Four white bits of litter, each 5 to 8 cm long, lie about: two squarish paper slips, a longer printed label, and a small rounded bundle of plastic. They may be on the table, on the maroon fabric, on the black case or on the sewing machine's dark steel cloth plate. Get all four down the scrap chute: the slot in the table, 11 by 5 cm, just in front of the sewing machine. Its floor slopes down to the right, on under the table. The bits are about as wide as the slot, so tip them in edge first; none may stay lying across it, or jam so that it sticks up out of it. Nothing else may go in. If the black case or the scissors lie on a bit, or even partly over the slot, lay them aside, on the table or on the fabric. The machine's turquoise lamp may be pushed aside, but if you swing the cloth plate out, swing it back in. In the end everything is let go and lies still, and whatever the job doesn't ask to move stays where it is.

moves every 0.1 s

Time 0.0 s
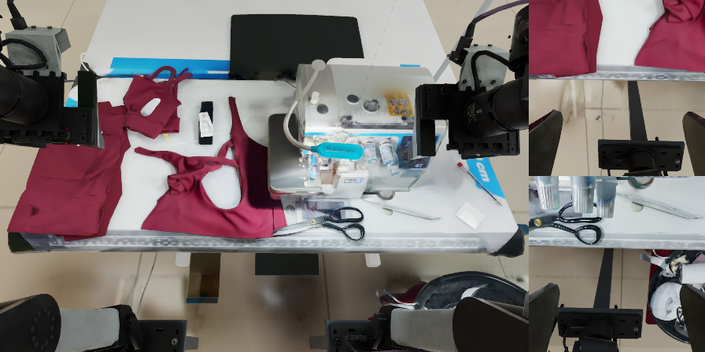C561 R573602324497589545600501505087 L425602322497588547600502503087

L507498513509503501500
L515496527517506502500
L537506522521512502489
L557510513522518501489
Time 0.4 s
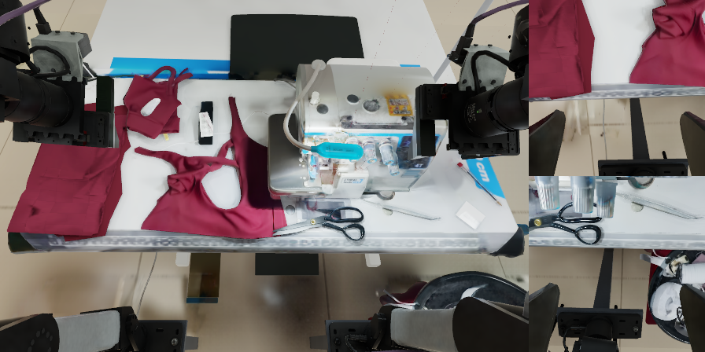C561 R573602324497589545600501505087 L432607326501584554600503494080

L571515503522522499485
L574514502523522498491
L576517504523522496486
L577518505523522495491
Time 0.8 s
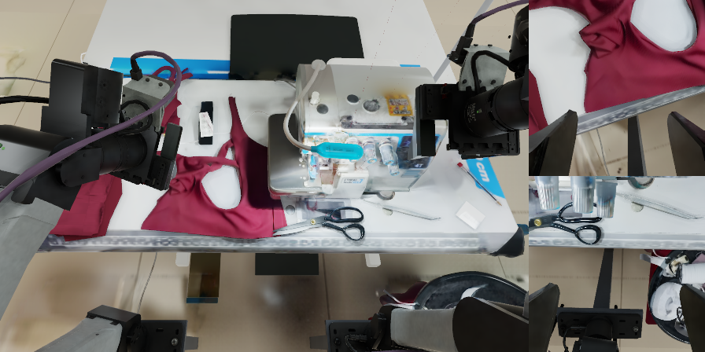C561 R573602324497589545600501505087 L458619321520576562593505464063

L579516506523523493486
L581513505523523492491
L584510504523524490486
L587509502522525489491
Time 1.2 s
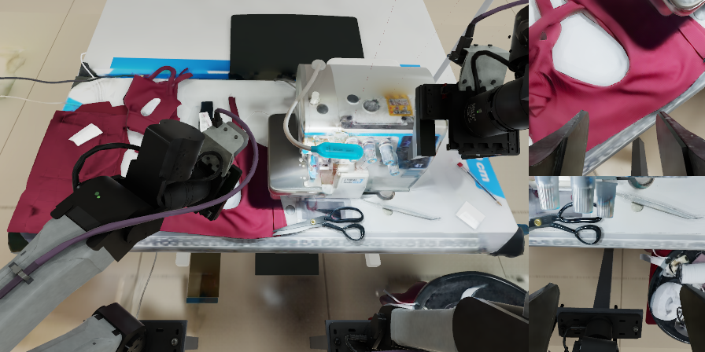C561 R573602324497589545600501505087 L481630318540568561579508440048

L587509501521526488488
L589512502520527489493
L586517501517528490500
L586519500516530490500
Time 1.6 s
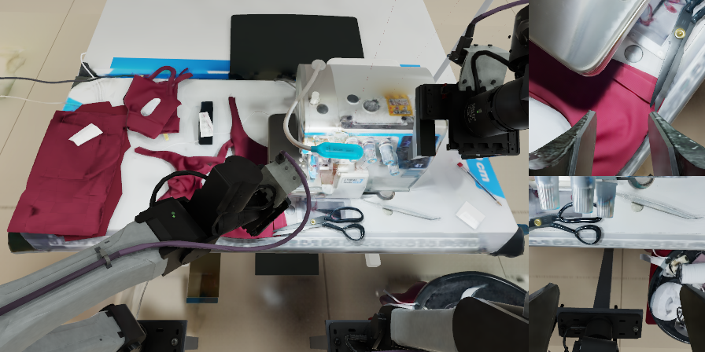C561 R573602324497589545600501505087 L509643315561559553557513419037

L582521499513529491500
L579524498510528492500
L568520498508524493500
L561512501507520493500
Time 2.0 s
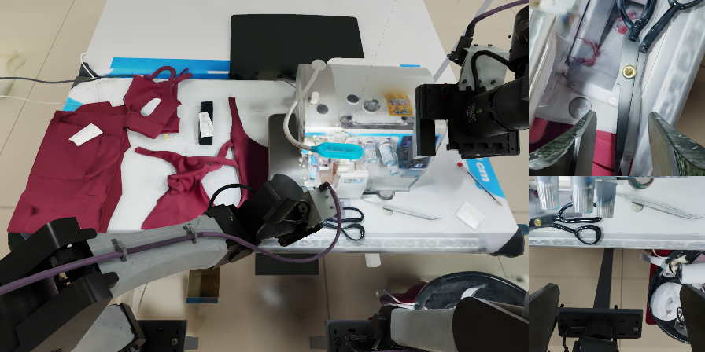C561 R573602324497589545600501505087 L527661314570561538536516408037

L552496505507515491500
L543490505506512491500
L530486503504508492500
L522486501504506493500
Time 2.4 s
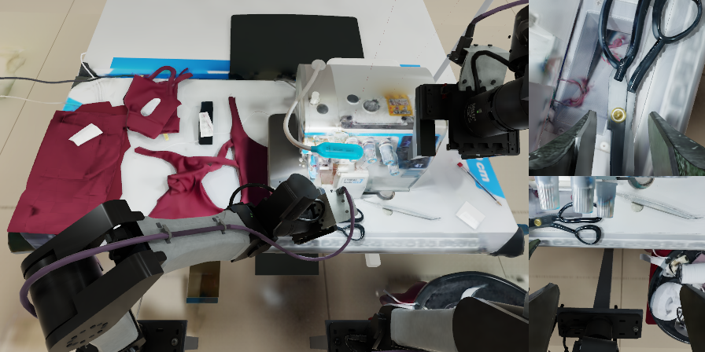C561 R573602324497589545600501505087 L535663315574558534529517406037

L518485499503505494500
L517486499503505494500
L516487499503505495500
L516487500503505495500
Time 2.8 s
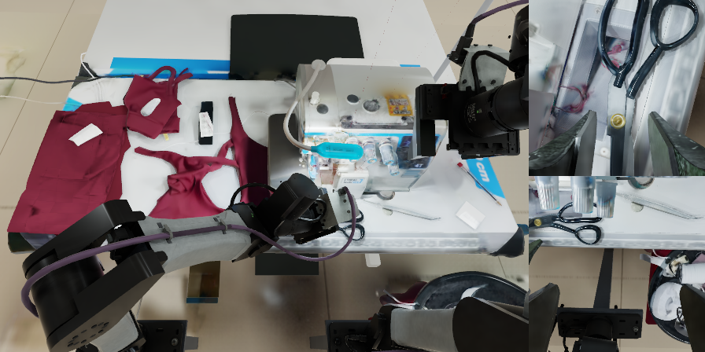C561 R573602324497589545600501505087 L537662315576556533528518406037

L513488500502504495500
L508493500501502497500
L503497499
hold
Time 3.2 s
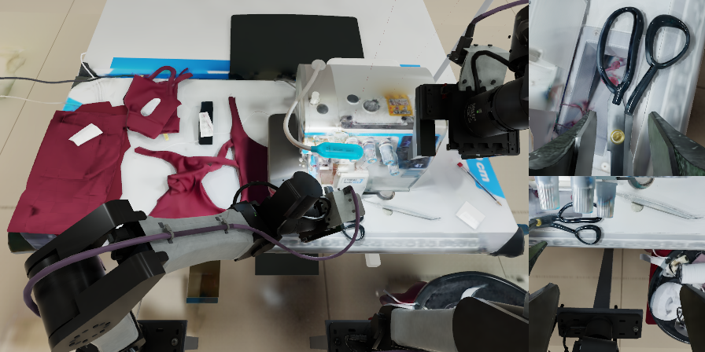C561 R573602324497589545600501505087 L540660315579553532526518405037

hold
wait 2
L504501506502500496500
L509502511504499492500
L506513511503499494500
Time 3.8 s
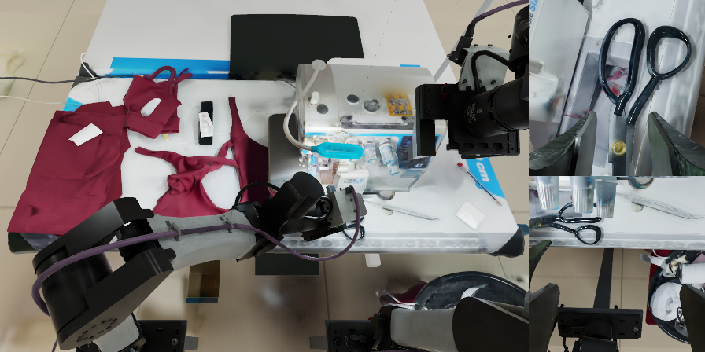C561 R573602324497589545600501505087 L542660317581549532526520405037

L498524508501498497500
L494525504
L491525501
L489524500498498502500
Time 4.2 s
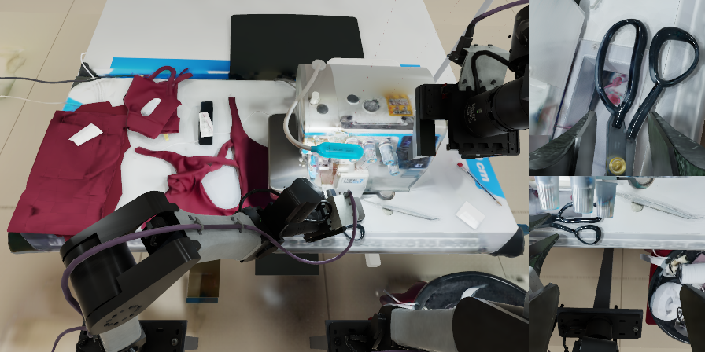C561 R573602324497589545600501505087 L544665318582547533526520406037

L488524499497498503500
L487521499497498503500
L487517499497498503500
L487514499498498502500
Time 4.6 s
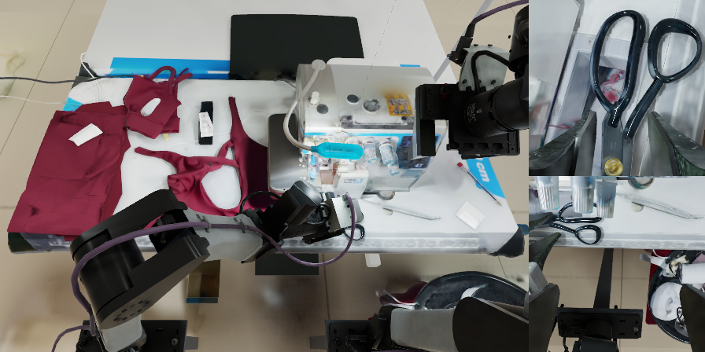C561 R573602324497589545600501505087 L544668318581548532526520406037

L488512499498498502500
L488512499498498502500
L488512499497498503500
L490511500497499503500
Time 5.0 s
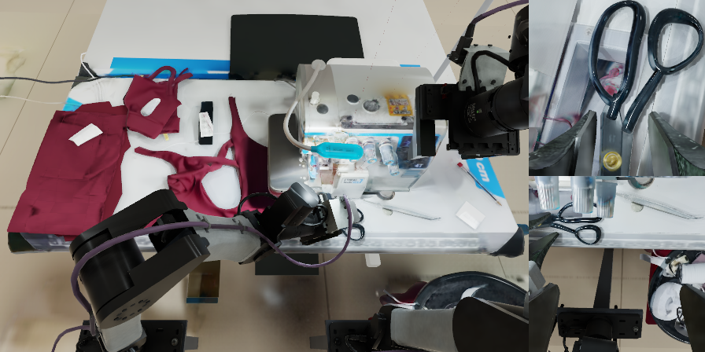C561 R573602324497589545600501505087 L542669317581549533526520406037

L493506500
L496505499
L497505497
L498503498
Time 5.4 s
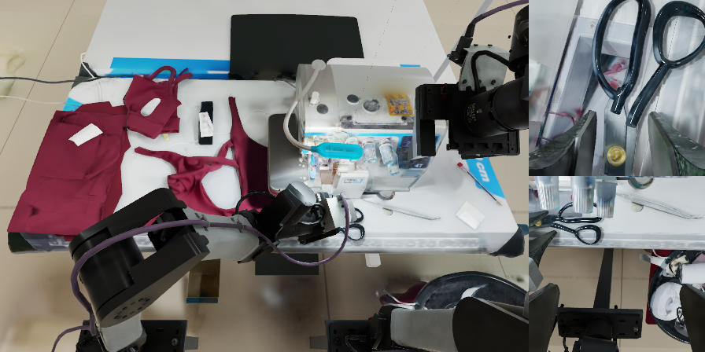C561 R573602324497589545600501505087 L541670318581549533527519406037

L498503498
L499503498
L498503498
L498503499
L499502499
hold
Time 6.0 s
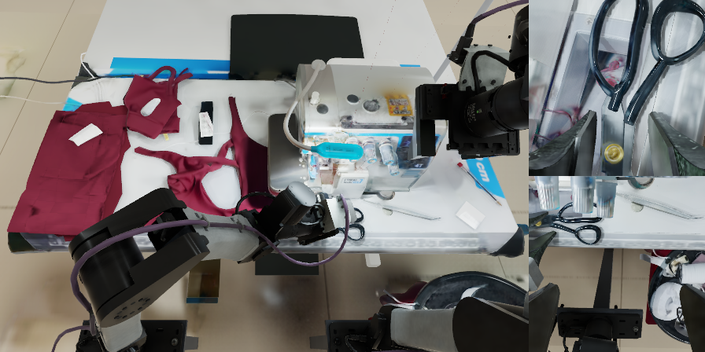C561 R573602324497589545600501505087 L541671317580550532526519405037

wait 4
L501501500
L501502500
L500502500
L500502500
L501502500501499499463
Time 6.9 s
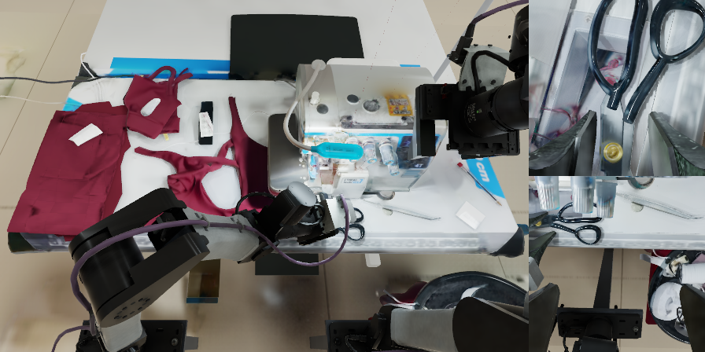C561 R573602324497589545600501505087 L541671317580551532526518405032

L500502500501499499463
L500501501501500499473
L500501501500499500473
L500501501500499500473
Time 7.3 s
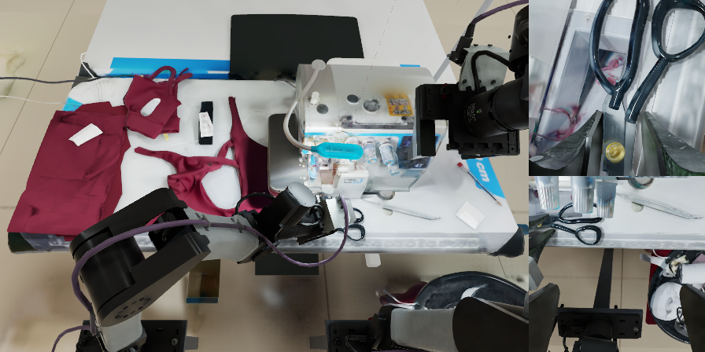C561 R573602324497589545600501505087 L541671317580550532527518405027

L497496497499499502490
L493491496498499504490
L495480495499499502490
L495470495500499500490
L497471496
L500472498503499497490
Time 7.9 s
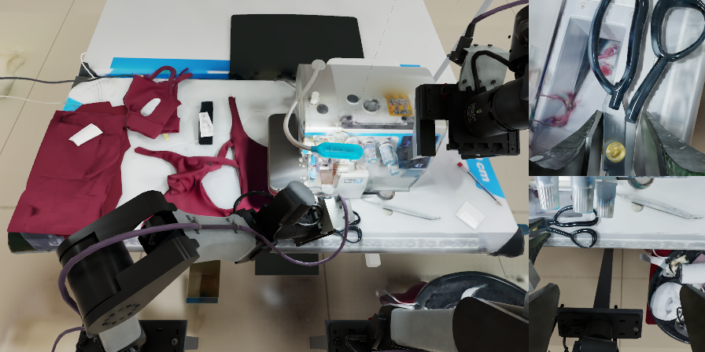C561 R573602324497589545600501505087 L538671316578554531526516405027

L504473501504499496490
L505473502504500496490
L506472503505500496490
L506473503505500496490
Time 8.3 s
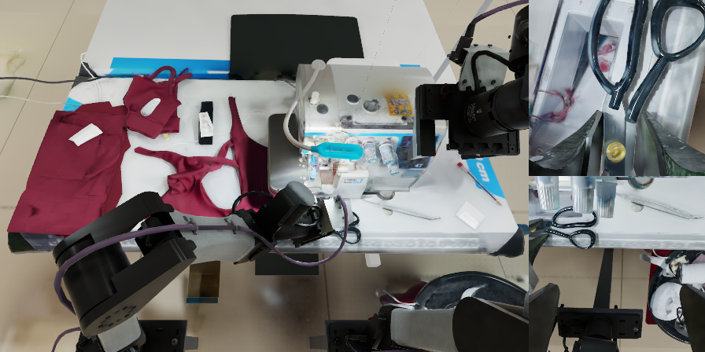C561 R573602324497589545600501505087 L538670315578555530526515405027

L506474503505500495490
L508475505505500494490
L507481506504500495490
L506488505503500496490
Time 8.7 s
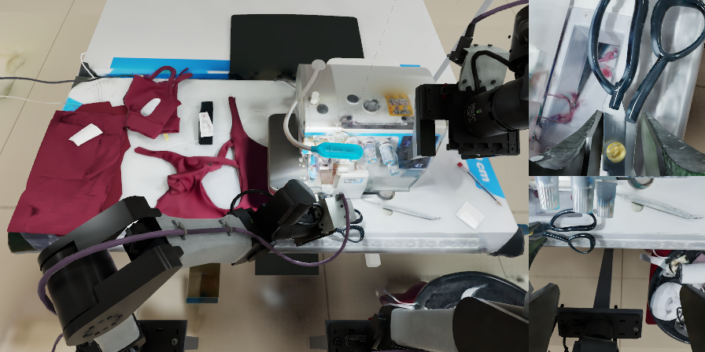C561 R573602324497589545600501505087 L538666315579553531526517405027

L505492505503500497490
L505492505502500497490
L505492504502500497490
L505492504502500497490
L505493504502500497490
L505493504502500498490
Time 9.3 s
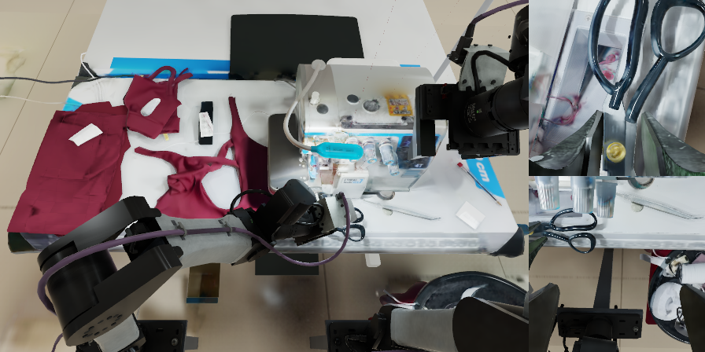C561 R573602324497589545600501505087 L539665315579552532527517405027

L504495503
L503497502
hold
hold
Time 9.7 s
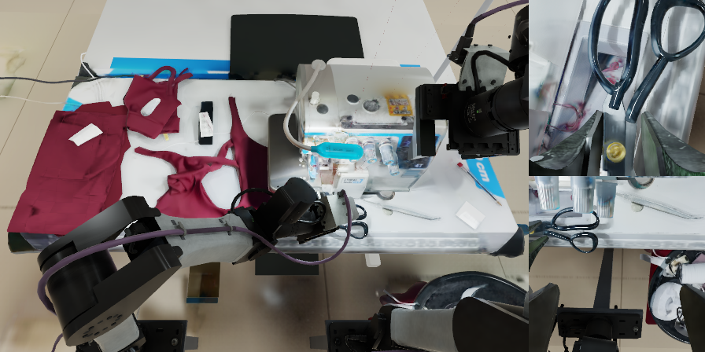C561 R573602324497589545600501505087 L540664316580550532527518405027

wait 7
L499502499
L487505491497506502490
L476509482495512503490
L449510481494514504490
L423513480492514506490
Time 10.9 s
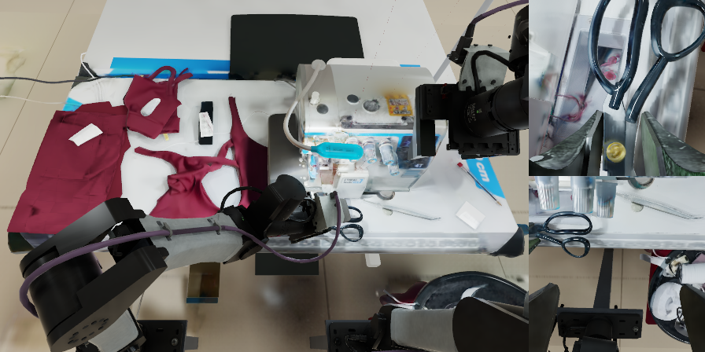C561 R573602324497589545600501505087 L533662315582550528521518404027

L407516479492514506490
L406517474492515505490
L410519470493516504490
L413520468493516502490
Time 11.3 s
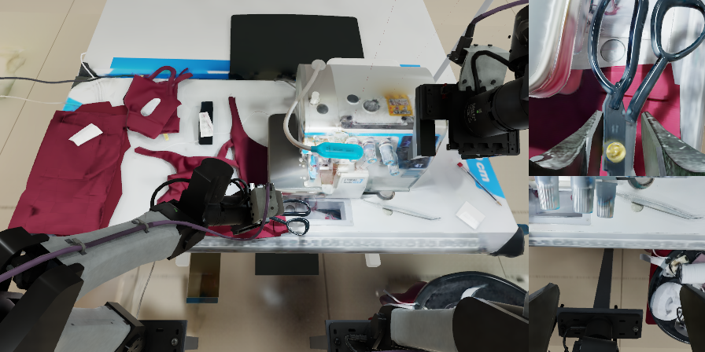C561 R573602324497589545600501505087 L503661318581552527518522404027

L419516483496510500490
L425512495497505498490
L441513502498501497490
L456513505497499495490
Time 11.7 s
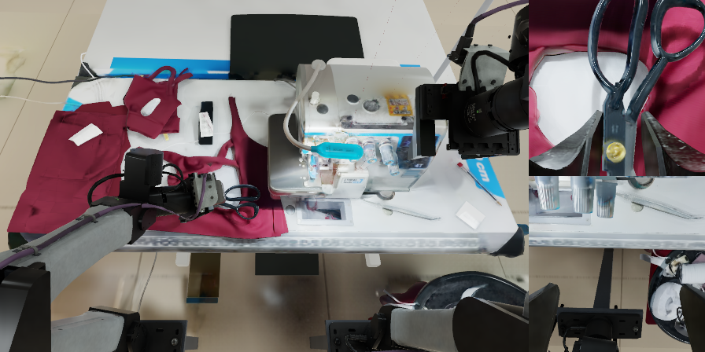C561 R573602324497589545600501505087 L475662327576552538525530408027

L480521492492502494490
L497531476486505494490
L506527471486507493490
L508520472487506493490
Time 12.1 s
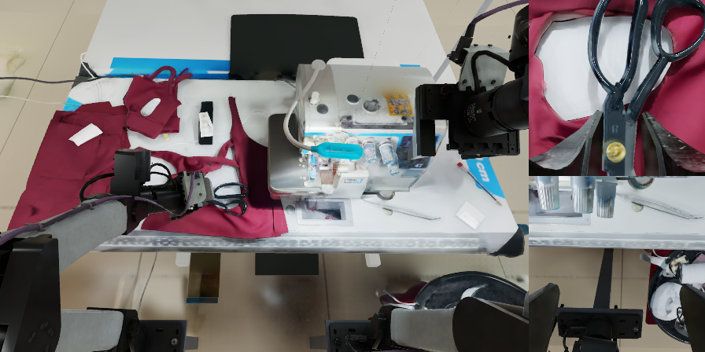C561 R573602324497589545600501505087 L470667328575554538526528408027

L508514473489506493520
L508513473489505493520
L508513474489505493518
L506515473487504494500
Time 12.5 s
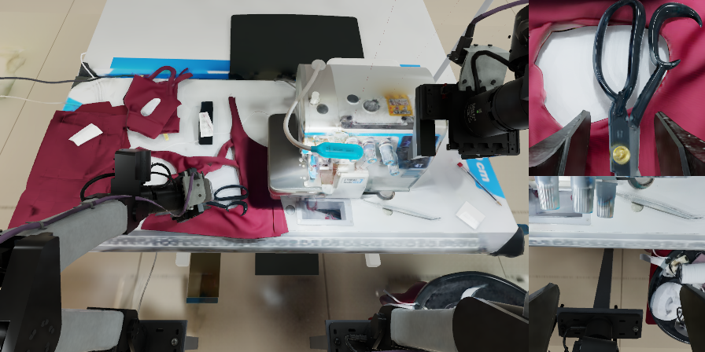C561 R573602324497589545600501505087 L471666328578551536524529407046

L504516474487503496500
L502516476488502497500
L500513480490501498500
L499509487493500499500
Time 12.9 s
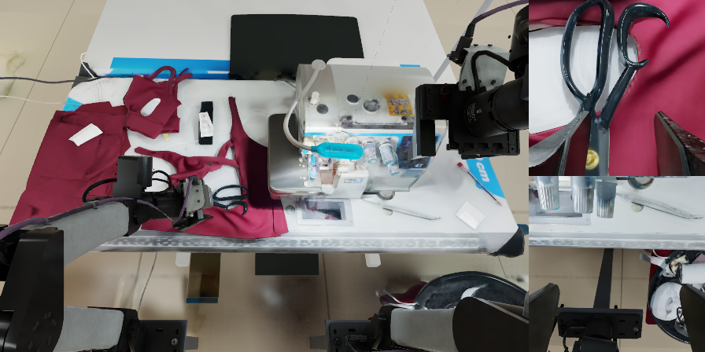C561 R573602324497589545600501505087 L473669323581550530522521405046

L499505493496499500500
L499503496497499501500
L499503497
L499503497
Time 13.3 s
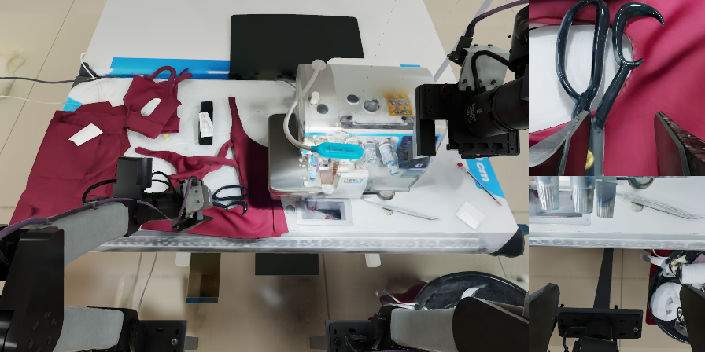C561 R573602324497589545600501505087 L473669323581550530522520405046

L499503498
L499503498
L499502498
L498502498
L498502499
L498502499
L499502499
L498502499
L498502499
L498502499
L499502499
L499502499
L499502499
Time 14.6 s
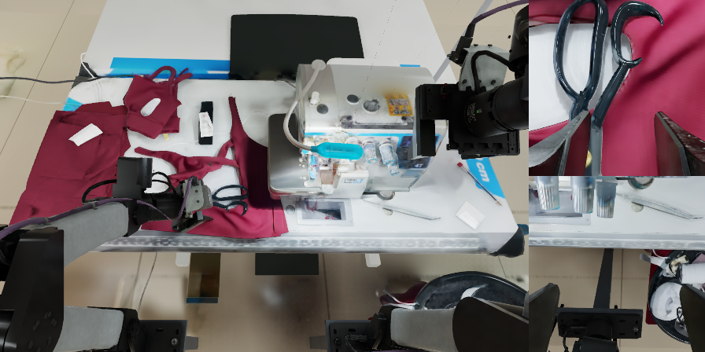C561 R573602324497589545600501505087 L473669322581550529523519405046

R499500514512491504500 L489497505493489504500
R499500528524483508500 L481491511487478508500
R505506526531479511500 L478482526487468510500
R510505520535478512500 L479474542491462511500
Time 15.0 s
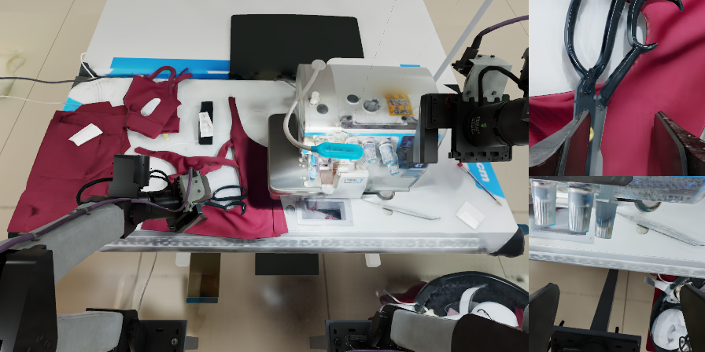C561 R575608327488584552599507512087 L469669322573559535536510407046

R520514510536481512500 L483474552494460511500
R528524504536484512500 L486475557495459511500
R537539496531491513500 L489475558495460509500
R541547491527497514500 L491478559494460508500
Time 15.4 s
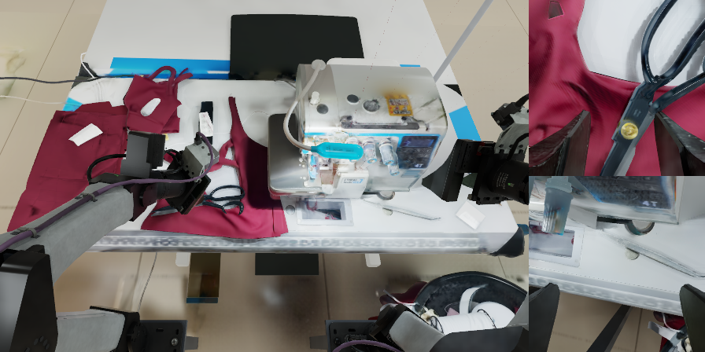C561 R589625322473565571596522516087 L463666334543576549571506429046

R536543492522499514500 L492481556492460507500
R530539493518501514500 L493481554492460506500
R519528498513500512500 L495480553491461505495
R511520498510500510500 L496481551490461504495
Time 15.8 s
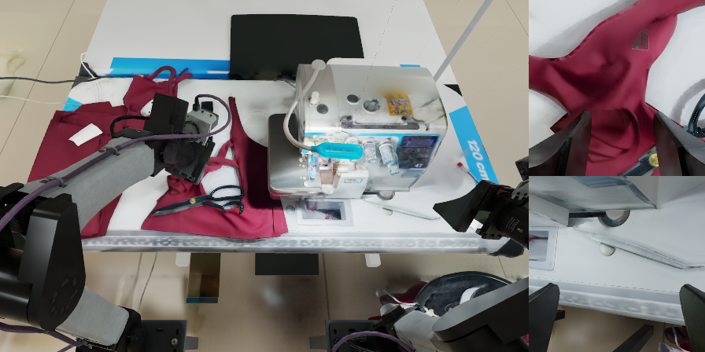C561 R600640317470554579593535511087 L460664345519586548590505456045

R504506501508498505500 L497482548488460503500
R499499503507498503500 L498484543486460503500
R495496503506497502500 L499484545487462501500
R494496503505498503500 L501484547489464500500
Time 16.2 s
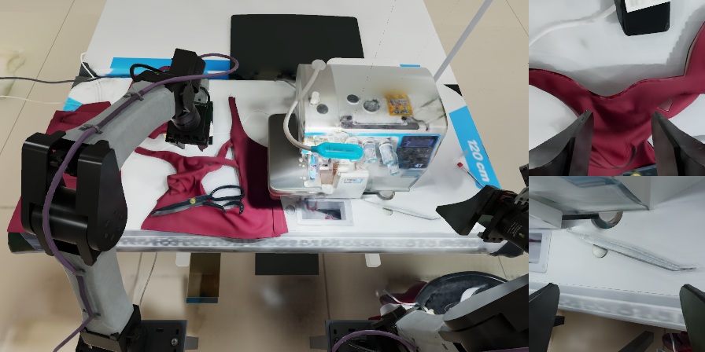C561 R602643317469551580592537512087 L459658362496594535600505497042

R493497502505498503500 L505484573502472496500
R493497501504498504500 L508484596515479494500
R494497501504498503500 L505499569513487495500
R496497501502499502500 L499513534506493497500
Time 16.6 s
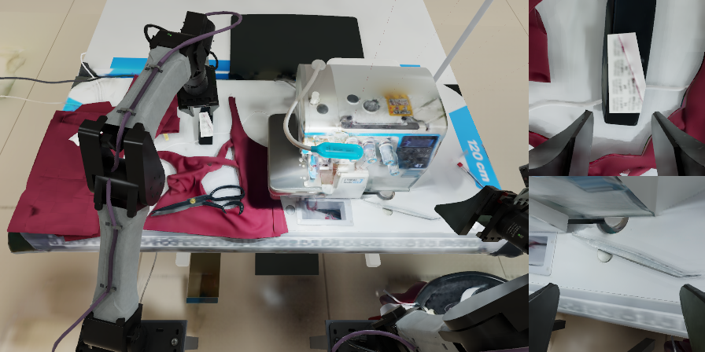C561 R601642318467547582592537515087 L461656384491591540598502518042

R497499500 L498514510501497499500
R498500499 L501509511502499499500
R499501499 L503505515505499498500
L503504517505500498500
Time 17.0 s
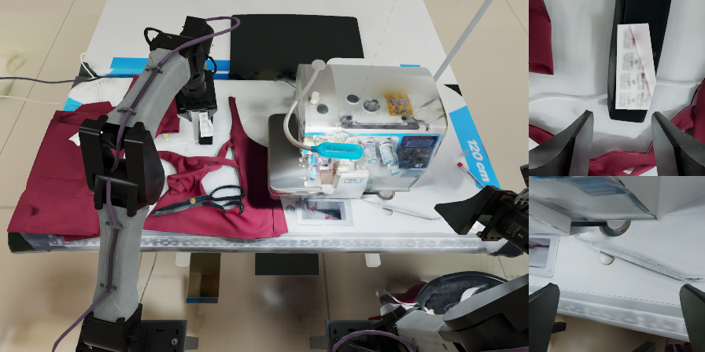C561 R601642318467546582591538516087 L460658382490593536598503520042

L503504517505500498500
L503504517505500498500
L503501517506500498500
L503496516507500498500
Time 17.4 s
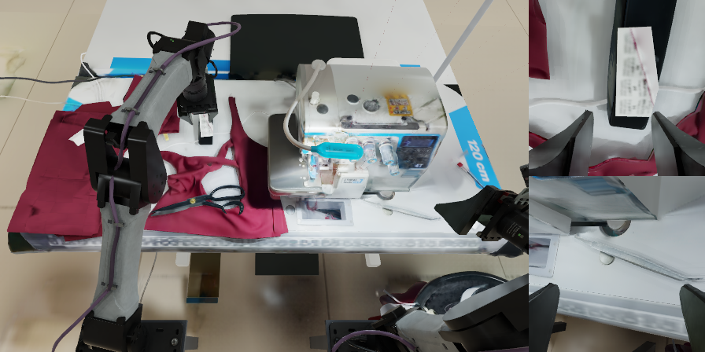C561 R601642318467546582591538516087 L460661383490593535598503520042

L503492516507500498500
L503492513506500498500
L503495508504500499500
L502500502
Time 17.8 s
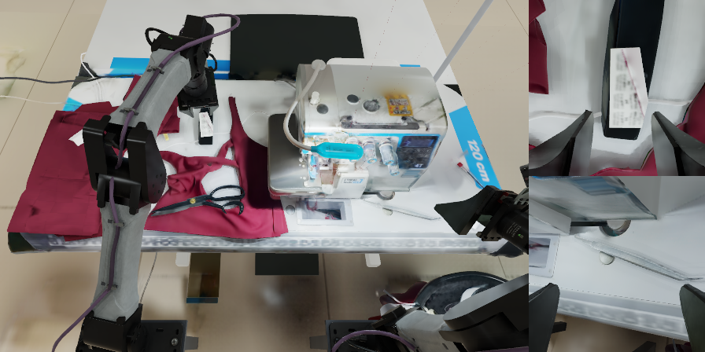C561 R601642318467546582591538516087 L460658386491591540598501520042

L501502499
L501503498
L501502497
L501502497
L501502498
L501503498
L501502498
L500502498
L500502498
L499502514506501500500
L499502530514501500500
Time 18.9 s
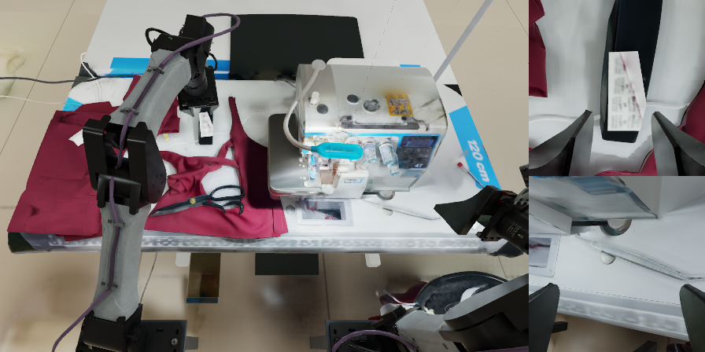C561 R601642318467547582591538515087 L460659388491590543598500520042

L497511526512501500504
L495516517508500501500
L494511511506500501500
L494506509505500502500
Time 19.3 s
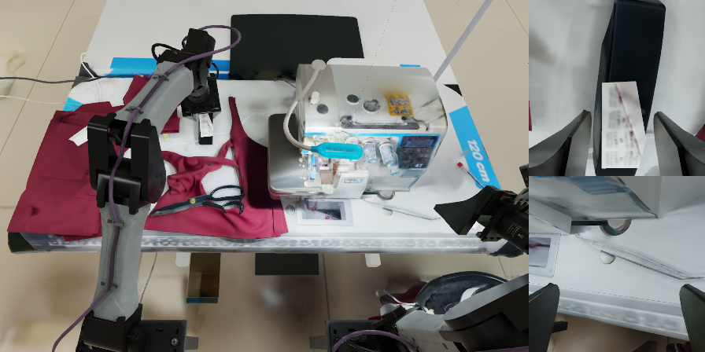C561 R601642318467547582591538515087 L460667390492589545598499521045

L495501508505501502500
L495498508505501502500
L495500505503501502500
L494500502502501502500
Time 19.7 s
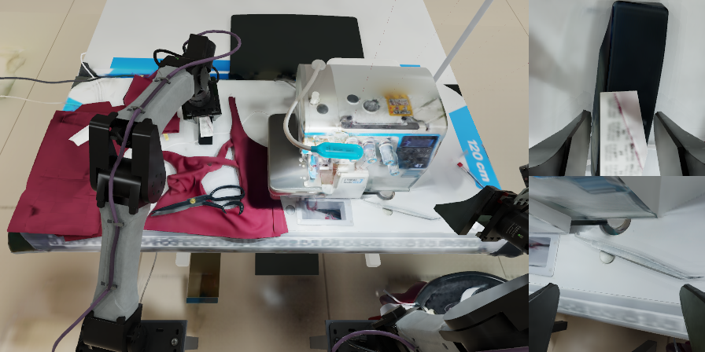C561 R601642318467547582591538515087 L460670391492588546598498521045

L494498503502501502500
L494497502502501502500
L495494504503501502500
L495494504503501502500
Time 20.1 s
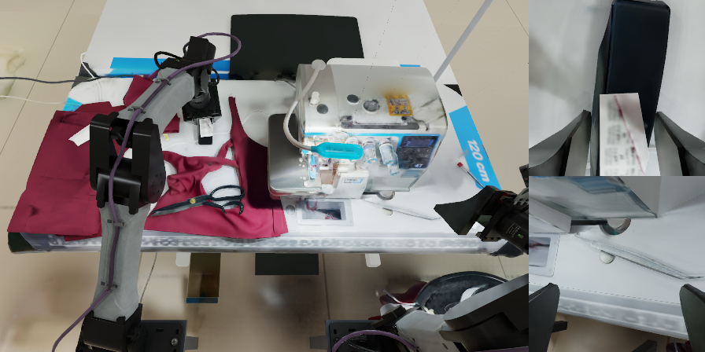C561 R601642318467547582591538515087 L460671390492589545598499521045

L495493504503501502500
L495492504503501502500
L495492503503500502500
L495491503
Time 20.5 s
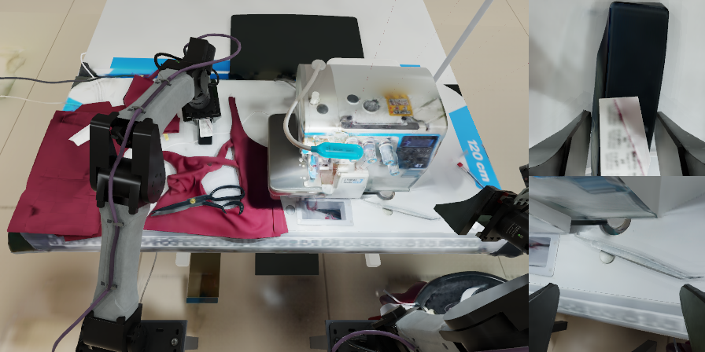C561 R601642318467547582591538515087 L460672391491588546598499520045

L496491502
L498490502
L499490502
L500490501
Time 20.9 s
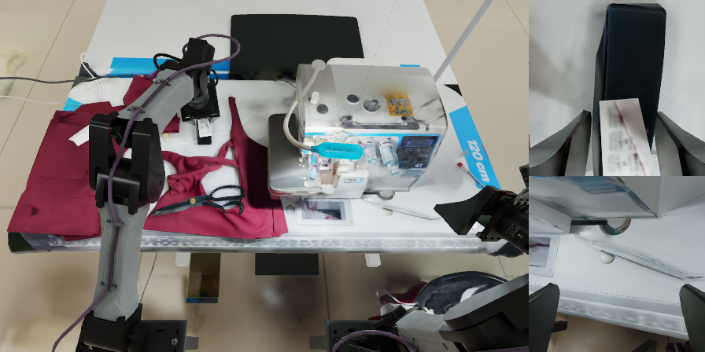C561 R601642318467547582591538515087 L459672391490588547598501520045

L501491501
L501493501
L501498500
hold
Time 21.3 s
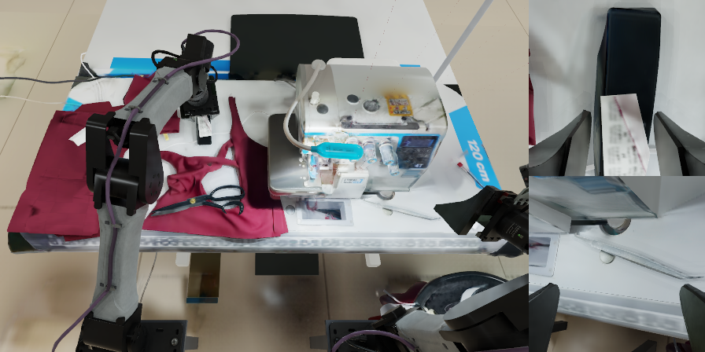C561 R601642318467547582591538515087 L459669391490587548598500520045

L501502499
L501502499
L501502499
L501502499
L501502499
L501502499
L501502499
L501502499
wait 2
L500496498498501500500
L499491496498502500500
L497488501499501500495
L494486507501500499495
L494489508
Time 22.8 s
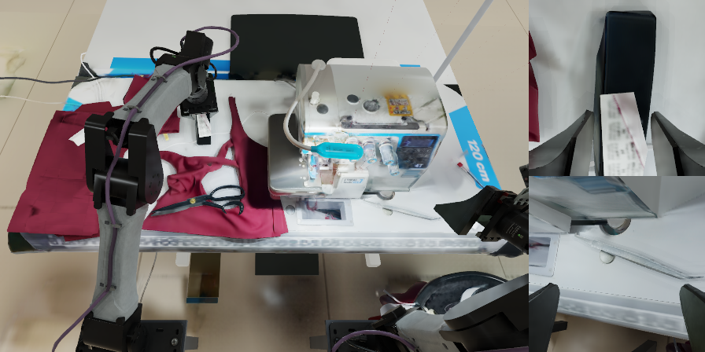C561 R601642318467547582591538515087 L458667393490586549598500521041

L494498504
L496506500
L499508499
L501510498497502500500
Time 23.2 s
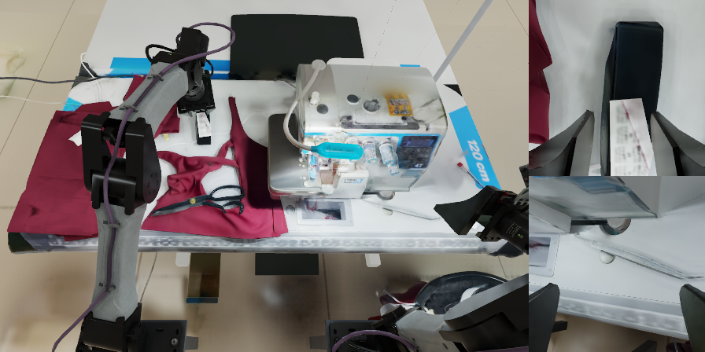C561 R601642318467547582591538515087 L456666393489586550598499522041

L501513496497502500500
L500513496497502500500
L500513497497502500500
L501508500
L501506501
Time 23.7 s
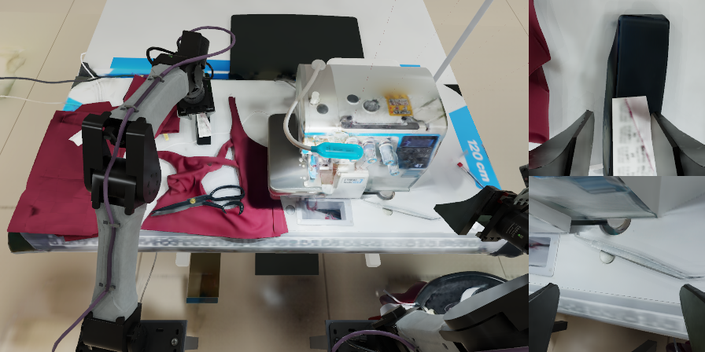C561 R601642318467547582591538515087 L456668392489587548598501521041

L501506501
L501506501
L502506501
L502506501
L501506501
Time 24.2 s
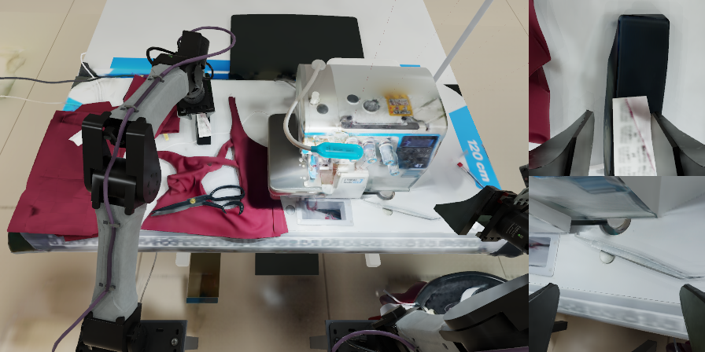C561 R601642318467547582591538515087 L456668392489587548598501520041

L501505501
L501505501
L501505501
L500505501
L500504501
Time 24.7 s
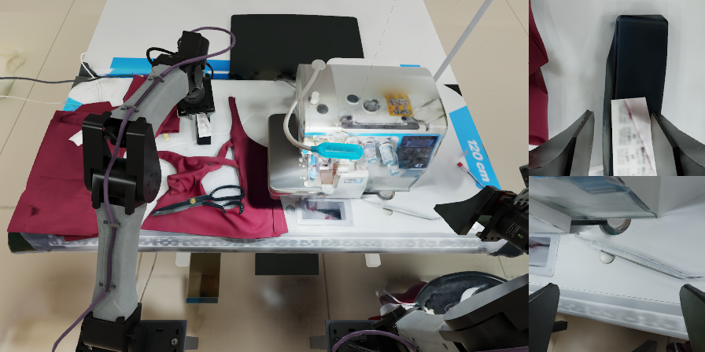C561 R601642318467547582591538515087 L456668392490587548598500520041

L500504500
L500503500
L500503499
L500503499
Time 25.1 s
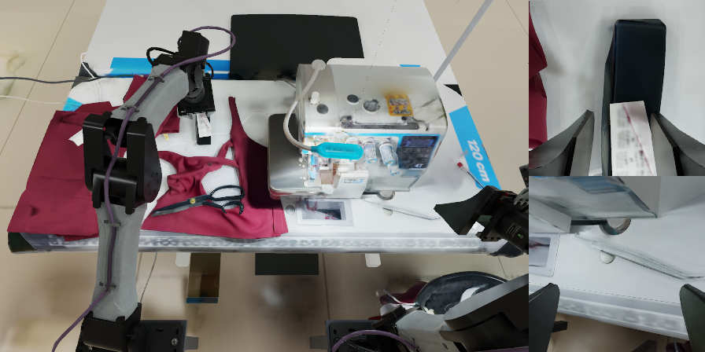C561 R601642318467547582591538515087 L456668393490587549598500520041

L500503498
L500503498
L500503497
L500503498
L500504497
L500505498
L500505497499499500460
L500505498499499500460
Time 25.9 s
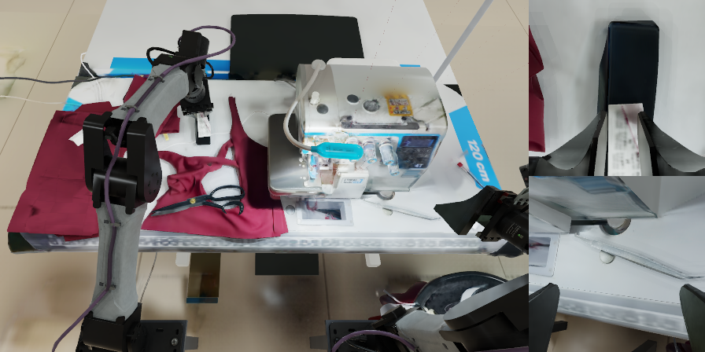C561 R601642318467547582591538515087 L457668394491586550598499520017

L498505496498499501479
L499505495498500501487
L499505495498500501487
L499505495498500501487
L499505495
L499505495
L499505495
L498505496
L498505496
L499505496
L499505495
L499505496
L498505496
L498505496
L498505496
L499505495
L499505495
L498495492497499501490
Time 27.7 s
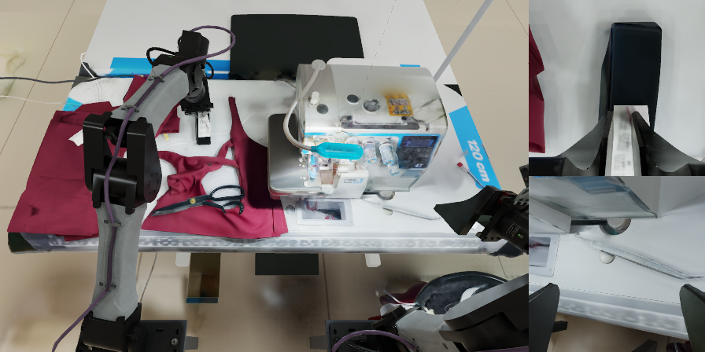C561 R601642318467547582591538515087 L457668394491586550598499520013

L497485488495499501490
L498476486496499501490
L499467486499500500490
L500467491
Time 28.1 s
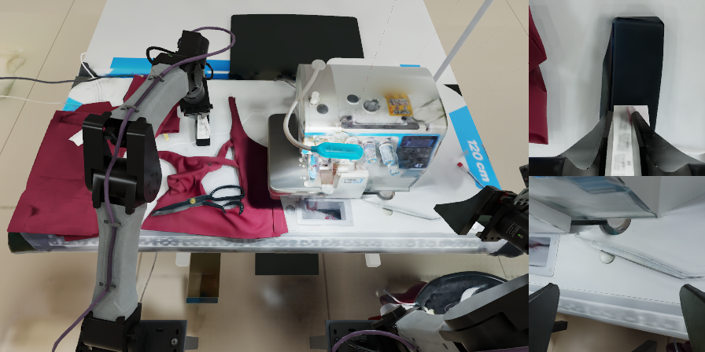C561 R601642318467547582591538515087 L457668392491588547598500520013

L499468492
L499468493
L499468494
L499468495
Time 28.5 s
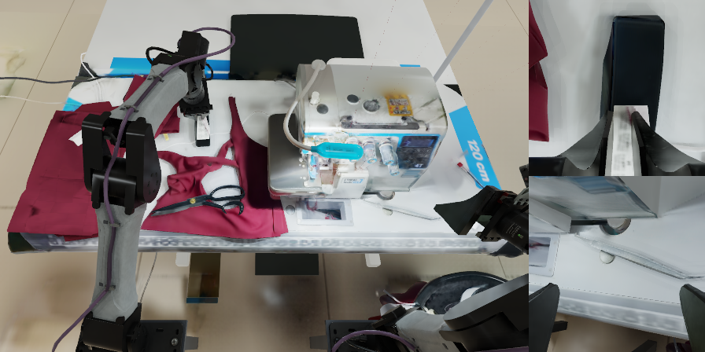C561 R601642318467547582591538515087 L456668391490588547598500520013

L499468495
L500469498503499500490
L501471503505499499490
L501476507506499499490
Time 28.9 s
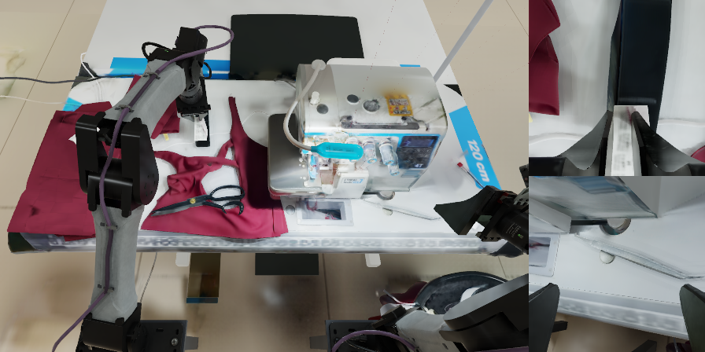C561 R601642318467547582591538515087 L456664387490589543598501520013

L501483509506499499490
L501489509505499499490
L501494508503499500490
L501496507
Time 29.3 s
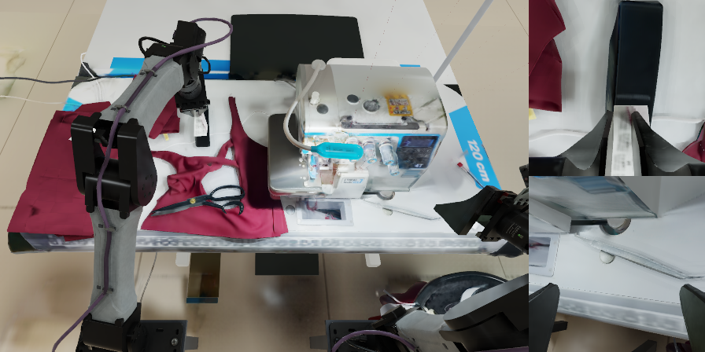C561 R601642318467547582591538515087 L456660389491588547598500520013

L500499505
L498506500
L498509499
L499508499
L499508498
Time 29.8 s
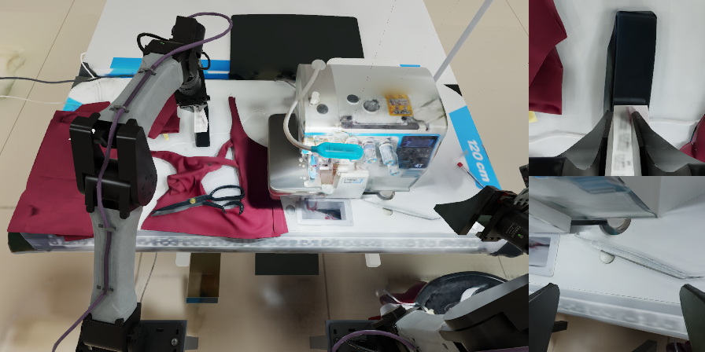C561 R601642318467547582591538515087 L456658390490587549598499521013

L499508498
L499508499
L499508498
L500508498
L505495508511500500490
L509482518522499500490
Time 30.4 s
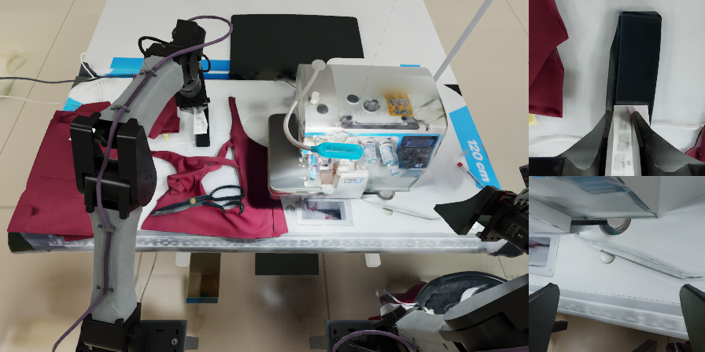C561 R601642318467547582591538515087 L455662389489587548598501521013

L518470494526501501490
L529446477531502501490
L537431459533504501490
L539428456535504501490
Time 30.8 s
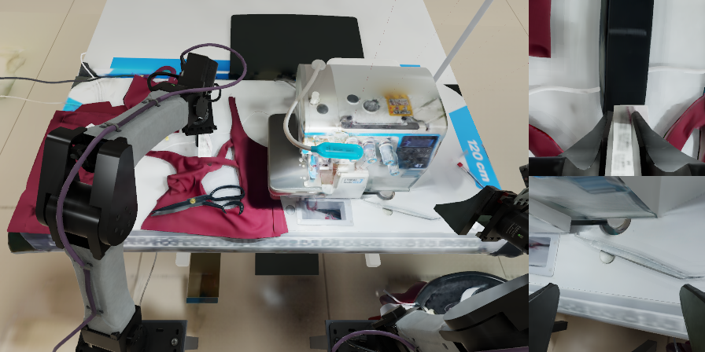C561 R601642318467547582591538515087 L462659372487579560598504517013

L536438454535502500490
L532449451533500500490
L534452453534498499490
L536449455535497498490
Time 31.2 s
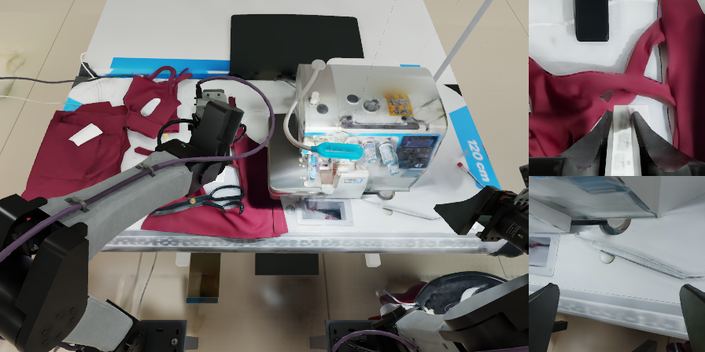C561 R601642318467547582591538515087 L474650350488562578599505511013

L543445457538497494490
L546443458540497491490
L555450460538498488490
L562456461536499486490
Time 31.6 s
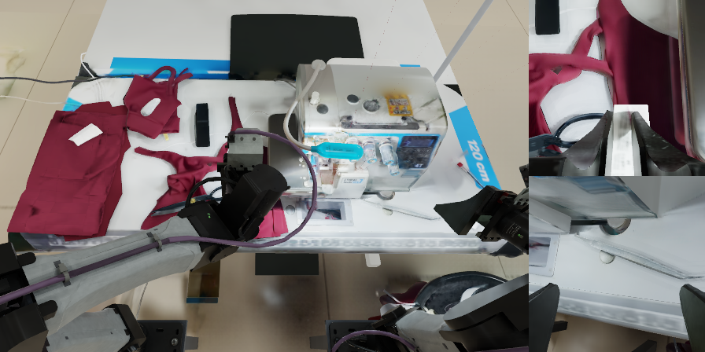C561 R601642318467547582591538515087 L494640333496534594600501504013

L567470468531499487490
L569486472526498490490
L565501482520497495490
L565502489518496496490
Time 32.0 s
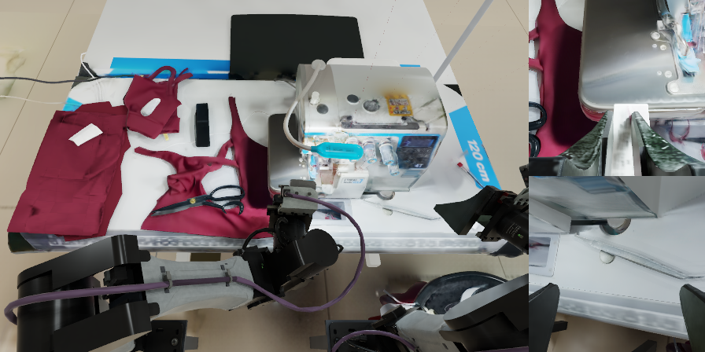C561 R601642318467547582591538515087 L517645323501514599600502499013

L564496498517496493490
L561497501515497493490
L553503503511498495490
L549507504509500496490
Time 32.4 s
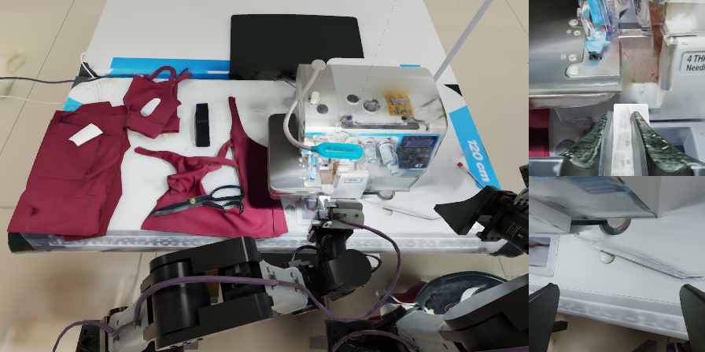C561 R601642318467547582591538515087 L535652323500503600600503500013

L538505509506501496490
L529503513505501497490
L515495517504500496490
L507490520503499496490
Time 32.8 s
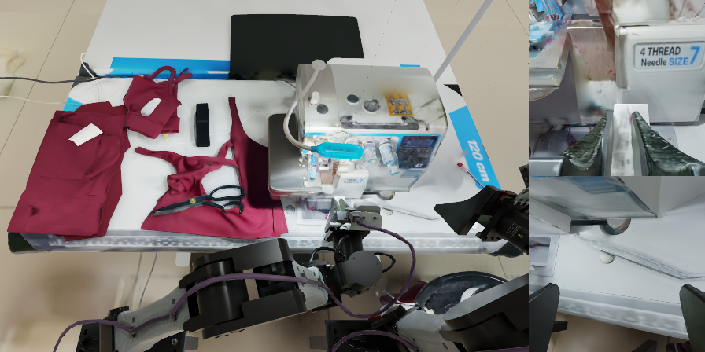C561 R601642318467547582591538515087 L545656326499498600600503501013

L502489516502500497490
L502491511502501497490
L506492504502502498490
L507492502502503498490
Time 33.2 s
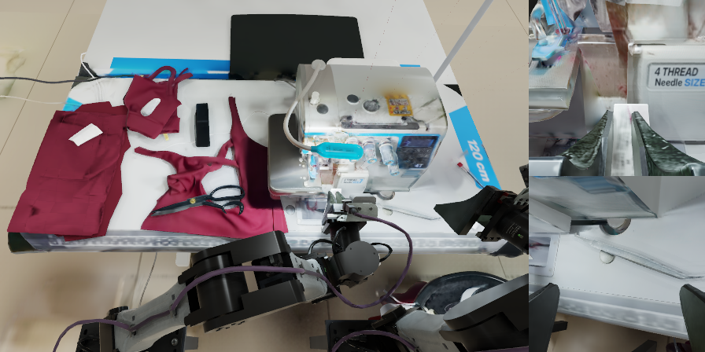C561 R601642318467547582591538515087 L543656330495498600600502505013

L508492502502503498490
L508493501502503498490
L508494501502503498490
L506497501501503499490
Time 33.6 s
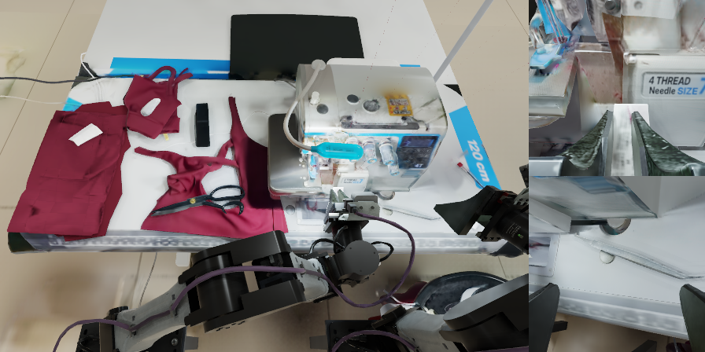C561 R601642318467547582591538515087 L544654330496497600600500504013

L504500501
L503501500
L502501500
hold
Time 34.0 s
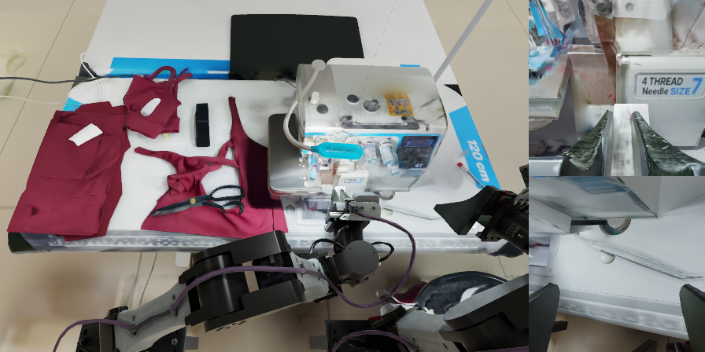C561 R601642318467547582591538515087 L545654331498496600600500502013

hold
hold
hold
L500508499500500498490
L500516498500500496490
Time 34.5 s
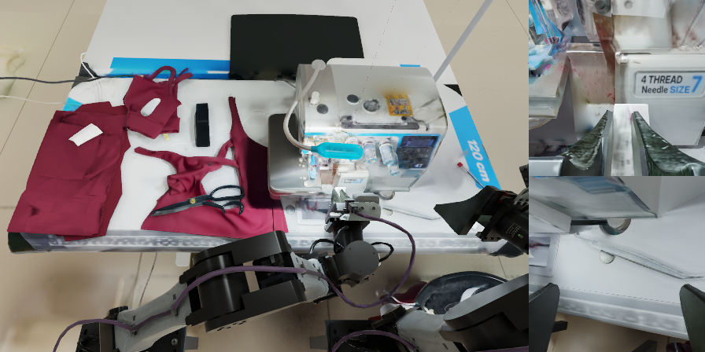C561 R601642318467547582591538515087 L545655331498496600600500502013

L500525498499500497490
L500528498499499497490
L500525498499499498490
L500522499499499498490
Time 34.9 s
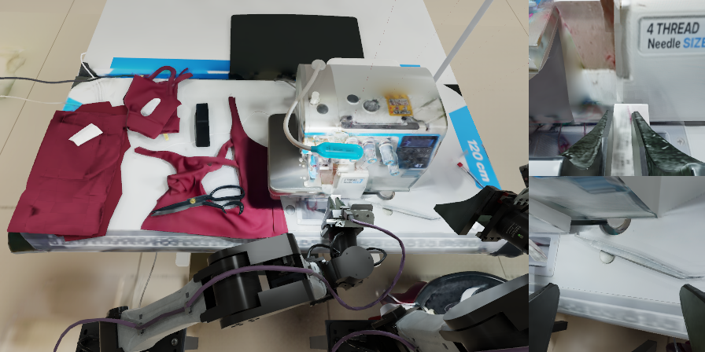C561 R601642318467547582591538515087 L545665330498498600600503502013

L499512498
L500503499500499496490
L500498499500499496519
L500497499501499496519
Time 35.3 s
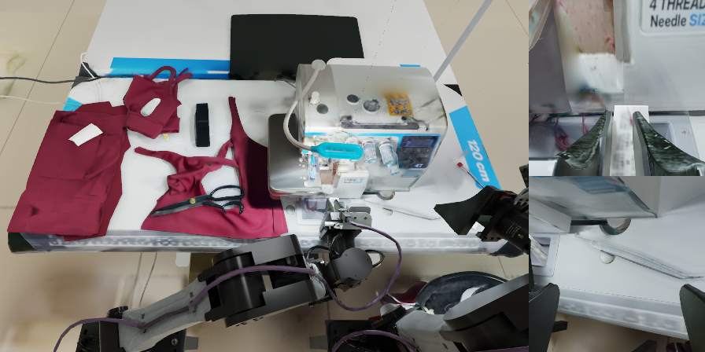C561 R601642318467547582591538515087 L545667330498499600600503502015

L500498499501499497516
L500497499500499497500
L499499499
L499499498
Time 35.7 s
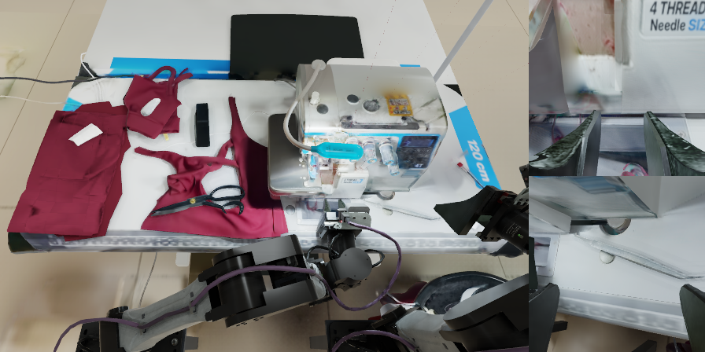C561 R601642318467547582591538515087 L545667330498498600600500502031

L498499499
L498499499
L499499499
hold
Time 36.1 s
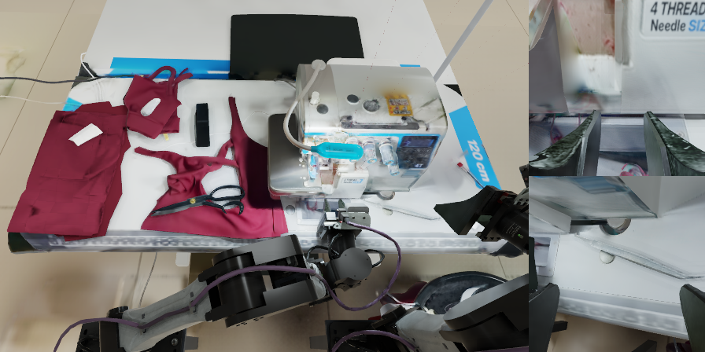C561 R601642318467547582591538515087 L545667330498498600600499502031

hold
L499499499
L499499499
L499498499
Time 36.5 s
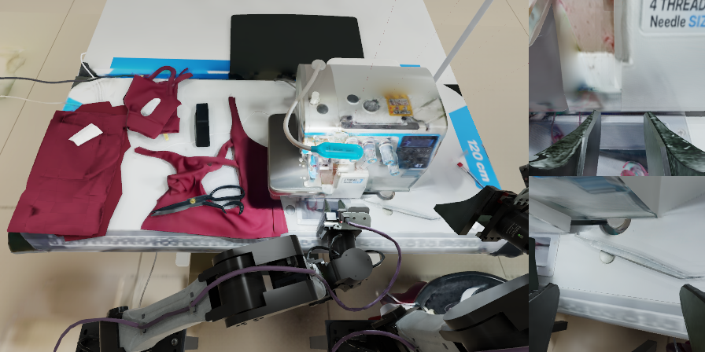C561 R601642318467547582591538515087 L545668330498499600600500502031

L499498499
L499497500
L499497500
L499497500
L499497500
L499497500
L500500494497502501500
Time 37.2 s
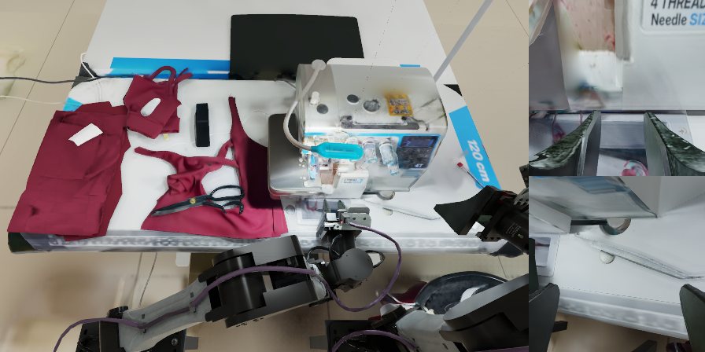C561 R601642318467547582591538515087 L545668330498499600600501502031

L500504487493503503500
L494495474489508502508
L489487463486512501508
L480485456482516503516
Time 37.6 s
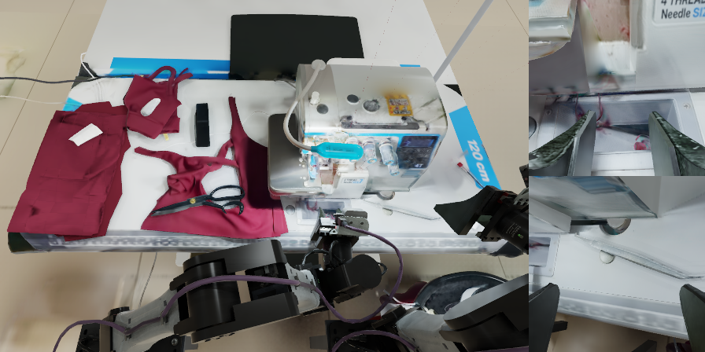C561 R601642318467547582591538515087 L541662322504508600600502496040

L478489454479519504512
L464495464476518507518
L451499474474517510512
L439498492474513511516
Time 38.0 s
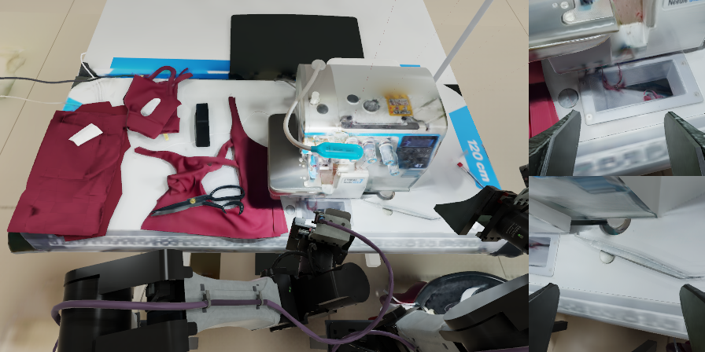C561 R601642318467547582591538515087 L530651310521527594597500478062

L433496507474509510509
L431498521476505509512
L434501525477505508508
L438505528478505508511
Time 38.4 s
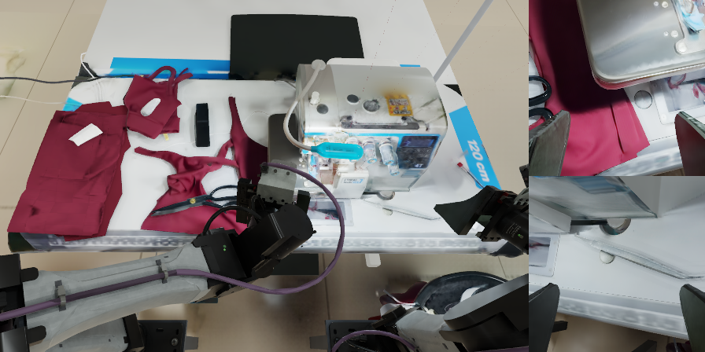C561 R601642318467547582591538515087 L506643320520544588598496480077

L440506531479505508507
L442506536481503507508
L446500541483502504505
L450495547485501501500
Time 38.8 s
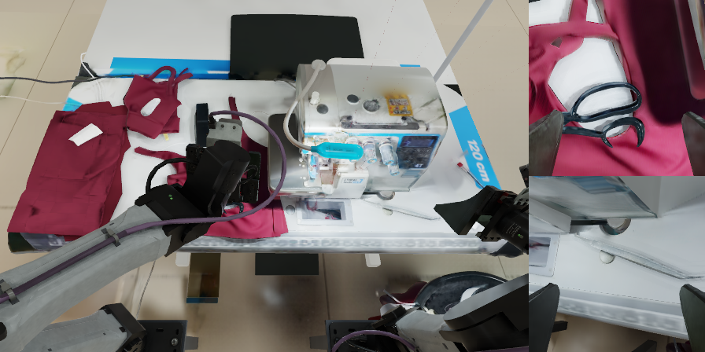C561 R601642318467547582591538515087 L482643334509560580599498490086

L451497550486500501500
L451506551484499502500
L450513550482498502500
L450516550482498501500
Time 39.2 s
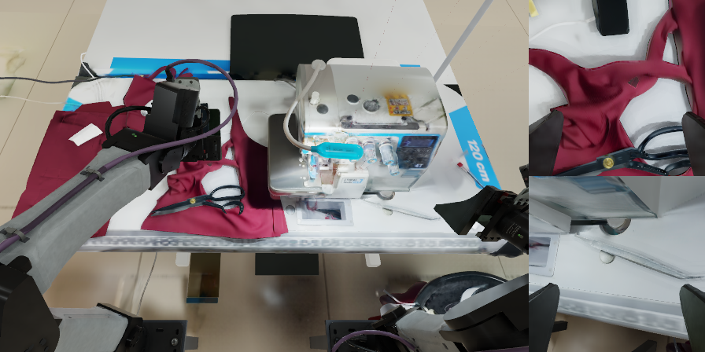C561 R601642318467547582591538515087 L461642352499570571600499503086

L450516549482497500500
L450519547481497499500
L450521546480496498500
L451521549483496498500
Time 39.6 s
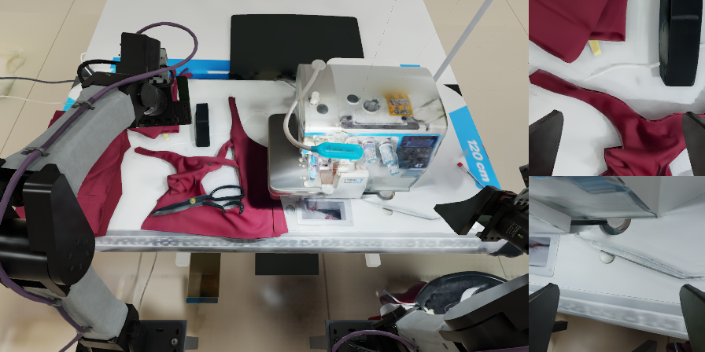C561 R601642318467547582591538515087 L442644370491580559599500514086

L451521552485496497500
L457517560494497497500
L462514568502497498500
L478524543500500498500
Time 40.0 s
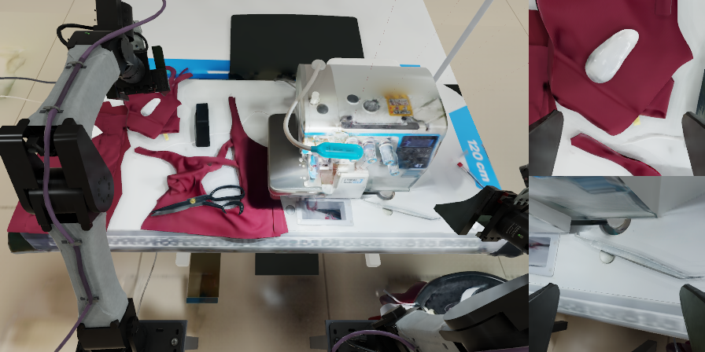C561 R601642318467547582591538515087 L426645391486581558597500523086

L491534519496502497500
L499534502493503497500
L501527501494504497500
L501524502495503498500
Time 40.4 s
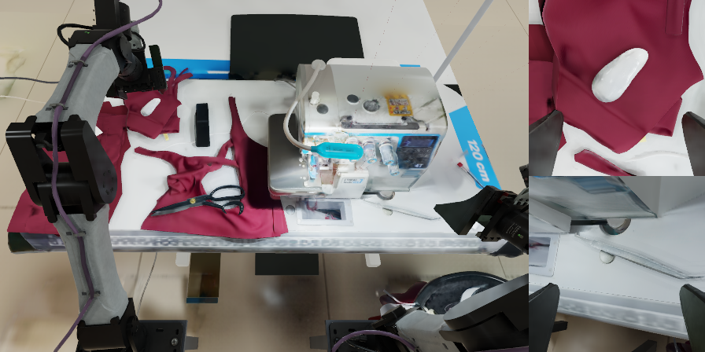C561 R601642318467547582591538515087 L424648392486582556597500524086

L501522503496503498500
L500520504497503498500
L500520505497503498500
L501517505498503498500
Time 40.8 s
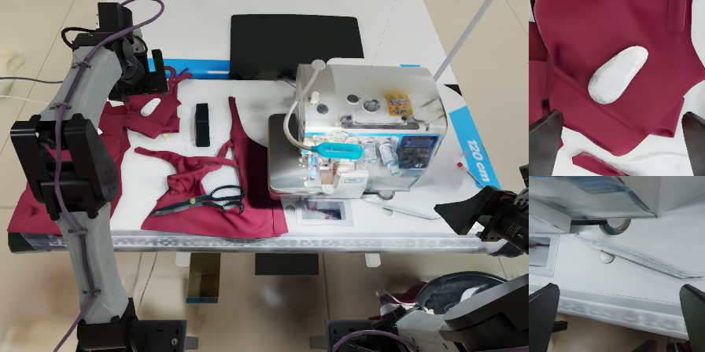C561 R601642318467547582591538515087 L425651392488583554597500522086

L501509504
L501500503
L499495503
L499495503
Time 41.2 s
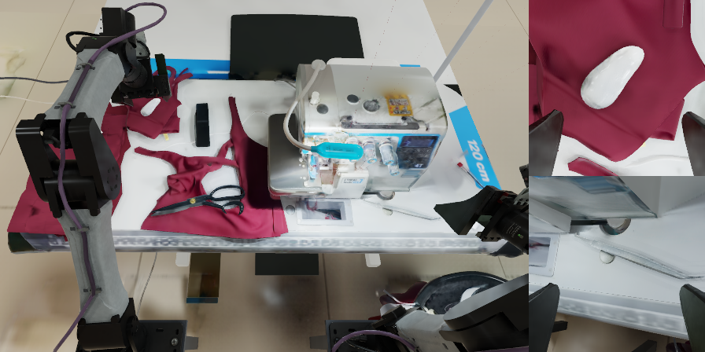C561 R601642318467547582591538515087 L426655392490585553598499520086

L498495503
L498496502
L498497502
L498497502
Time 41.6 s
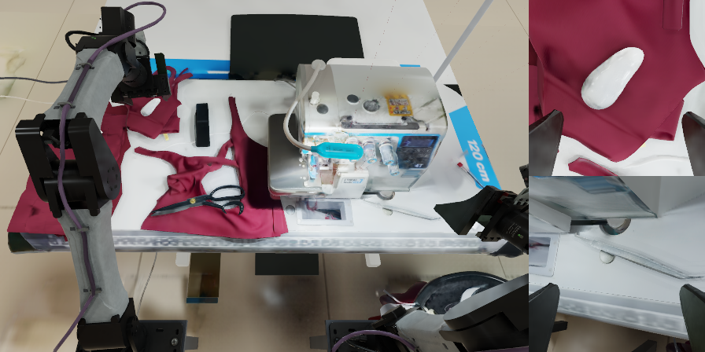C561 R601642318467547582591538515087 L426654393490584553598499520086

L499497502
L499497502
L500497502
L500497502
L499502511502501497500
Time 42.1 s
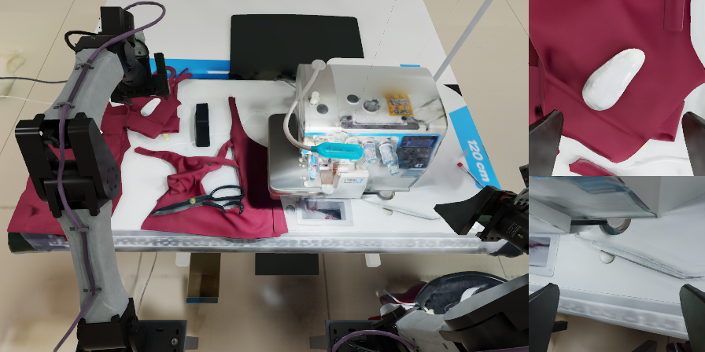C561 R601642318467547582591538515087 L425654393491584554598498520086

L497506521503502493500
L497517519502502493500
L498534507497502495500
L502541496493502497500
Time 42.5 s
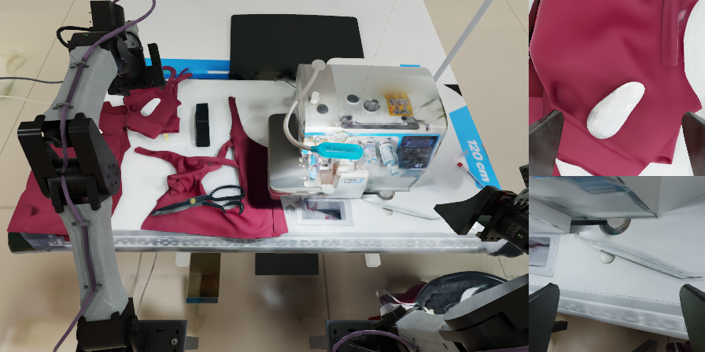C561 R601642318467547582591538515087 L423653399494580559598493519086

L505540495494502498500
L506540492493501498500
L506540489492501498500
L506532491493501499500
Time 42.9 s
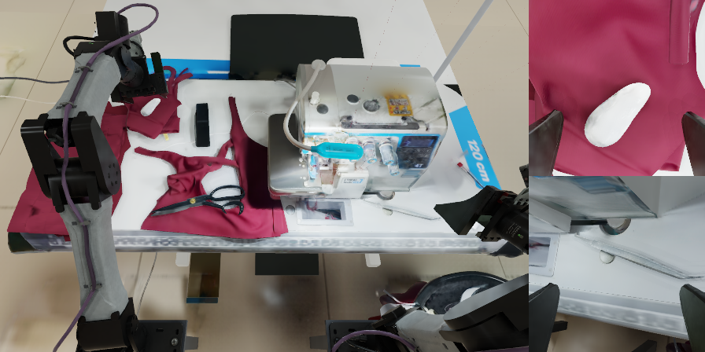C561 R601642318467547582591538515087 L423659398495582557598492519086

L505527493494501499500
L505524493495501499500
L504524493495501499500
L505523493494501499500
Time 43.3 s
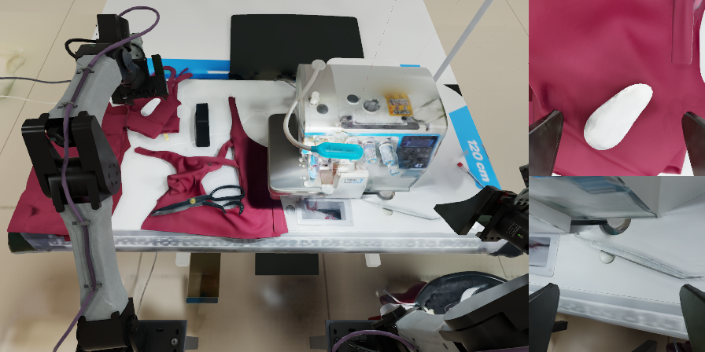C561 R601642318467547582591538515087 L423661398495583556598493519086

L505521493495501499500
L503518494495501499500
L502513494496501499500
L502507497
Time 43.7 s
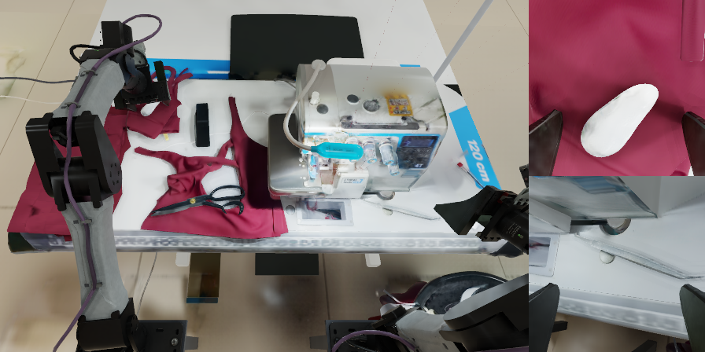C561 R601642318467547582591538515087 L423665397496585553598492519086

L501502498
L501500498
L501500498
L500500498
L500500498
L500500498
L500500498
L500500498
hold
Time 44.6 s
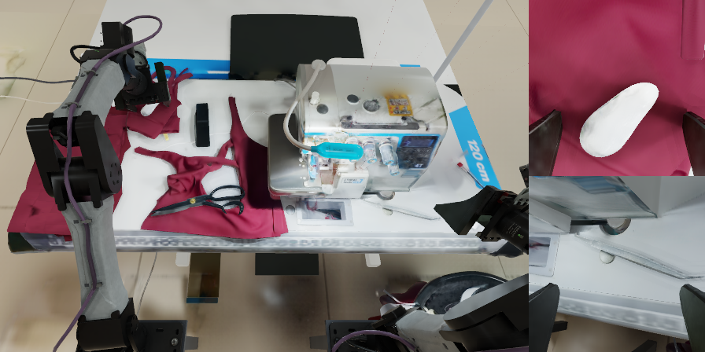C561 R601642318467547582591538515087 L423666397497585553598492519086

hold
hold
hold
hold
L500499501501499500460
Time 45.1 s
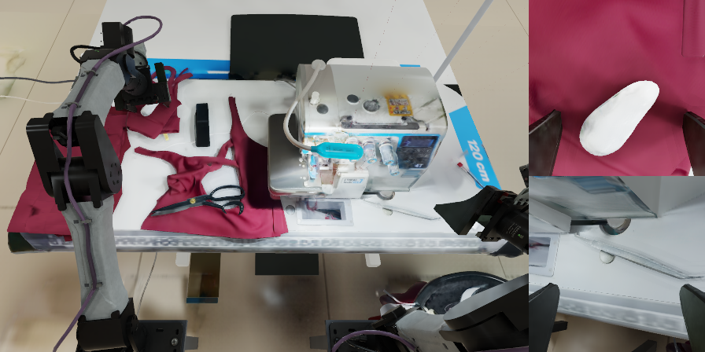C561 R601642318467547582591538515087 L423666396497585552598492519078

L500499501501499500460
L500499501501499500460
L500499501501499500460
L500499501501500500460
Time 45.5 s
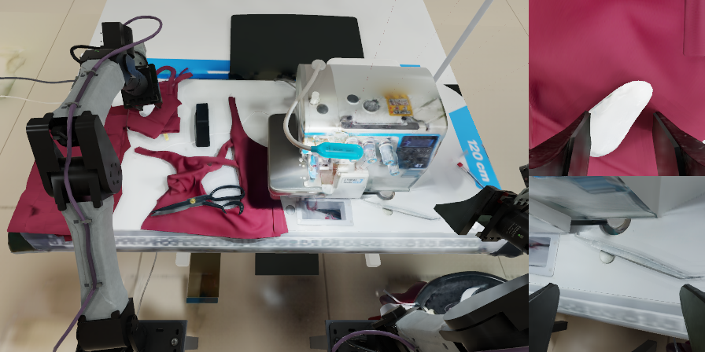C561 R601642318467547582591538515087 L423666396497585552598492519042

L500499501501500500460
L500499501501500500460
hold
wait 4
L500498500
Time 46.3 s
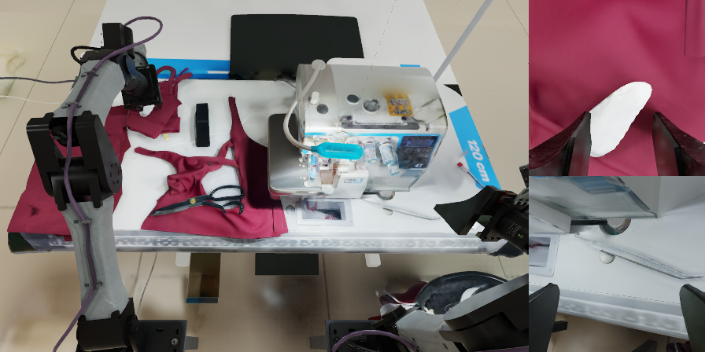C561 R601642318467547582591538515087 L423666396497585552598492519042

L500498500
L500498500
L500498500
L500498500
L500498500
L500498500
L500498500
L500498500
L500488497499500500490
L501479494
L500471490
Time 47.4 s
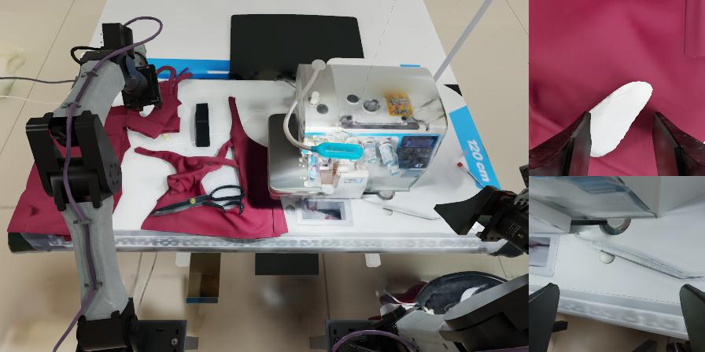C561 R601642318467547582591538515087 L423666396497585552598492519042

L500463486
L500465489
L500468494
L500476497
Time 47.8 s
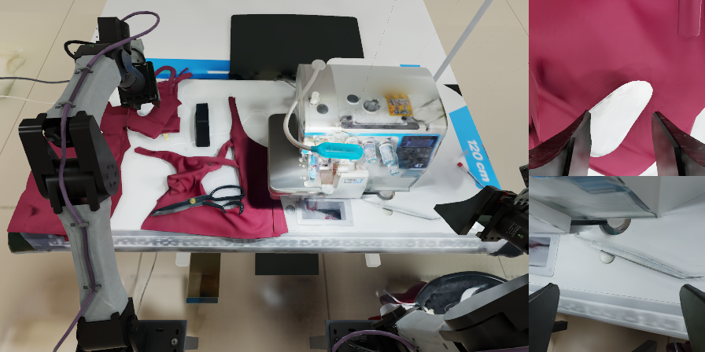C561 R601642318467547582591538515087 L424662394497586551598492519042

L499481498
L499481499
L499481499
L500482501
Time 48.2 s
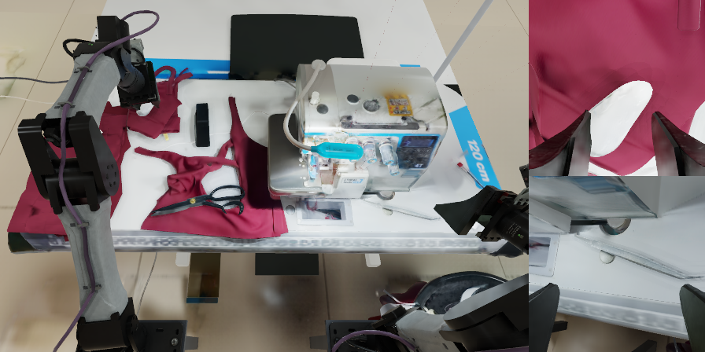C561 R601642318467547582591538515087 L424661393497587550598492519042

L500484502503500500490
L500489502
L500495501
hold
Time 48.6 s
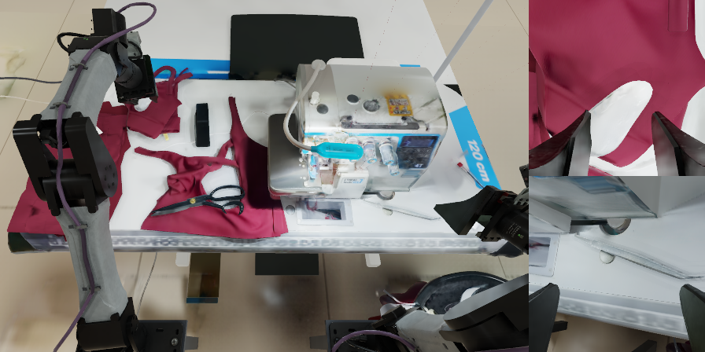C561 R601642318467547582591538515087 L424656393497585552598492519042

L500503500
L500503500
L500503500
L500503500
L500503500
L500503500
L500503500
L500503500
L500503500
L504491507509498502490
L508480515519496503490
L522474494520496504490
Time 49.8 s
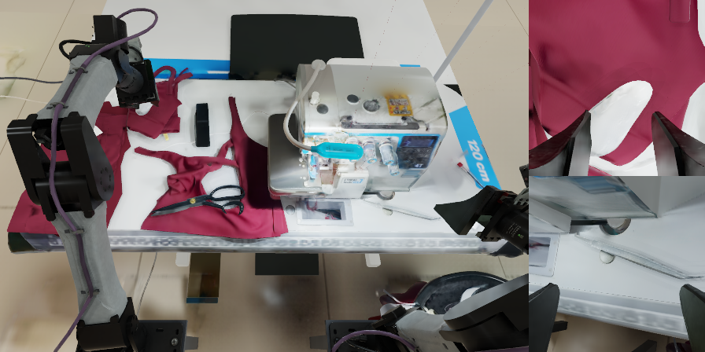C561 R601642318467547582591538515087 L425657390497584555598491519042

L537465479521497504490
L547462463520498505490
L548463460520497505490
L544469460520495505490
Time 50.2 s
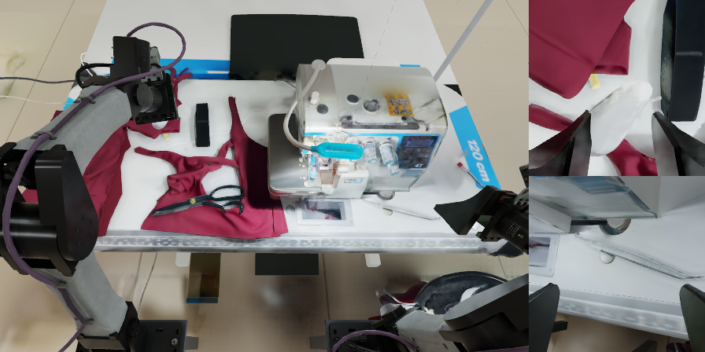C561 R601642318467547582591538515087 L443649373497576565599492514042

L540475459519493505490
L540477459519492505490
L539477459519491505490
L540476461521490504490
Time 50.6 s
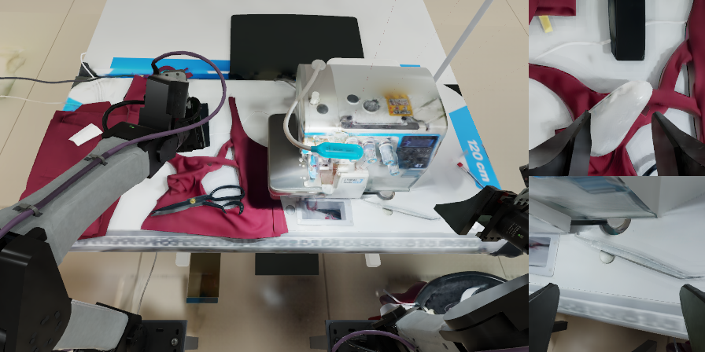C561 R601642318467547582591538515087 L461643354496566575599494511042

L540476462522489503490
L542477464523489502490
L544478465524489500490
L549480466525490499490
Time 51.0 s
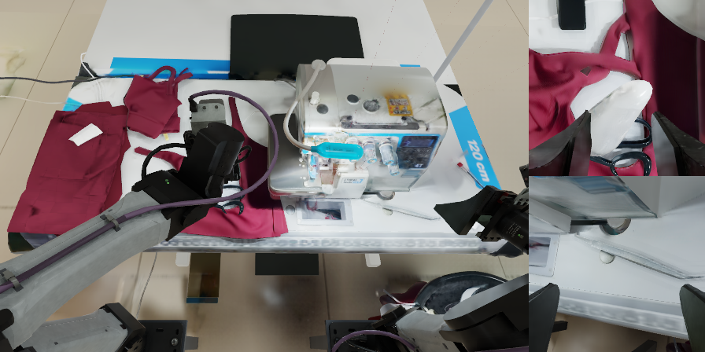C561 R601642318467547582591538515087 L481638338498551586600494506042

L552482467525490497490
L558486470525491496490
L561492473524492496490
L566504477523492497490
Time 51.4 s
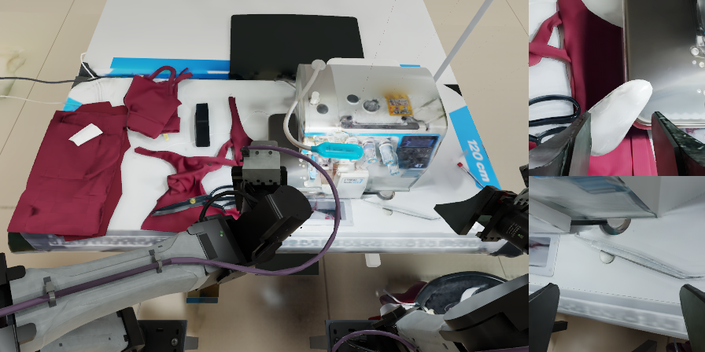C561 R601642318467547582591538515087 L505637325504533594600493499042

L570506480523493495490
L572509488522493494490
L571512494521493493490
L561520503519492496490
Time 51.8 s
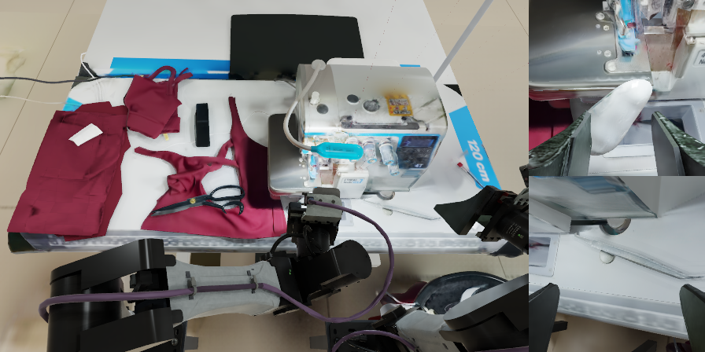C561 R601642318467547582591538515087 L527645319507519598600494494042

L552528508516492499490
L542537515512492501490
L537544518509493501490
L519538520506493500490
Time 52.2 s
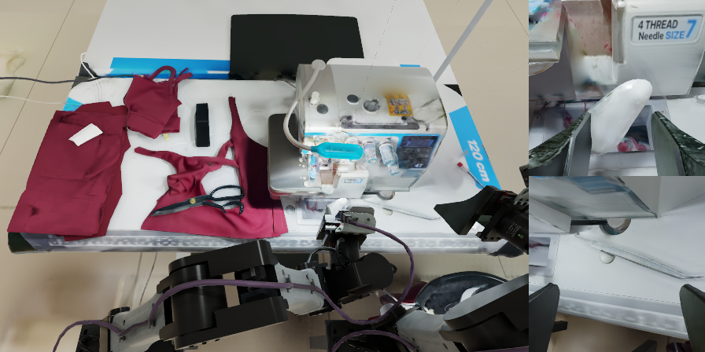C561 R601642318467547582591538515087 L546660322505508600600498495042

L501532522505492500490
L492526515503492500490
L492526511502493501490
L494522504501494502490
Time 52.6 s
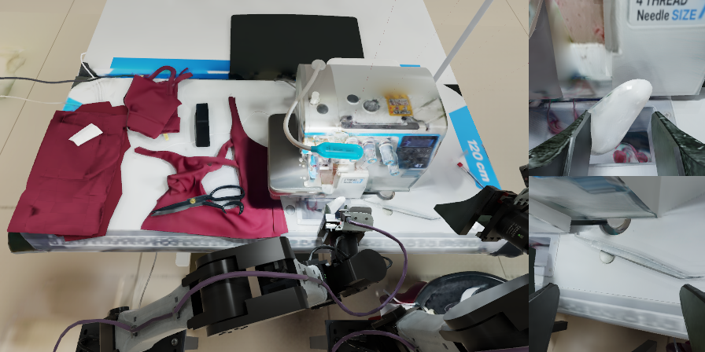C561 R601642318467547582591538515087 L547667326503506600600498497042

L494518501501495502490
L494513501501495502523
L494512501501495501523
L493513501501495502520
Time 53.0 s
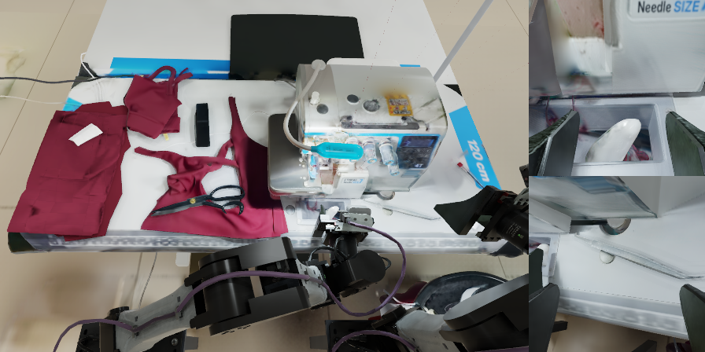C561 R601642318467547582591538515087 L547668327502506600600498498063

L493513501501495502500
L494512501501496502500
L495507500500497502500
L498502500
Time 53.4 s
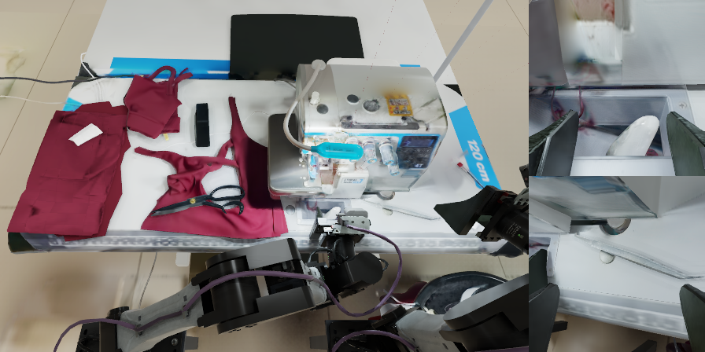C561 R601642318467547582591538515087 L545671327499505600600500501064

hold
hold
hold
hold
R516512495487510496500 L496504493495502502500
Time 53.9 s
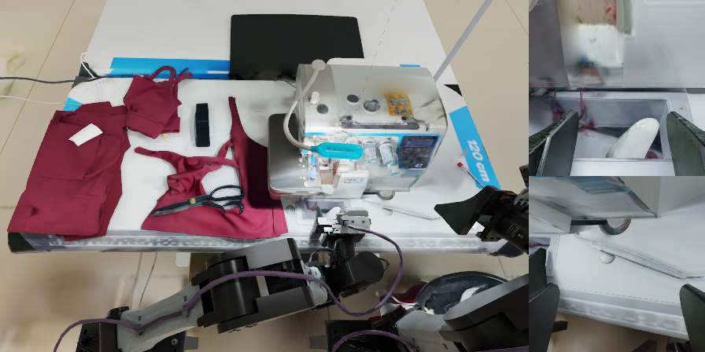C561 R601642318467547582591538515087 L545670327498505600600499502064

R533525491473520492500 L493507486491504504500
R540528492465525490500 L475499480486507505500
R543523496463525488500 L458491474482510505500
R541518500463524490494 L443486471478514506500
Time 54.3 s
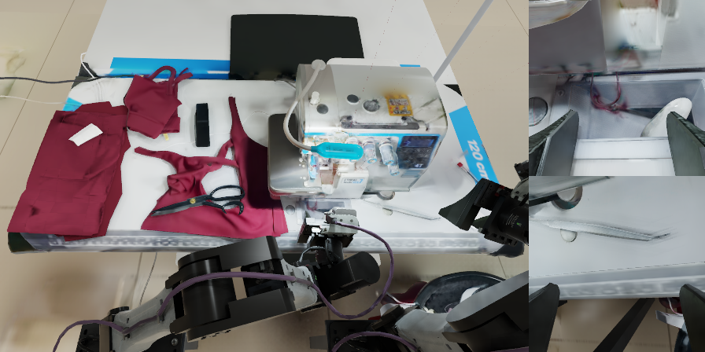C561 R609649316484573567593533486086 L535669322501516599600505498064

R540518499462524492494 L437484472476515505500
R534518496461524496494 L431492475473518507505
R527518492460524500500 L425500479471519510505
R521516489458525504500 L423506484470522511505
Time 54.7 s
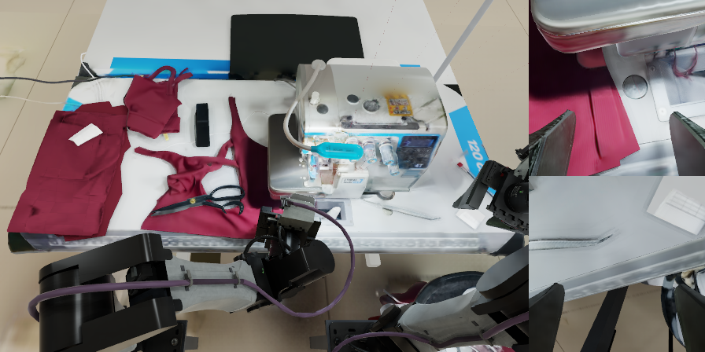C561 R620653320497592540589520459080 L513662317513538592599506484068

R516514486457525507500 L425508485470524511500
R517512489459524508500 L429507491472526509500
R517510491461522509500 L433506495474526508500
R530517508472518505500 L434505502477525507500
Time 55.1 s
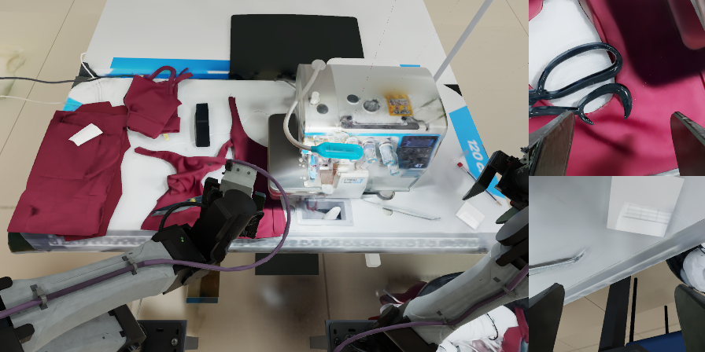C561 R630657325496599511577510437080 L485658323519557580596505473069

R542525524483514500500 L436505506479524507500
R525527514487509500500 L436505510480523506506
R504525498487505502500 L441498515483522504506
R490515485487502504500 L444493521485521503500
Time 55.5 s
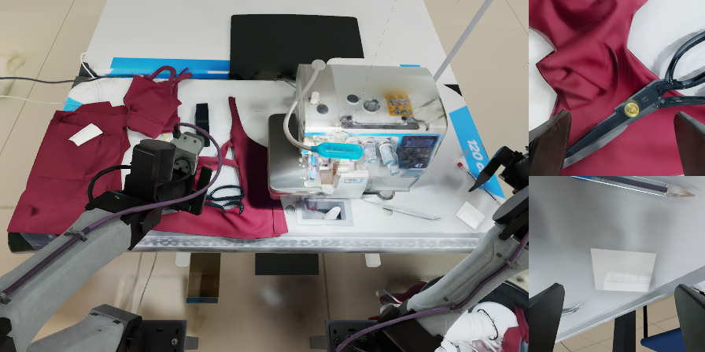C561 R639665332496600504570506429080 L456658332517573567595507468075

R491507487490501502500 L444496520484521503500
R493506489491500501500 L445499519483520502500
R494507490492500501500 L445499518484520502500
R494507490492500501500 L446499517484520501500
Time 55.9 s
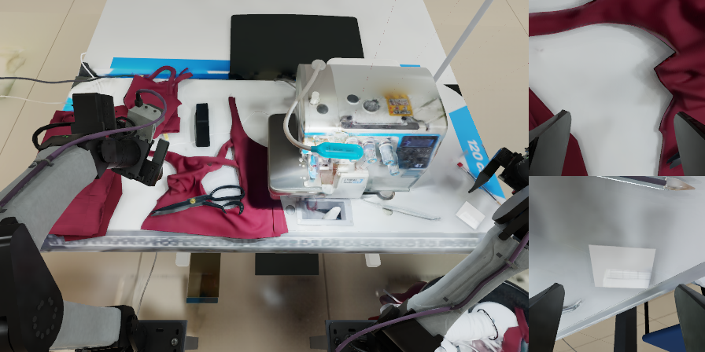C561 R639665332496600503570505429080 L434657342516582555592508461075

R493507490492500501500 L447498516484519500500
R494507491493500501500 L448499514483518499500
R495506493494499502500 L450500512482518498500
R496506494496500502500 L451501514483516497500
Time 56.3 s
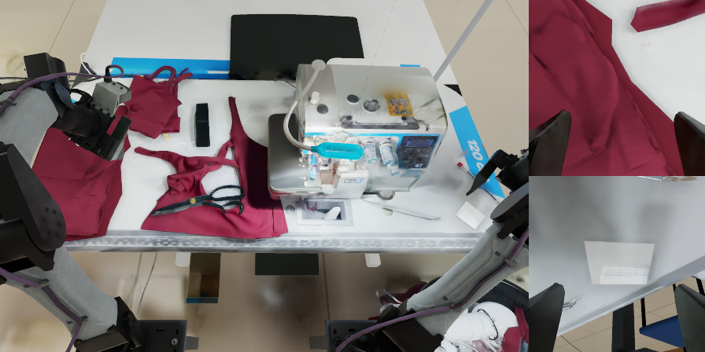C561 R638666330495600497570501429080 L407656357515590540586508450075

R498504496 L452502517485514496500
L453501531494510499500
L453501545503507502500
L476509527501505499500
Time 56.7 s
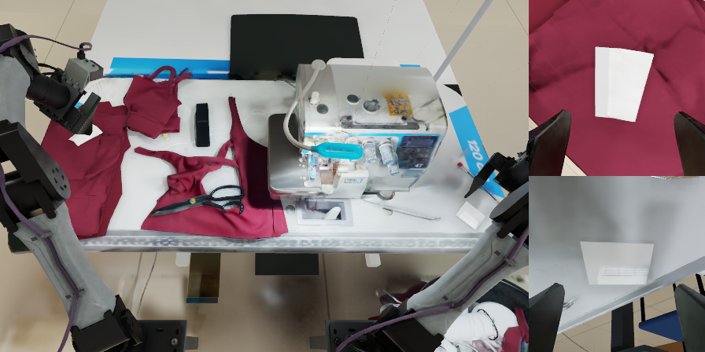C561 R637667329495600495570501429080 L387655371512591539583513445075

L496518505497505496500
L511519487492504494500
L512513487494503494500
L511512489494503494500
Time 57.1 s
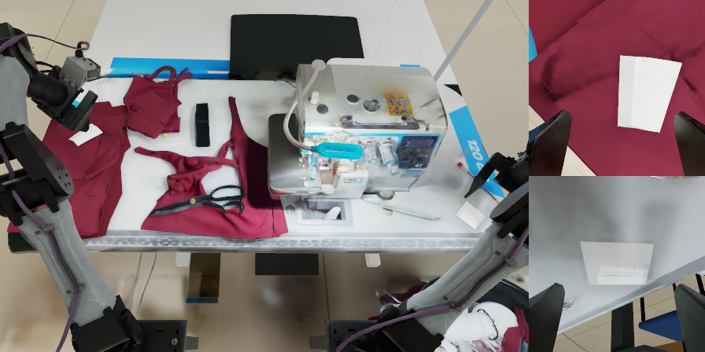C561 R637667329494600495570501429080 L383657375511591541582515444075

L511512489495502494500
L511511490495502494500
L511510491496502494500
L510509492496502495500
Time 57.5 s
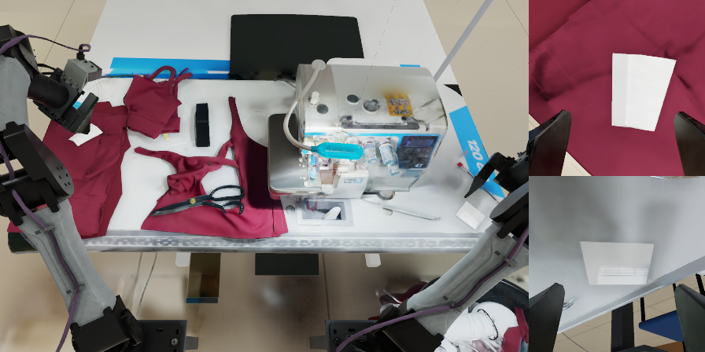C561 R637667329494600495570501429080 L384658374512591539581513443075

L509508494497502495500
L507505497499501496500
L504503499
L502501500
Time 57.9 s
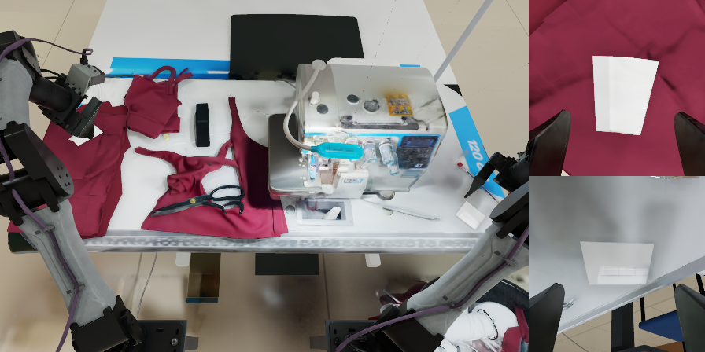C561 R637667329494600495570501429080 L386660372516592536581508442075

L500498502
L499498502
L499498501
L498498501
L498498501
L499498501
L498498501
L498498501
L499498501
L499498501
R505507506502499498500 L499498501
R510516513503499496500
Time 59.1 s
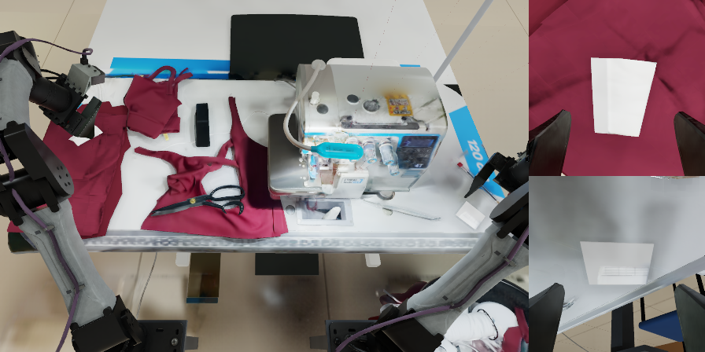C561 R637667329494600495570501429080 L386660372517592536581508442075

R510521512503499496500
R509526510503499497500 L499498500
R504528506501499499500
R501527503500499500500
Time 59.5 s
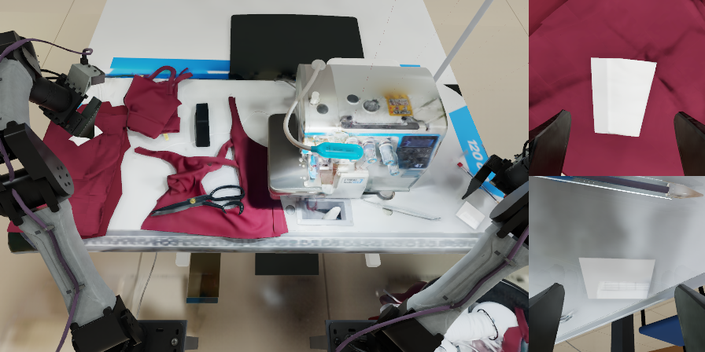C561 R638671330495600496570501429080 L386660372517592536581508442075

R503522504
R504517506
R506513507
R505512507
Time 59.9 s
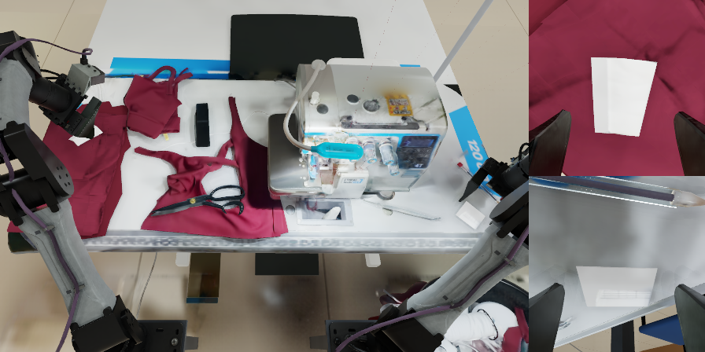C561 R637673329494600495570501429080 L386660372517592536581508442075

R505512507
R505512506
R504510505
R502507504
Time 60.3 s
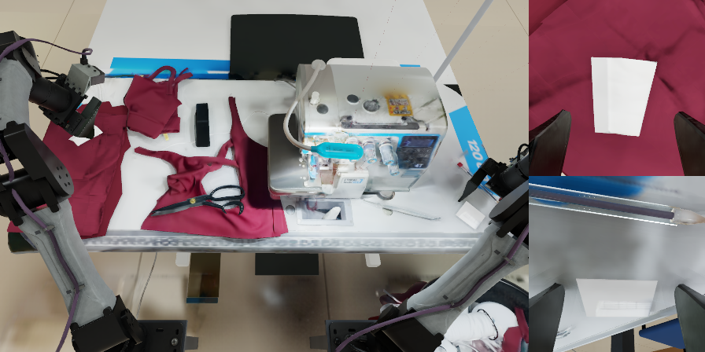C561 R638674330495600496570501429080 L386660372517592536581508442075

R501505503
R501505503
R501504502
R501504502
R501504502
R501504502
R501504502
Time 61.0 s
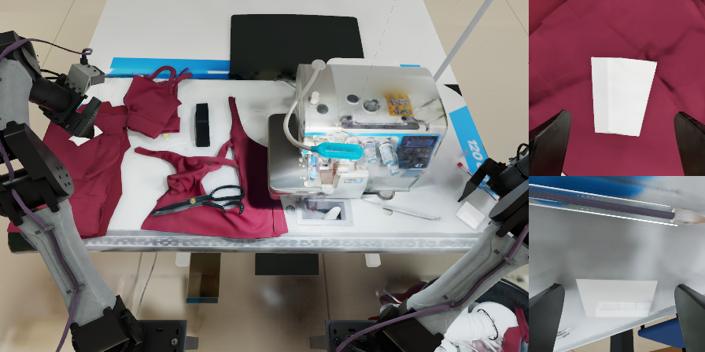C561 R638674330496600495570500429080 L386660372517592536581508442075

R501504501
R501504501
R501504501
R501504501
R501504501
R501503501
R501504501500500500460
R501503501500500500460
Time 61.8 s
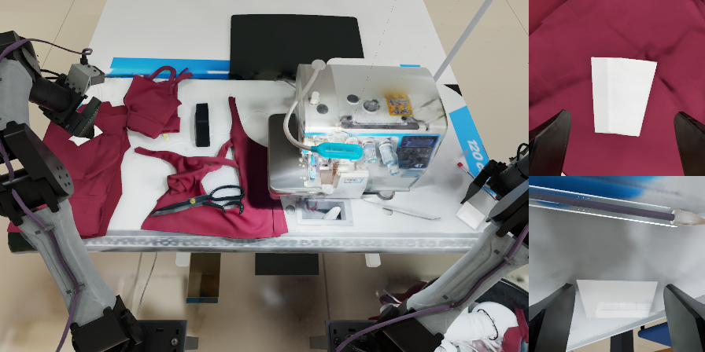C561 R638674330496600496570500429057 L386660372517592536581508442075

R501504501500500500460
R500503500500500501460
R500503500500500501460
R500503500500500501460
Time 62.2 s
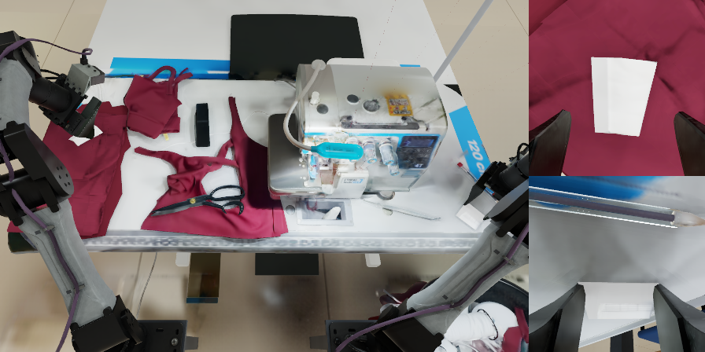C561 R638674330496600496570500429049 L386660372517592536581508442075

R496491496498500502490
R492480492496500504490
R497474496498500502490
R501469501500500500490
R500469500
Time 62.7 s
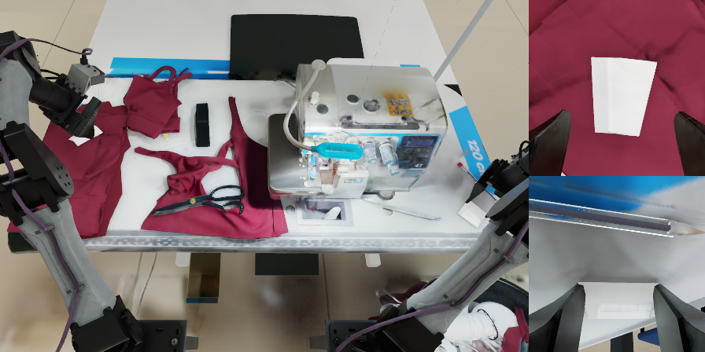C561 R640674332497600497570500429049 L386660372517592536581508442075

R496471496
R491476491498500503490
R490478489497500503490
R490478490497500503490
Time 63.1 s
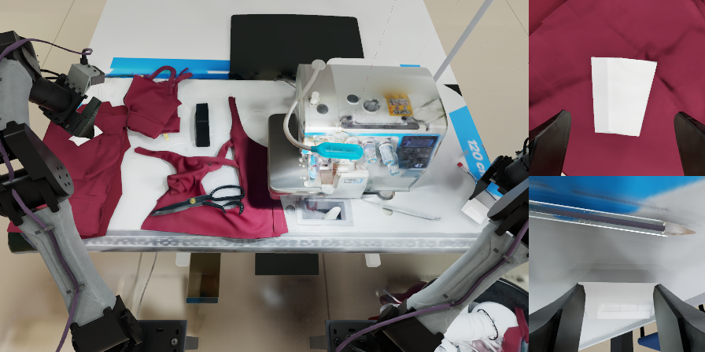C561 R641672333499600498570500429049 L386660372517592536581508442075

R490479490497500503490
R491479491497500503490
R493481492
R494484494
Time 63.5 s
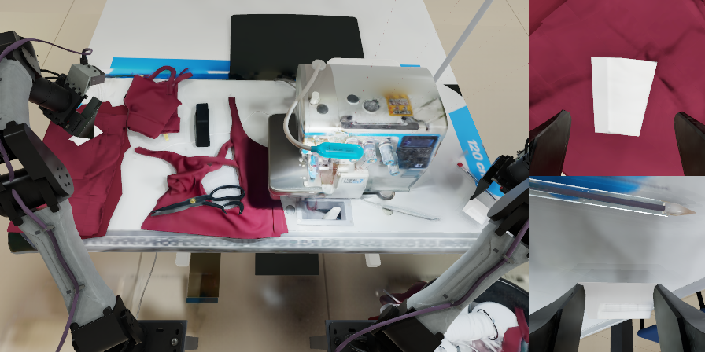C561 R640670332496600496570500429049 L386660372517592536581508442075

R495488495
R497490497
R500491500
R501493501
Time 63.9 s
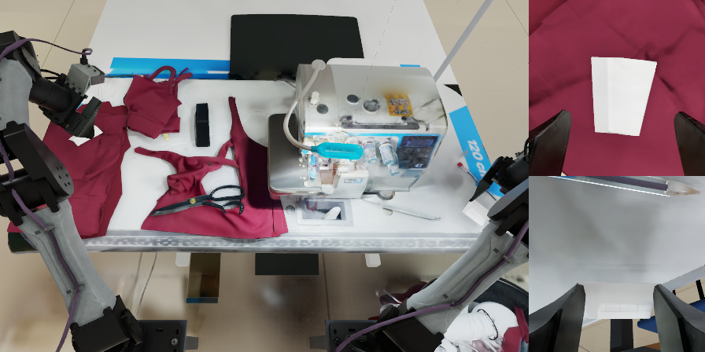C561 R638669330494600494570500429049 L386660372517592536581508442075

R502494502
R502496502
hold
hold
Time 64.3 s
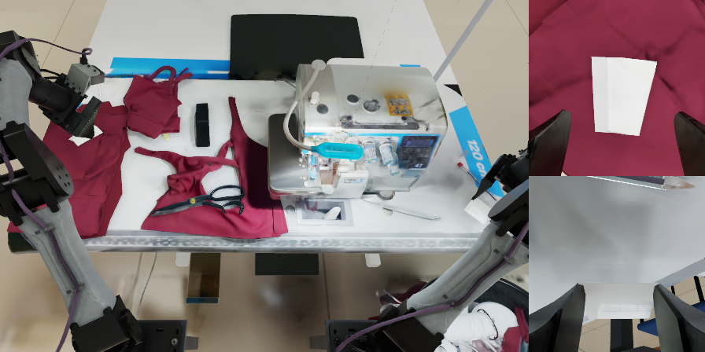C561 R638667331496600495570500429049 L386660372517592536581508442075

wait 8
R504501508507499493490
R508501517514498487490
R500498513517496485490
R495493512518496484490
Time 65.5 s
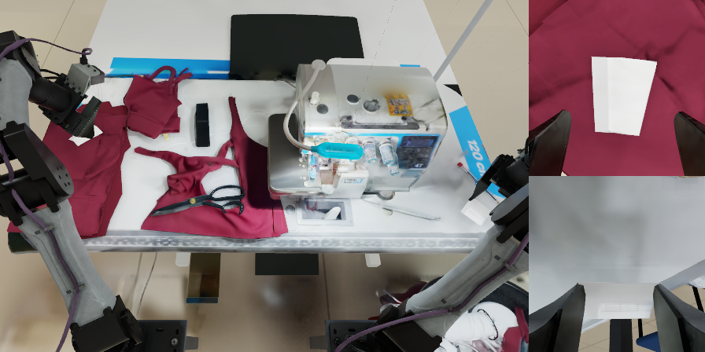C561 R636666330502600502572500430049 L386660372517592536581508442075

R489492509519495485490
R485492508519495485490
R481493506520494485490
R478492506521494485490
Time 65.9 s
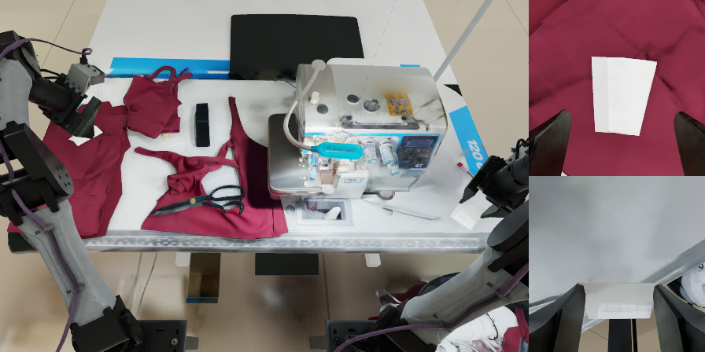C561 R626662326513598516576501434049 L386660372517592536581508442075

R474489506523493484490
R471486506524493483490
R461484502526492483490
R454484499527491483490
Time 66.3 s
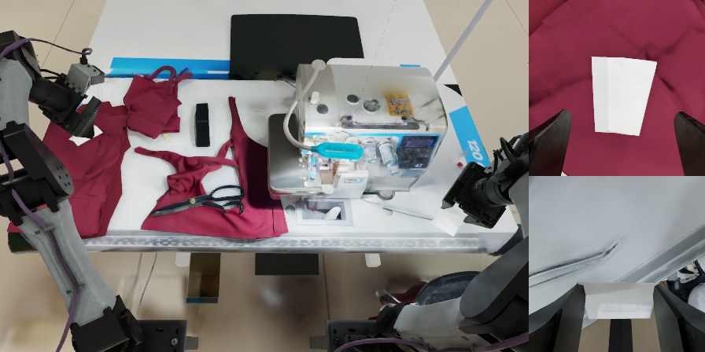C561 R610657321523591536582502443049 L386660372517592536581508442075

R450481499530492482490
R450478503532493480490
R450477511535493481490
R450477516537493482490
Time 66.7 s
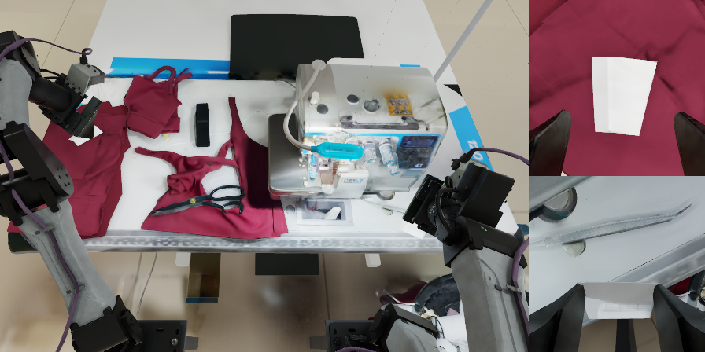C561 R587652317527571565591502460049 L386660372517592536581508442075

R449481522536492487490
R448483525534491491490
R451488526530492496490
R453492525527492499490
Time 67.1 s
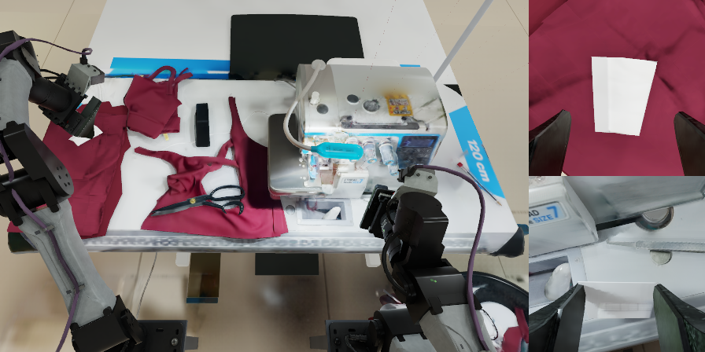C561 R565651320514550586599501483049 L386660372517592536581508442075

R461493522524495501490
R466490522522497503490
R471489522520498504490
R473489521518498505490
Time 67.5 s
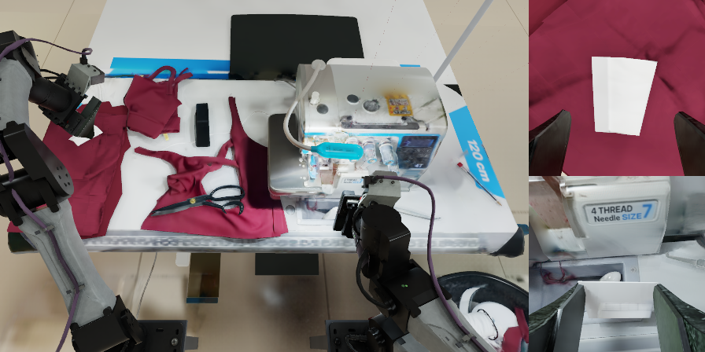C561 R552654323503540592600500497049 L386660372517592536581508442075

R477495519515498505490
R479499518511498504490
R490503518507501503490
R498505519504504501490
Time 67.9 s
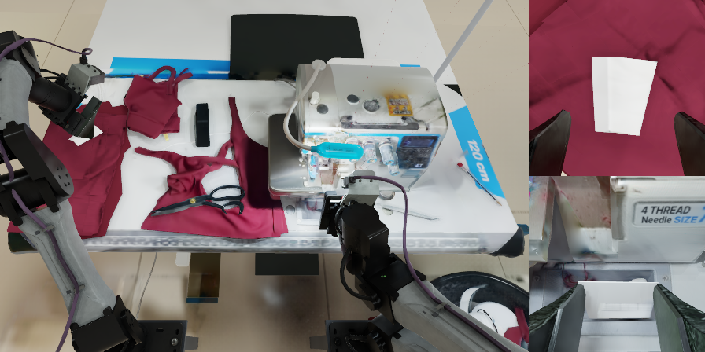C561 R546660325499541591600498502049 L386660372517592536581508442075

R502498516505505502490
R501490514508505503490
R501482514510505505490
R502482514510504505490
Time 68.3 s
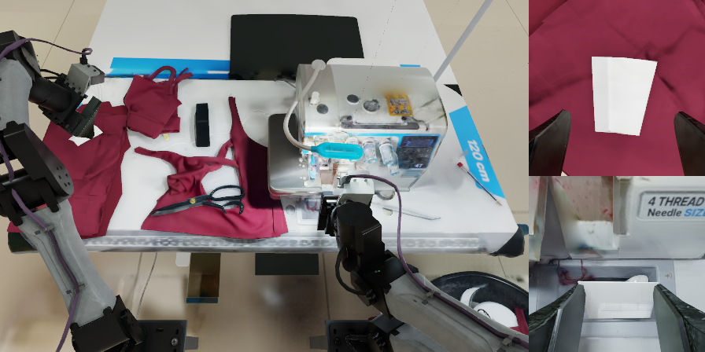C561 R545662326500543590600497502049 L386660372517592536581508442075

R502484512509504504490
R502484512509504504490
R501486511508504504490
R500488509507503503490
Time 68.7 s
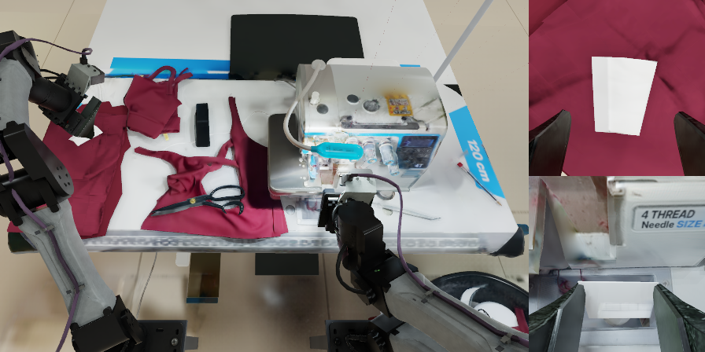C561 R546661328501540592600498500049 L386660372517592536581508442075

R500490507506502503490
R499492505505501503490
R500495503503501502490
hold
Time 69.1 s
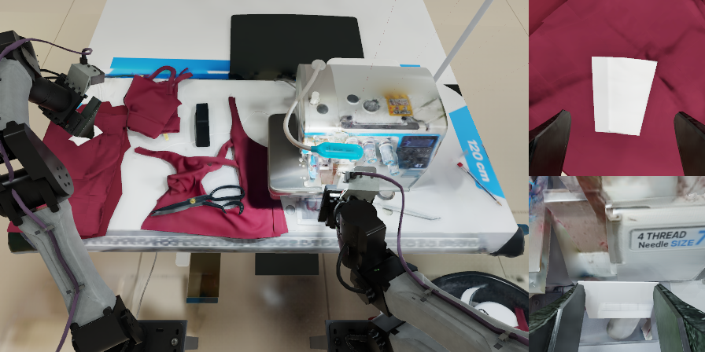C561 R546658330502535594600500498049 L386660372517592536581508442075

R500502499
R500504498
R500504498
R500503498
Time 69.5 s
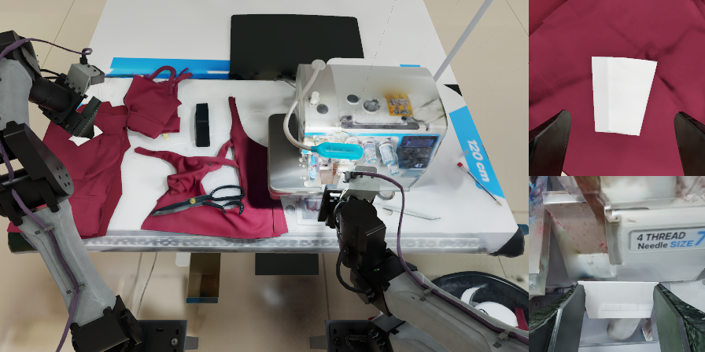C561 R546658330502535594600501498049 L386660372517592536581508442075

R500503498
R500503498
R500503498
R500503498
R500503498
R497496506506499503490
R493489513513499507490
R495503510509499505490
R497514506504499502490
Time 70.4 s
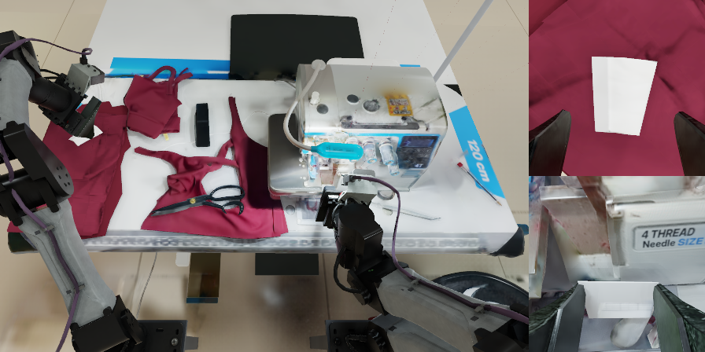C561 R545661331501532595600503498049 L386660372517592536581508442075

R498514504503499501490
R498510504503499502490
R497503505505499503490
R497499506506499503490
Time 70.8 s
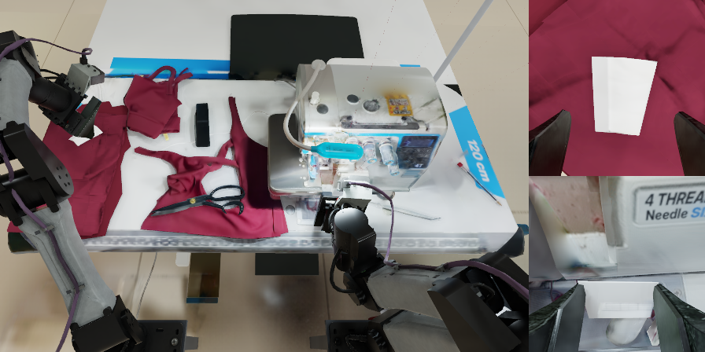C561 R545668331502534594600502497049 L386660372517592536581508442075

R499508502502499501490
R501517497497499498490
R501513497497499498490
R501510497497499498490
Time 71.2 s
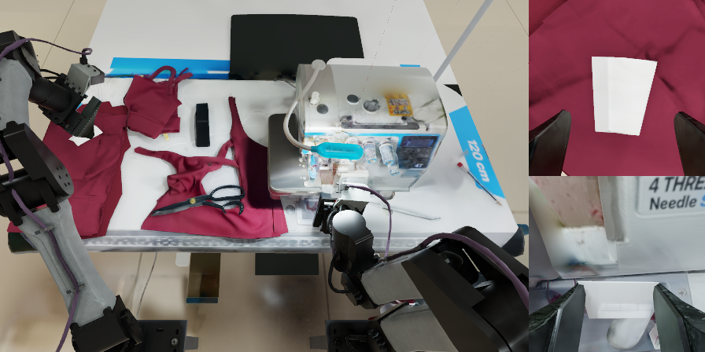C561 R545670331502533594600502497049 L386660372517592536581508442075

R501509496497499498490
R501508496497499498490
R501508496497498498490
R501508496497498498490
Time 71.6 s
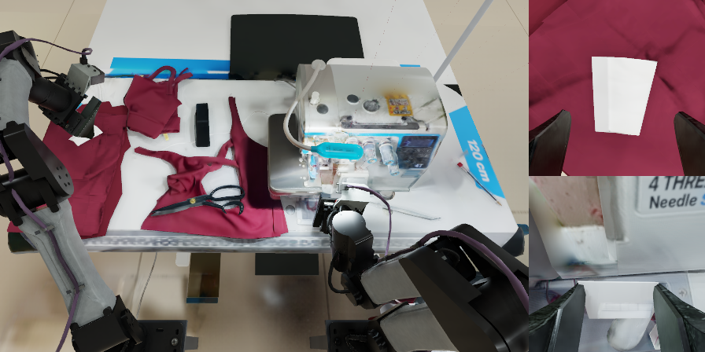C561 R545670331502533594600502497049 L386660372517592536581508442075

R501508496497498499490
R501507496497499499490
R501506496497499499490
R501506497497499499490
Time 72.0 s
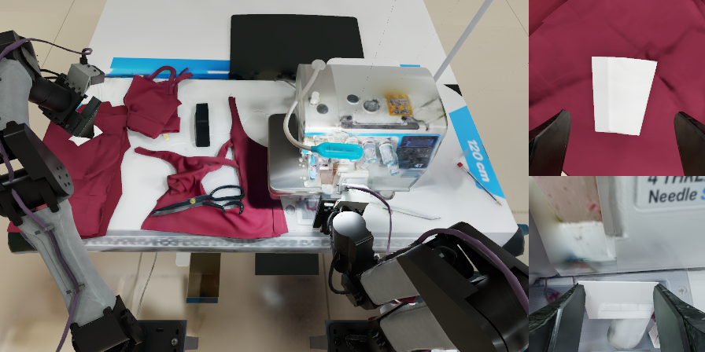C561 R546671331502533594600502497049 L386660372517592536581508442075

R501505497497499499490
R501505497497499498490
R501504497498500498490
R501503498
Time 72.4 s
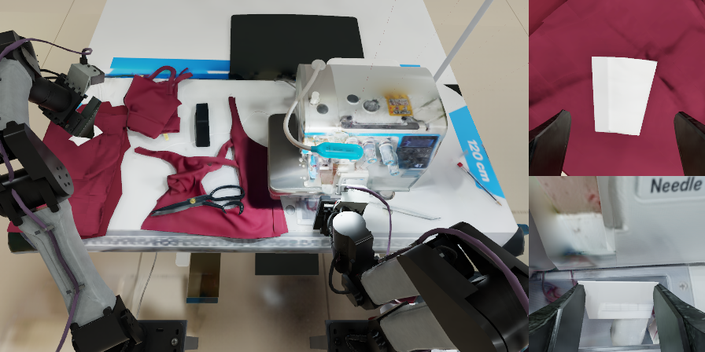C561 R546672330501535594600501498049 L386660372517592536581508442075

hold
R499495503
R498494504
R498494504
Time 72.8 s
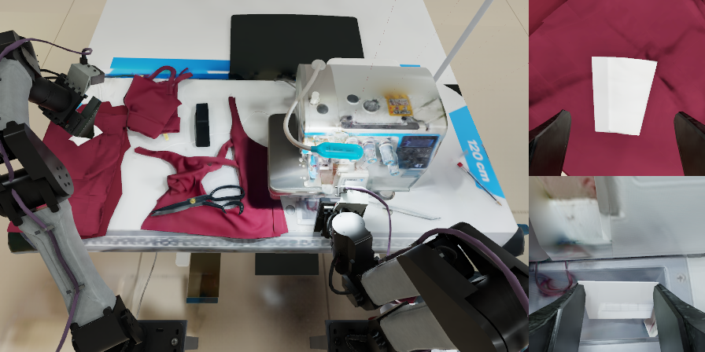C561 R546674329502538593600500498049 L386660372517592536581508442075

R498494504
R501498497495502500490
R503503489488504499490
R495493493491502501490
R486486499496500504490
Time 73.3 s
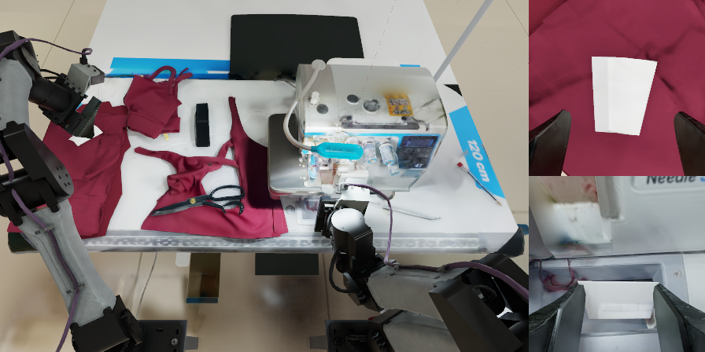C561 R546671328502542591600500498049 L386660372517592536581508442075

R489493499497500503490
R494497500
R497498501499502502515
R496494504501502502515
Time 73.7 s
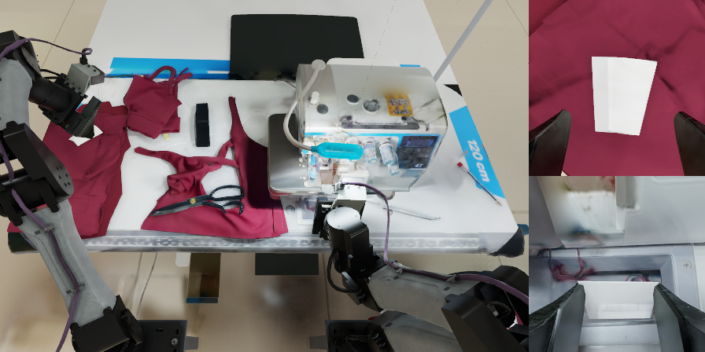C561 R544672326501545589600499499056 L386660372517592536581508442075

R496492505502502503513
R496491506503502503500
R497492505503502502500
R497493504
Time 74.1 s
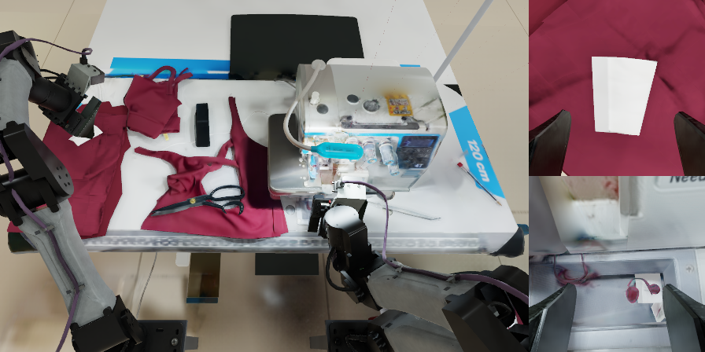C561 R544671327502544590600500498062 L386660372517592536581508442075

R498495503
R500497502
hold
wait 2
R498512479487491496500 L498506508501500501500
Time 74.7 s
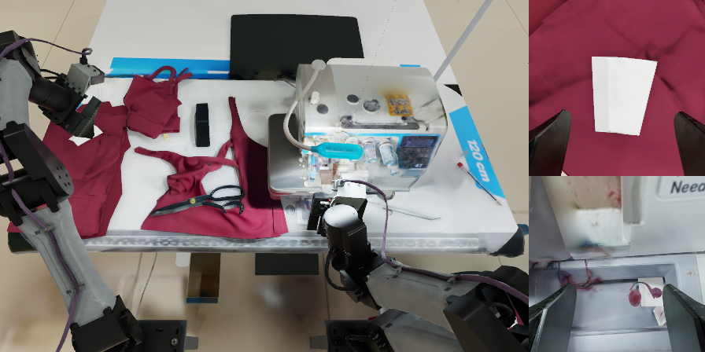C561 R543670327502544590600501497063 L386660372517592536581508442075

R497524458474483492500 L496512515503499502500
R497506461479478499500 L497517515503499502500
R500490470486477506500 L497522512
R513483480493480510509 L500529503498499499500
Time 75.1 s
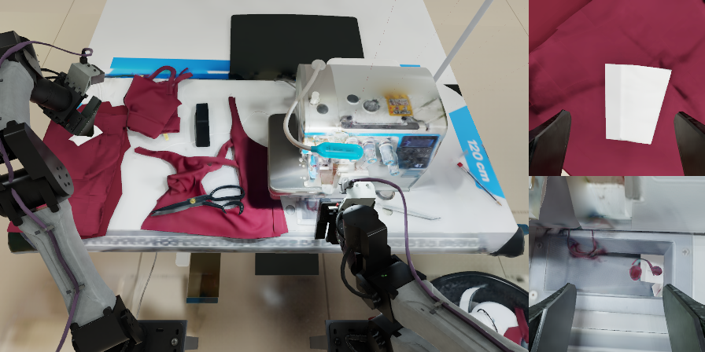C561 R546664322490550586599506509064 L385662374515591538581511442075

R518482485496482511509 L502530497496499498500
R518488486495481509510 L501522499497499499500
R514487486496479509505 L502518501
R512486486497478509507 L501513502
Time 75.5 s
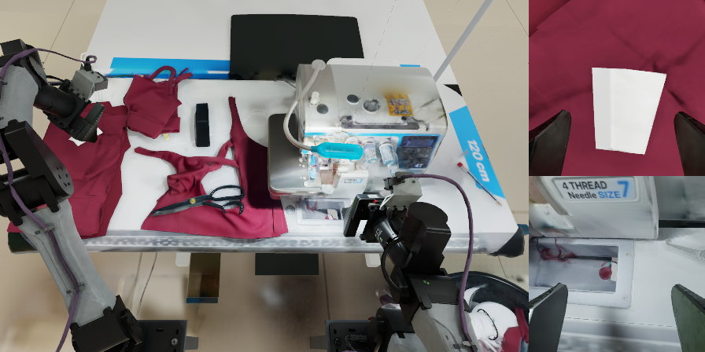C561 R560657321484548586598515510076 L385666373516592536581509442075

R512485484499477509505 L500512503
R516486481498478511509 L501512502
R520489478496479513506 L501512502
R532482482496485516505 L501512502
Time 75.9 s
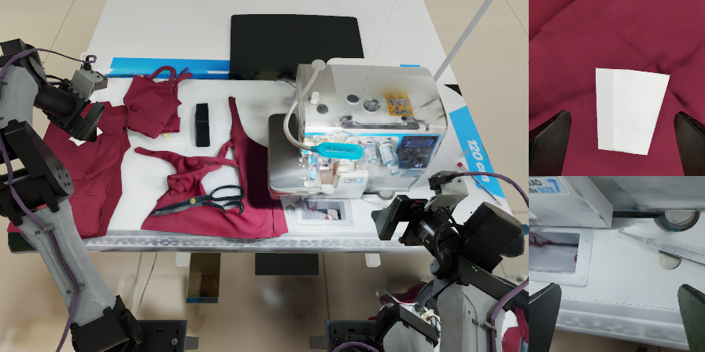C561 R576652317477551583597523513085 L385665374515592537581510443075

R541475487498489518500 L501512501
R543471495501492516500 L502511500
R540472499503493514500 L502509500
R526478501505494511500 L502504500
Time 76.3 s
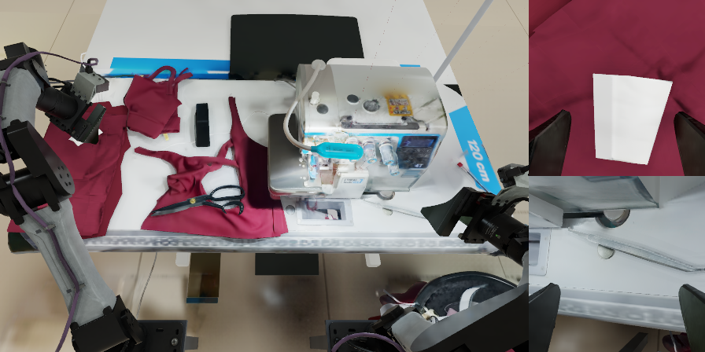C561 R598644317474552581595531510086 L385668373516592536582508443075

R518483502505495510500 L502501501
R502491500504496510500 L502501501
R493495500504496510500 L502501500
R487498499503496510500 L501501500
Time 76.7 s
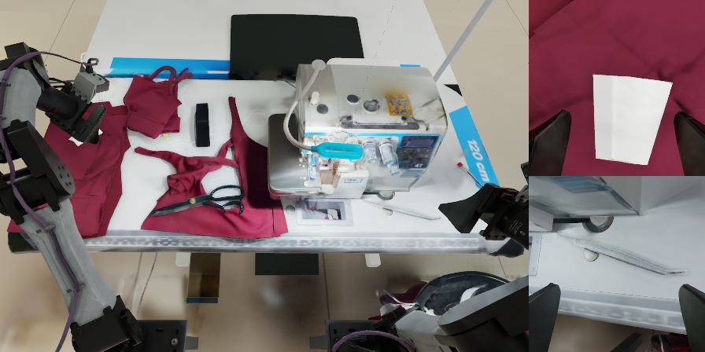C561 R604642318473551581594532512086 L385668374515592536582508443075

R488498499503496509500
R489498500504497509500
R490497500504497509500
R491497501504498508500
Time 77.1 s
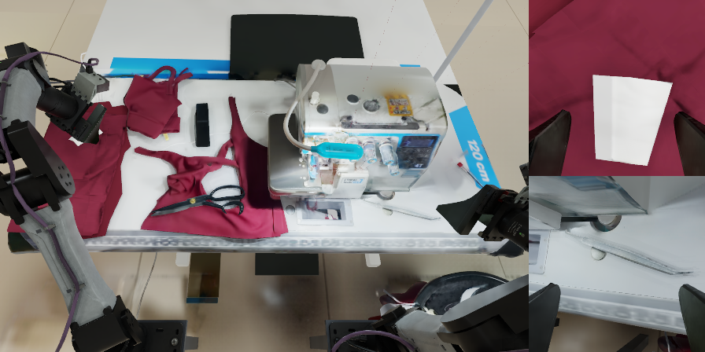C561 R603642317470550581593534513086 L385668374515592536582508443075

R493497501503498506500
R496497501502499503500
R498498501
hold
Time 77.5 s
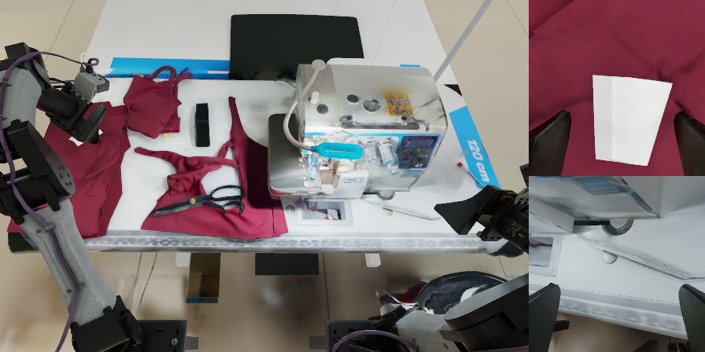C561 R601641318466547582591539516086 L385668374515592536582508443075

hold
hold
L501501500500500499460
L501500500500500499460
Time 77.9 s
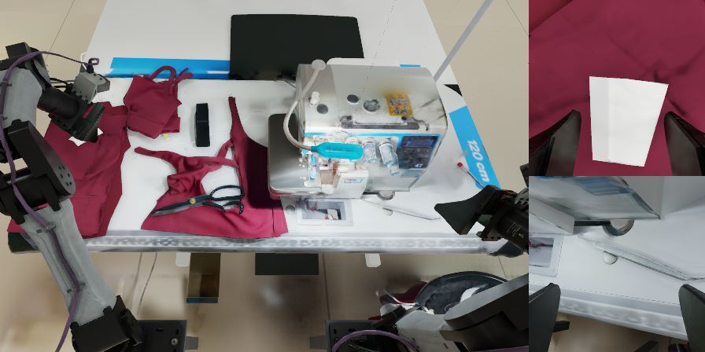C561 R601641318466546582591539516086 L386668374516592535582507443053

L499501500501500500460
L497500500501500500460
L497500500501500500460
L497500500501500500460
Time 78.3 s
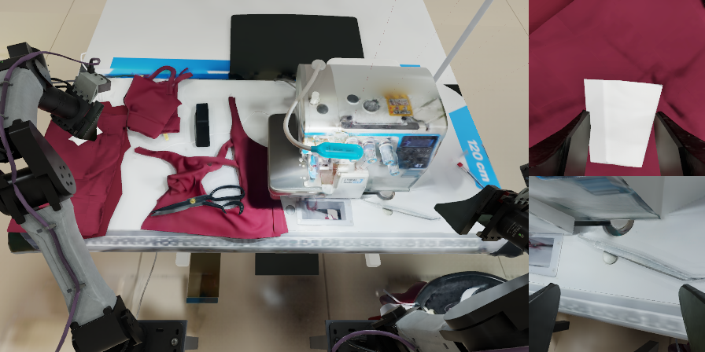C561 R601641318466546582591539516086 L386668374516592535582507443046

L500491495499500499490
L502482491497500499490
L501474493499500499490
L499466495501500501490
L500472494
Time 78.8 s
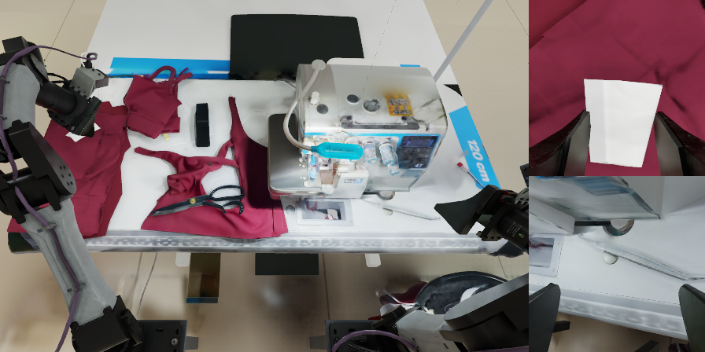C561 R601641318466546582591539516086 L386665375516592536582509443046

L501479492
L501480492
L500480493
L500480494
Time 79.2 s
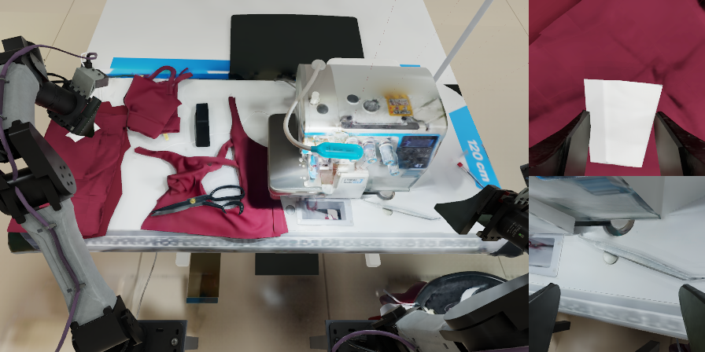C561 R601641318466546582591539516086 L386665374516592536582508443046

L500480494
L500481495
L499484496
L498485498
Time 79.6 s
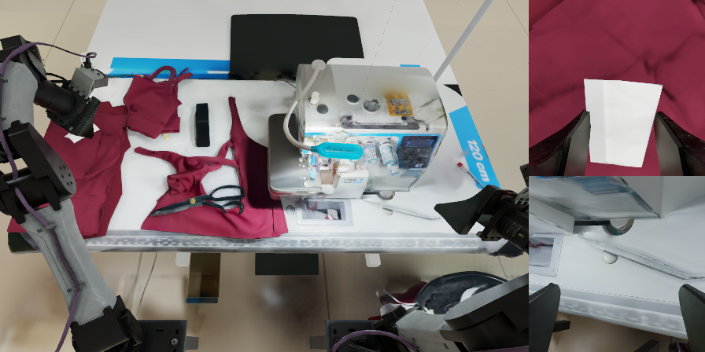C561 R601641318466547582591539515086 L387664372517593534582506443046

L498485500503500501490
L498488502503500501490
L499493502
hold
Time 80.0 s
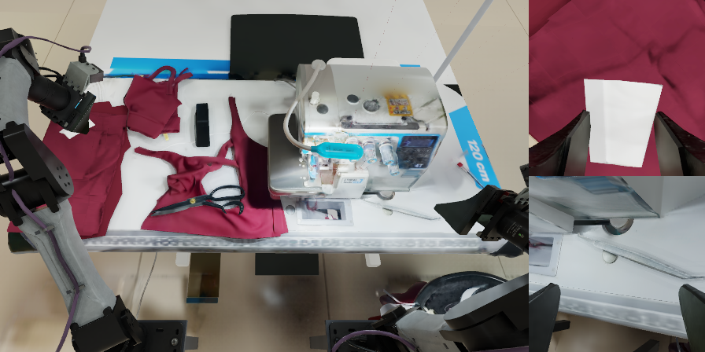C561 R601641318466547582591539515086 L386659372516592536582509443046

L501504501
L501504501
L501504501
L501504500
L501504501
L501504500
L501504500
L501504500
L501504500
L505494516512494499490
L509485532523489498490
L532478517526485494490
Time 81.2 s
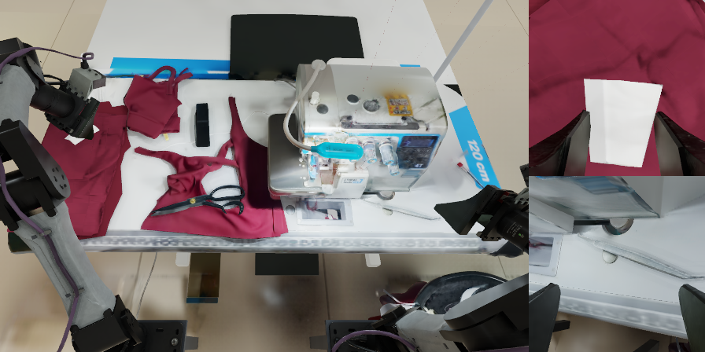C561 R601641318466547582591539515086 L388663371516590540585508448046

L548466505528483492490
L566462490527484491490
L571462490528483491490
L569468488527481491490
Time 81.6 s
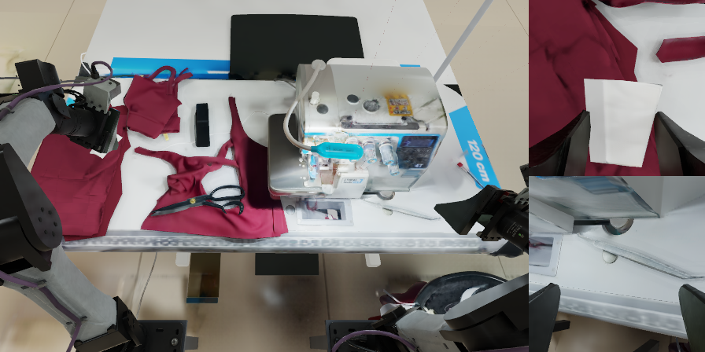C561 R601641318466547582591539515086 L410657359516581556592508463046

L566474484526479491490
L560476482526476493490
L554476481526473494490
L550473482528472496490
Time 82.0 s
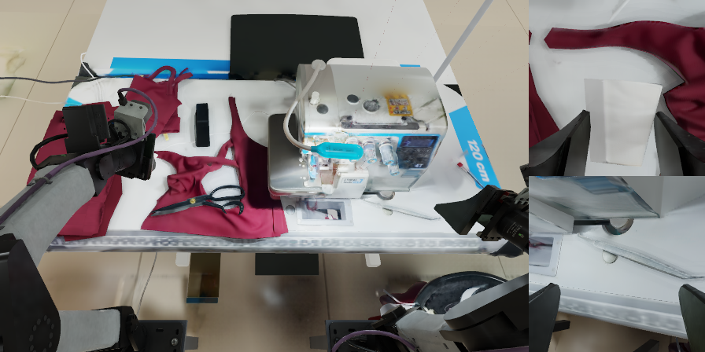C561 R601641318466547582591539515086 L435655344512570571597506477046

L547472481530471496490
L549470482531472495490
L550469482532474494490
L549466485533475491490
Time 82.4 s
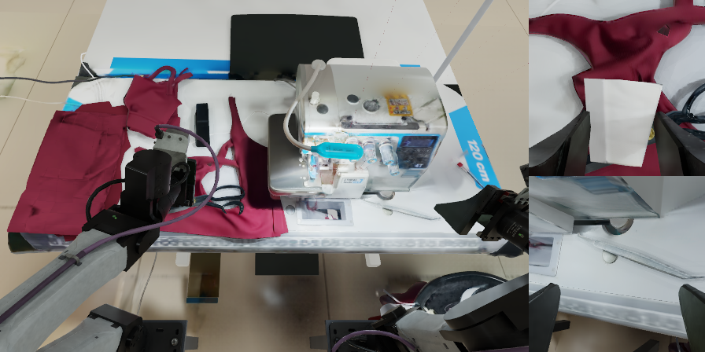C561 R601641318466547582591539515086 L459652332504553585599509489046

L547465486534475488490
L550467486532477486490
L556469484530479485490
L566481483526483487490
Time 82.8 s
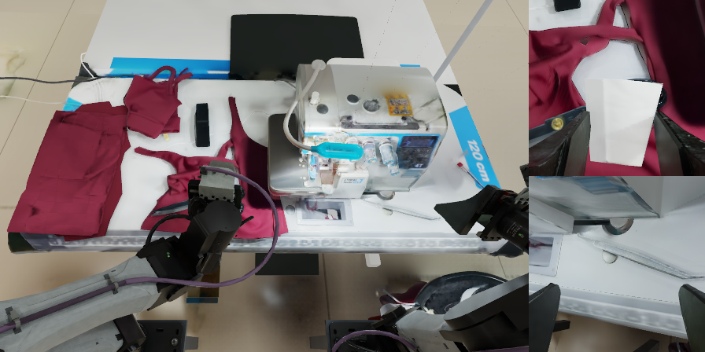C561 R601641318466547582591539515086 L482650323503533594600508495046

L574486483523487488490
L582483490522489487490
L586482494522490485490
L583488500520490486490
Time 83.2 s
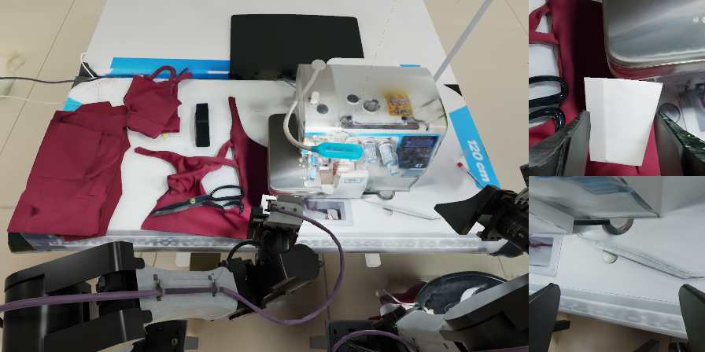C561 R601641318466547582591539515086 L512653318504518598600508495046

L579495503517491488490
L578506507514494490490
L580515508511497491490
L558517518509496491490
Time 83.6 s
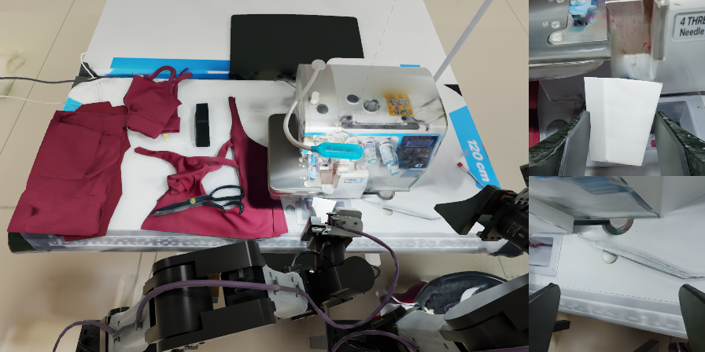C561 R601641318466547582591539515086 L537657321504507600600504496046

L535515527507493490490
L511515524505493491490
L501520518503493493490
L496527509502495497490
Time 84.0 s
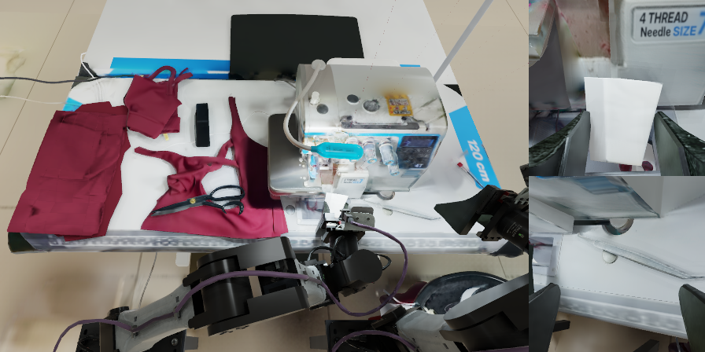C561 R601641318466547582591539515086 L546664327502502600600500498046

L498531502501496499490
L498522501501497499490
L499511500501497497490
L499503501501497495517
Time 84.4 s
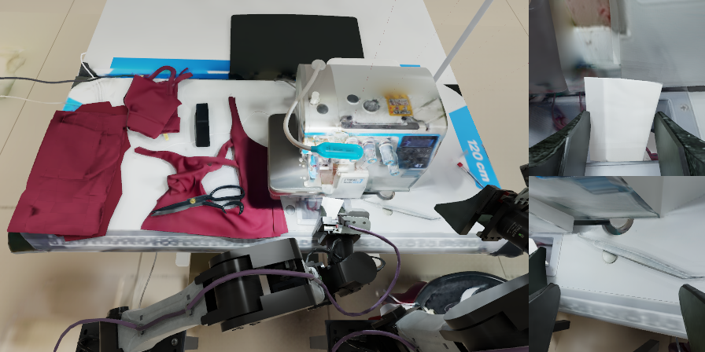C561 R601641318466547582591539515086 L545671328501503600600504499046

L500502500501497495517
L499502500501497495515
L500502500501497496500
L499503500501497496500
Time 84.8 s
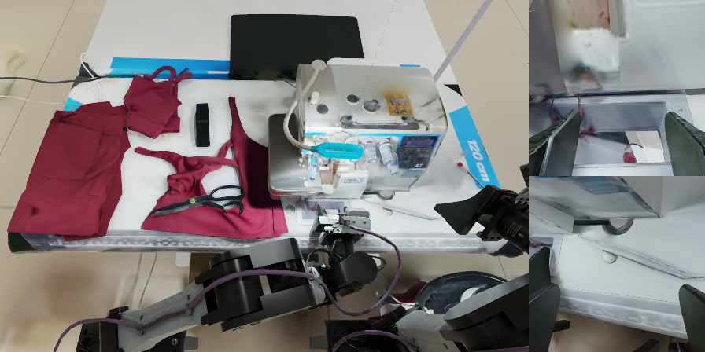C561 R601641318466547582591539515086 L545670328501503600600503499061

L498504500501497497500
L497504500
L498502500
hold
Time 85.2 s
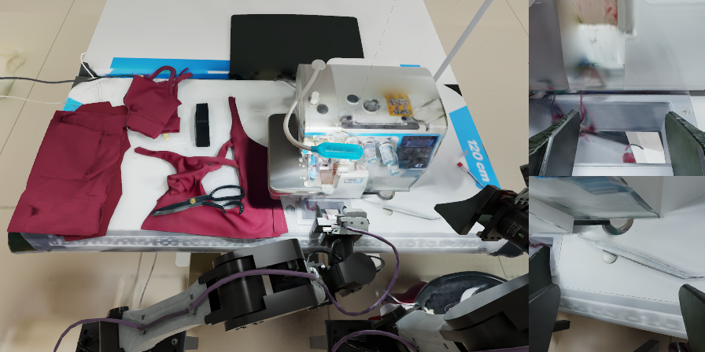C561 R601641318466547582591539515086 L545671328498502600600500502061

hold
hold
hold
L497504494497500504500
L494508488493500507500
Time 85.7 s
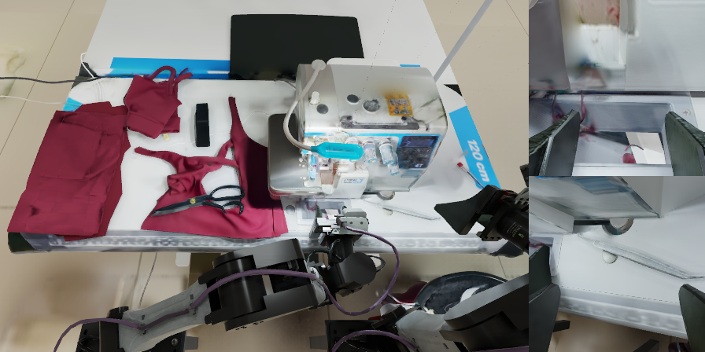C561 R601641318466547582591539515086 L545671328497502600600499503061

L491504484490501507500
L488499480488502508500
L484499478486503508507
L482497479484503507507
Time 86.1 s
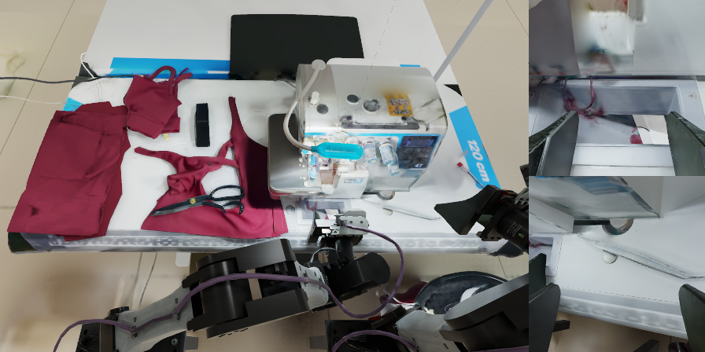C561 R601641318466547582591539515086 L543671325497510599600501503064

L480497481482503506509
L477499481481503507505
L476498479479501508509
L475495478478500508506
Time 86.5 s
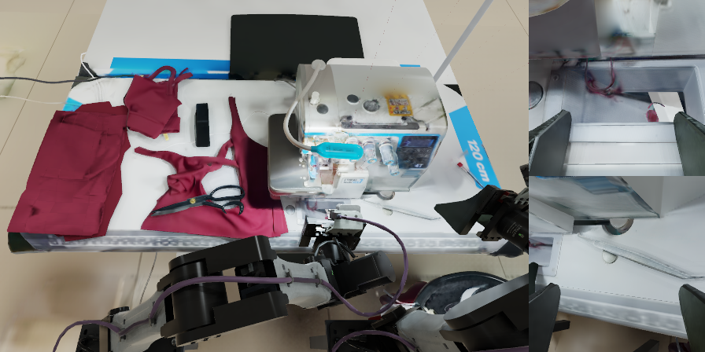C561 R601641318466547582591539515086 L539671321497524597600504502074

L478487476477499507511
L478480474477498506508
L487472475479498503506
L495467476481498501500
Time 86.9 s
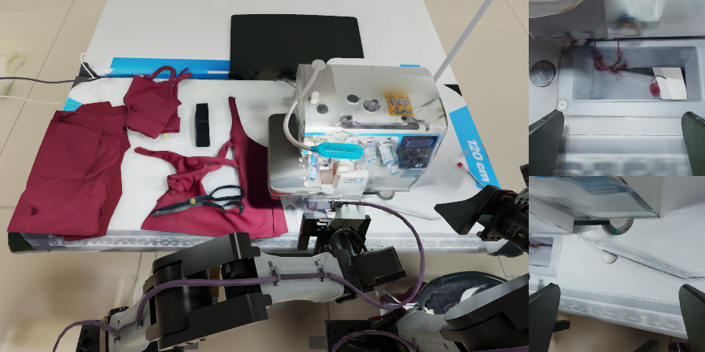C561 R601641318466547582591539515086 L539666316496544590600504503086

L502465481485499499500
L507465485490499497500
L500475487493500500500
L494484488495501502500
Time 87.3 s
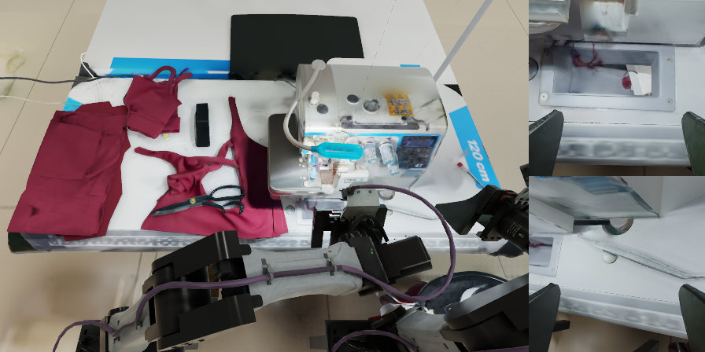C561 R601641318466547582591539515086 L544658315498550587600497505086

L488493489495501505500
L488494490496502505500
L490493491497502504500
L491492492497502503500
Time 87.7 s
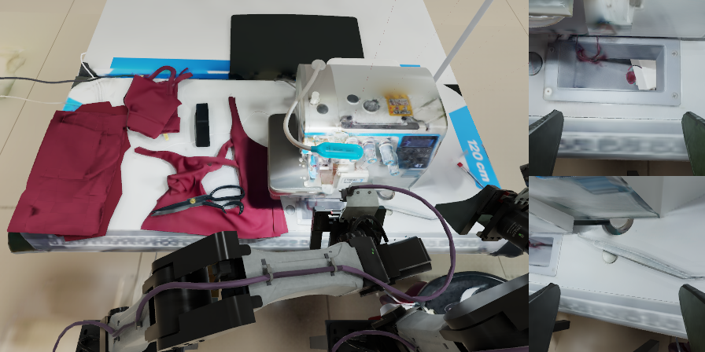C561 R601641318466547582591539515086 L543658314497552585600499504086

L491491493498501503500
L492491494
L494494497
L496498499
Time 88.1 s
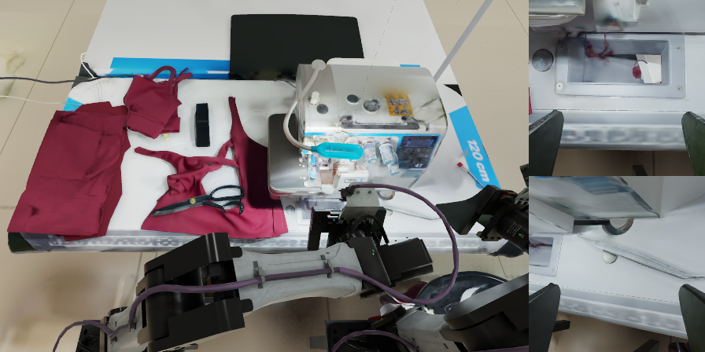C561 R601641318466547582591539515086 L542656312497553585600501503086

L498502500
L499502500
L499502500
L500502500
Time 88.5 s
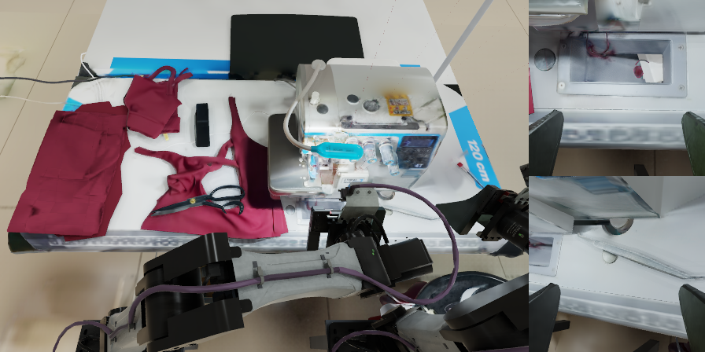C561 R601641318466547582591539515086 L541656312497553585600501503086

L500502500
L500502500
L500502500
L500502500
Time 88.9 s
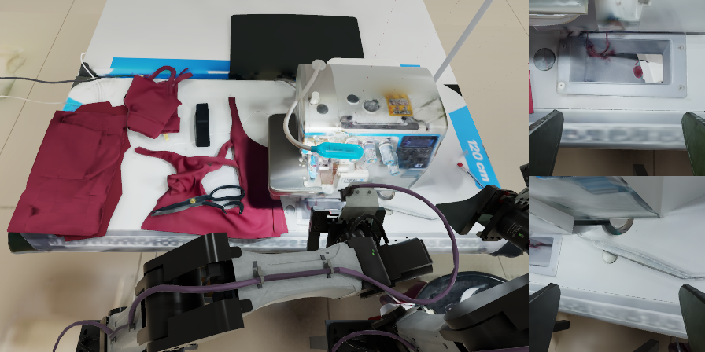C561 R601641318466547582591539515086 L541656312497553585600501504086

hold
hold
hold
hold
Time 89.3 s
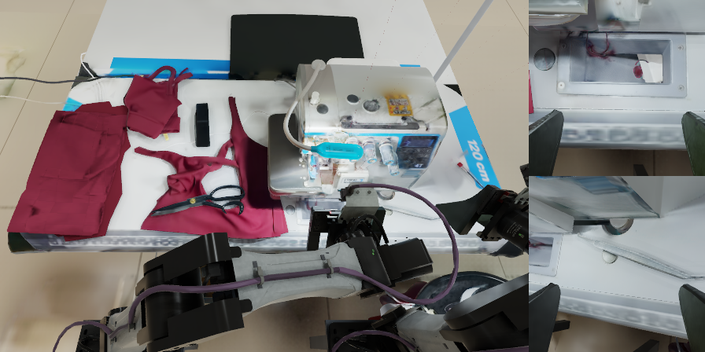C561 R601641318466547582591539515086 L541656312497553585600501504086

hold
hold
hold
hold
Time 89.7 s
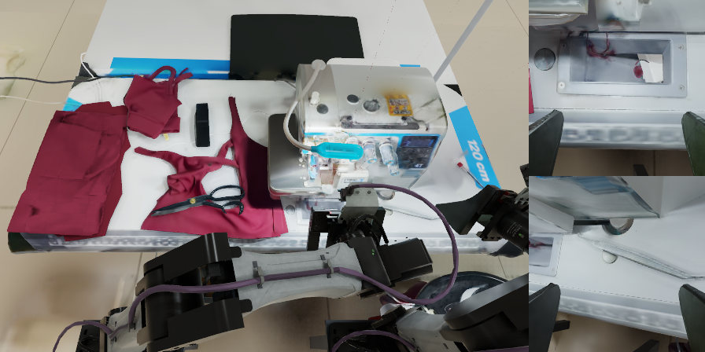C561 R601641318466547582591539515086 L541656312497553585600501504086

done
